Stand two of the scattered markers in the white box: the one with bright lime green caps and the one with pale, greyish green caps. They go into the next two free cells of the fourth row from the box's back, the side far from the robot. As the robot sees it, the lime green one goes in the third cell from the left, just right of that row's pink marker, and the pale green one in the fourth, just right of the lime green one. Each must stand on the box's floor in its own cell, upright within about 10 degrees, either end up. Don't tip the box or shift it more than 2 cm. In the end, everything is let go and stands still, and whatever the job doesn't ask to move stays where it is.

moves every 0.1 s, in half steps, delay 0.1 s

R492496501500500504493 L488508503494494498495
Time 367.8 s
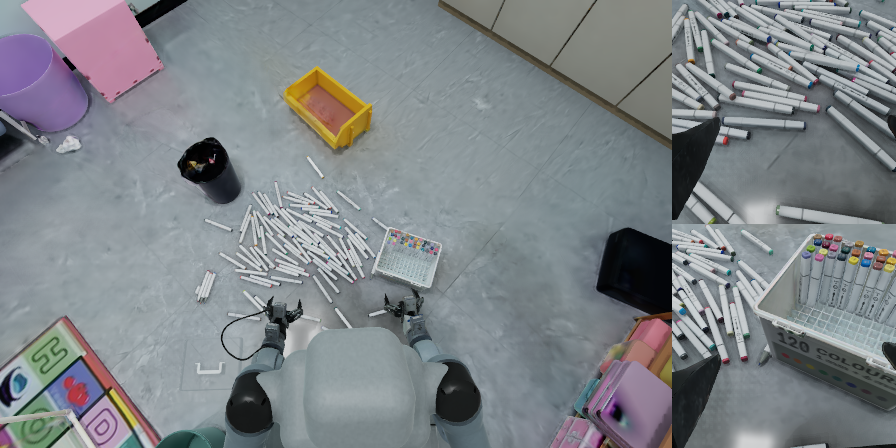C568 R554831320484558580598500520102e589757177 L448835314506559580600500493102e432758168

R484492505501500508493 L476518504490488497495
R473484508501500512489 L457524510486482495491
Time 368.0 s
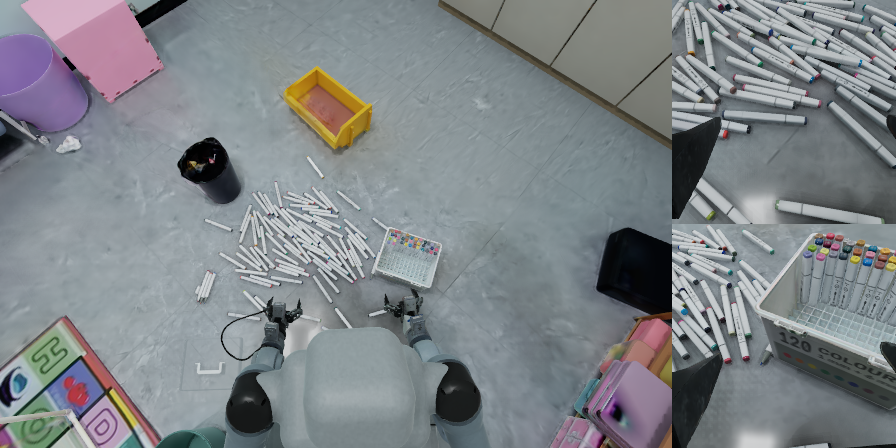C568 R553831320482558580598502520097e589757177 L445837314503562578600499497098e433759169

R467482509501502514492 L447534512481476492493e489532531
R459476513502502518489e507508509 L439536515479472492490e483538541
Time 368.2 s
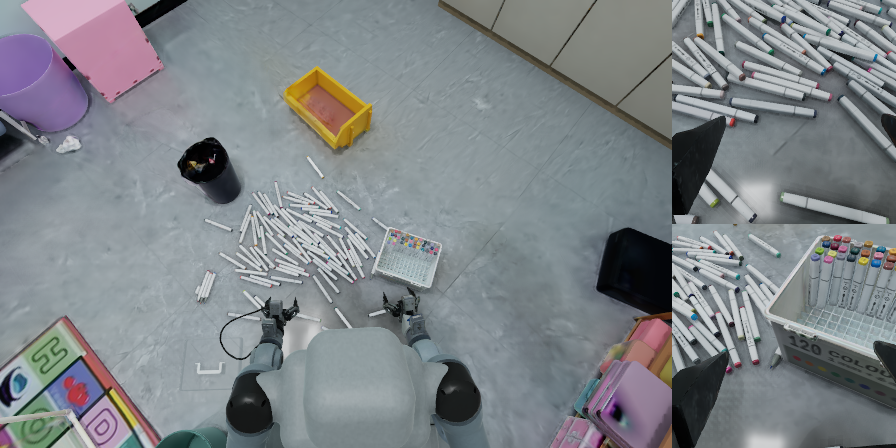C568 R550829320480557580598507519090e588757177 L440841314498568573600495507093e433763172

R453476512502500520492e513508511 L443538515479476492493
R471482510503500512495 L461522513486484497500
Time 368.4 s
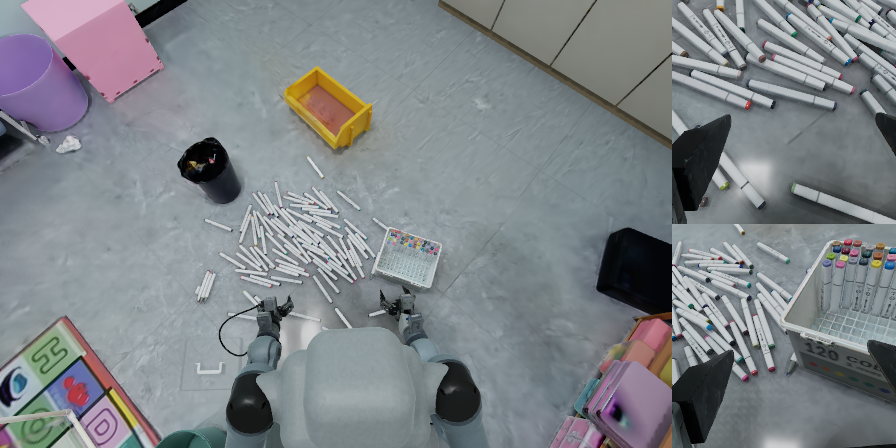C568 R546828321477555580597512519086e589758178 L436844315496573568599493513089e433765175

R467480509503500514493 L459524513486482497494
R455476510502502520494 L451536510481476490494e486538549
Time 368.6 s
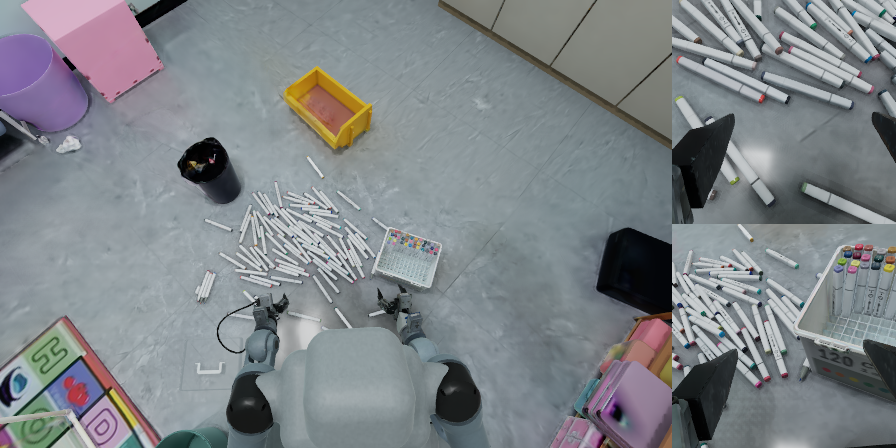C568 R542826322474553581597518519081e588759178 L431848316492578562597492522085e434770180

R467480511503502514495e507508511 L459522513488482495500e463520539
R467480511503500514492e513508513 L455524512486484499493
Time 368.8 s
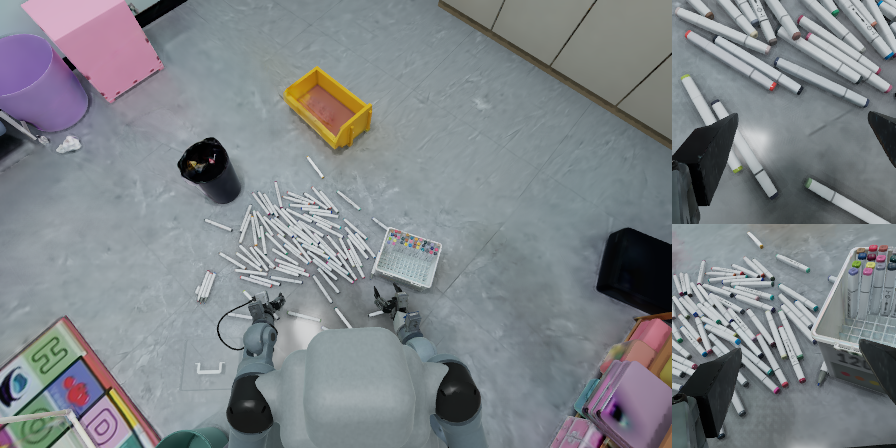C568 R539824323472551581595524518077e588760179 L425850317489581558595492530081e433773184

R457476512502500518493 L453538508479478492495
R467482509501500514495 L461522513486486495500e426504550
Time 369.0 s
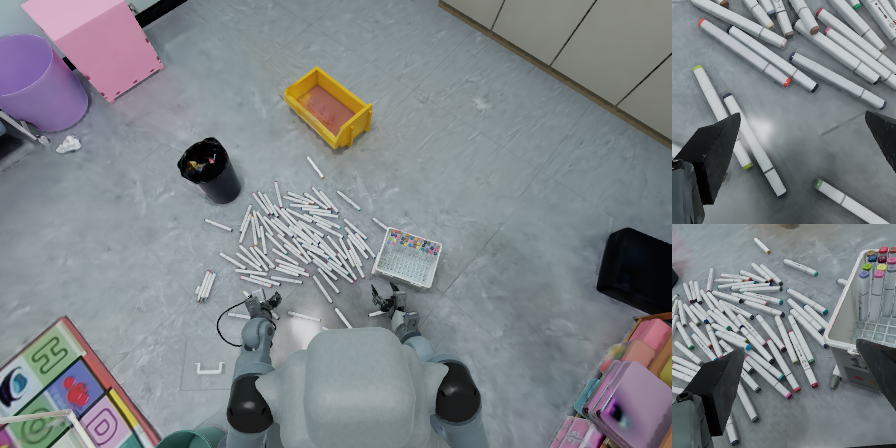C568 R535822324469549582594529518072e588761180 L422854317488586550592490539077e427775189

R465480509501500514492e503510510 L457524510486486497494e437504551
R457474512502502520493e505512514 L451540506479478492494
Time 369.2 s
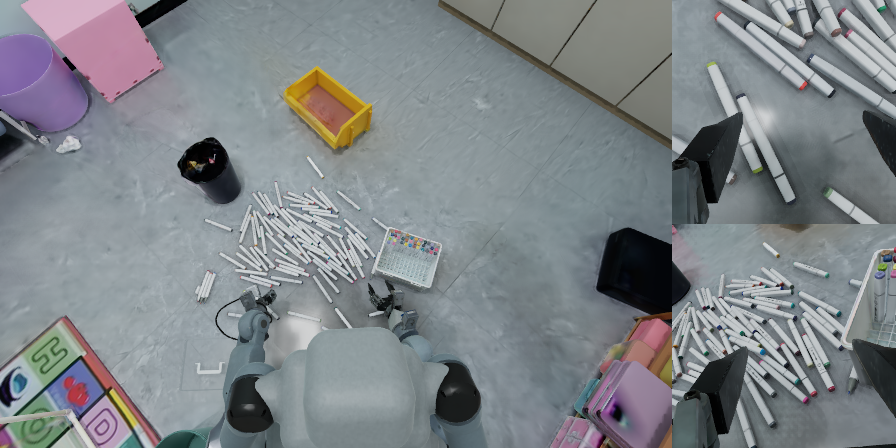C568 R533821324467548582593533518070e588762180 L419855318487587547590491542076e422775193

R465478509503500514495 L459524511486484497495
R467482507503500514493 L459524513486484497493e465508553
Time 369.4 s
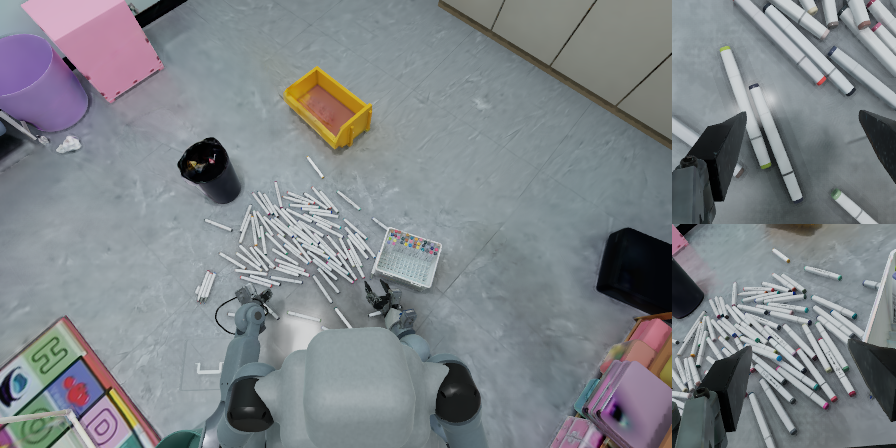C568 R528818326464544582590539518064e588763182 L413859319486591539586492550071e417777200

R459478511502500518493 L451538508479478492494e458508569
R467484509501500514495e505512514 L451524512486484499500
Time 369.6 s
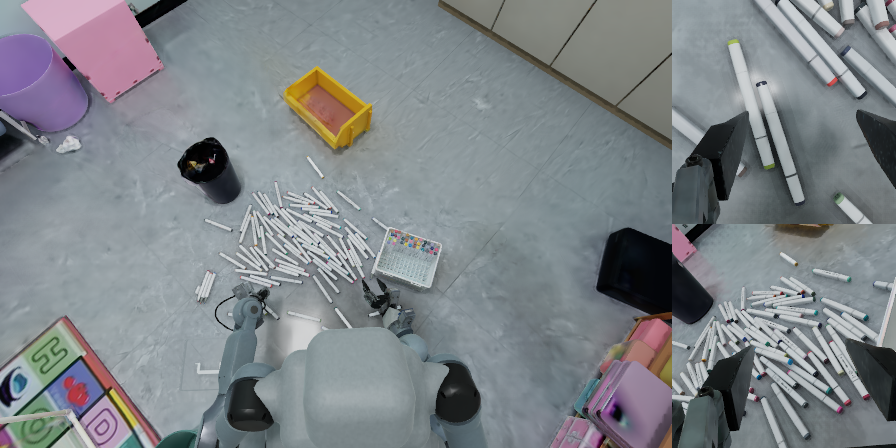C568 R524816326462541583587545518059e587764183 L409863319486594531581493558066e414778205

R471486510501502512492e511510517 L463522509488486497493
R469486507501500512493 L470526503484484495494e474500550
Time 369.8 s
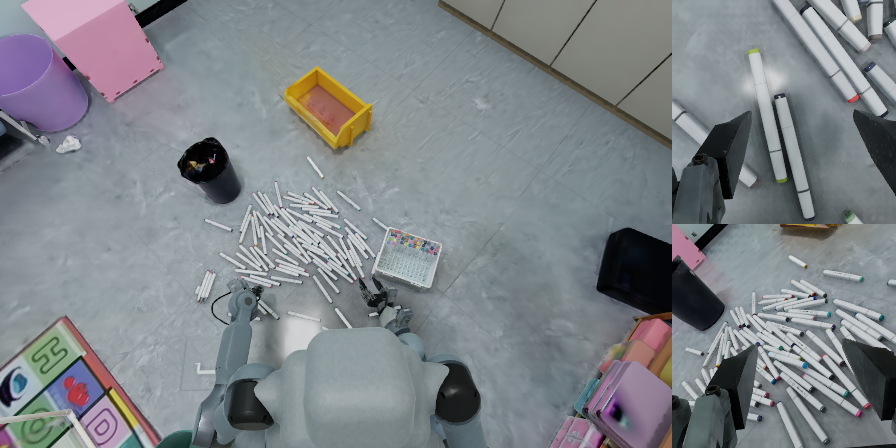C568 R522815327461540583586548517056e587765184 L406865320486596526579495562064e412779211

R469484505501500514500 L461522511486484497500e464494551
R479488506501500510500 L469516507490490499500
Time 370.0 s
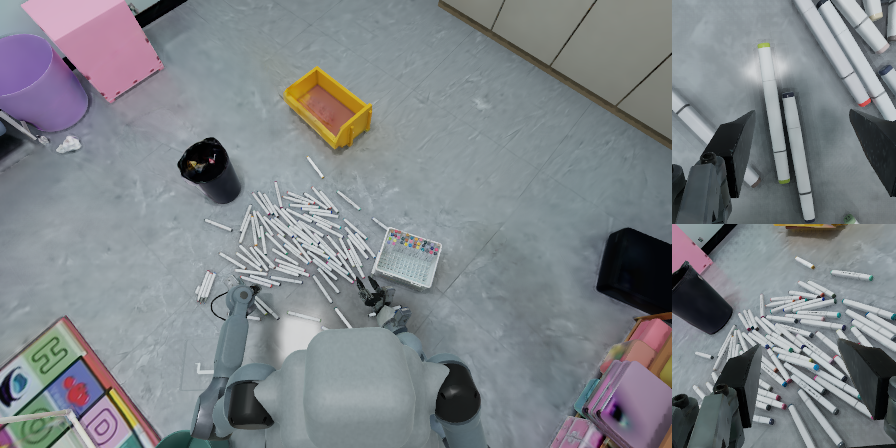C568 R518813328459537583583553518051e587766185 L402867321486597520575497567060e410779215

R479490506501500508494e511508515 L480514502494492499494
R481490506501500508494e515508517 L486512501494494498494e466482523
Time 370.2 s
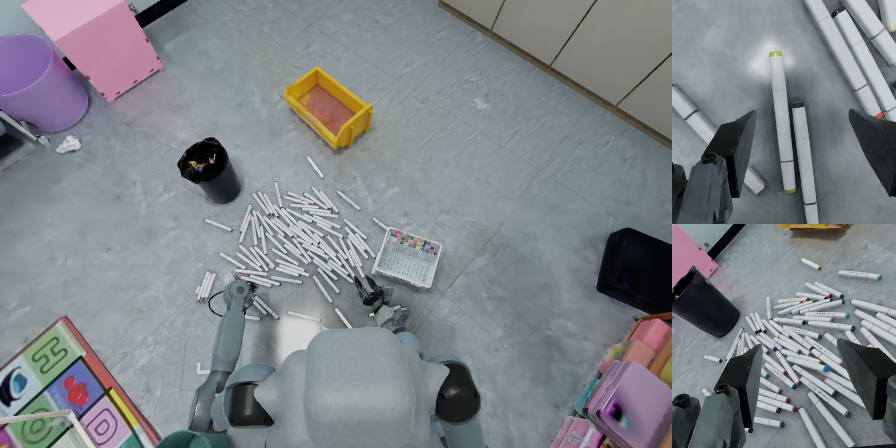C568 R517812328458536583582555517050e587767186 L400869321486597518573498569059e407778218

R482492504501500508495 L488510501494494498500e454474524
R484494503501500506500 L480506500496496502500
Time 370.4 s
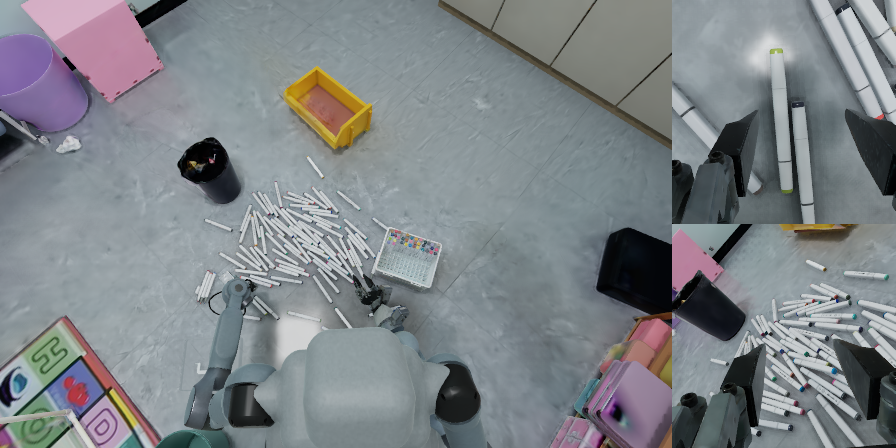C568 R515811329457534583580557518046e588767186 L399869322487598516571498571055e404777221

R484492503499500506500 L492510499496496500500
R486492505499500506500e511506513 L490510499494496498500e470480522
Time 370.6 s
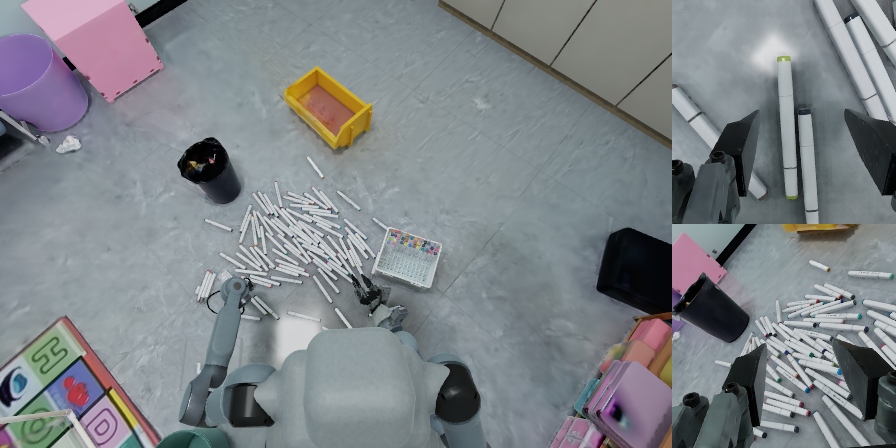C568 R513811329456534583579559518045e588768187 L398870321487598514570499571055e402775222

R486490505501502506500e515506515 L492508501496496498500e460472525
R490494503 L484504501
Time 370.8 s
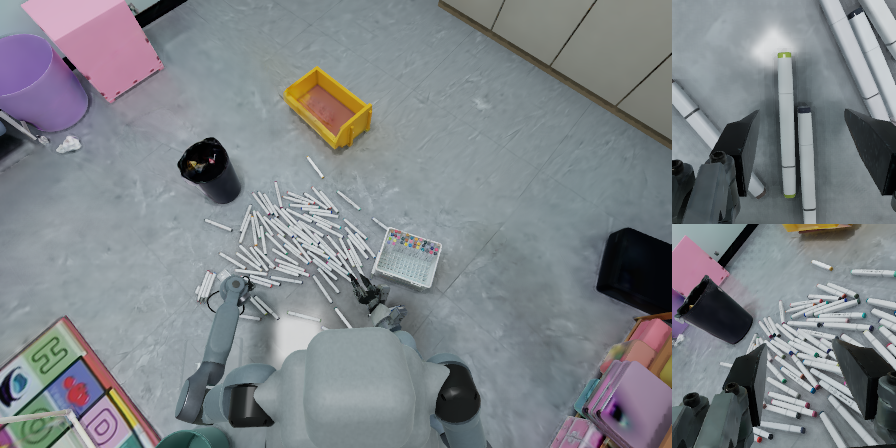C568 R513810329456533584578560517045e588768188 L398871322488598513569499573055e400774224

R494500499 L500504498
Le489492507
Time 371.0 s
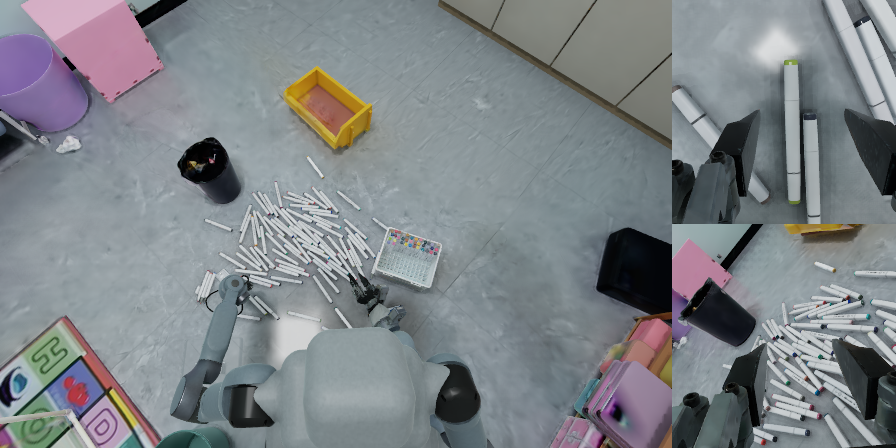C568 R512810329456532584578560517045e589769189 L397871322487598512569500573055e398772225

Le489492507
hold
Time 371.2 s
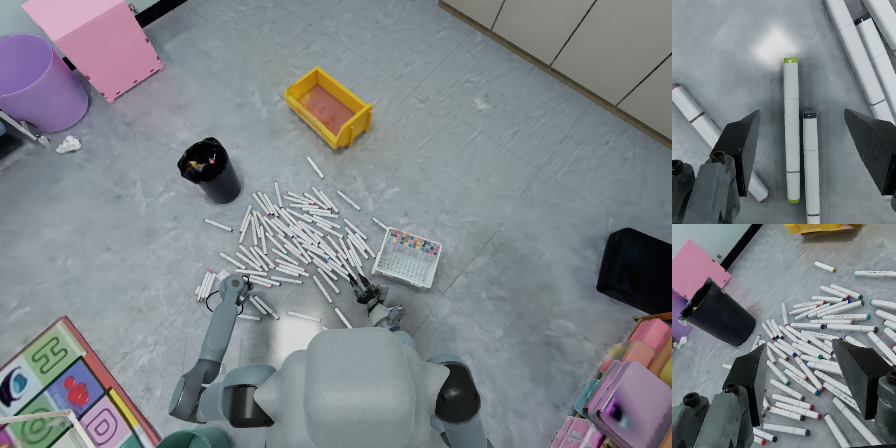C568 R512810329456532584578560517045e589769189 L397871321487598512569500573055e397772225

hold
hold
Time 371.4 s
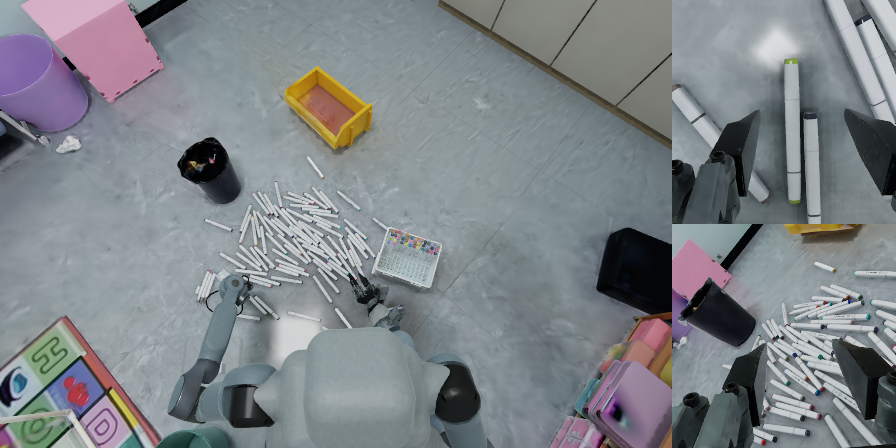C568 R512810329456532584578561517045e589769189 L397871322487598512569500573055e397772225

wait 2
L498514500500500500486
L498526498500498500486
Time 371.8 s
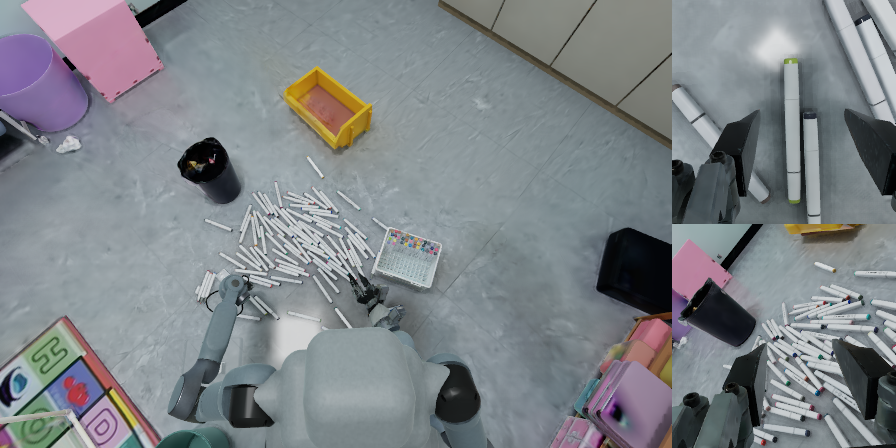C568 R512810329456532584578561517045e589769189 L397872322488598513569499572051e397772226

L497548492498498500477e491494517
L499560492498498500484e488494521
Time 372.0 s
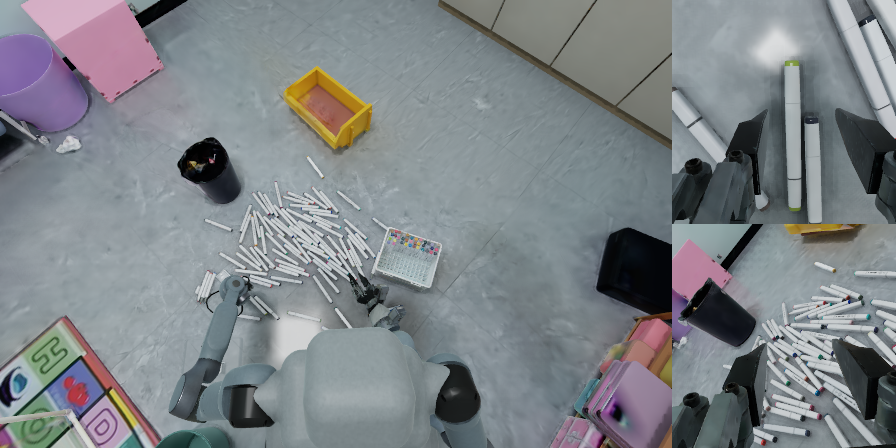C568 R512810329456532584578561517045e589769189 L397876322488598513568499573038e396772227

L491562489498498502491
L497558492
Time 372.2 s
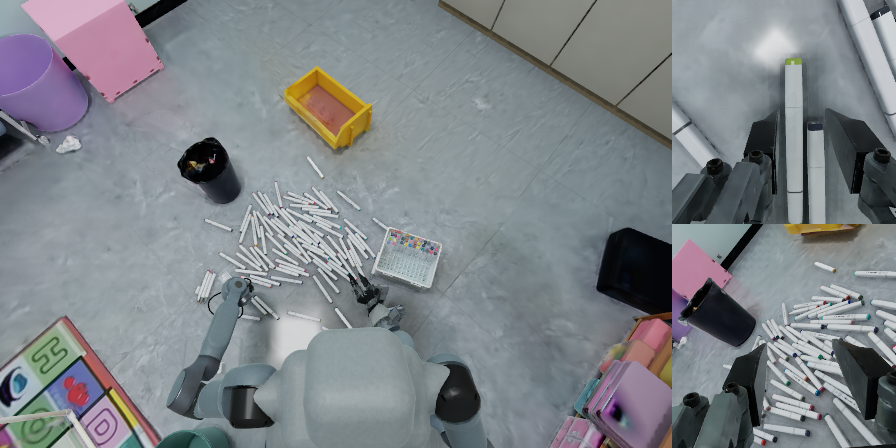C568 R512810329456532584578561517045e589769189 L396882321487598513568499573028e396772229

L499546492
L498532496e496498518
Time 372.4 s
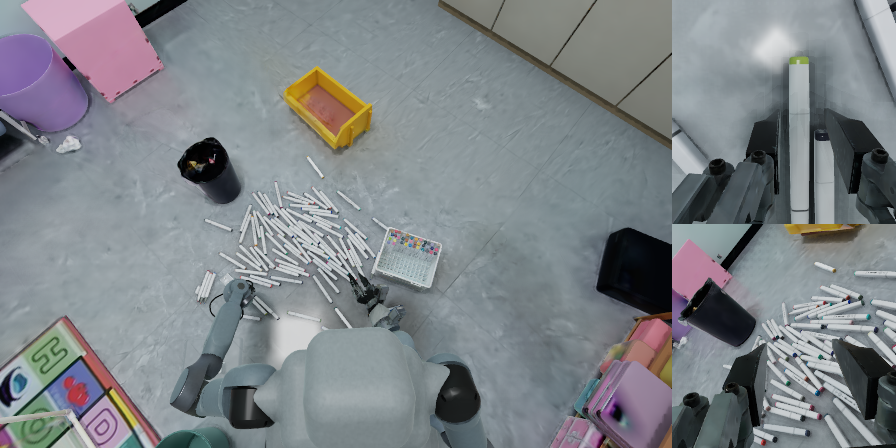C568 R512810329456532584578561517045e589769189 L396887321487598512568500573028e397773230

L498516500498500500478e487490517
L496504500498500502478
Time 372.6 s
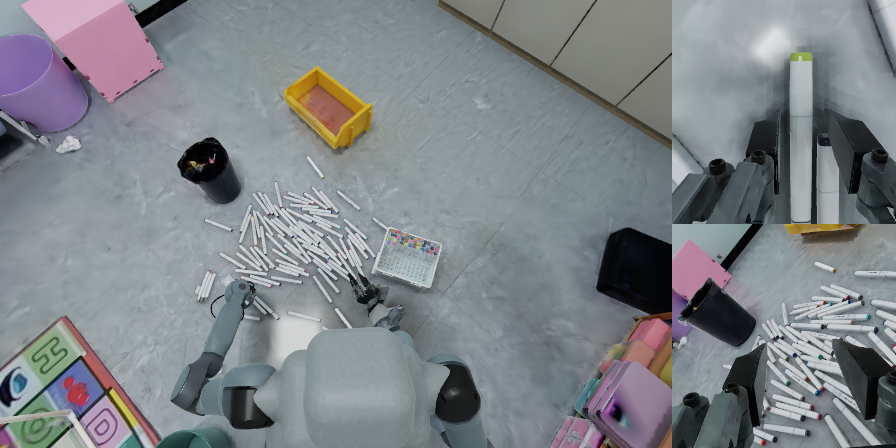C568 R512810329456532584578561517045e589769189 L396889320488599512568500574021e397772231

L498500500500500500486
L500500498500500500494
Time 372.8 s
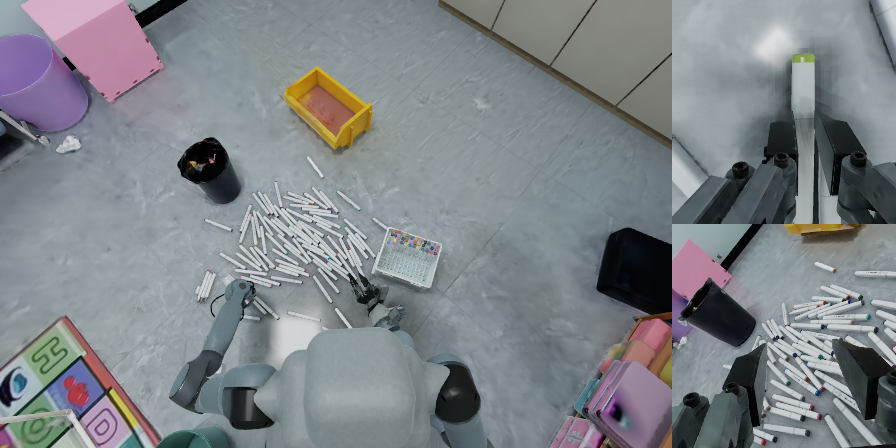C568 R512810329456532584578561517045e589769189 L396889321487598512568500574013e396772232

L502478498500498498494
L504454498500498496494e472474494
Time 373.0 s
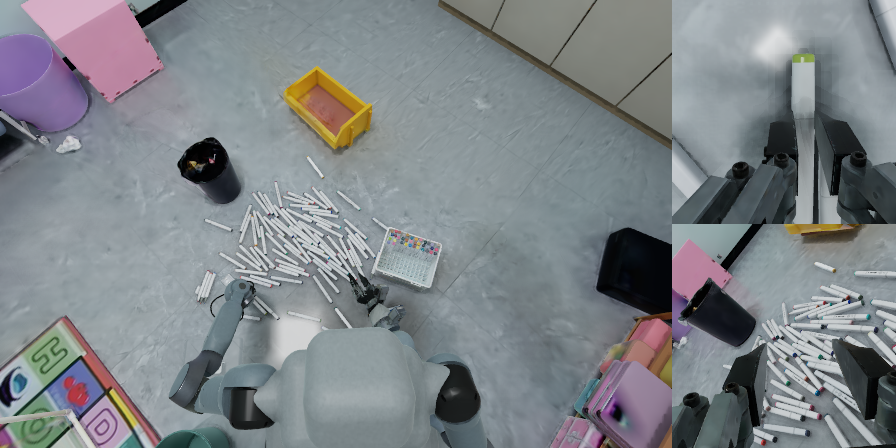C568 R512810329456532584578561517045e589769189 L396888320488599511567500574013e395771232

L515424507499492490490e466468493
L531406511498486482490
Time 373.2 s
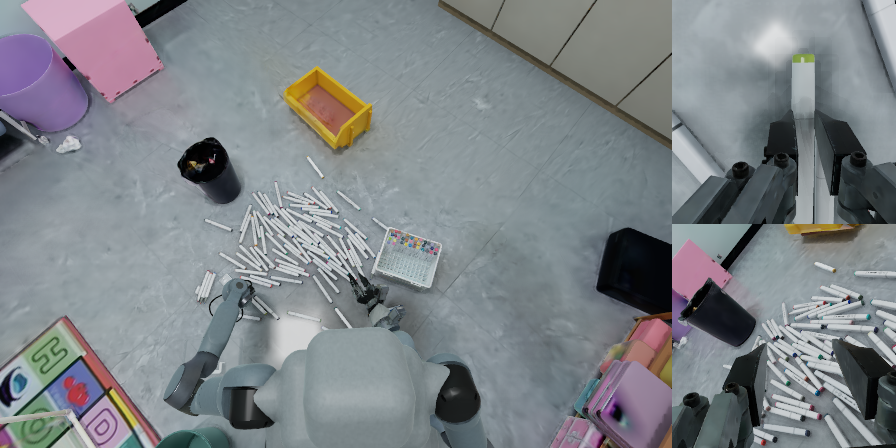C568 R512810329456532584578561517045e589769189 L397881320491599509565499576013e392768231

L562408523500482476490
L578416527498480476490
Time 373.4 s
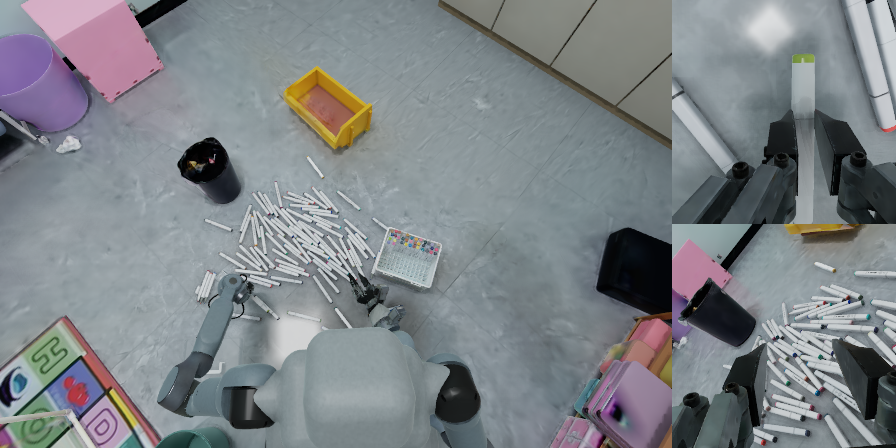C568 R512810329456532584578561517045e589769189 L403872321499600508559494581013e391767230

L584446525498484478490
L574468528502488482490e508510519
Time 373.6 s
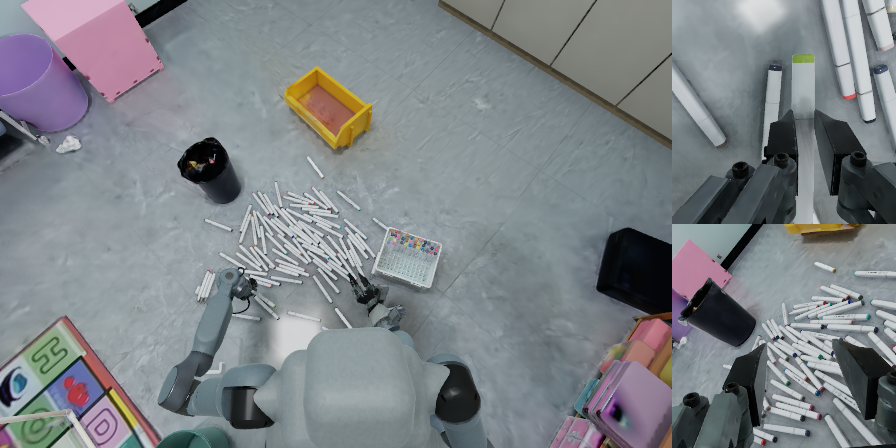C568 R512810329456532584578561517045e589769189 L412866323507600507553491584013e392768231

L571480520499488484490e506508519
L547486512499492490490
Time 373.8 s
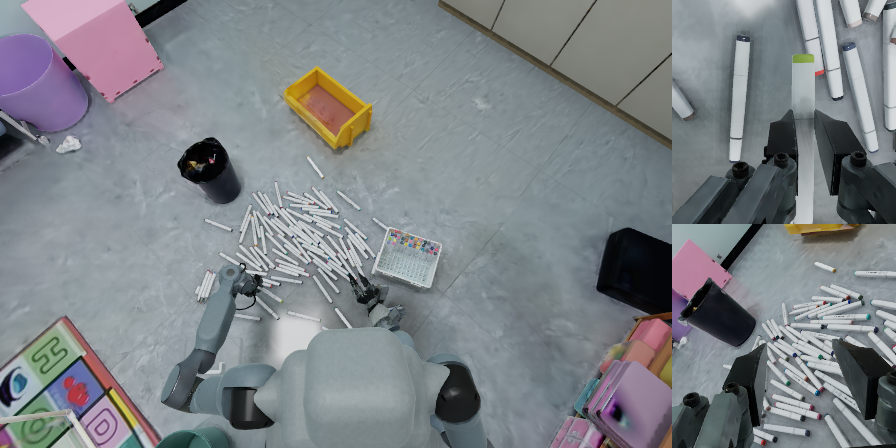C568 R512810329456532584578561517045e589769189 L419864325512599507548488587013e393769233

L551488514499492488490
L563490515497488486490
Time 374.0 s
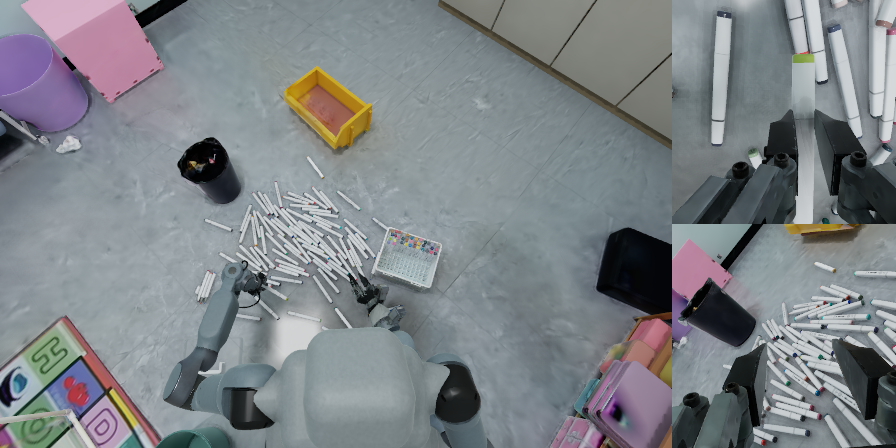C568 R512810329456532584578561517045e589769189 L424863326516598506545487588013e394770234

L573488520497486484490e512512521
L551490514499490488490e498498518
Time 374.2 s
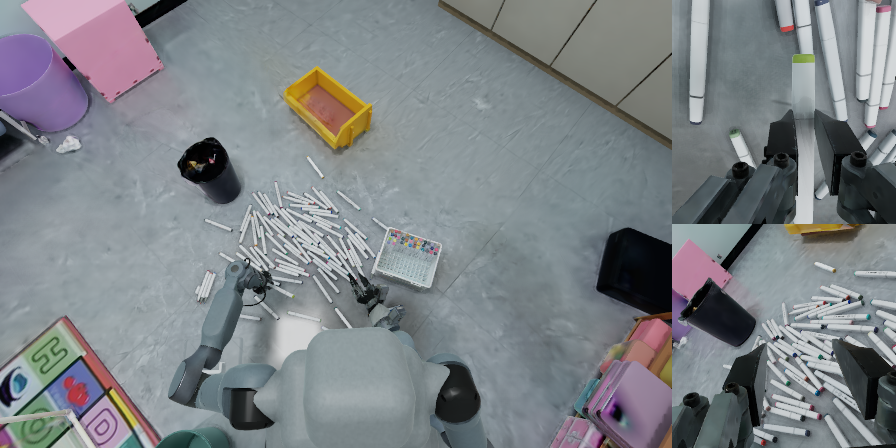C568 R512810329456532584578561517045e589769189 L432861328522597506539485591013e395771236

L545492514499492490490
L559490515497490486490
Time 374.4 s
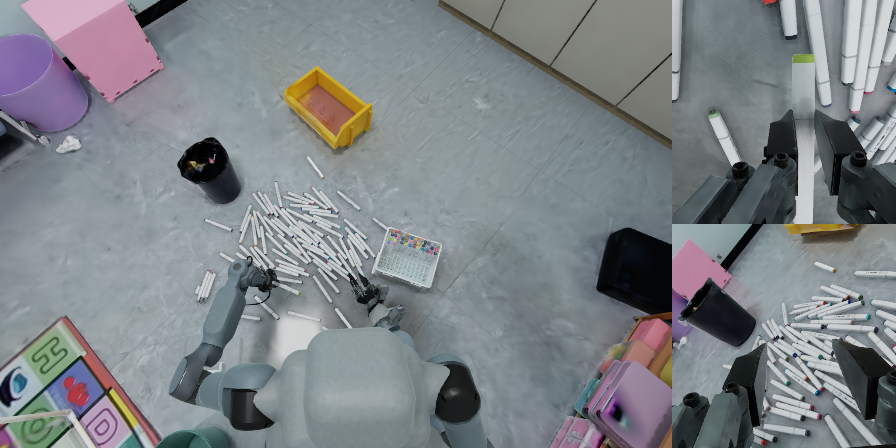C568 R512810329456532584578561517045e589769189 L436861329525597507536484592013e396772237

L573488518498488482490
L549492512499490488490
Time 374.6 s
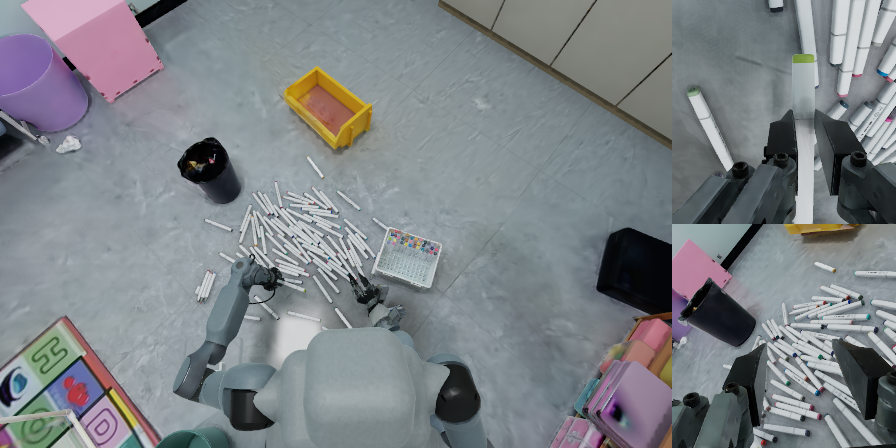C568 R512810329456532584578561517045e589769189 L444860331531595507531483593013e399774238

L547490514499490490490e501500514
L561486515497488486490e504502518
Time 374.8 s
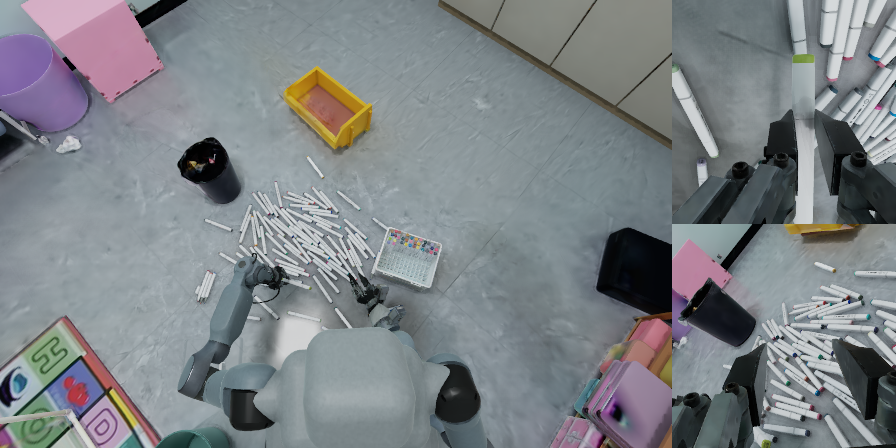C568 R512810329456532584578561517045e589769189 L448859332535594508527482595013e400775239

L569486516497488484490
L551490512499492488490
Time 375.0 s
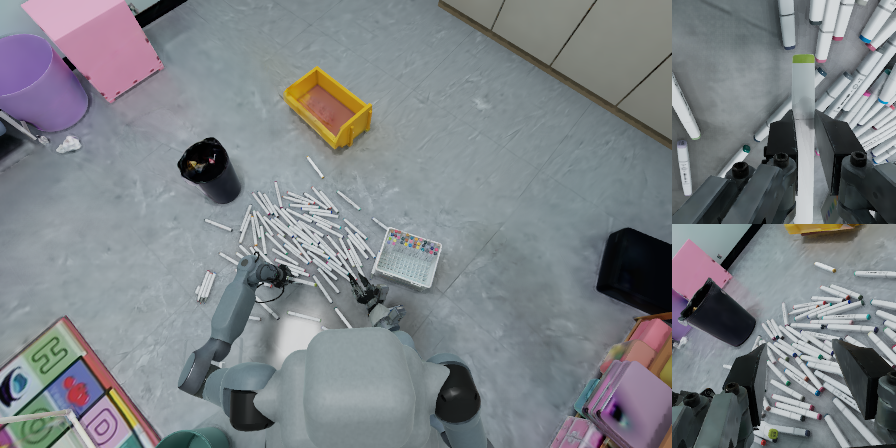C568 R512810329456532584578561517045e589769189 L455857334540591508522482596013e401776241

L549484512499492488490
L557476515497488486490
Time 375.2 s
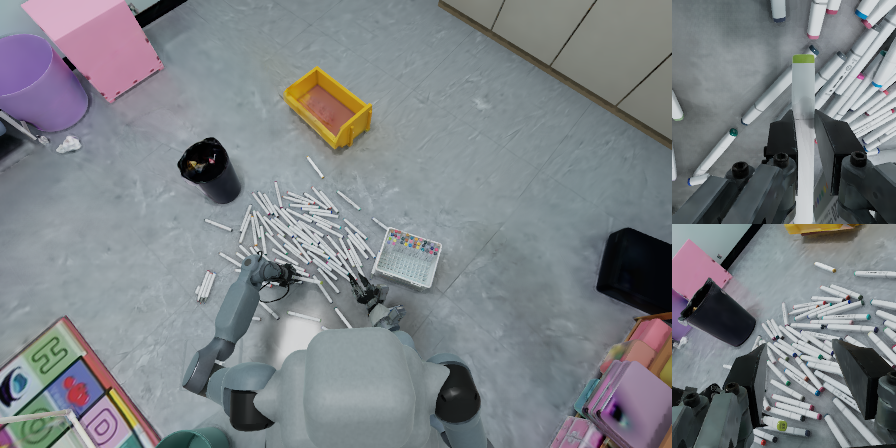C568 R512810329456532584578561517045e589769189 L459857334542590509519482596013e403777241

L569472516497486484490
L549478512499490488490
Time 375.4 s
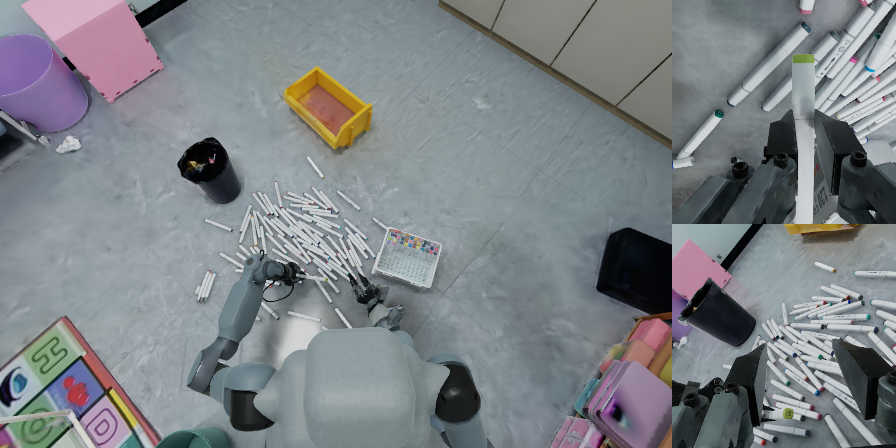C568 R512810329456532584578561517045e589769189 L467854336547588510512482598013e406779242

L563462511497488484490
L585444515496482476490
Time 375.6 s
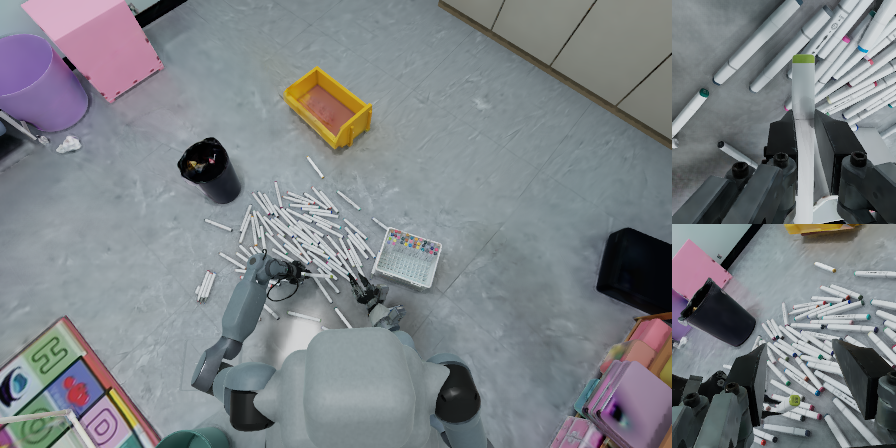C568 R512810329456532584578561517045e589769189 L472851337551585511507483598013e409781242

L593430514498482474490
L577428511498482476490
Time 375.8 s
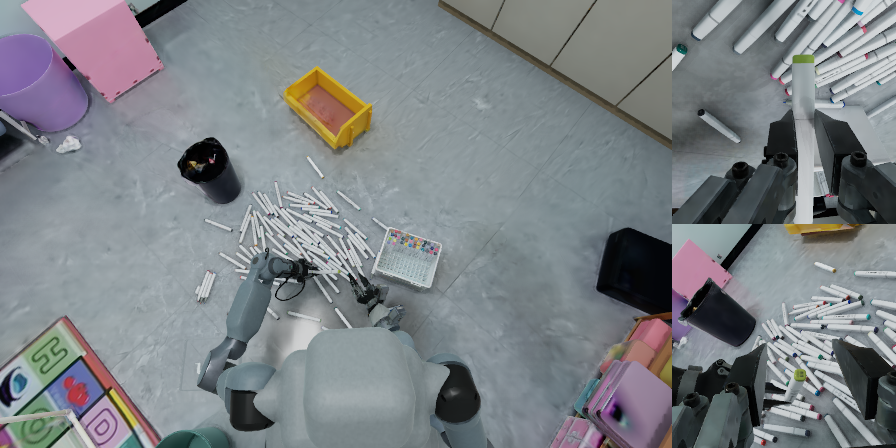C568 R512810329456532584578561517045e589769189 L482844339558580514499484599013e412783241

L558440507498486482490e546524484
L540454503499490486490e543522486
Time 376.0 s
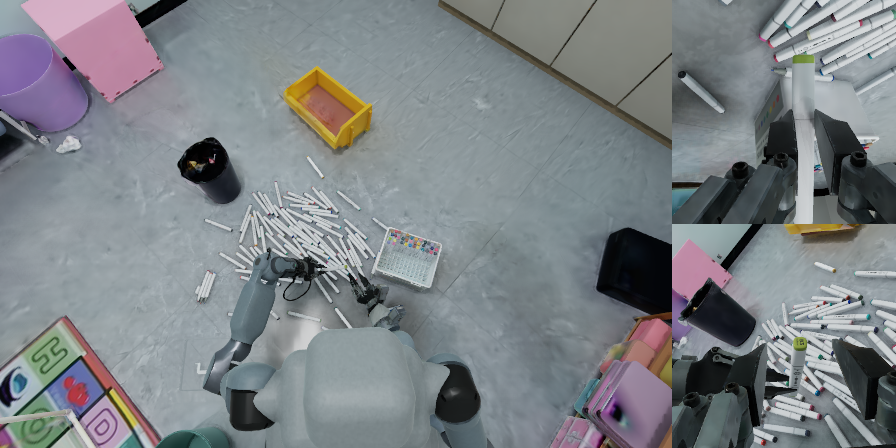C568 R512810329456532584578561517045e589769189 L489837339563576516493485599013e416785240

L520474502501494492490
L504492500
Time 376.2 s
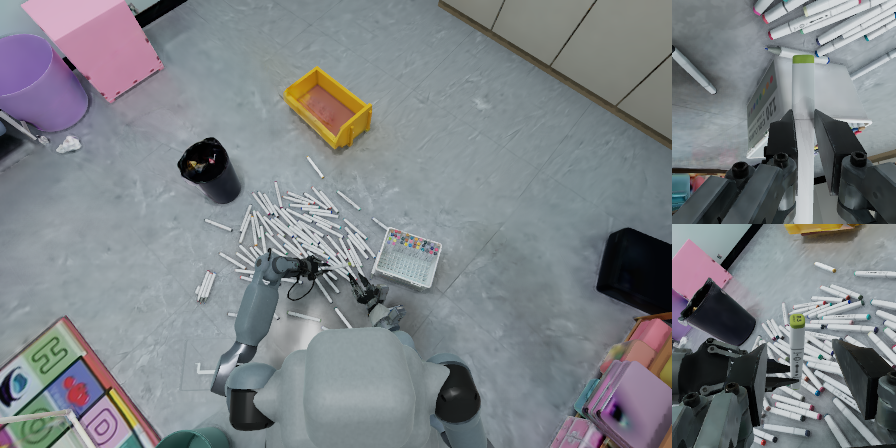C568 R512810329456532584578561517045e589769189 L491834340565574518490486598013e419786239

hold
hold
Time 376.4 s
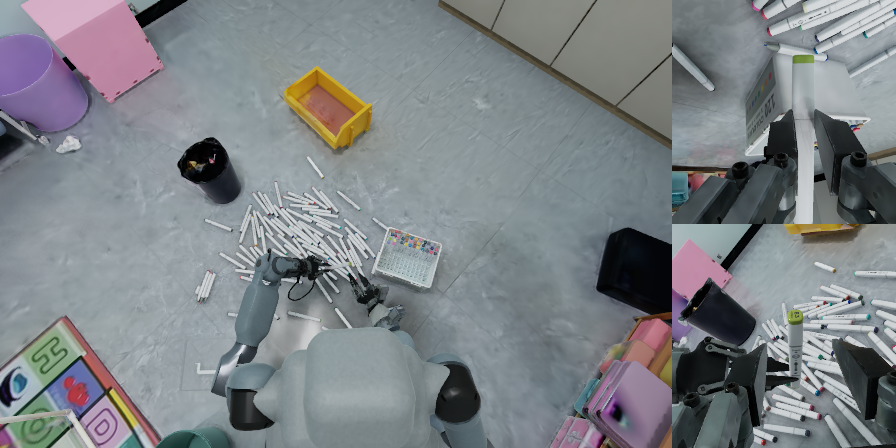C568 R512810329456532584578561517045e589769189 L491834340565574518490485598013e419786239

hold
R495502510500500502495
R493504517500500502495
R486508529500500500492
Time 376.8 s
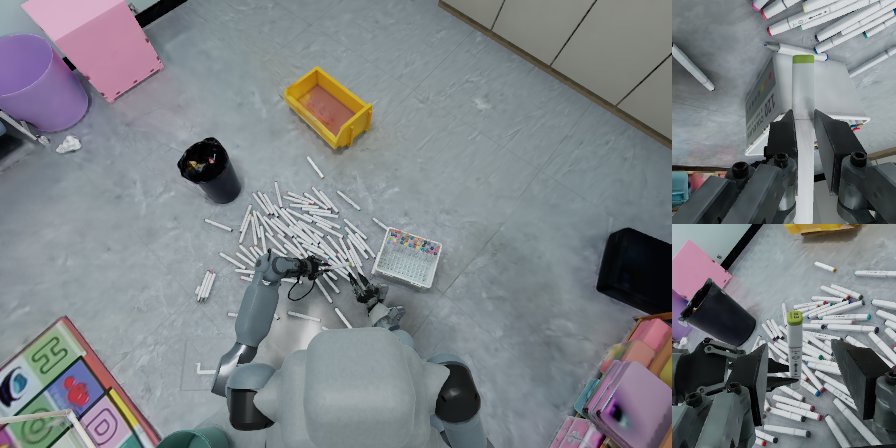C568 R511810331456532584577561517042e589770190 L491834340565574518490486598013e419786239

R481510537500500500495e494532542
R481510541502500500492e500532546
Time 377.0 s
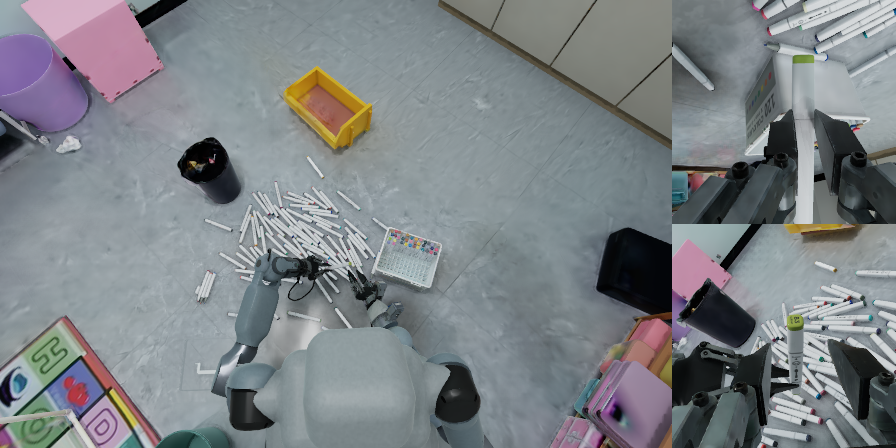C568 R509811335456532584577561517037e587773194 L491834340565574518489486598013e419786239

R483508537502500500495
R488508527500500500492
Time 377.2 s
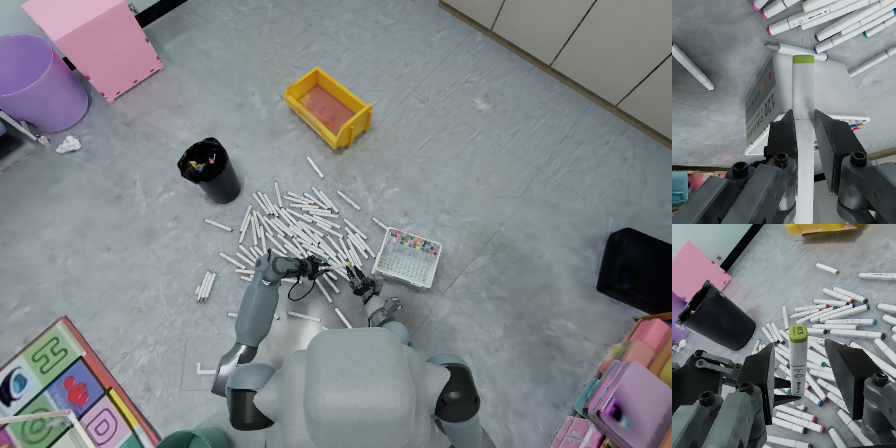C568 R508812339456532584578561517033e587776198 L491834340565574518489486598013e419786239

R488504519500500500494 Le510504499
R493502509500500500475e507506517 Le510504499
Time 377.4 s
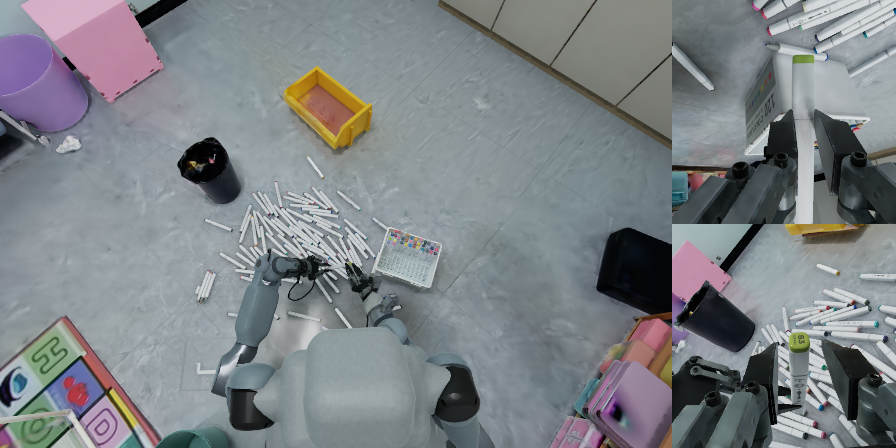C568 R507813341456532584578561517028e586778200 L491834340565574518489486598013e420787238

R498500502500500500478e511502511
R500500500500500500487
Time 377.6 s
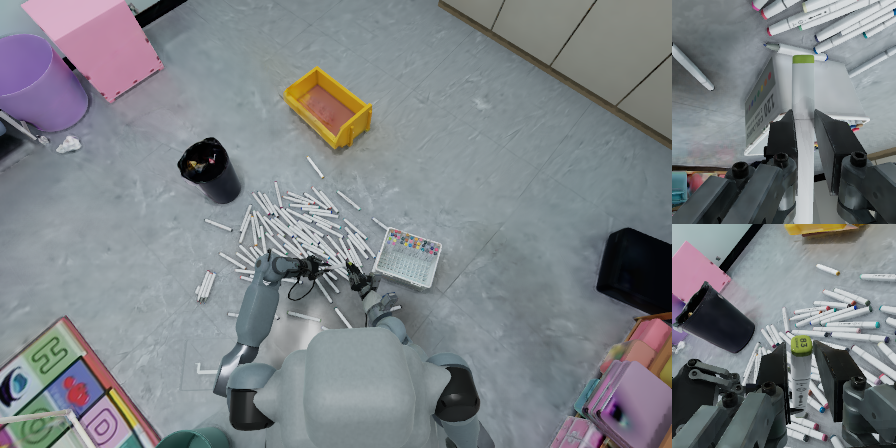C568 R507813341456532584578561517013e587778201 L491834340565574518489486598013e420787238

R498500500500500500494
R498500500500500500494
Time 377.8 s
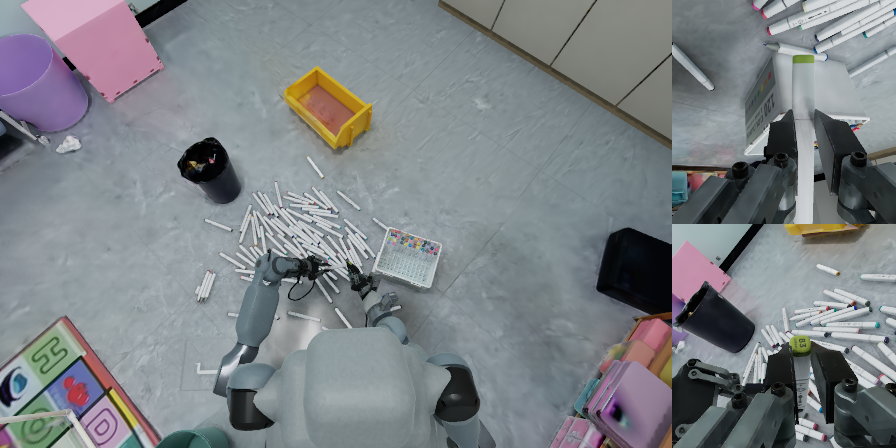C568 R506813341456532584578561517013e587778201 L491834340565574518489486598013e421787238

R498500500500500500494
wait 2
L502500500498500500527
Re510500505 L502500500498500500527
Re510500505 L500500500500498500522
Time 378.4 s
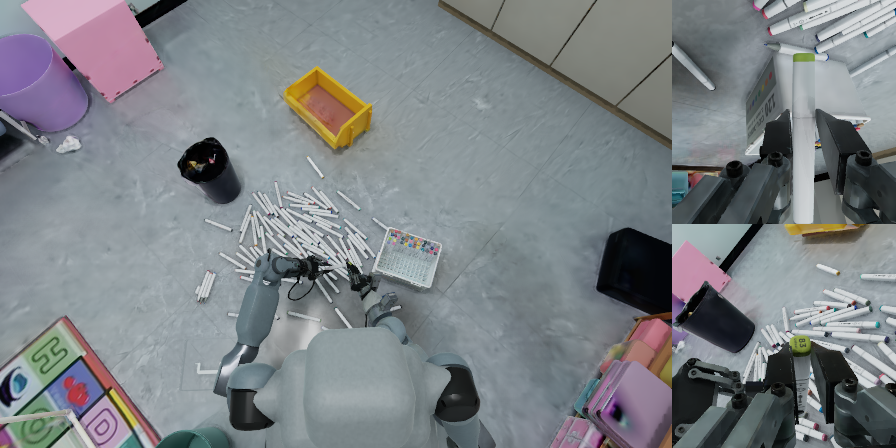C568 R506813341457532584578561517013e588778201 L491834340565574518490486598034e421787238

L500502500500498500506
hold
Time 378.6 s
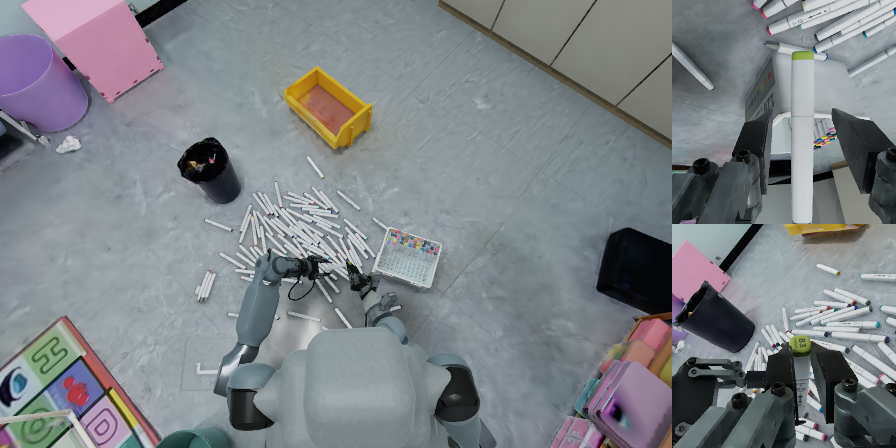C568 R506813341456532584578561517013e588778202 L491834340565574518489486598039e421787238

hold
hold
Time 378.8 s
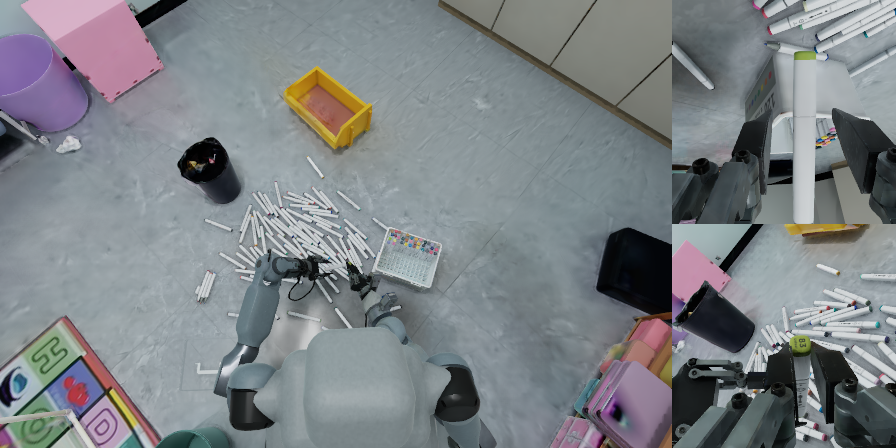C568 R506813341456532584578561517013e588778202 L491834340565574518489486598039e421787238

R521498508500502498490 L488490497500500502500
R541494513499504494490 L477478492
R562492523497512486490 L461478485499504508500
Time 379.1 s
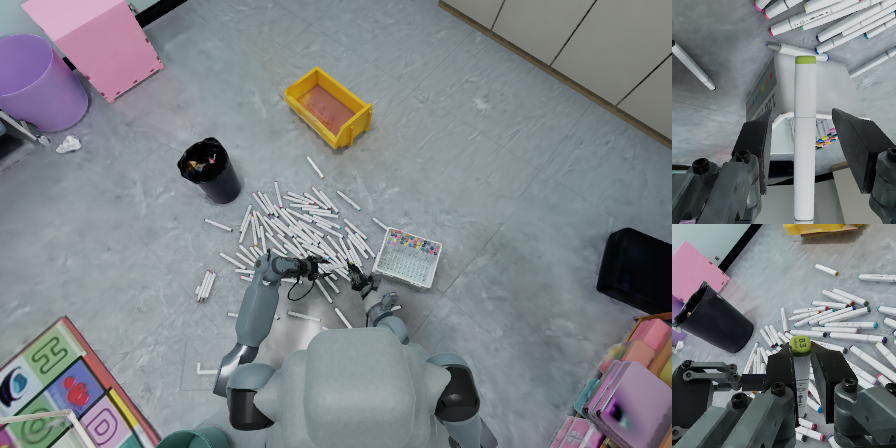C568 R510813342458533584579559516013e589778202 L489832339565574518489486598039e419786238

R568488526496516482490 L456484474499506514500
R551488518497512486490 L465488481501504512500
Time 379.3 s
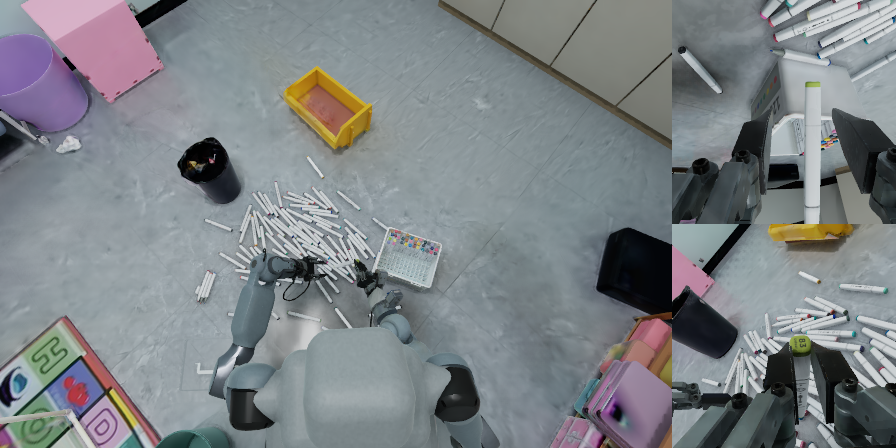C568 R515813344464537586583555511013e590777202 L485831337562577516491487599039e417785238

R552486520499514486490 L470508473499506514506
R562490523496516482490 L463528463496508518506
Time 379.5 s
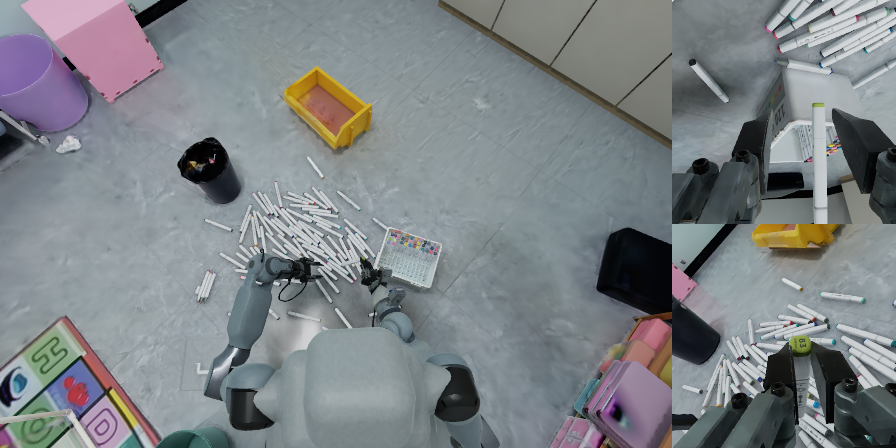C568 R522812346472541587587549505013e589778202 L481831334558580515494486599040e413784237

R560484525497516484490e503508516 L467530461498508518500e453474488
R562480527499516484490e502510520 L473536462498508518500e453472490
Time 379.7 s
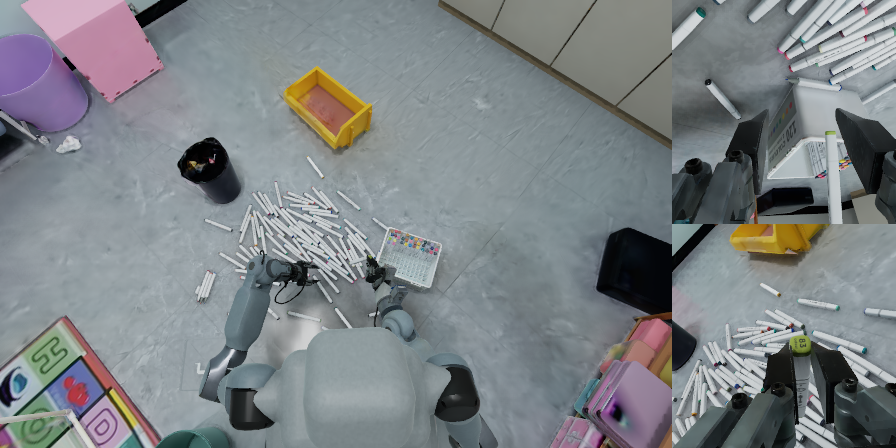C568 R529811348480544588590544499013e589778203 L477835331552584513497487599044e409781236

R564486525496516480490 L473544458496508520500
R562486525496516482490 L477542460496508518500
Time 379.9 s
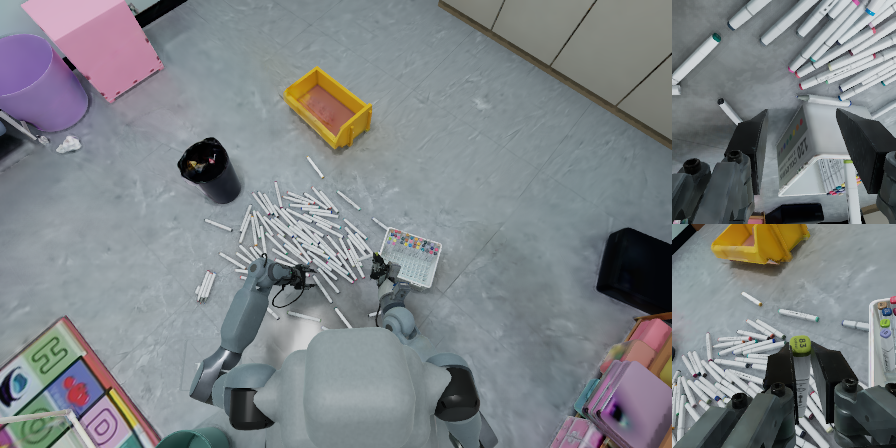C568 R536811350488547587593536493013e589780205 L474839327546588511501488599044e406779235

R560484527497516484490 L479542460497508516500
R566488528498516482490 L475546460498508518500e464474499
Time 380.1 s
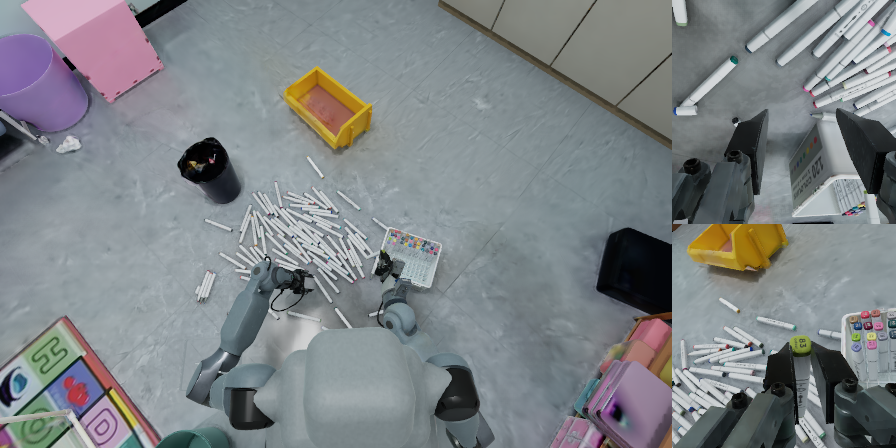C568 R542810353496549587594531487013e587781207 L471843324541591509504489599044e403778234

R562488527497516484490e507512535 L477544462496508518500e459470505
R558508529498516482490e506514543 L475542460496510520505
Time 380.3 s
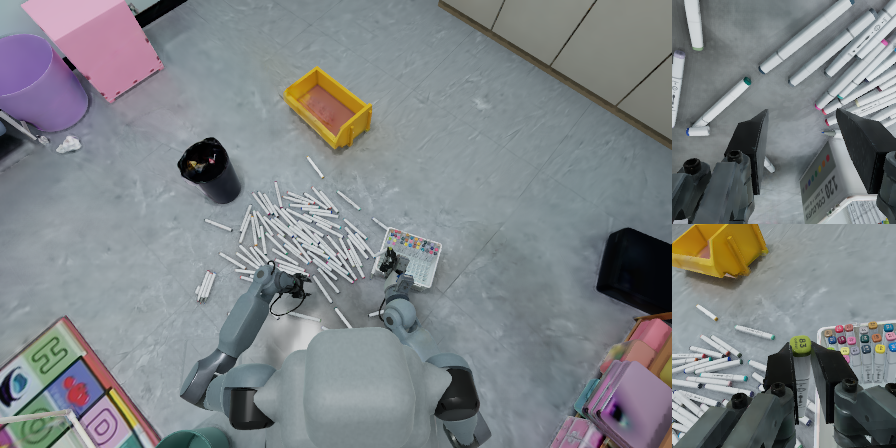C568 R549809355505550586595525480013e587783211 L468848319535593507507490599044e400775234

R552528530496516480490 L473546462498510520505
R542536526494514481490 L479542462497508516500
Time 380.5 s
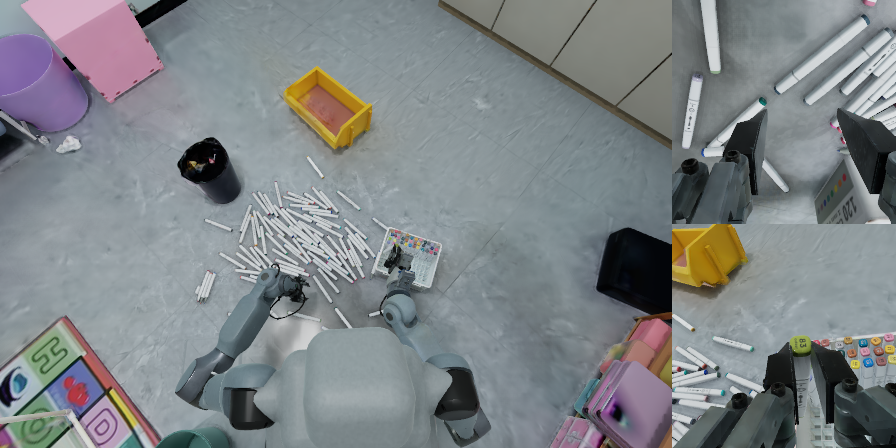C568 R555811358514550585595517475013e587784214 L465853316528596506512491599048e399774234

R524546524495512486490 L479540462497506516500e479482506
R514562523497512488490e494514542 L475544462496506518500e477480510
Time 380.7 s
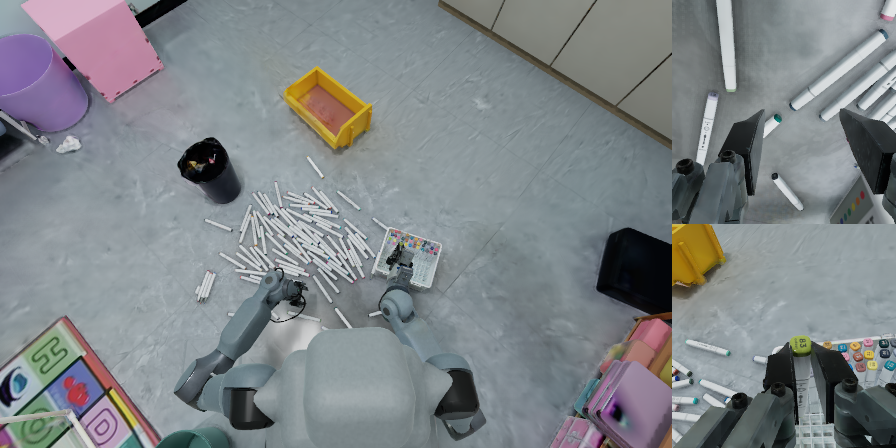C568 R558815361521550584595511470013e585786218 L463857313523597504514493599049e397773234

R508572519495510488490e496512544 L473544462496508520500
R504568518497504490490 L477540464496508518500
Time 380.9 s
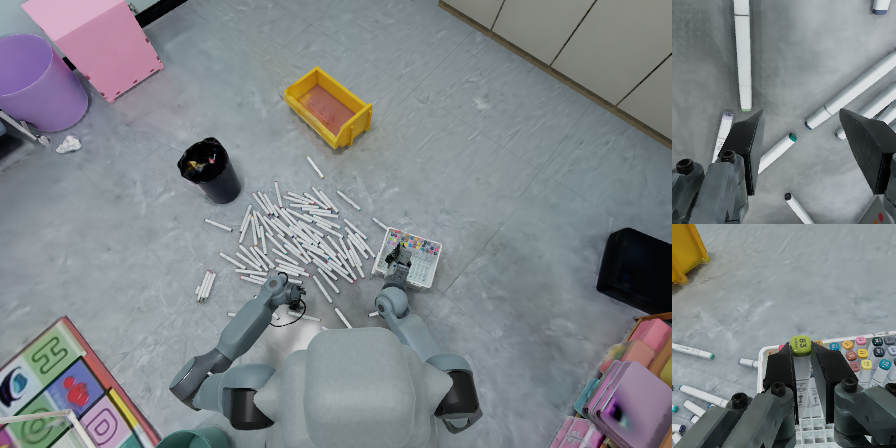C568 R559820362525551583594508467013e584787221 L461860310517598503516494599049e396772235

R503560516 L479536468497506514500
R503552512 L482530474497504512500
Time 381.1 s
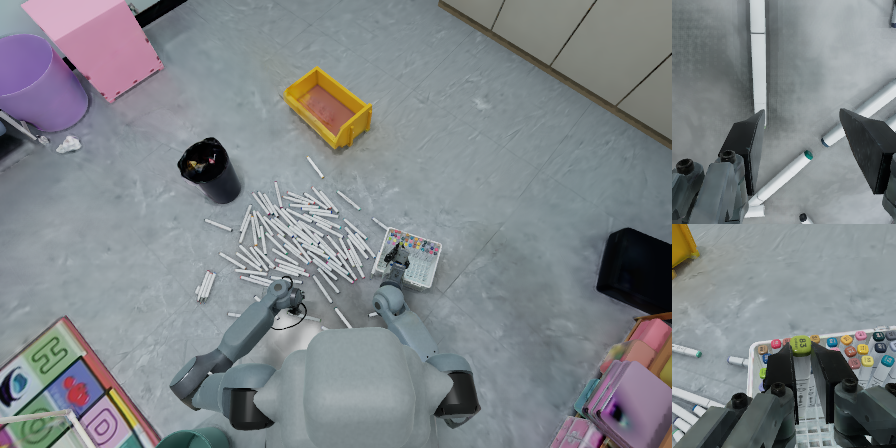C568 R559828365527550582594506466013e584788224 L458865306511599502519496598049e396772235

R503540510e512500521 L486524477497504510500e491492507
R501528508e516500521 L492518481498504506500e489492509
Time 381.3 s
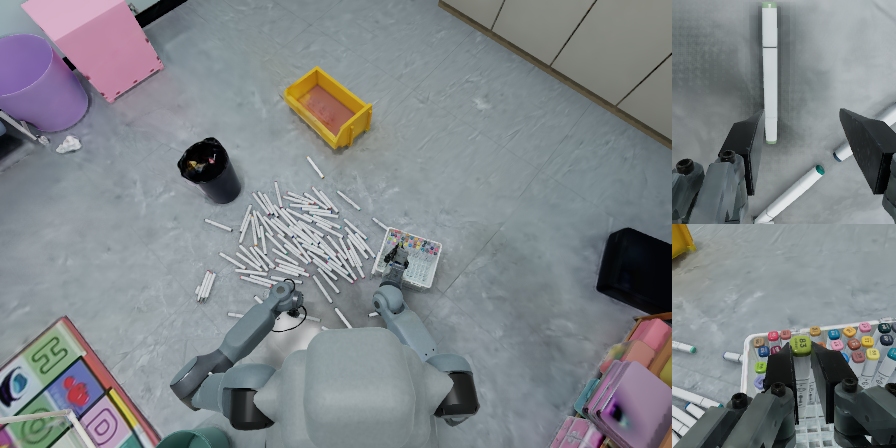C568 R560832366527551582594506465013e584788226 L457867304507600501521498598049e395771236

R501522506 L489514487499502506506
R501520506 L491514489499502506506
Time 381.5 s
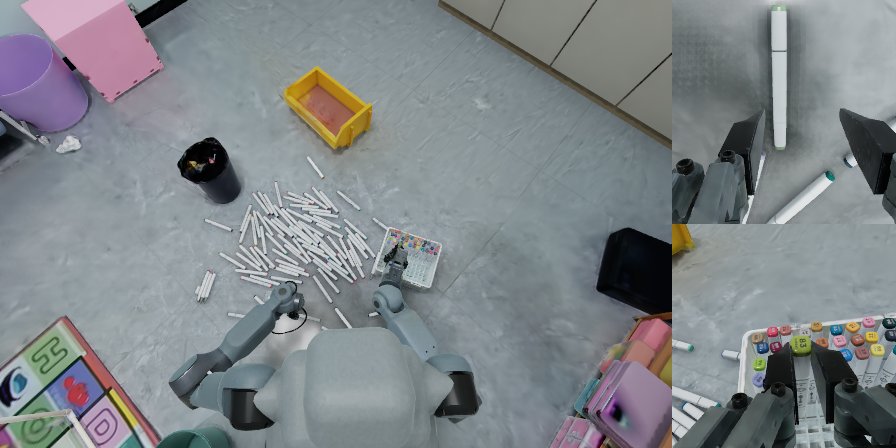C568 R560834366527550582594505465013e585788227 L456868303505600501521498598050e395771236

R501518506 L493512489
R500516504 L495512490500502504500
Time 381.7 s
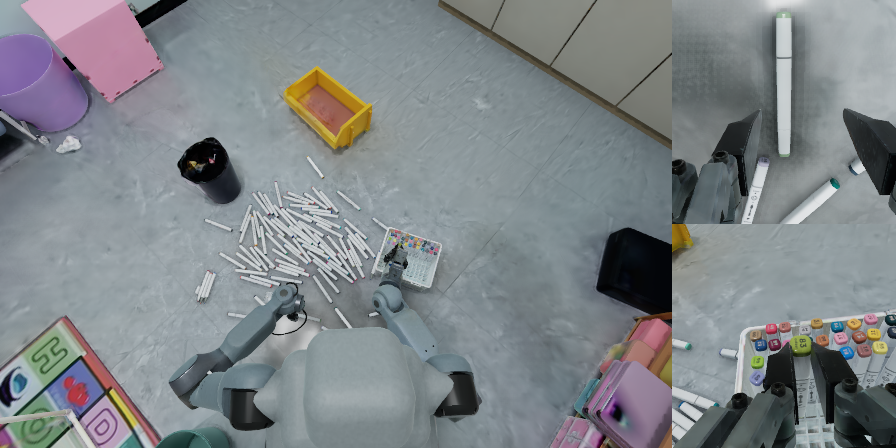C568 R560836367527551582594505466013e585788228 L455869302504600501522499598054e395771236

R500514504e511498515 L493512489
R500514504e513498515 L495512486498502504500
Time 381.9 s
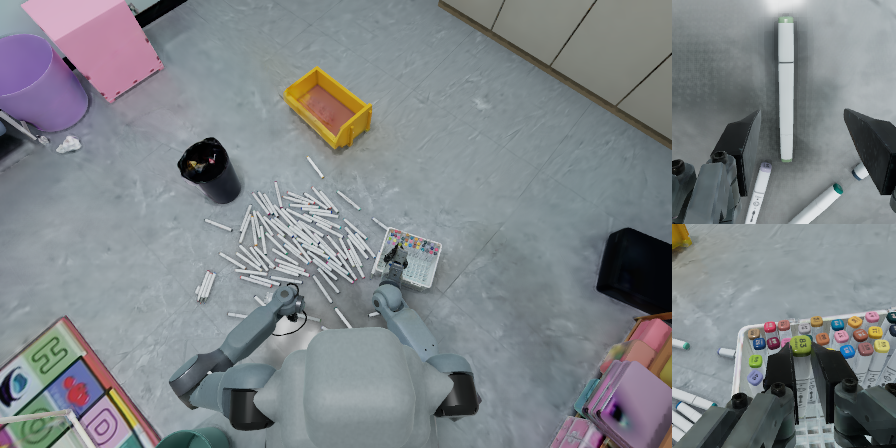C568 R560838367527551582594506465013e586788229 L455870302502600501523499597054e395771236

R501512506 L493512487
R500510502 L499506494
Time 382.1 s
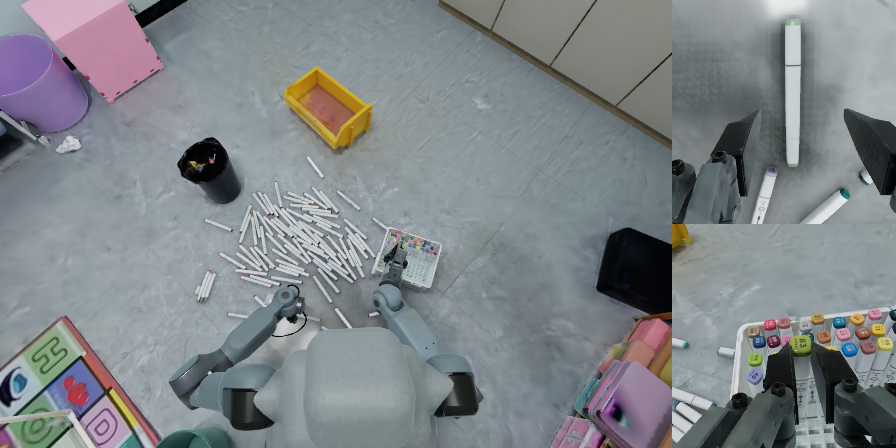C568 R560839368527550582594505465013e587788230 L454871301501600500523500597054e395771236

R500504500 L498502496e495496510
L500502496e495496510
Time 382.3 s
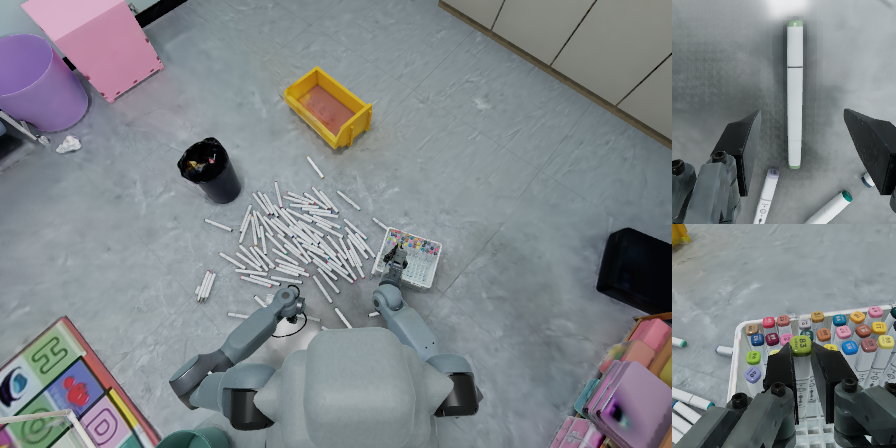C568 R561839368527551582594505465013e587788230 L454872300501600500523500597054e394770236

hold
hold
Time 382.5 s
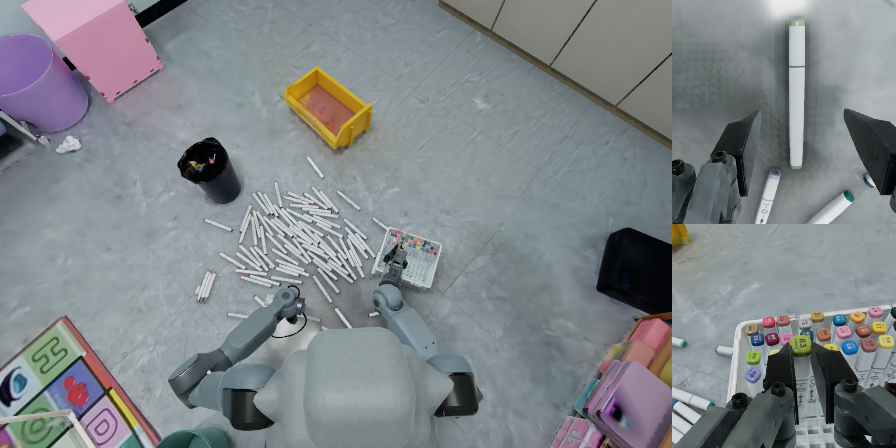C568 R561839368527551582594505465013e587788230 L454872300501600500523500597054e394770237

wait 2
R498506504
R497510508
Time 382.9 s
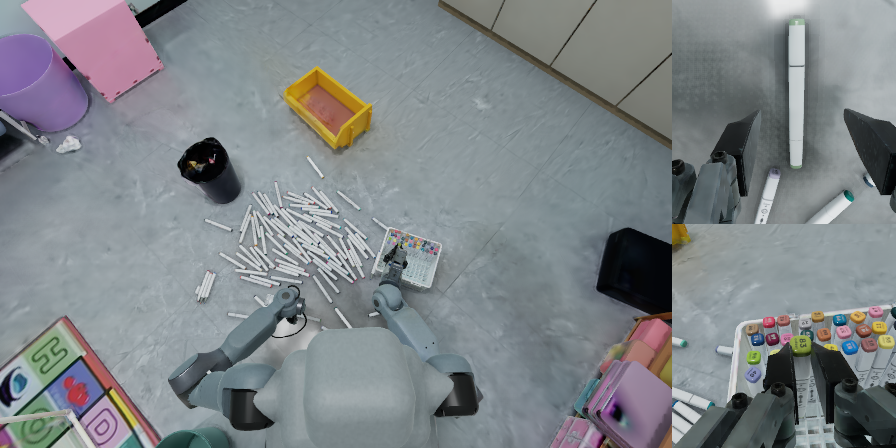C568 R560840368527551582594505466013e587788230 L454872300501600500523500597054e394770237

R498510506
R500508502
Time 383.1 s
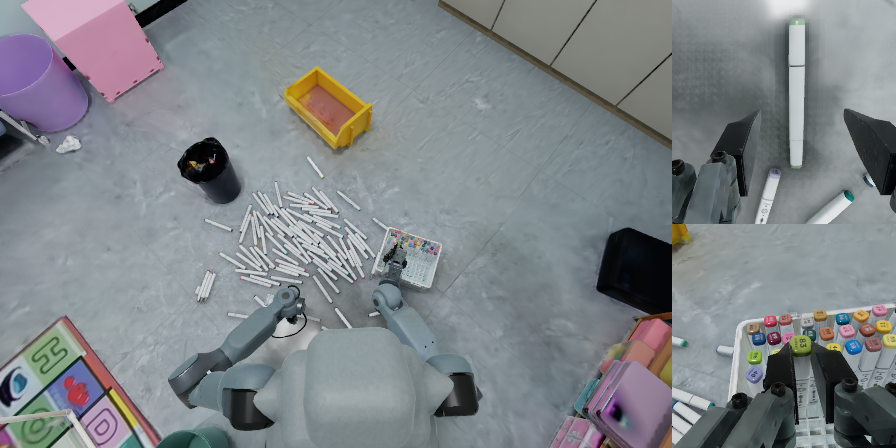C568 R560841369527551582594505466013e586788231 L454872300501600500523500597054e394770237

R500510500
R500514500e509498511
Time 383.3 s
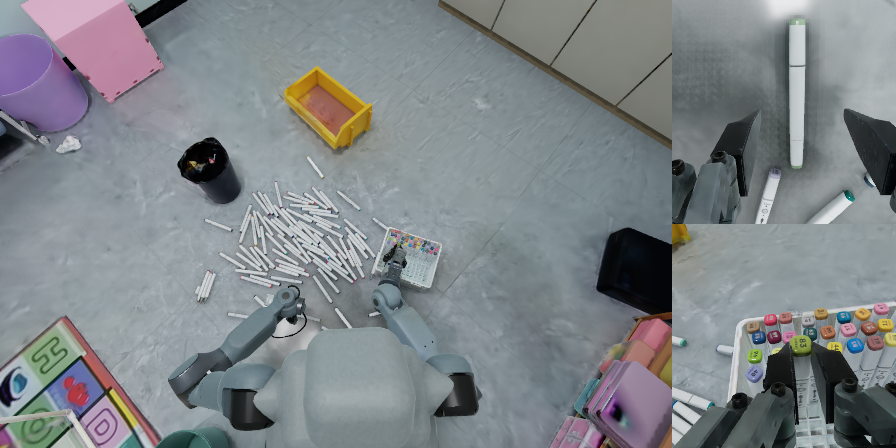C568 R560842369527551582594505466013e586788231 L454872300501600500523500597054e394770237

R498514502e509498513
R500516502
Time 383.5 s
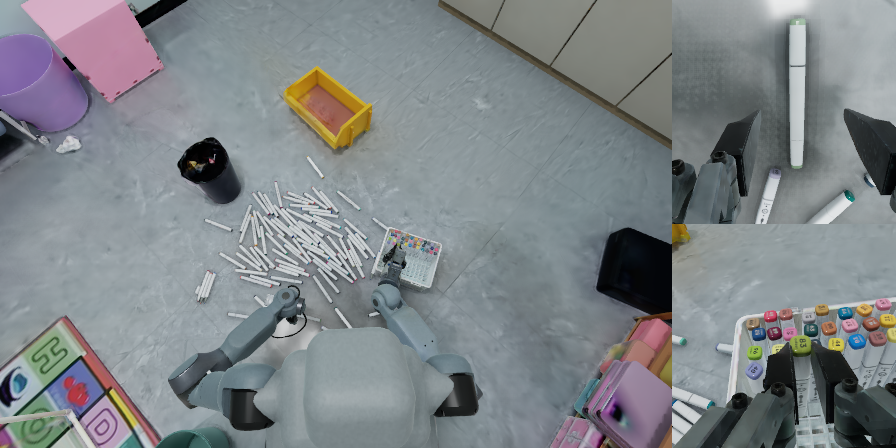C568 R560843369527551582594505465013e587788232 L454872300501600500523500597054e394770237

R500516500
R500514500
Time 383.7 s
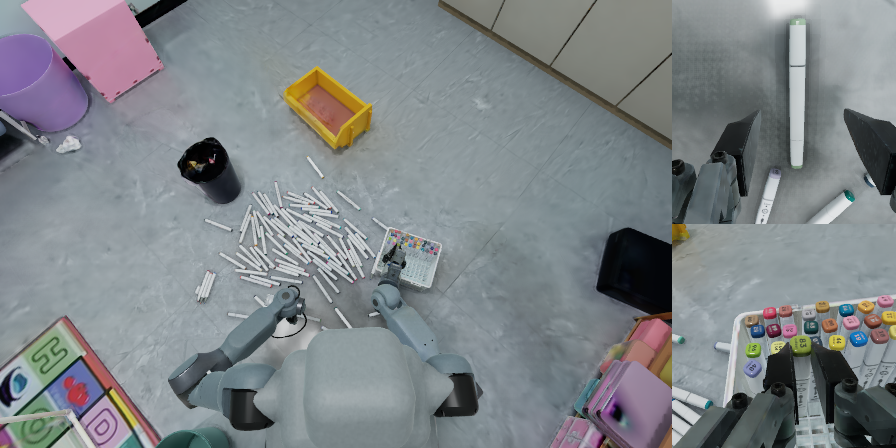C568 R560845369527551582594505466013e587788233 L454872300501600500523500597054e394770237

R500512502
R498514504
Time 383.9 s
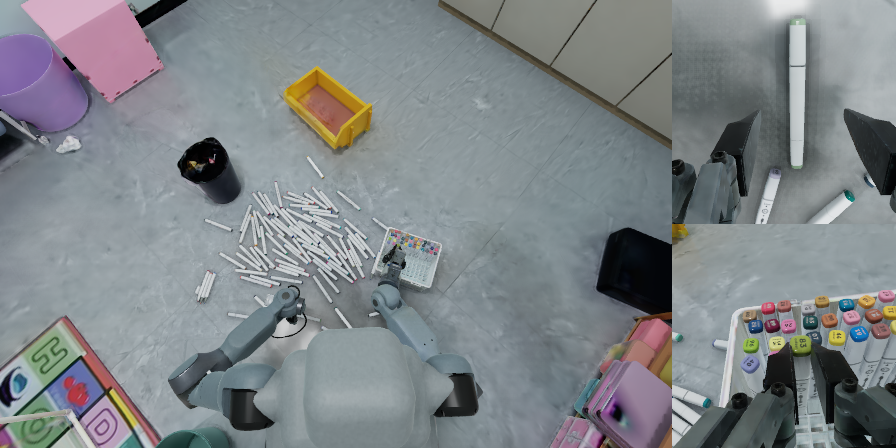C568 R560846369527551582594505466013e587788233 L454872300501600500523500597054e394770237

R498514506
R498514506e505500514
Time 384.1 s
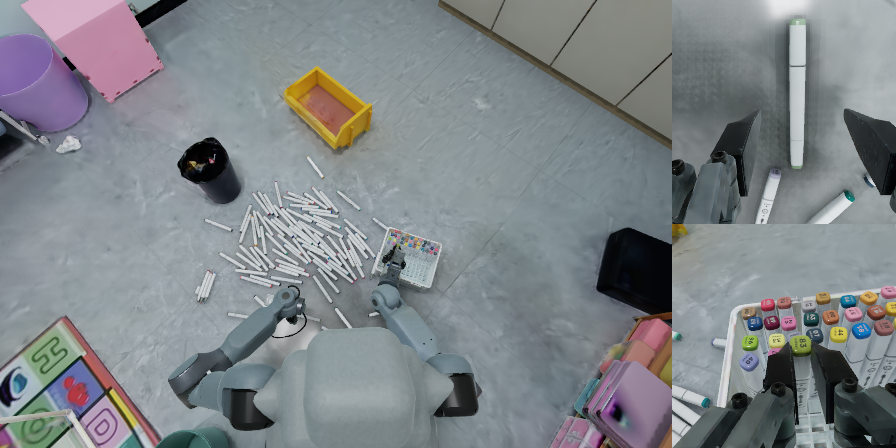C568 R560847369527551582594505465013e587788234 L454872300501600500523500597054e394770237

R498514506e507500515
R496514506
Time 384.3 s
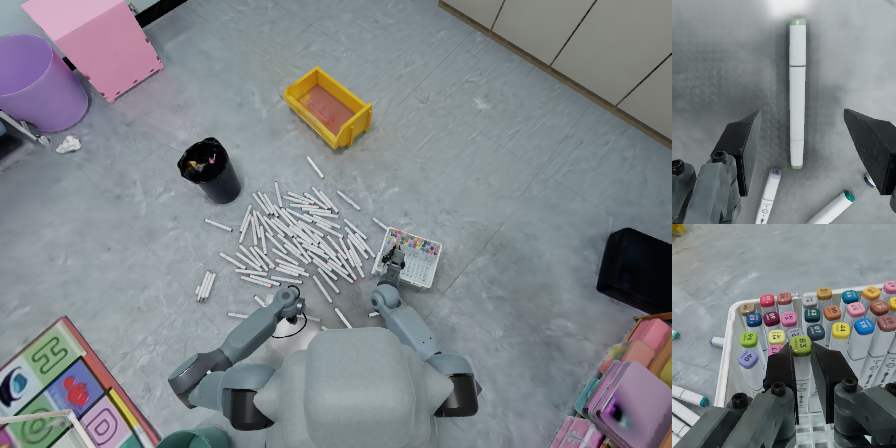C568 R560849370528551582594505465012e587788235 L454872300501600500523500597054e394770237

R496512504
R498512504
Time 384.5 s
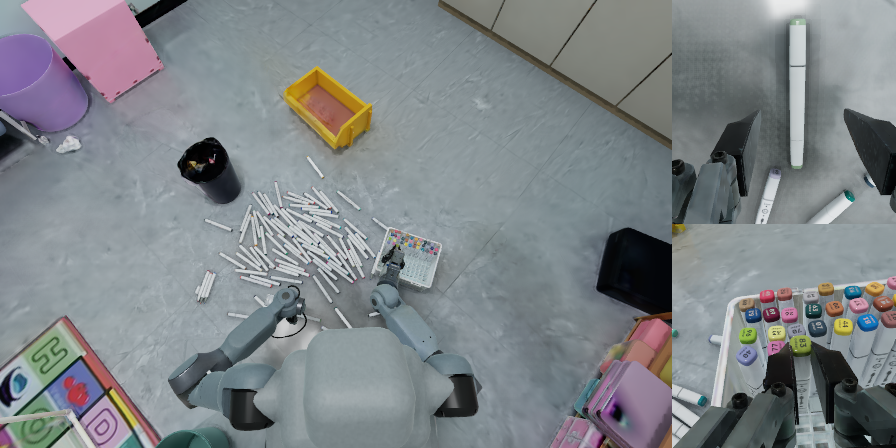C568 R560850370528551582594505465012e587788236 L454872300501600500523500597054e394770237

R498512504
R496512502
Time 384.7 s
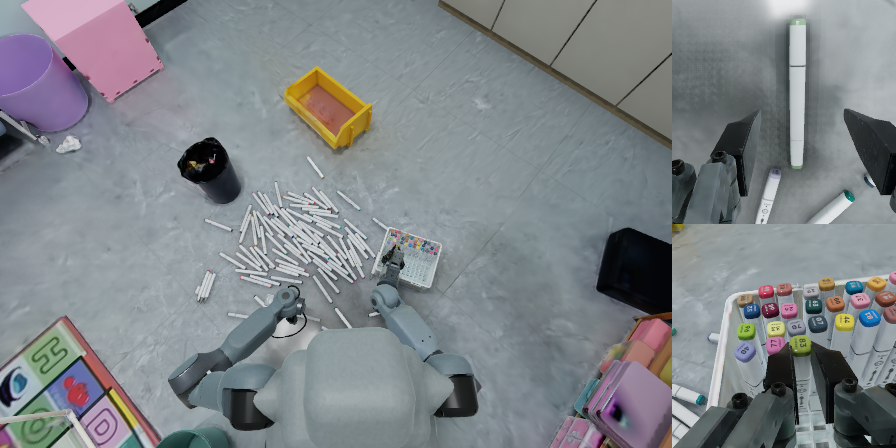C568 R560852370528551582594505465012e586789236 L454872300501600500523500597054e394770237

R496512502
R496512502e505498512
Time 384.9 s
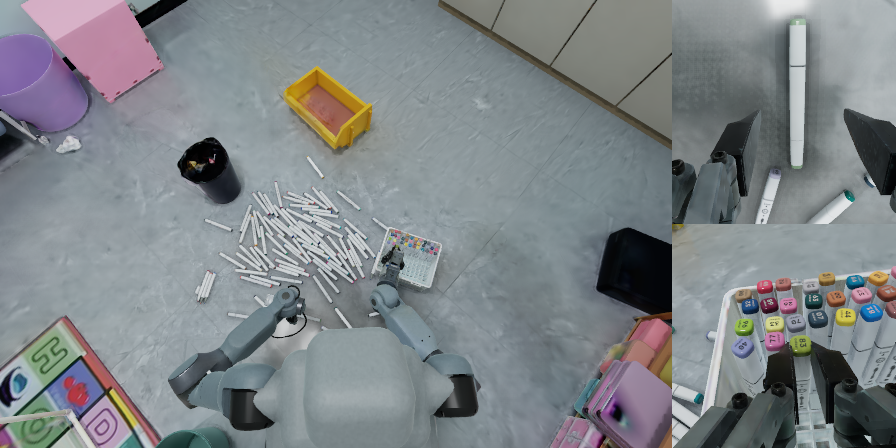C568 R560853370528551582594505465012e586789236 L454872300501600500523500597054e394770237

R496506502e507498511
R496502502
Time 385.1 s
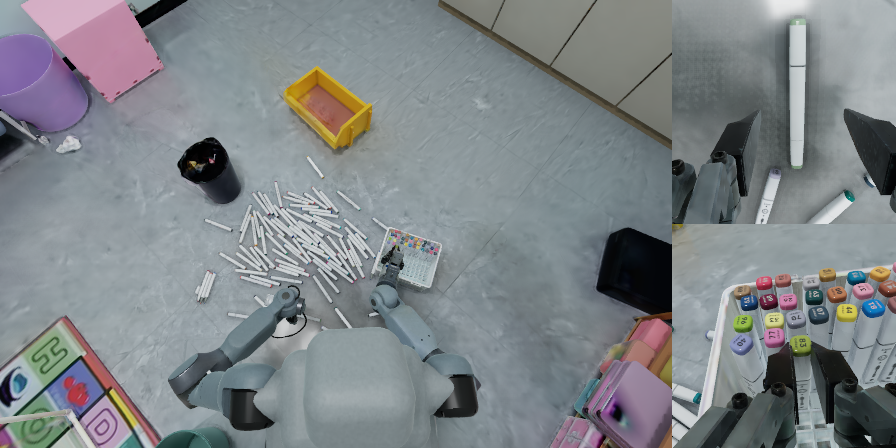C568 R560853371528550582594505465012e587789237 L454872300501600500523500597054e394770237

hold
hold
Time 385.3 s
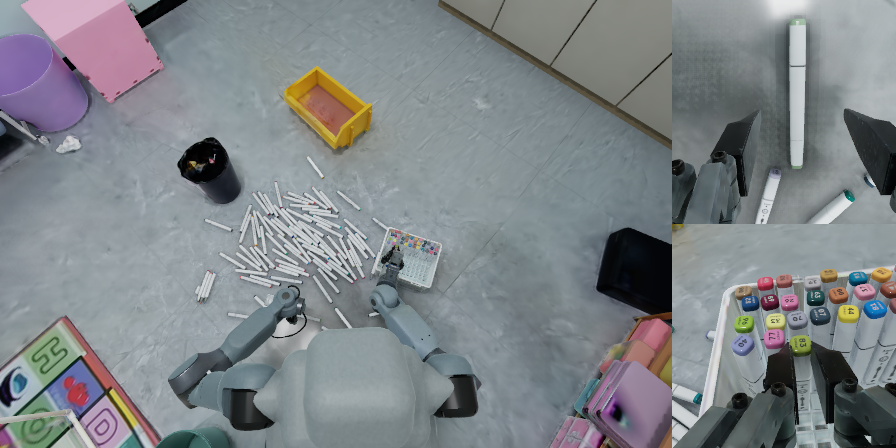C568 R560853371528550582594505465012e587789237 L454872300501600500523500597054e394770237

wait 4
R500502498500500502514 L500514500500500502487
R500502498500500502509 L500526500500500502487
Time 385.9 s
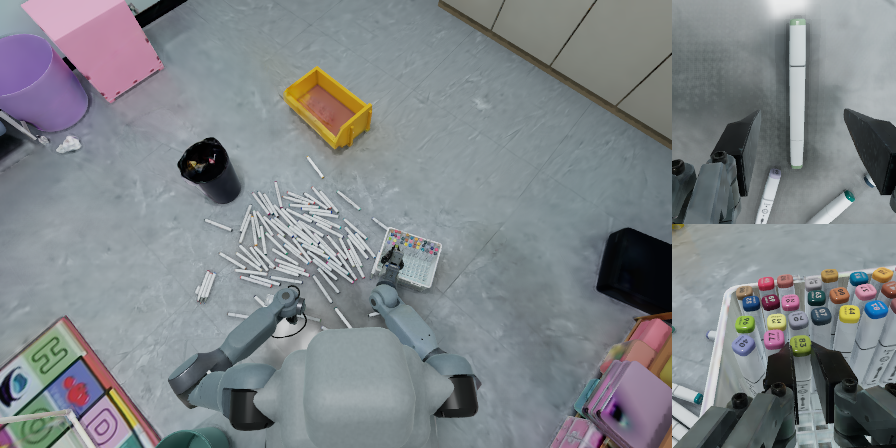C568 R559854371527551582594506466014e587789237 L453873300500600500523500597051e394771237

R502500498500500500506 L504544498500500500477
R506500501 L502558498500500500484
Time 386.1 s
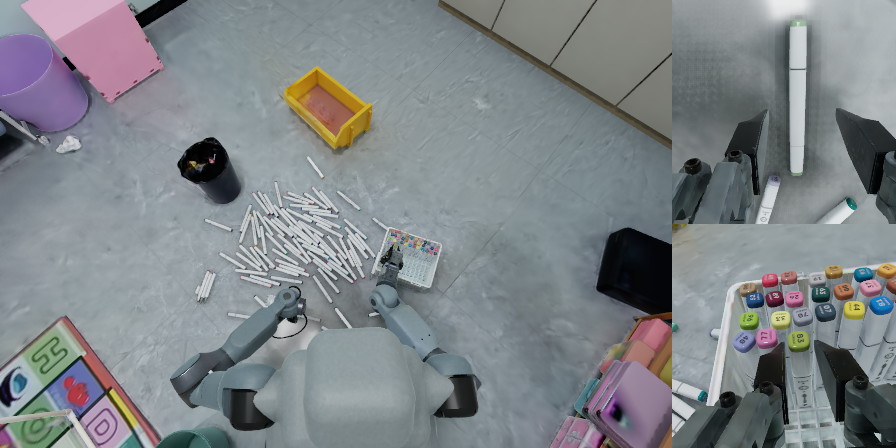C568 R559854371527551582594506466021e587789237 L454877301500600501523499597038e396772237

R501492490 L501562494498500502490
R496486480 L499558494
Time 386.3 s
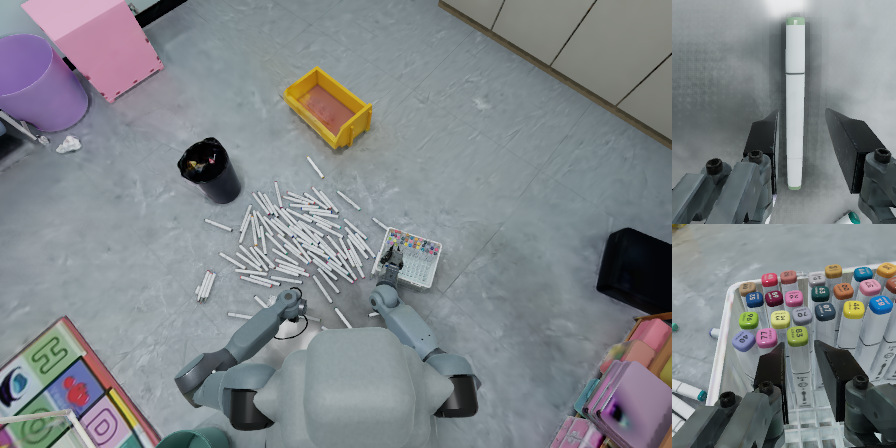C568 R559853370527551582594506466021e587788237 L454883300500600500523500597029e398774237

R487478469 L498542498
R479474462 L498530498
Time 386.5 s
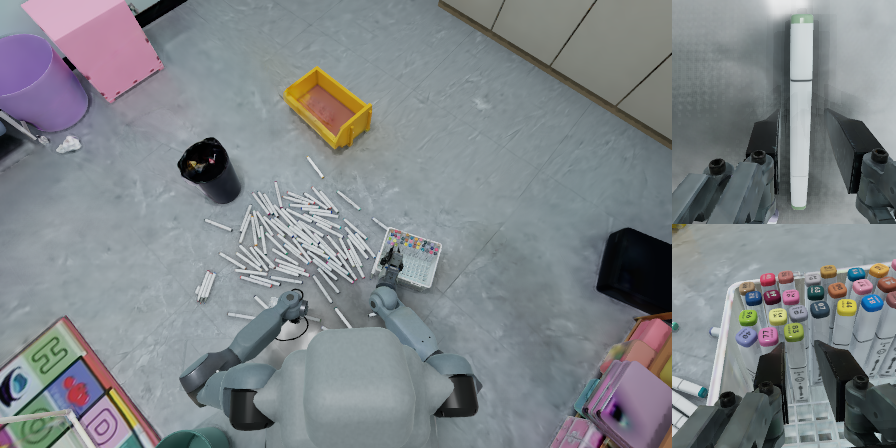C568 R558852367527551582594505465021e588788234 L454888300500600500523500597028e400775237

R468468455501494508500 L500514500500502500478e511508491
R460466452505490516500 L502504500500502500478e507506491
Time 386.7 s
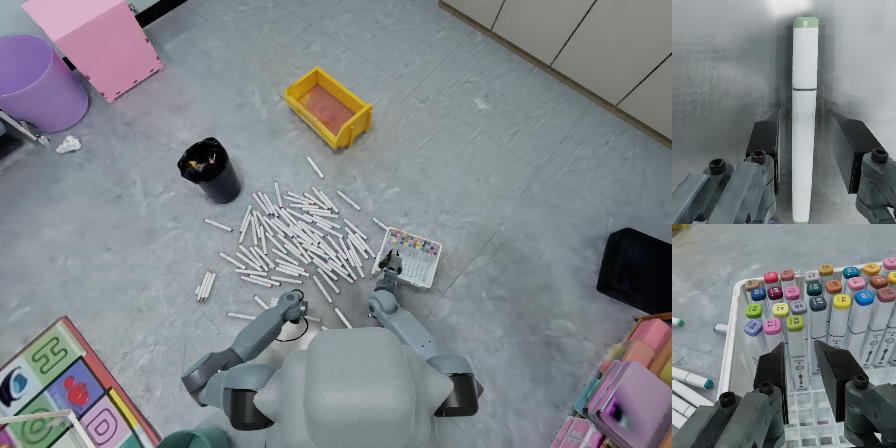C568 R555849363525551582594508467021e589787231 L454889300499600500524500597021e401776237

R460466454506488521500 L502500498500500498486
R455468458506486521500 L502500498500500498494
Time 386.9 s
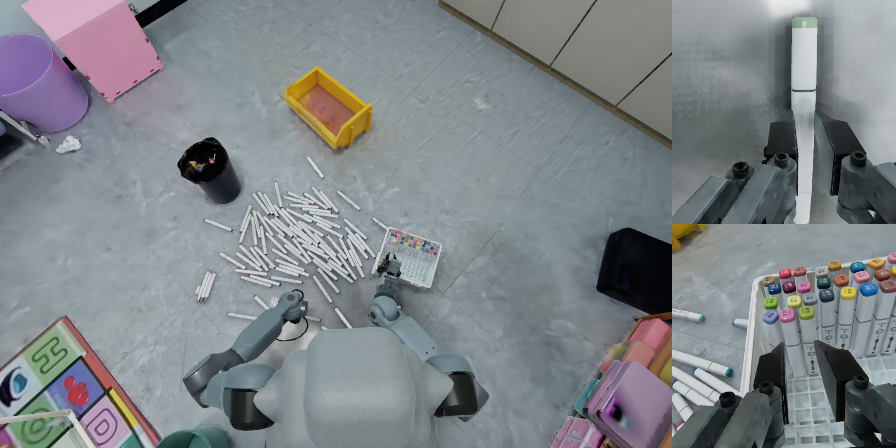C568 R550845358517551584595515471021e592785226 L454889300500600500524500597013e402776236

R453466462506486521500 L502480498500500498494
R451468462506486523500 L504460500500500498494
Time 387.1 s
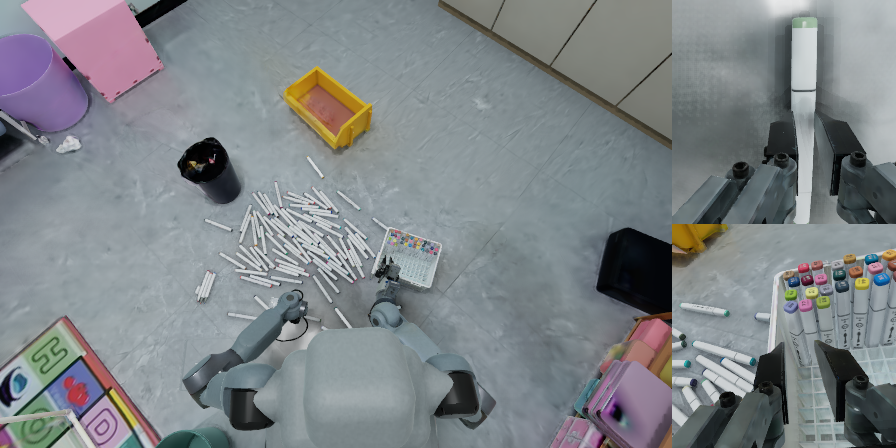C568 R546842354509550586595523477021e596783222 L454888300500600500524500597013e401776236

R457472466506488521506 L509440511503496492490
R462476469504488518506 L515428515503494484490
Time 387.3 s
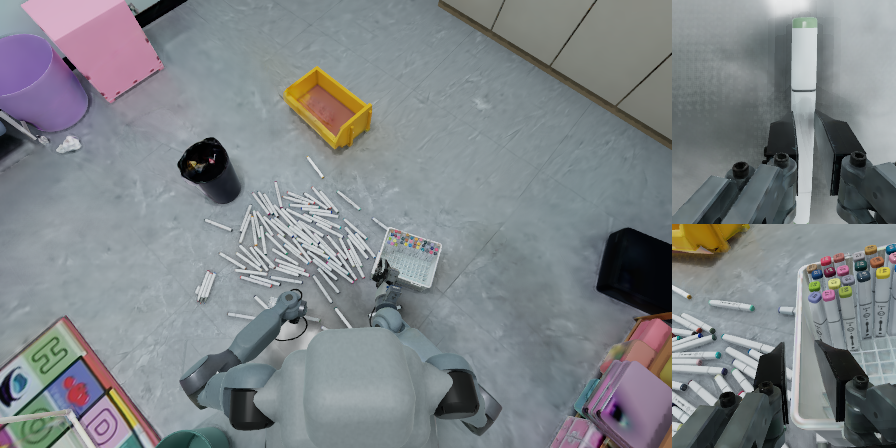C568 R541839351501548588593531482022e598781219 L455883300502600500522500597013e398774235

R470480475503490514500 L509438515503496486490
R474480480503492512505 L514442523503496484490
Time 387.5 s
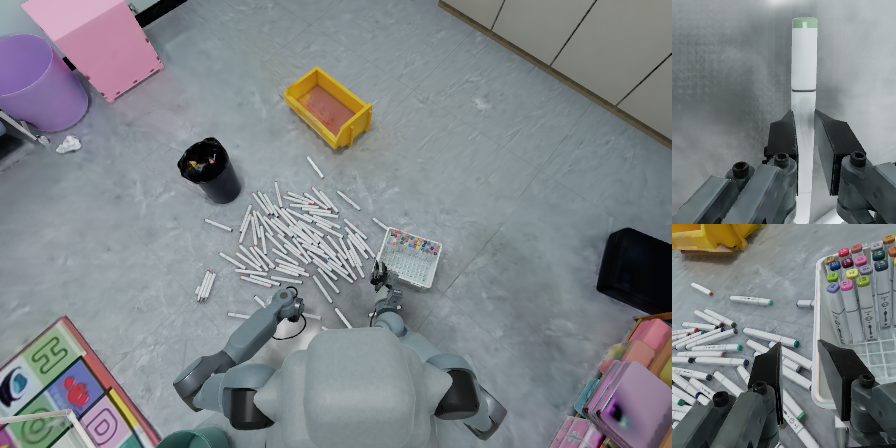C568 R538838349496547588593535485026e600779218 L455878301506600501520498598013e396772234

R470478479505492514505 L524438528504496482490
R468478475505492514500 L519434536505494482490
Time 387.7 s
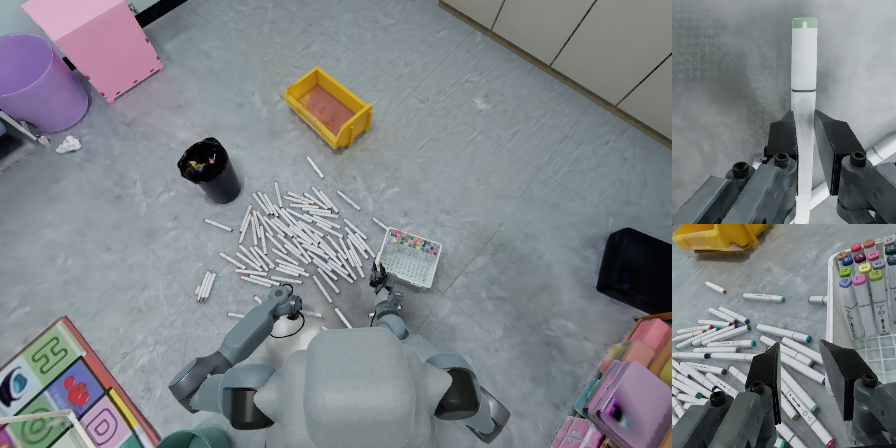C568 R535836347491546588591539488029e601778216 L457872303512599501519496598013e395771234

R481488484501494508500 L514458521503498488490
R483484487501494508500 L516466527503498488490
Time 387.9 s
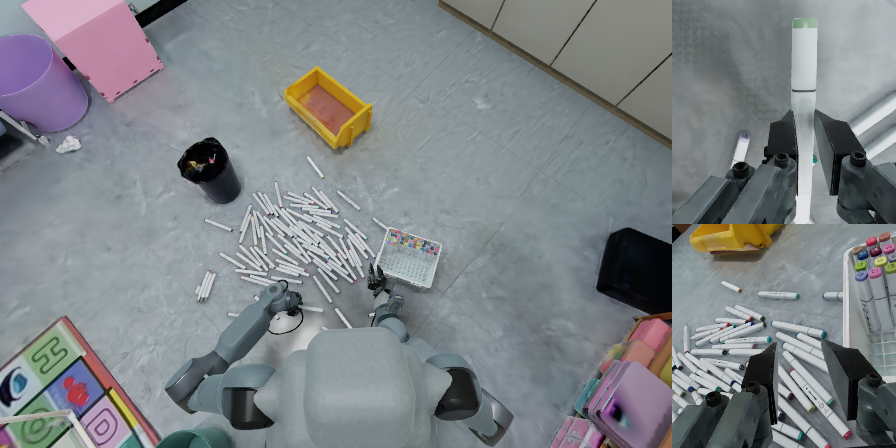C568 R532834344486544589590544492031e603776215 L459865307518598503517494598013e393769233

R477476484505492512500 L529460539503496484490
R472472478505492514500 L531450557505494482490
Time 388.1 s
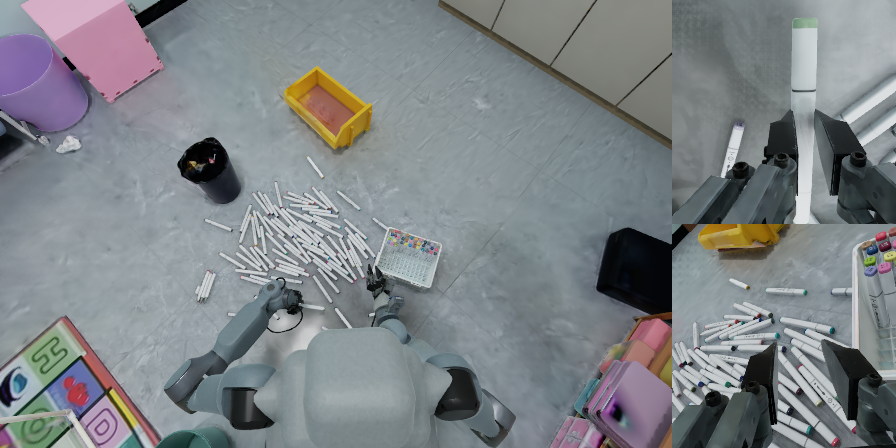C568 R530832343483543589588547494031e604776214 L461863309522597503515493599013e393769234

R483486485501496508500 L521468534503496488490
R483482487501494510508 L521474536503496488490
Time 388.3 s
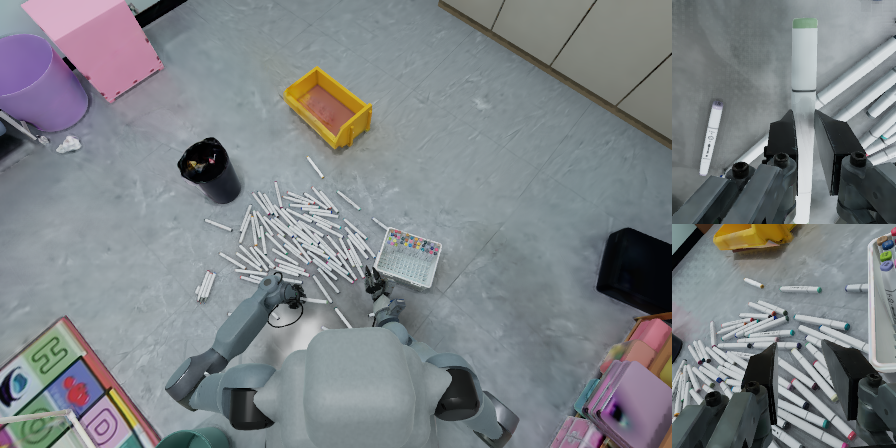C568 R527830341479541589586551497031e605774213 L464858314528596506512491599013e394770235

R477474484505492514508 L535468543503494484490
R477468482505492514506 L535460557505494482490
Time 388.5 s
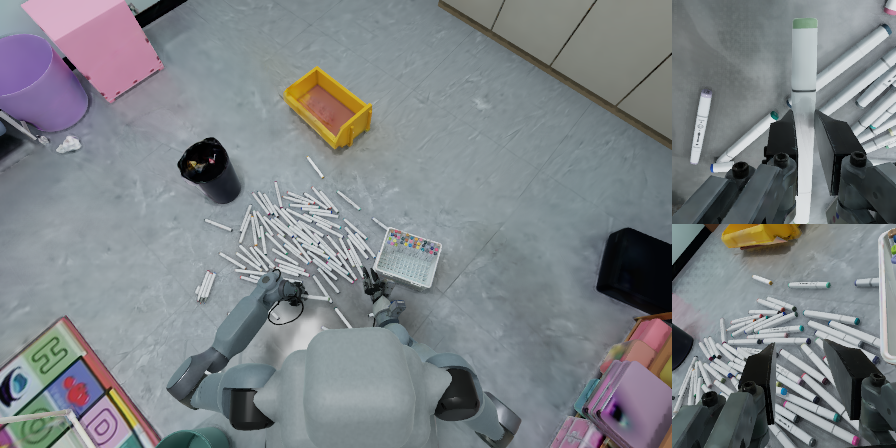C568 R525828339474538589583555501037e607773212 L467855318534594507510489599013e395771236

R487482489501494508500 L521476534503496488490e524520504
R487478491503494508505 L519474532503496490490e528522500
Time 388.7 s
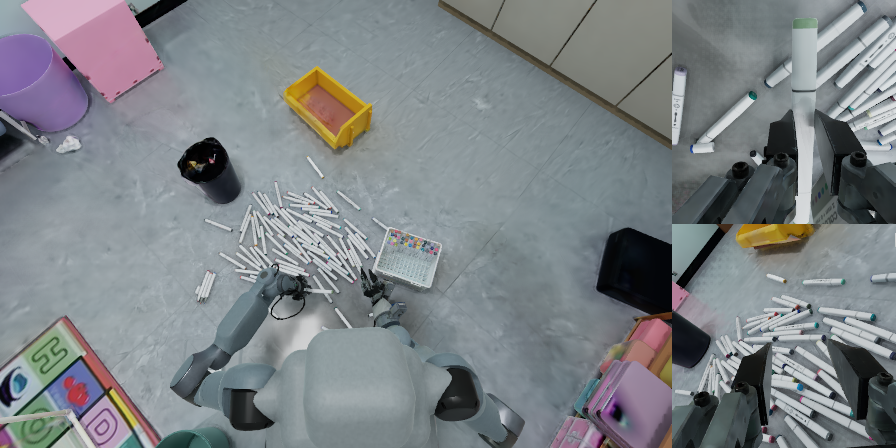C568 R523826337470537588581558503039e608772212 L470852322538592509508487599013e397773237

R481470486505492512505 L535464535501494484490
R479466482505492514500 L540454548504494480490
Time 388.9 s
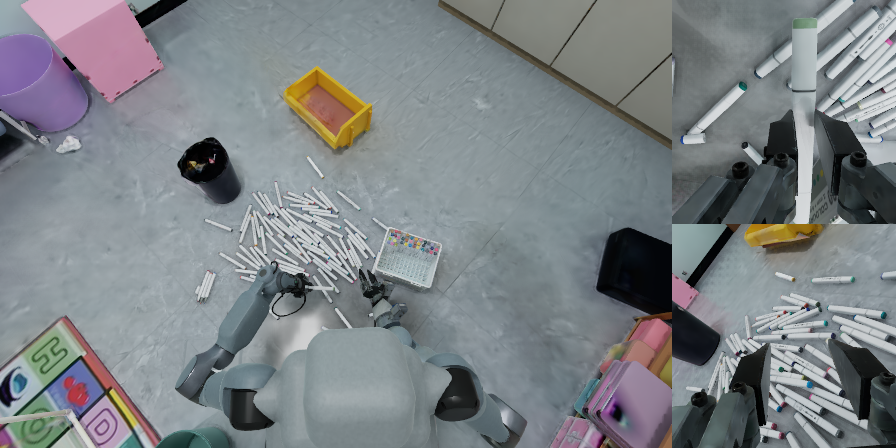C568 R521824336467535588579561505041e609771211 L472850324541591509506487599013e399775237

R489478491503496508500 L521472532503496490490
R491478491501496506500 L522470526503496490490e528520502
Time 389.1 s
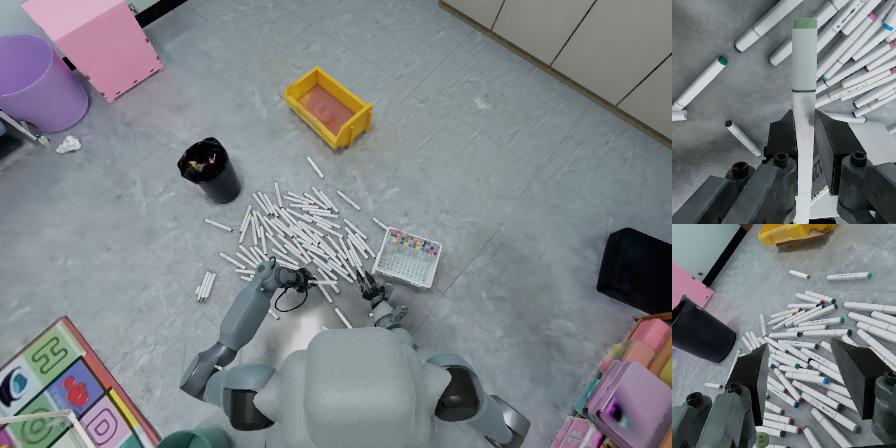C568 R519821335463532587576564509043e610769211 L476845329546588511503486599013e402777239

R483472489503492510500 L536458531503494484490e536526501
R479466486505492514500e507490489 L539450537504494480490
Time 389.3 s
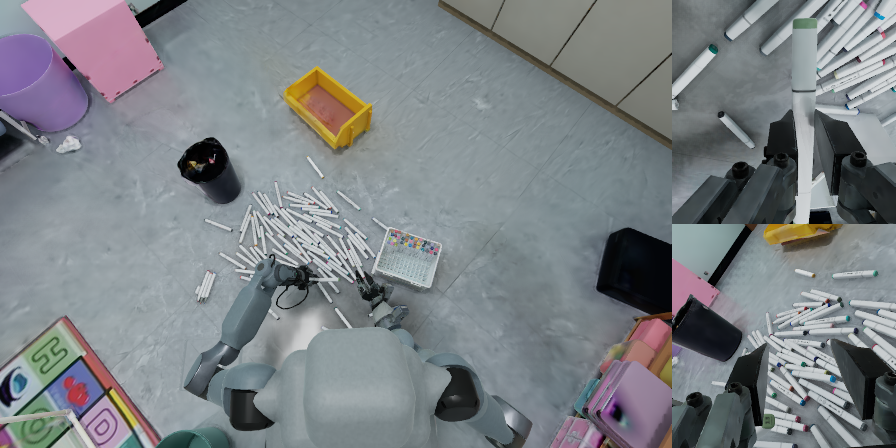C568 R517818333459530586573567511043e611768210 L480842332551585513501485599013e405778239

R491480493503496508500e501494488 L522468522501496488490
R496484496501498506500 L518472520503496492490
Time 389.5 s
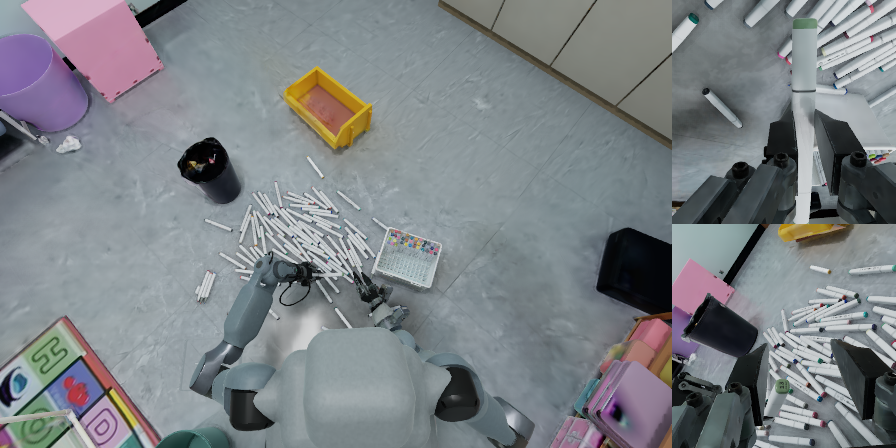C568 R515816332457528586571569514043e612768210 L483838334555582514498484599013e407780240

R492482495501496506500 L525468516503496490490e530518499
R493482493503496506500 L527464518503496488490e536520499
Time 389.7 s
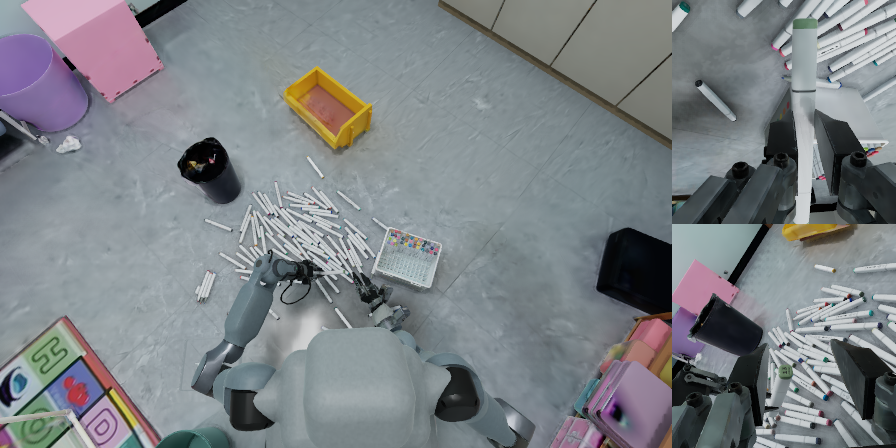C568 R514815331455527585570570514043e612767209 L484836335556581515497484599013e408781240

R494484496503498506500 L521472516503498490490
R496490498 L513480511503498492490
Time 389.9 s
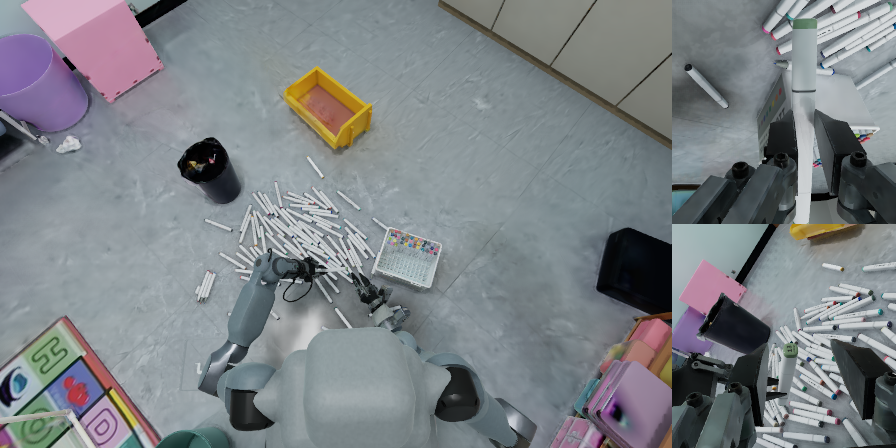C568 R513813331453524585567572516043e612767209 L487832337560578516495484599013e412783240

R498490498500498502500 L511482509501498494490
R496490498500498504500 L511484507
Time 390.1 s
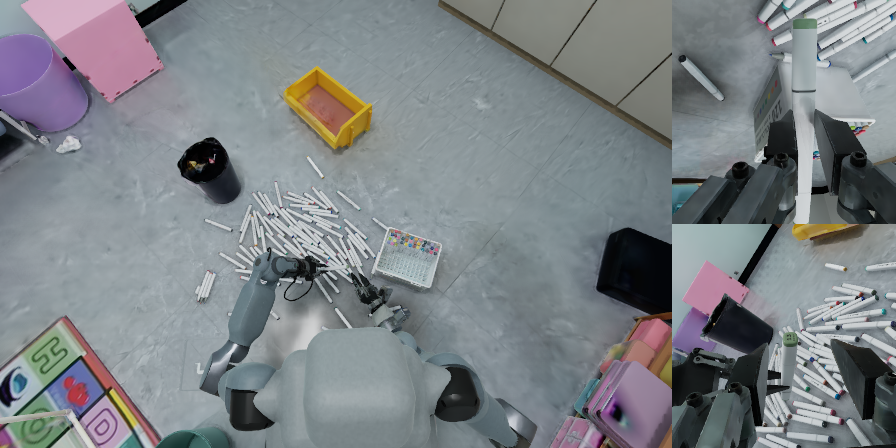C568 R513812330453524585567573517043e613767209 L488831338561577517494484598013e412783241

R496490498 L511484507502498496490e520510500
R498492498502498502500 L511484507502500494490e522512496
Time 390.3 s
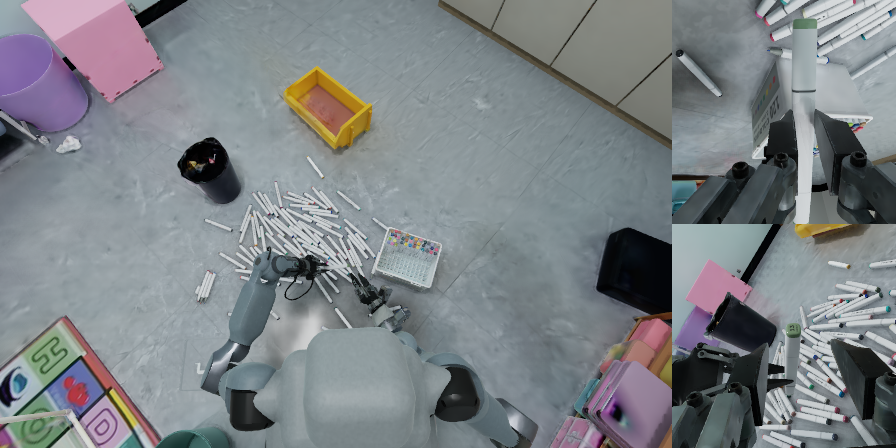C568 R512812330452524584566573517043e613766209 L489830339562577517493484598013e413783241

R498490498 L510486505
R500494500502500502500 L507488507500498496490
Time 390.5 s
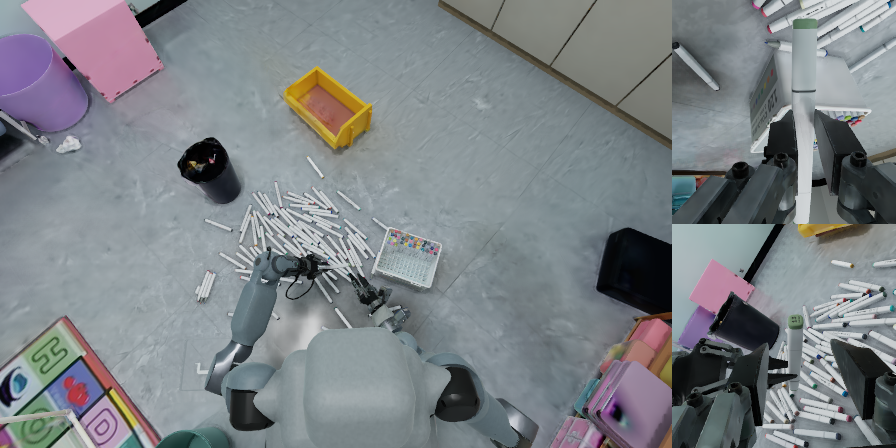C568 R512811329451523584565574518043e613766209 L490828339563576517493483598013e415784241

R500494502 L506492504
L502496502
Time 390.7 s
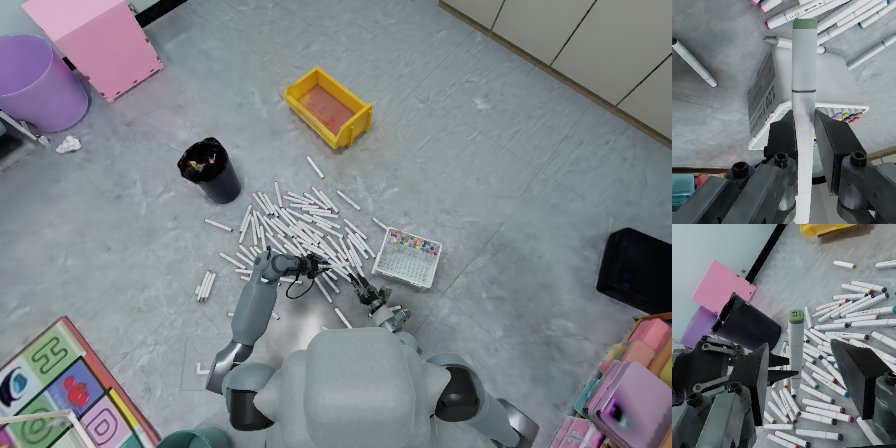C568 R512811329451522584565574519043e613766209 L491827339564575518492483598013e416785241

hold
hold
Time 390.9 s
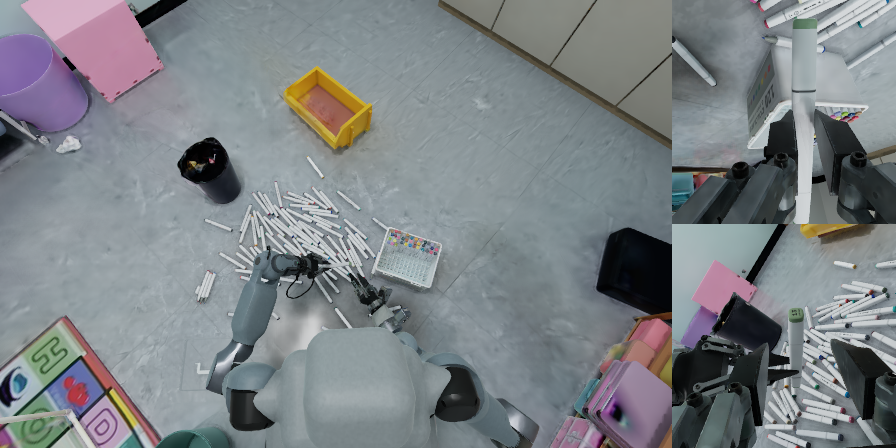C568 R512810330451522584565574518043e613766209 L491827340564575518492483598013e416785241

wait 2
R497502510
R493502517
R485502531500500500493
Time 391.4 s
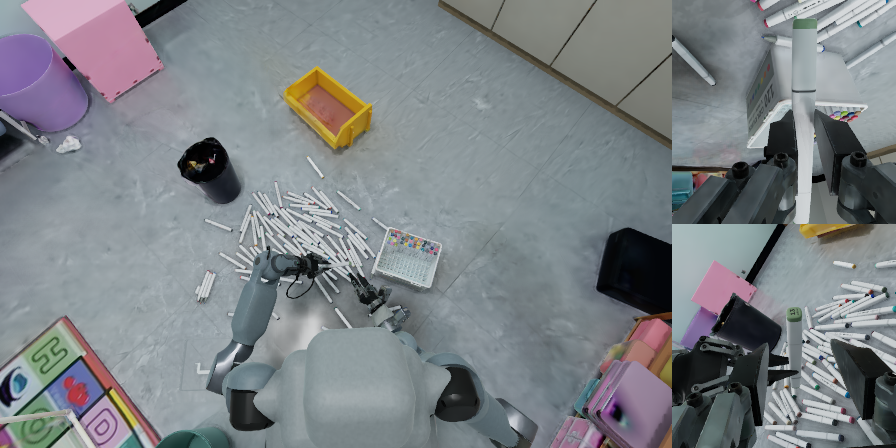C568 R511811331451522584565574518043e612767210 L491827340564575518492483598013e416785241

R481504541500500500493
R482504543500500500490
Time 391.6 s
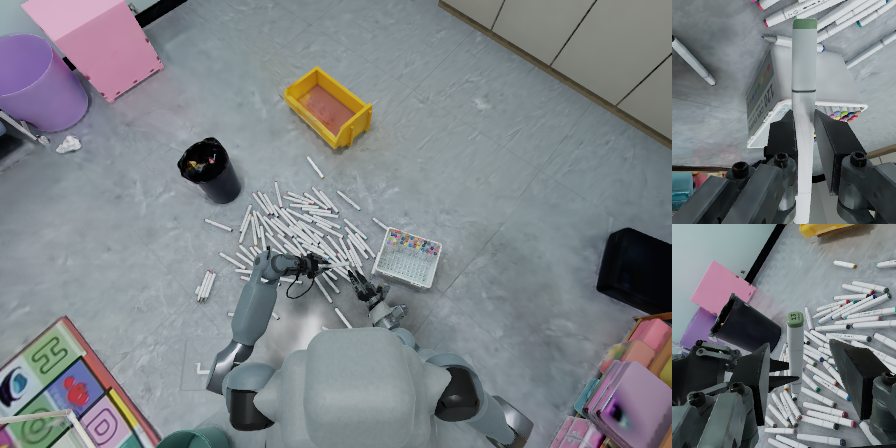C568 R509812335451522584565574518038e610770212 L491827340564575518492483598013e416785241

R483506539500500500494
R488504529500500500492
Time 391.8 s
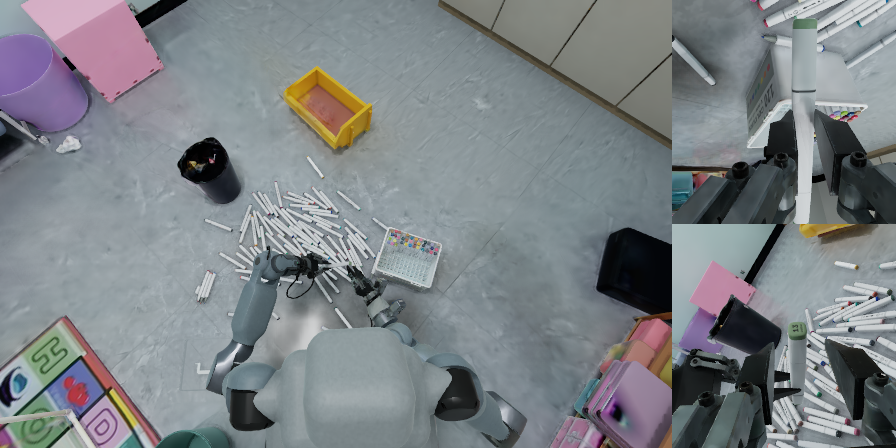C568 R507812339451523584565574518033e608773214 L491827340564575518492483598013e416785241

R490502521500500500494
R495500512500500500475
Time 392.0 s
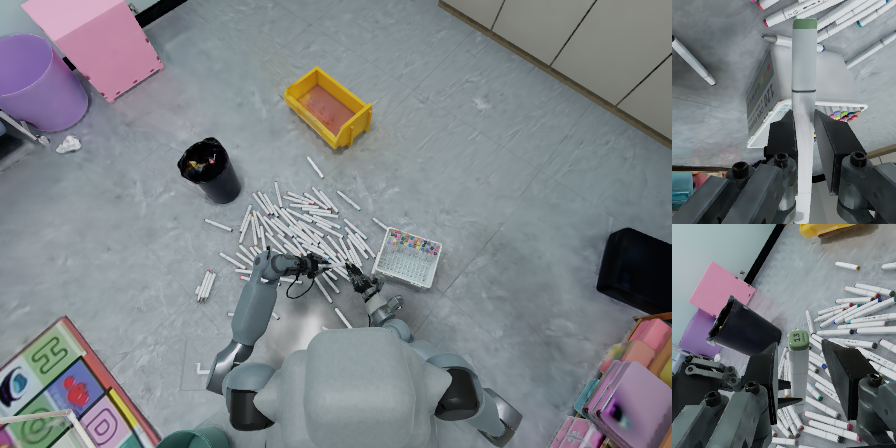C568 R507812340451523584564574518030e607774215 L491827340564575518492483598013e416785241

R498500504500498500478
R498500500500498500487
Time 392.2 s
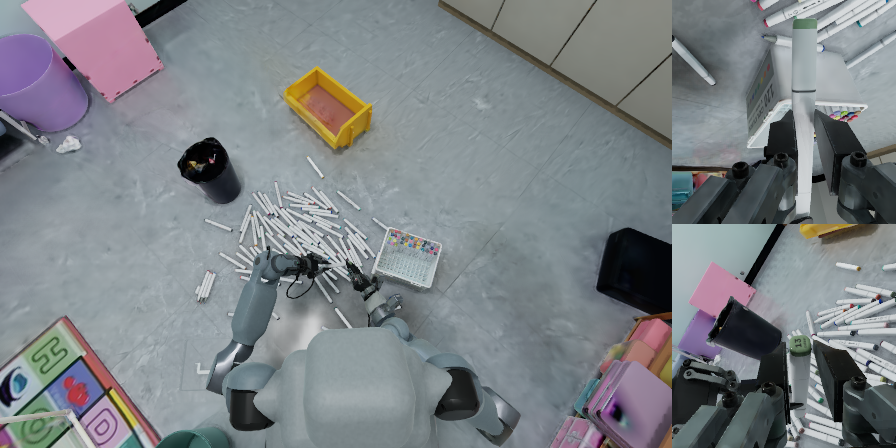C568 R506812341451523584564575518014e606775216 L491827340564575518492483598013e416785241

R500500500502500500493
R500500500502500500493 L500500500500500500527
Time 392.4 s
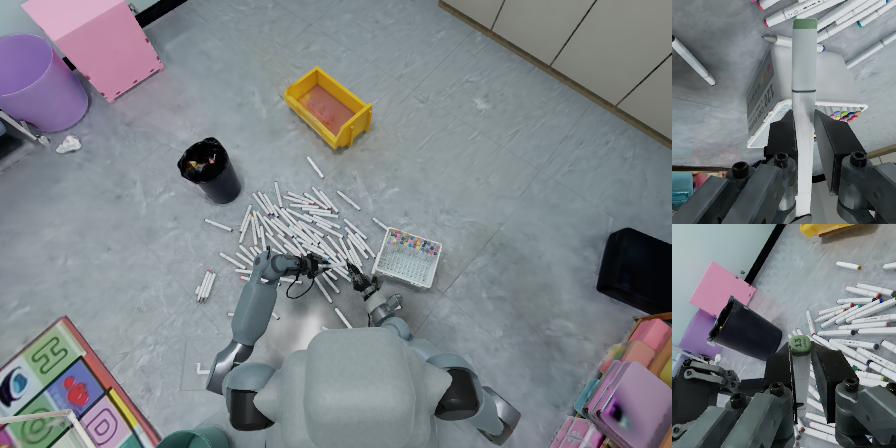C568 R506812341451522584564575518013e606775216 L491827340564575518492483598013e416785241

R498500500500500500493 L500500500500500500527
L500500500500500500522
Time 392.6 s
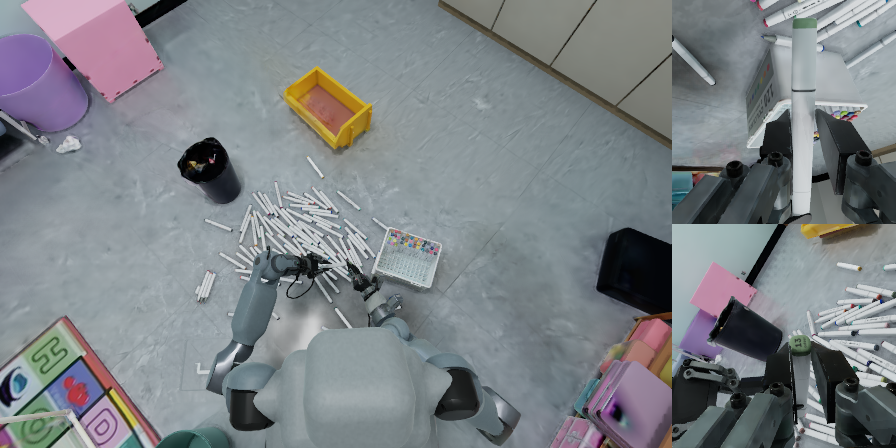C568 R506813341451522584564575518013e606775216 L491827340564575518492483598033e416785241

L500500500500500500506
hold
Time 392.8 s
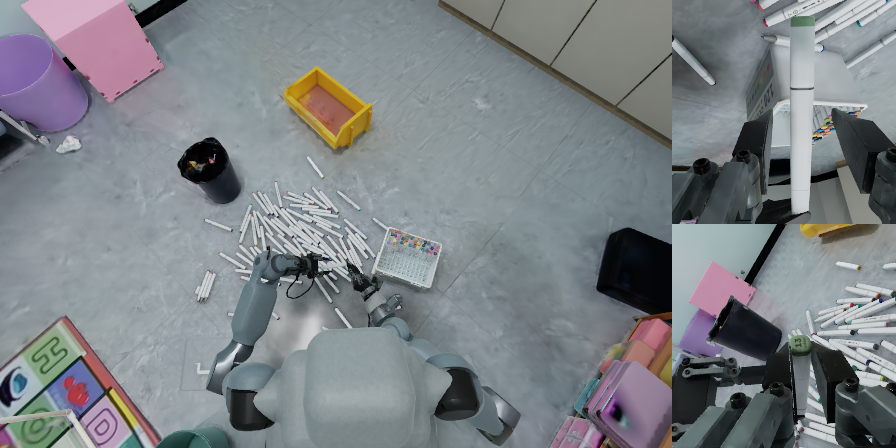C568 R506813341451522584564575518013e606775216 L491827340564575518492483598039e416785241

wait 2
R521496508500502496490 L492490497
R541494513499504492490 L484478495
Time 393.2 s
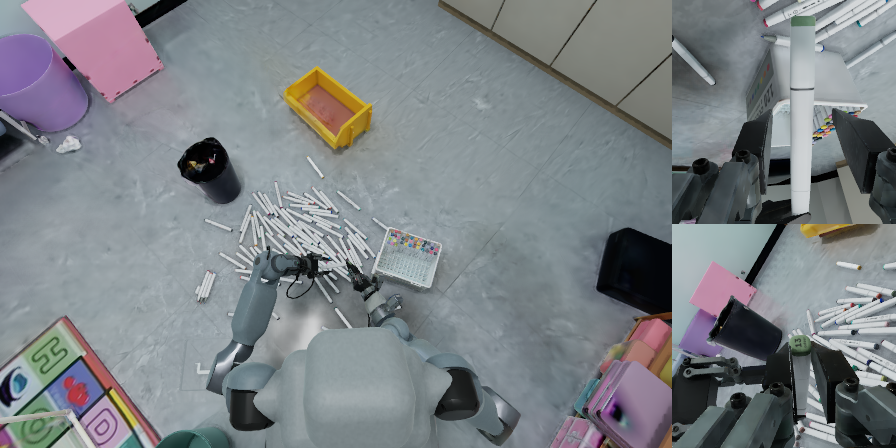C568 R507812341451523584565574518013e607774216 L491826339564574518492483598039e415785240

R563496519495512484490 L472466494
R571494520494516477490e511488489 L466458493
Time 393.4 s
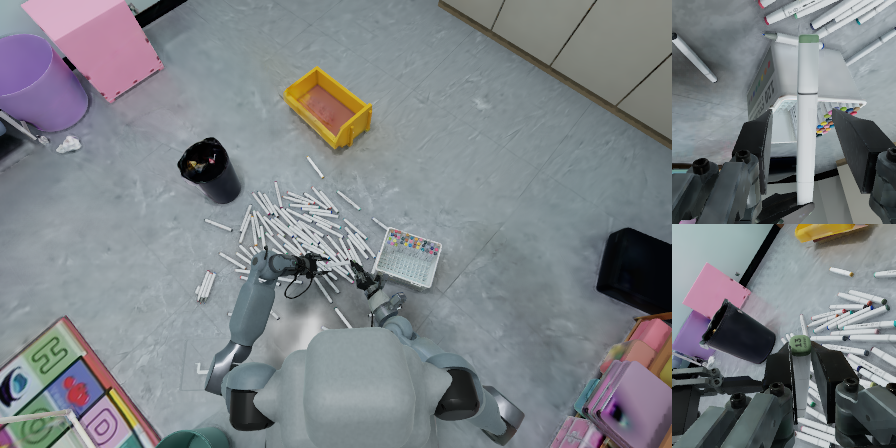C568 R514812344456527586570570514013e609773216 L489823338565574518492483598039e414784240

R545492514497510484490 L476470496
R547492514495510484490 L480468496e492496499
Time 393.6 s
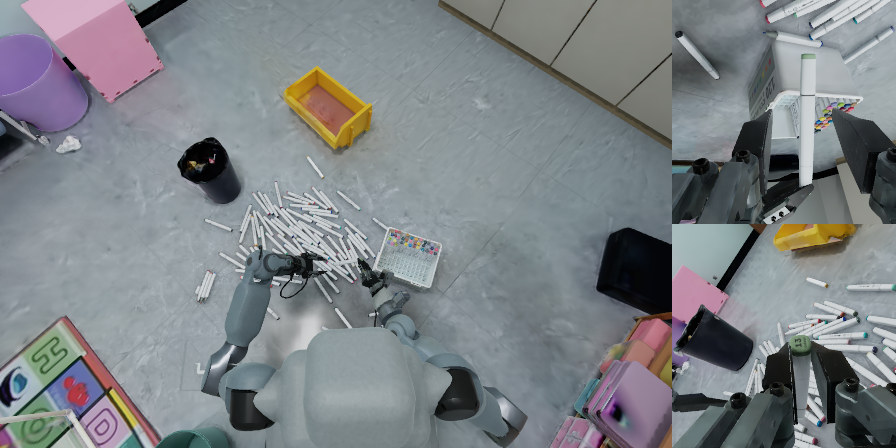C568 R519811345461530587575566510013e610772215 L486819338564574518492483598039e412783240

R563498517492514477490 L479458492
R557488519498512482490 L478458498
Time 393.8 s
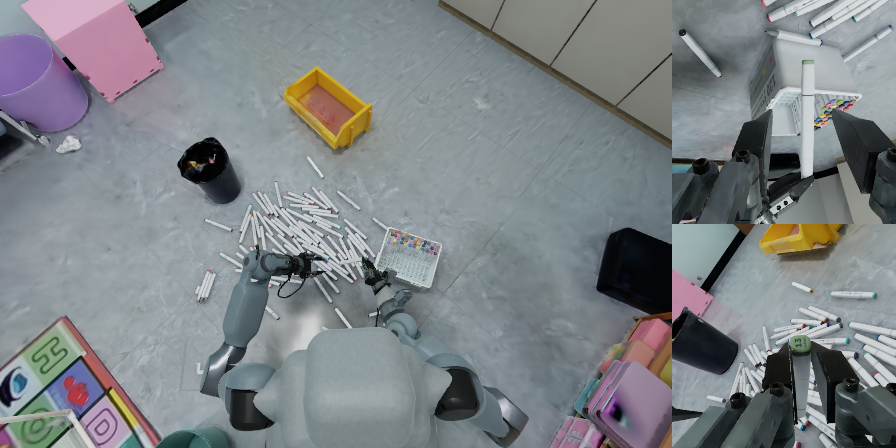C568 R525812347469537588580560504013e610772215 L484815337564574517492484598039e411782240

R555488519498512482490 L482460500
R567492520494514477490 L484458497
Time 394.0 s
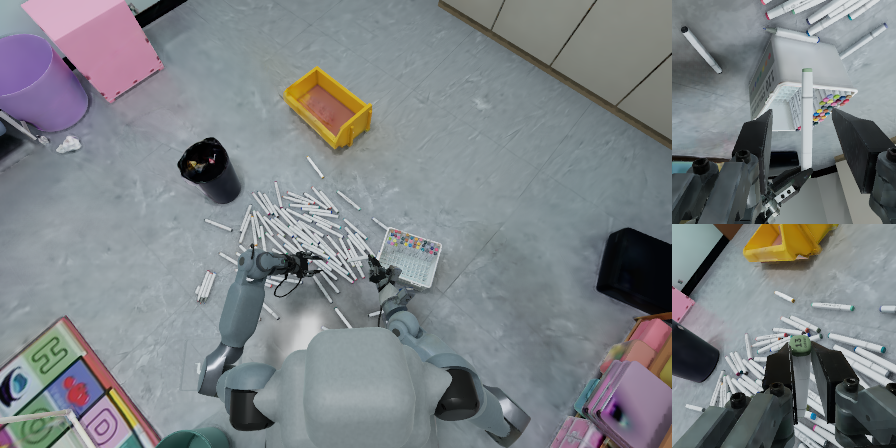C568 R530811348475540588584554499013e611771216 L482812337564574517492484598039e410782240

R554486521496512482490 L486464499
R556486521498512480490e494508505 L490472501
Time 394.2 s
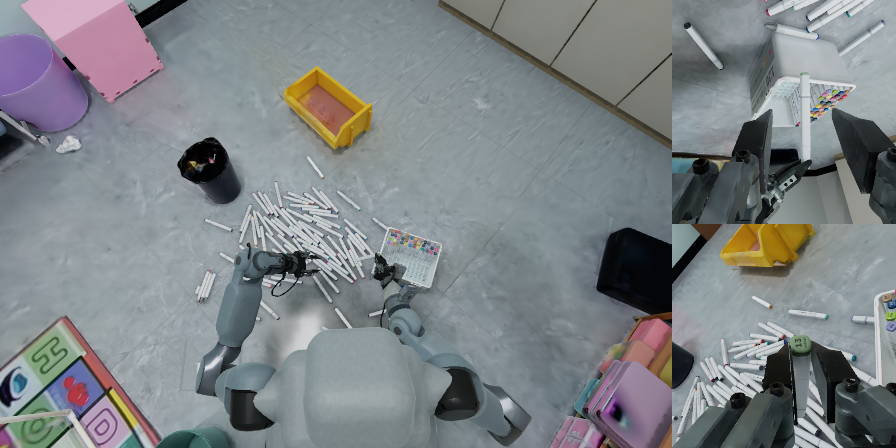C568 R536810350482543588588548494013e611771217 L481808336564574518492483598039e409781241

R566490524496514478490e489510507 L492476499e479488506
R556490521496512482490 L492482501e479486506
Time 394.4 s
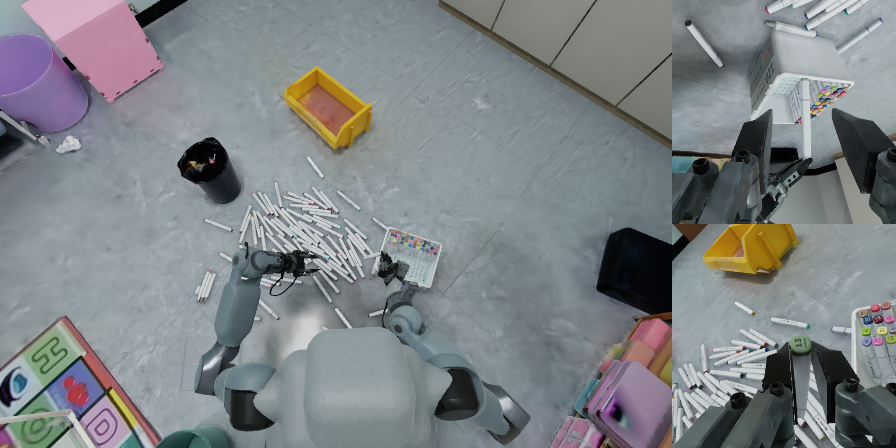C568 R541810351488546588590542491013e611772217 L481806336565574518492483598039e408780241

R556490523498512482490 L494494501
R564494523496516478490
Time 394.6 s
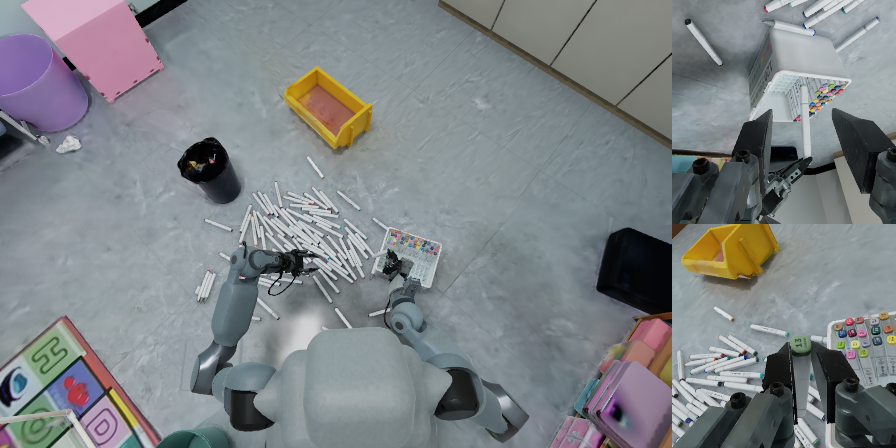C568 R548809353497548588593534485013e610773219 L480804336564574518492483598039e406779242

R554496521496514482490
R546514524496512482490
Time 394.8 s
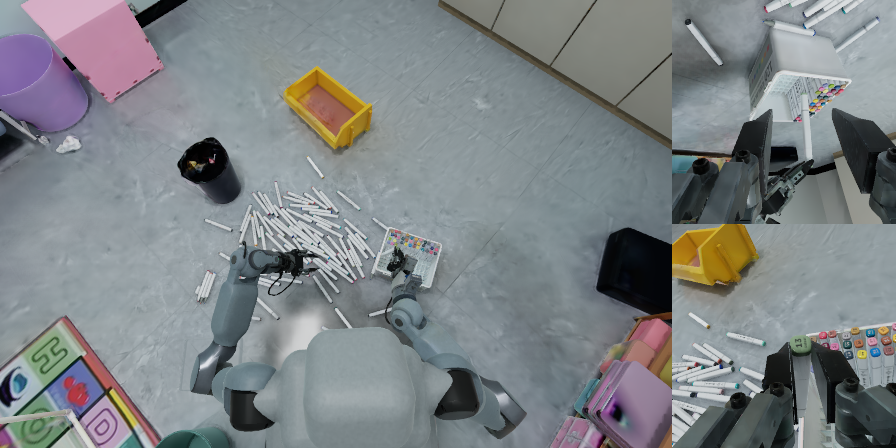C568 R554809355505550587594527479013e609775221 L480804336564574518492483598039e406779242

R554534529494516475490
R540534523496512480490
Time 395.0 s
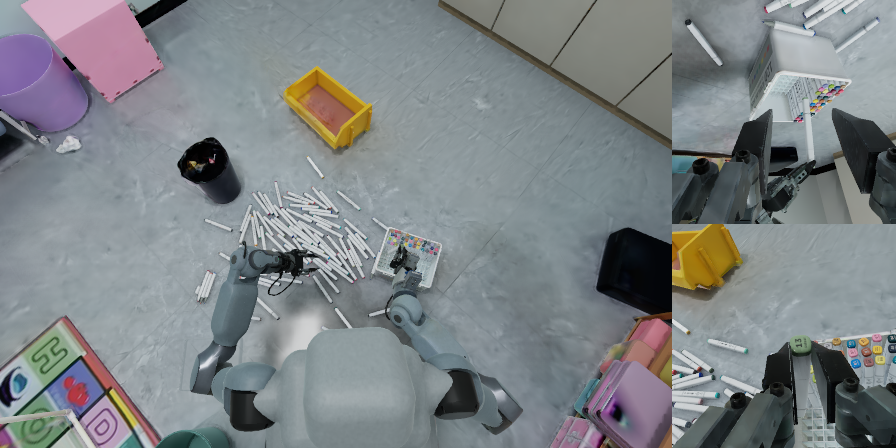C568 R560812358515551585595518473013e607777224 L480804336564575518492483598039e406779242

R518546520495510486490
R514564519495510484490
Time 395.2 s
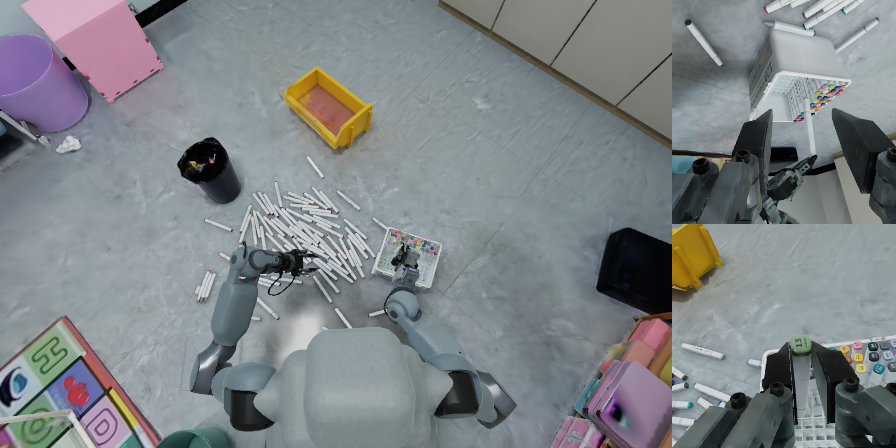C568 R562815360520550584594512470013e604779226 L480804336564575518492483598039e406779242

R508570519493508485490
R509568517495506492490e467520513
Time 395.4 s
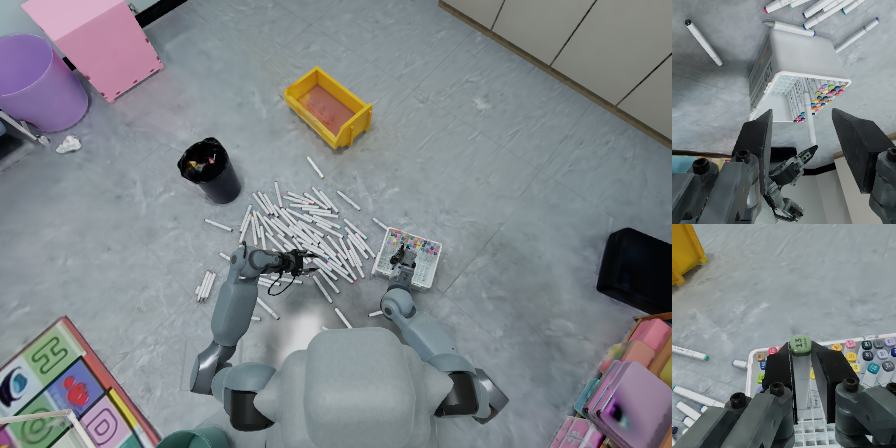C568 R563822362525551582594507467013e600782229 L480804336564575518492483598039e406779242

R507558517e475514506
R509554511
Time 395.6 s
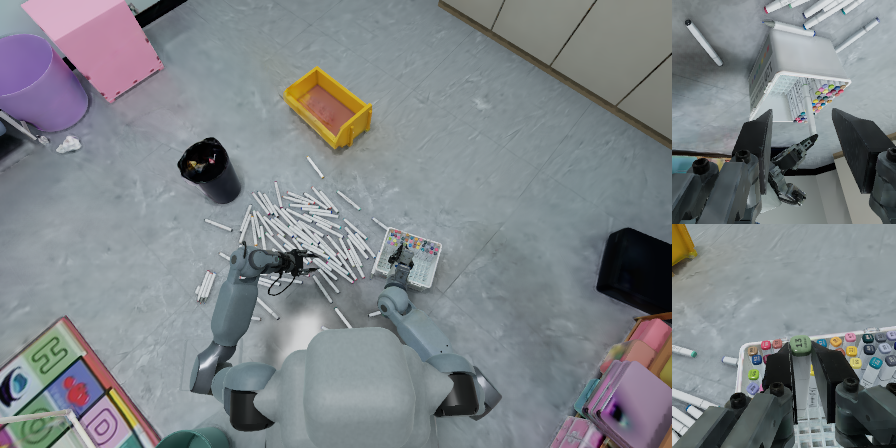C568 R563826363526551582594506466014e598783230 L480804336564575518492483598039e406779242

R511542511
R505530508
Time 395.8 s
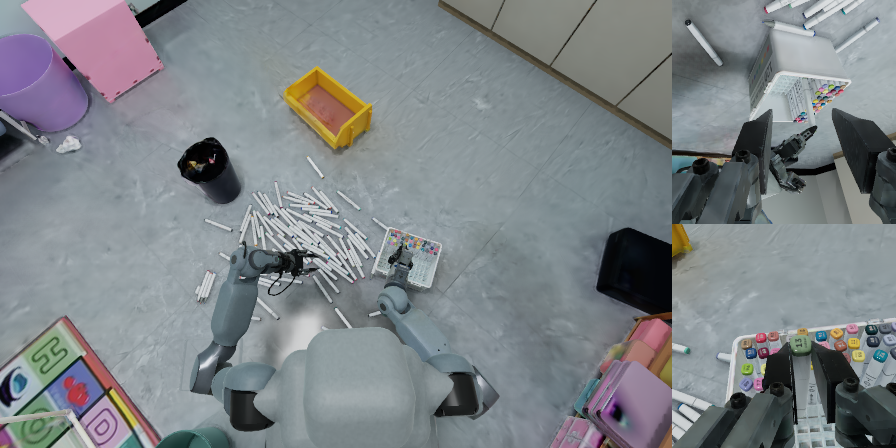C568 R564832365527551582594506466014e597784230 L480804336564575518492483598039e406779242

R503524506
R503520506
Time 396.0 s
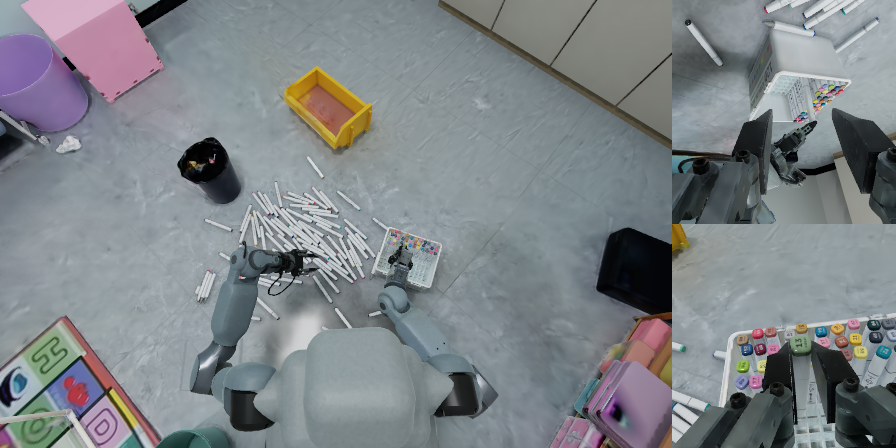C568 R564834365527551582594506466014e596784231 L480804336564575518492483598039e406779242

R503518506
R504516504
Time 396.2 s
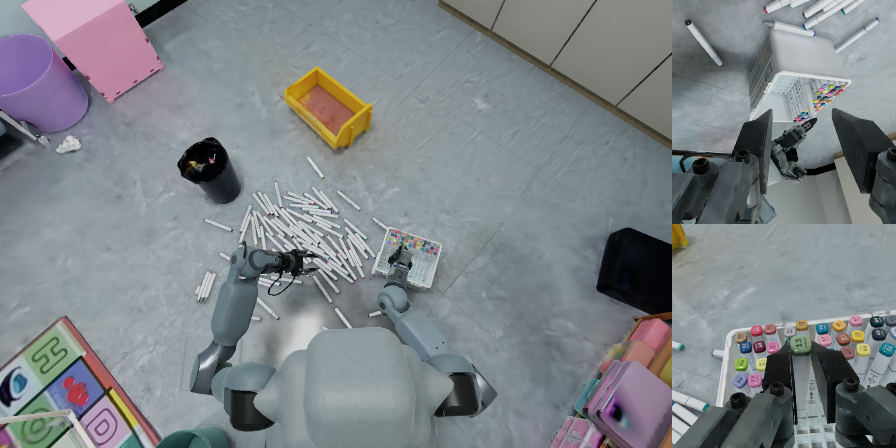C568 R564836366527551582594505466014e596784231 L480804336564575518492483598039e406779242

R502516504
R502516504
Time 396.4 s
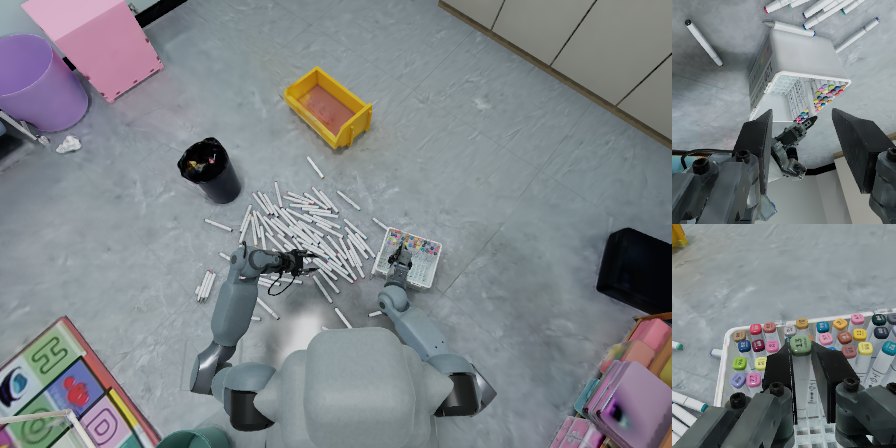C568 R564838366527551582594505466014e595785232 L480804336564575518492483598039e406779242

R502516504
R504510504
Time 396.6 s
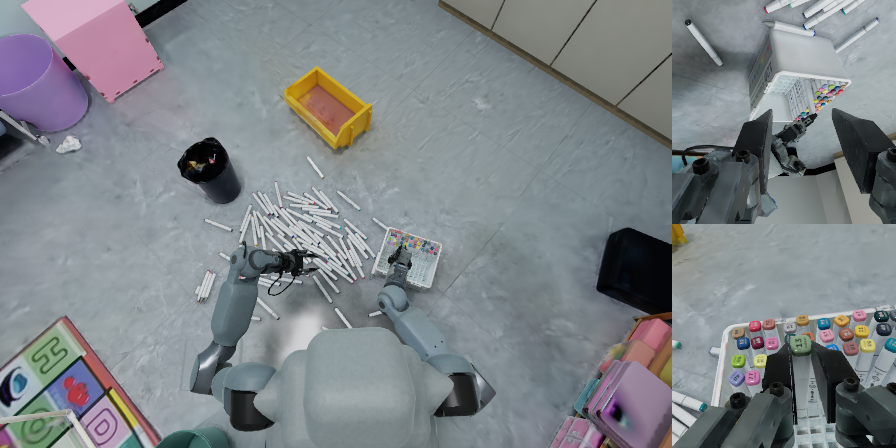C568 R564839367527551582594506466014e595785232 L480804336564575518492483598039e406779242

R502504502
R502500500
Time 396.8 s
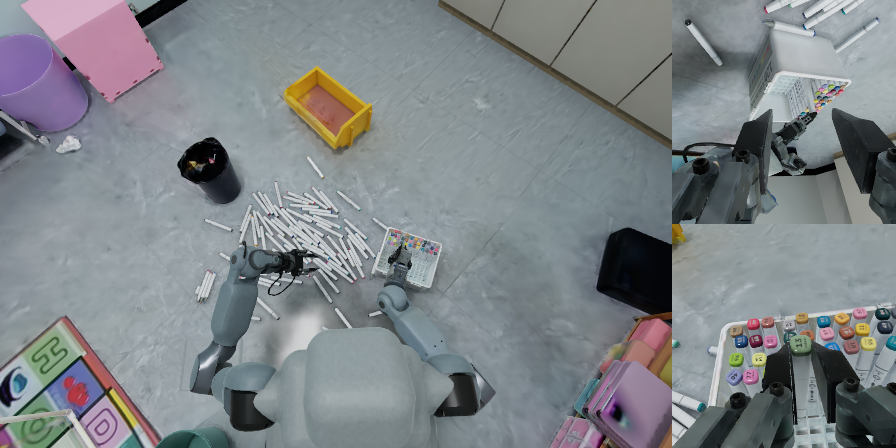C568 R564840367527551582594505466014e595785232 L480804336564575518492483598039e406779242

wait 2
R502506502
R504510504
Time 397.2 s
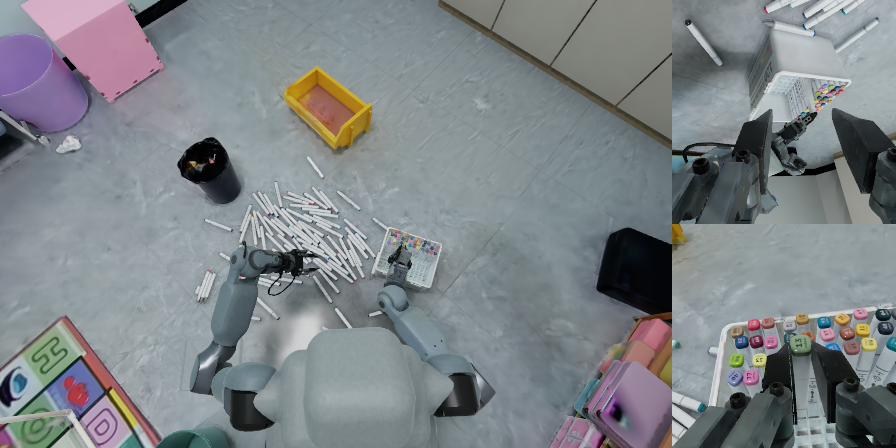C568 R565840367527551582594505466014e595785232 L480804336564575518492483598039e406779242

R504514504
R502514502
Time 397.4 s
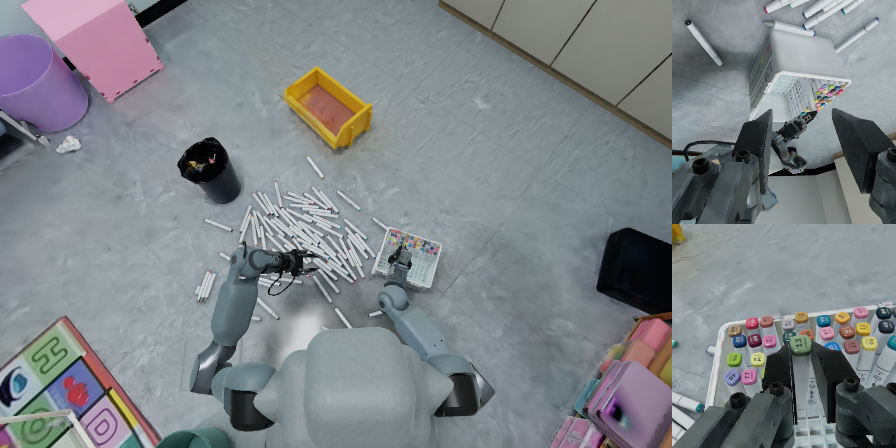C568 R565841367527551582594505466014e595785233 L480804336564575518492483598039e406779242

R500514500
R500514500
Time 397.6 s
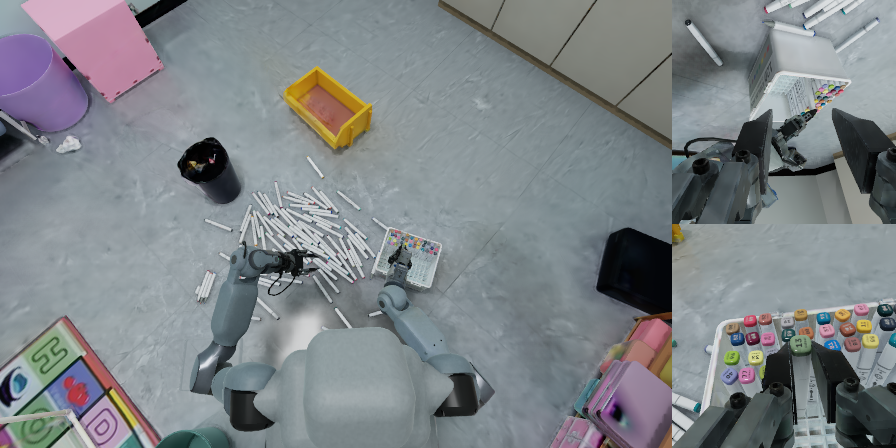C568 R565842367527551582594505465014e594785233 L480804336564575518492483598039e406779242

R500514500
R500516502
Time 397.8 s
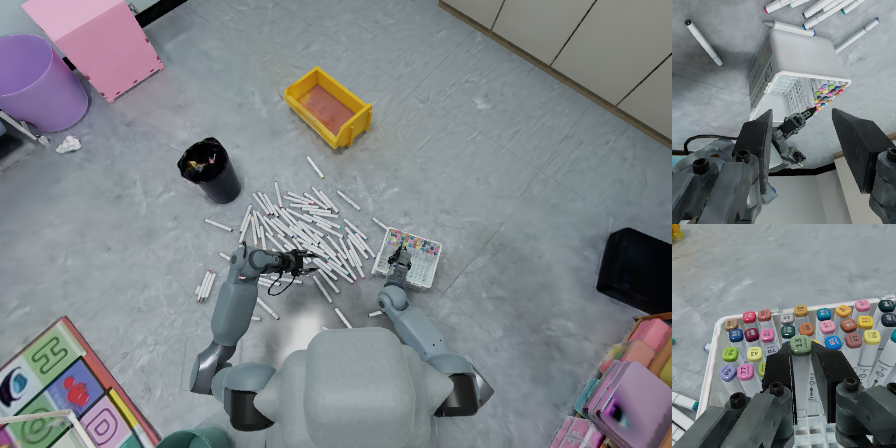C568 R565844367527551582594505465014e594785233 L480804336564575518492483598039e406779242

R498514502
R500512502
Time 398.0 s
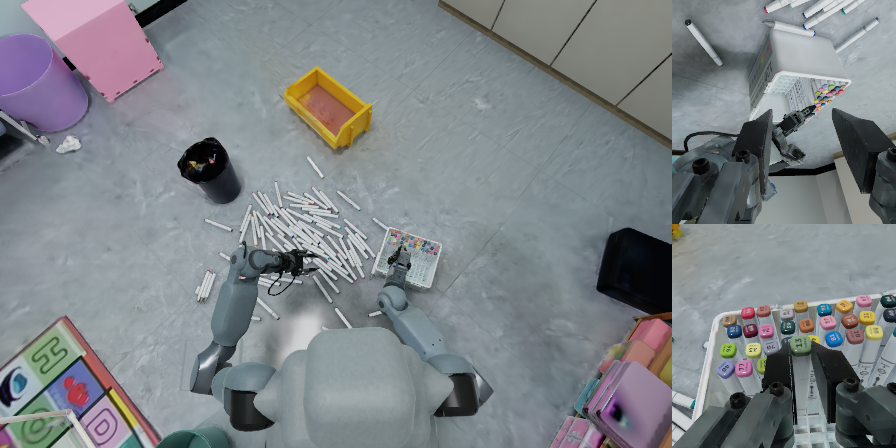C568 R565845367527551582594505465014e594786233 L480804336564575518492483598039e406779242

R500514504
R499514506
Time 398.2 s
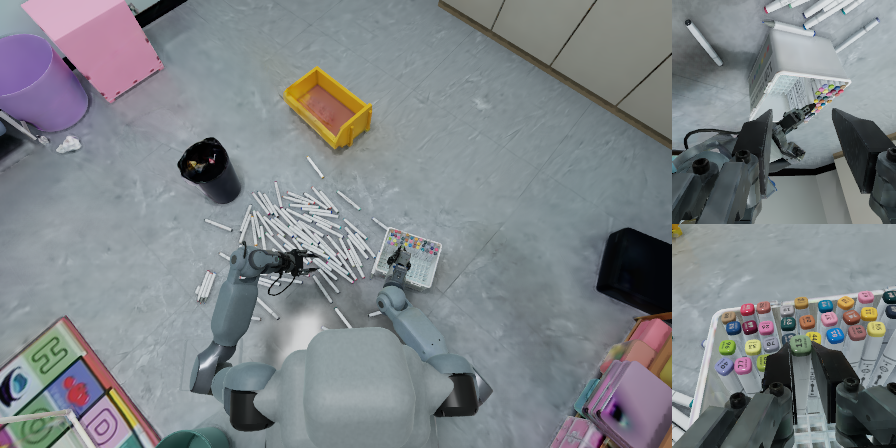C568 R565846368527551582594505466014e593786234 L480804336564575518492483598039e406779242

R498516506
R498514506
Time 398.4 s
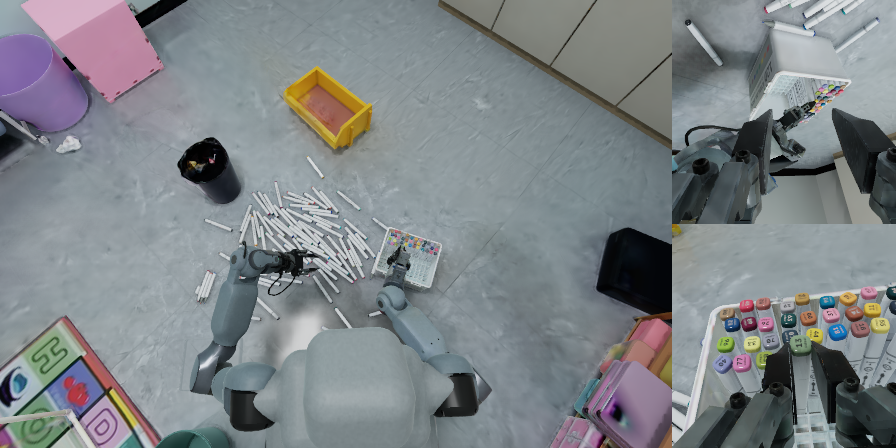C568 R564848368527551581594505465014e593786234 L480804336564575518492483598039e406779242

R499514506
R499510506
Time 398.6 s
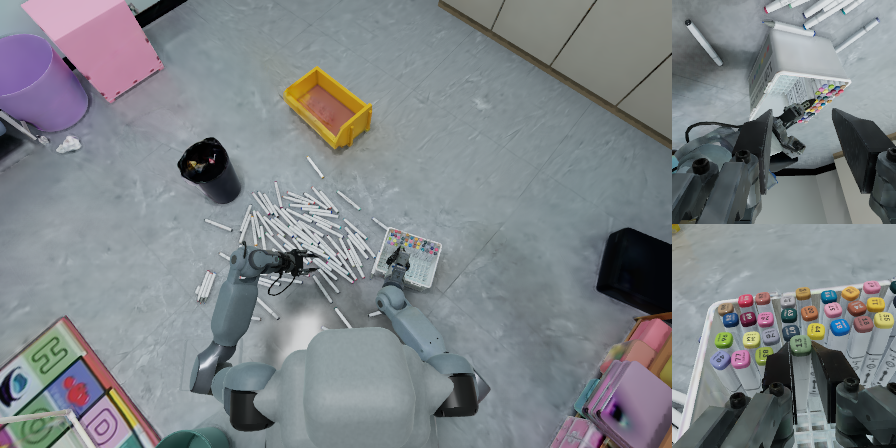C568 R564849368527551581594505465014e592786234 L480804336564575518492483598039e406779242

R498512504
R498512504
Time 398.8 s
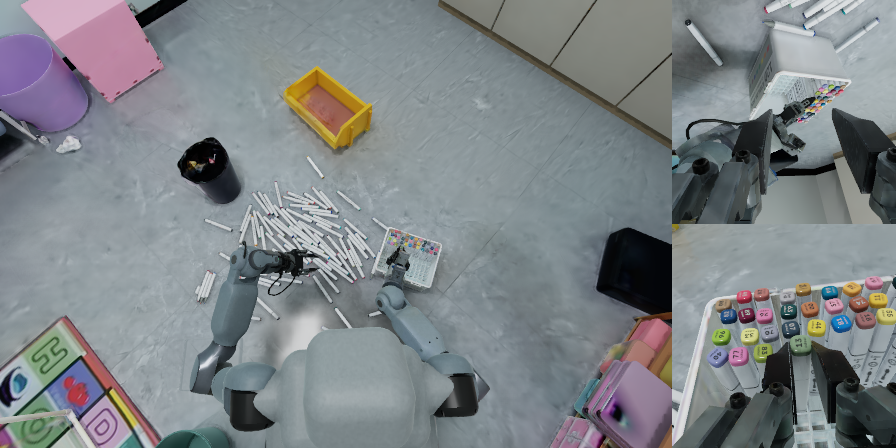C568 R565851368527551581594505465014e592787235 L480804336564575518492483598039e406779242

R498514502
R498514502
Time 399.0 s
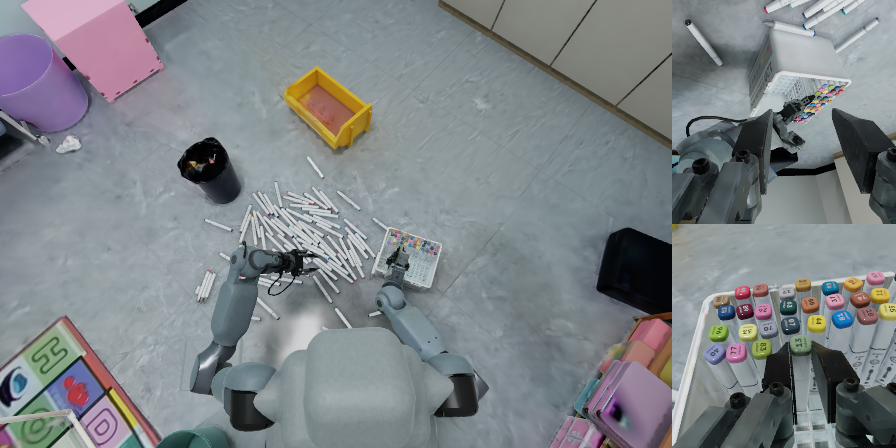C568 R565852369527551581594505465014e591787235 L480804336564575518492483598039e406779242

R498512502
R498506502
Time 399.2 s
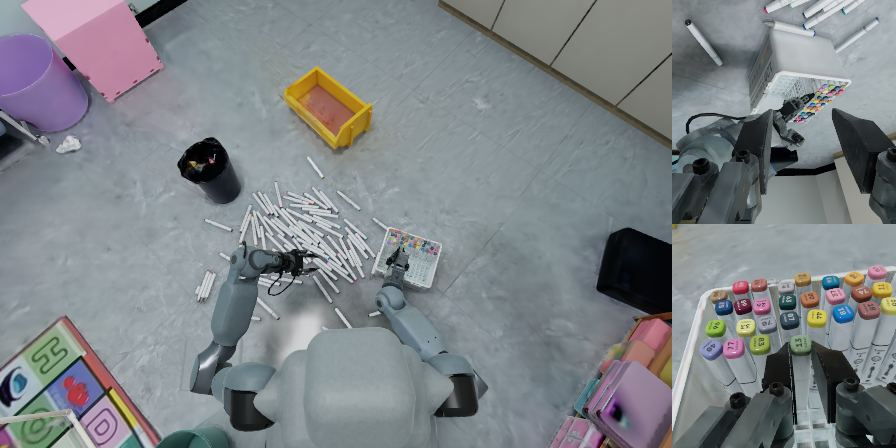C568 R565853369527551581594505465014e591787235 L480804336564575518492483598039e406779242

hold
hold
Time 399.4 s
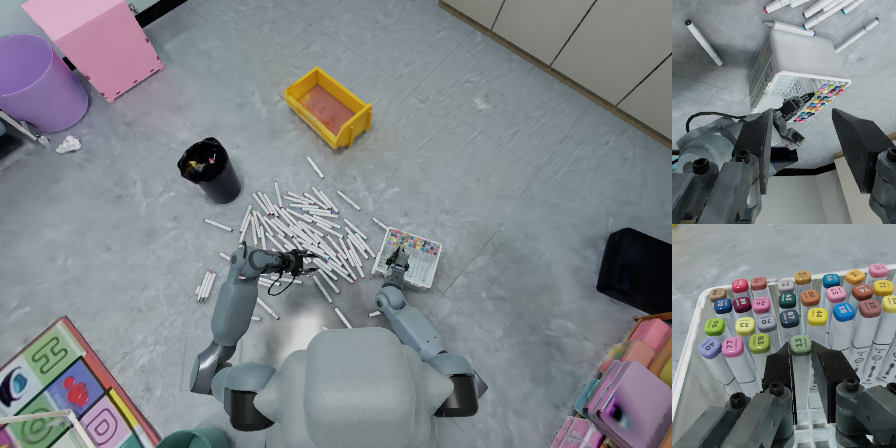C568 R565854369527551582594505465014e591787235 L480804336564575518492483598039e406779242

hold
R498502500500500500514
R498502500500500500508
R500500500500500500506
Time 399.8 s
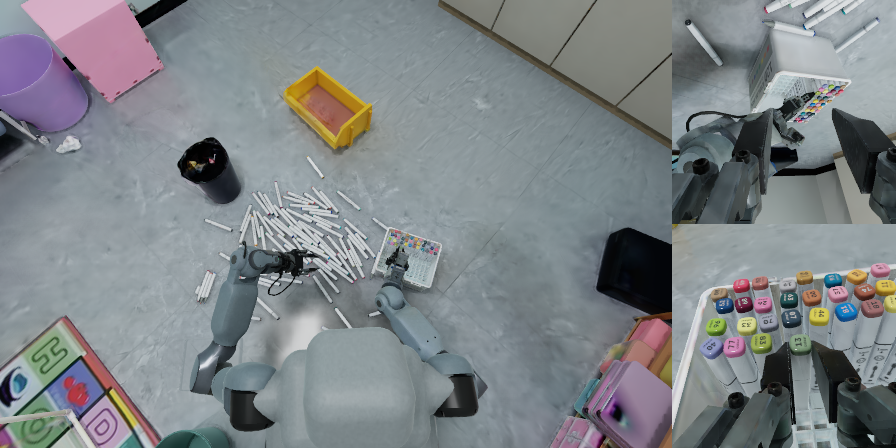C568 R564854369527551582594505465018e591787235 L480804336564575518492483598039e406779242

hold
hold
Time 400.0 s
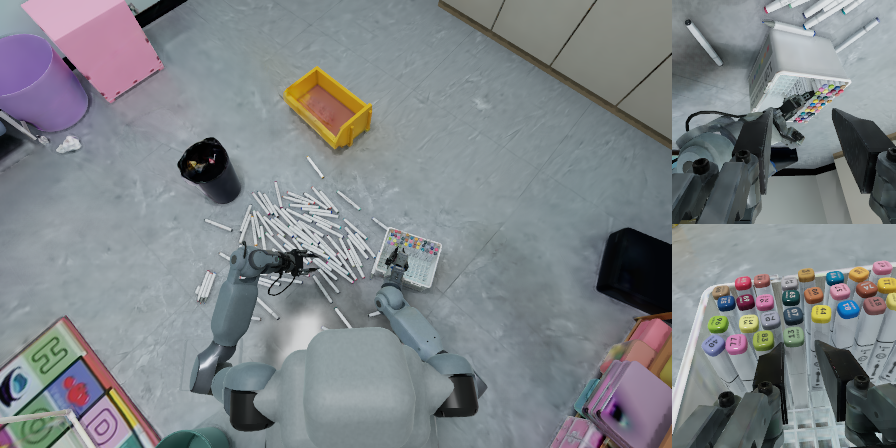C568 R564854369527551582594505466022e591787235 L480804336564575518492483598039e406779242

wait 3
R499492490
R494486477
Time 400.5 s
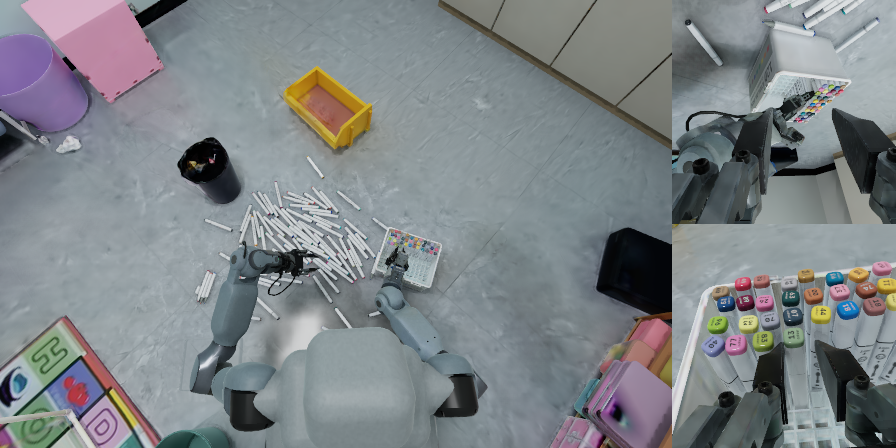C568 R564853369527551582594505465022e591787235 L480804336564575518492483598039e406779242

R487478461
R484472452
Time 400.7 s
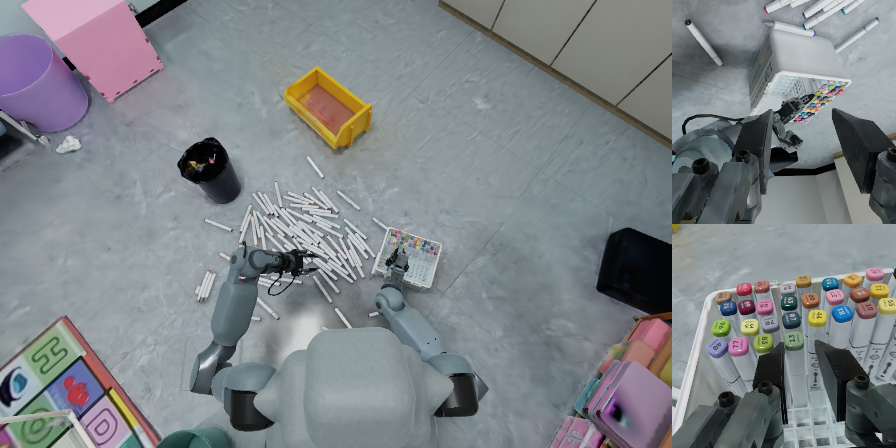C568 R564850366528551582593505465022e592786233 L480804336564575518492483598039e406779242

R480456454500498500506
R481444458500498500506
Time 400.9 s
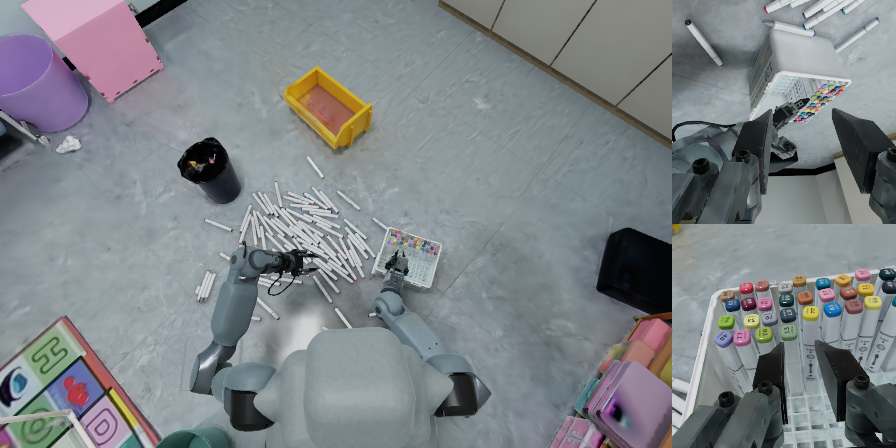C568 R562846361528550582594505465023e593785229 L480804336564575518492483598039e406779242

R484440471500498502518
R488442479500498502515
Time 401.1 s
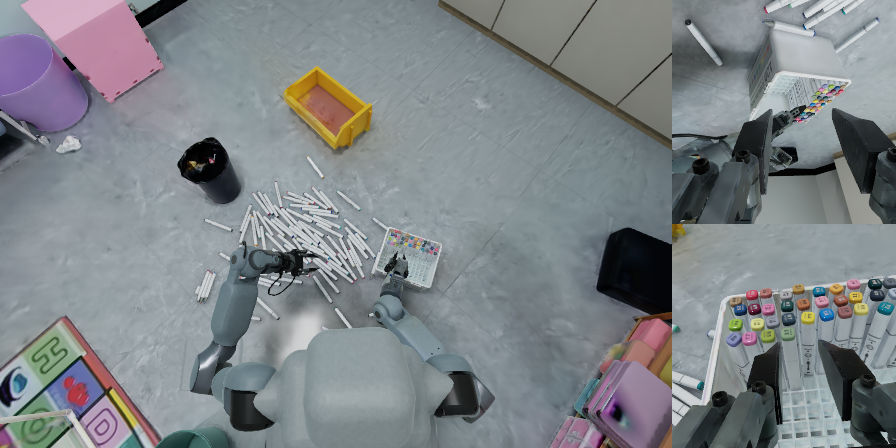C568 R561840358527551582594505466031e595784227 L480804336564575518492483598039e406779242

R493456485500500500523
R495468488500500500516e496498482
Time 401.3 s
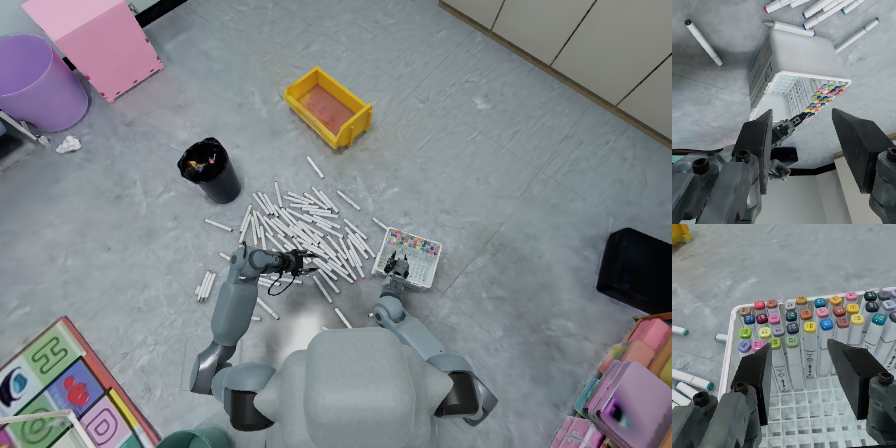C568 R560835357527550582594505466045e596784225 L480804336564575518492483598039e406779242

R497486492500500500510e493500485
R499498494
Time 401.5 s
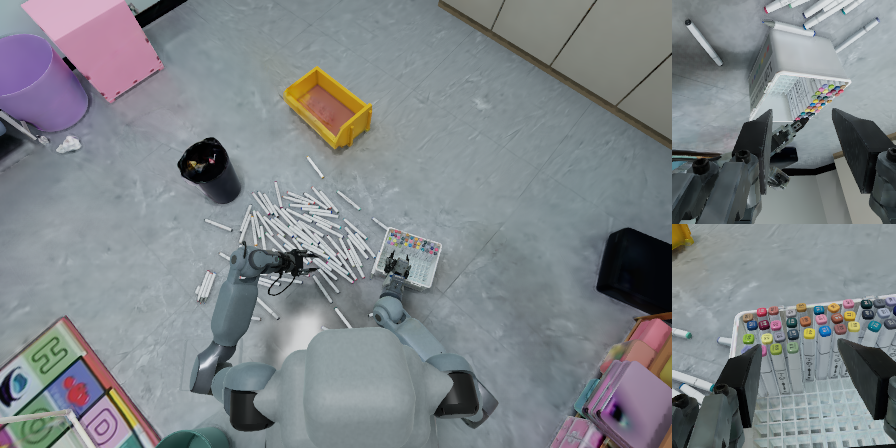C568 R560833356527550582594505466054e595783224 L480804336564575518492483598039e406779242

R500504496
R500502496
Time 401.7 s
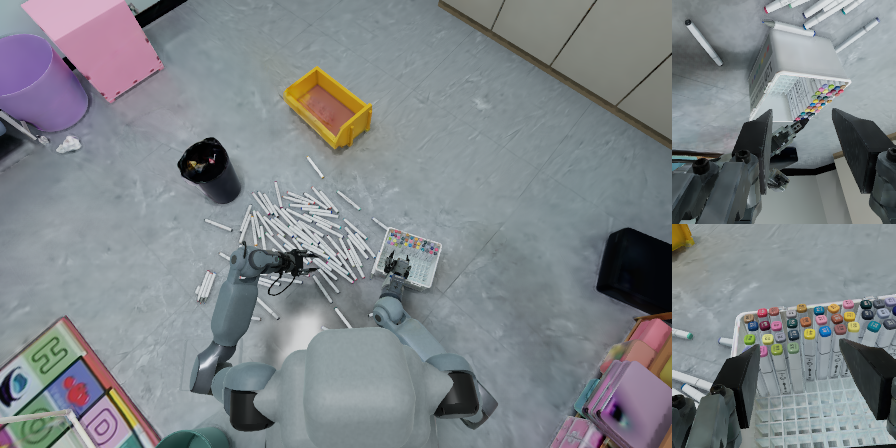C568 R560833356527550582594505466054e595783224 L480804336564575518492483598039e406779242

hold
R498502498
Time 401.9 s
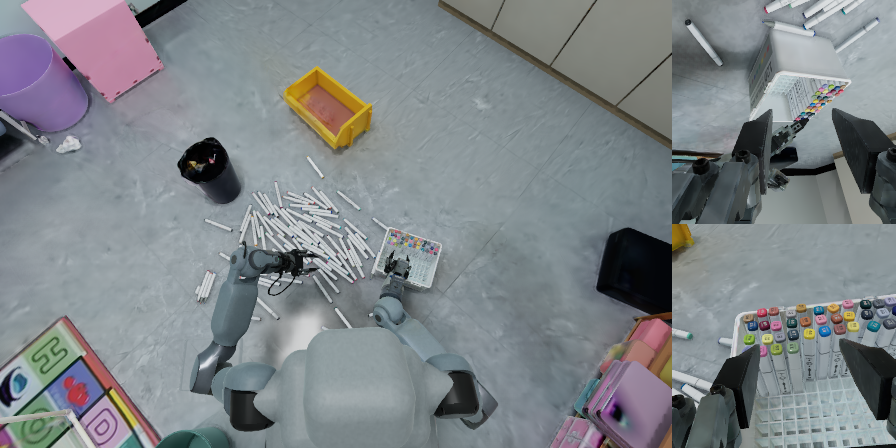C568 R560833356527550582594505466054e595783224 L480804336564575518492483598039e406779242

hold
hold
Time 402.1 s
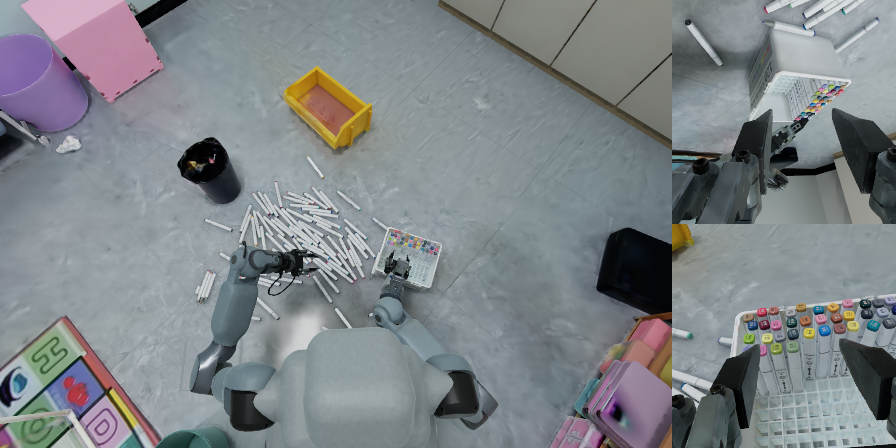C568 R560833356527550582594505466054e595783224 L480804336564575518492483598039e406779242

hold
hold
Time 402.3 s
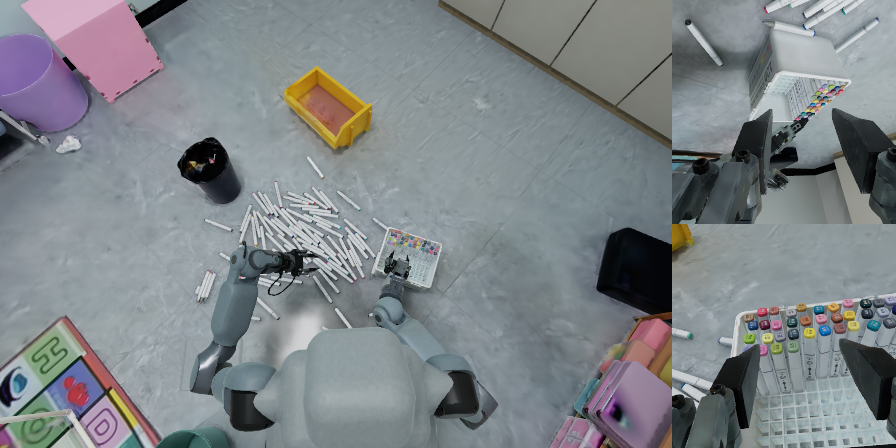C568 R560833356527550582594505466054e595783224 L480804336564575518492483598039e406779242

hold
hold
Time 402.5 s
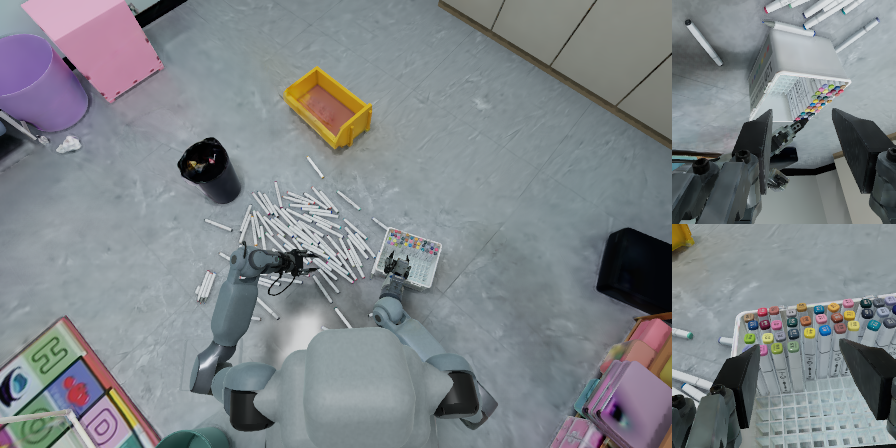C568 R560833356527550582594505466054e595783224 L480804336564575518492483598039e406779242

hold
hold
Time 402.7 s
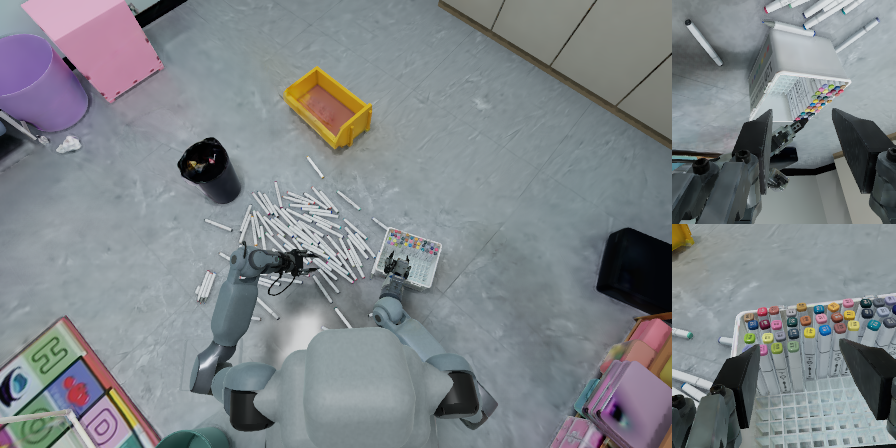C568 R560833356527550582594505466054e595784224 L480804336564575518492483598039e406779242

done
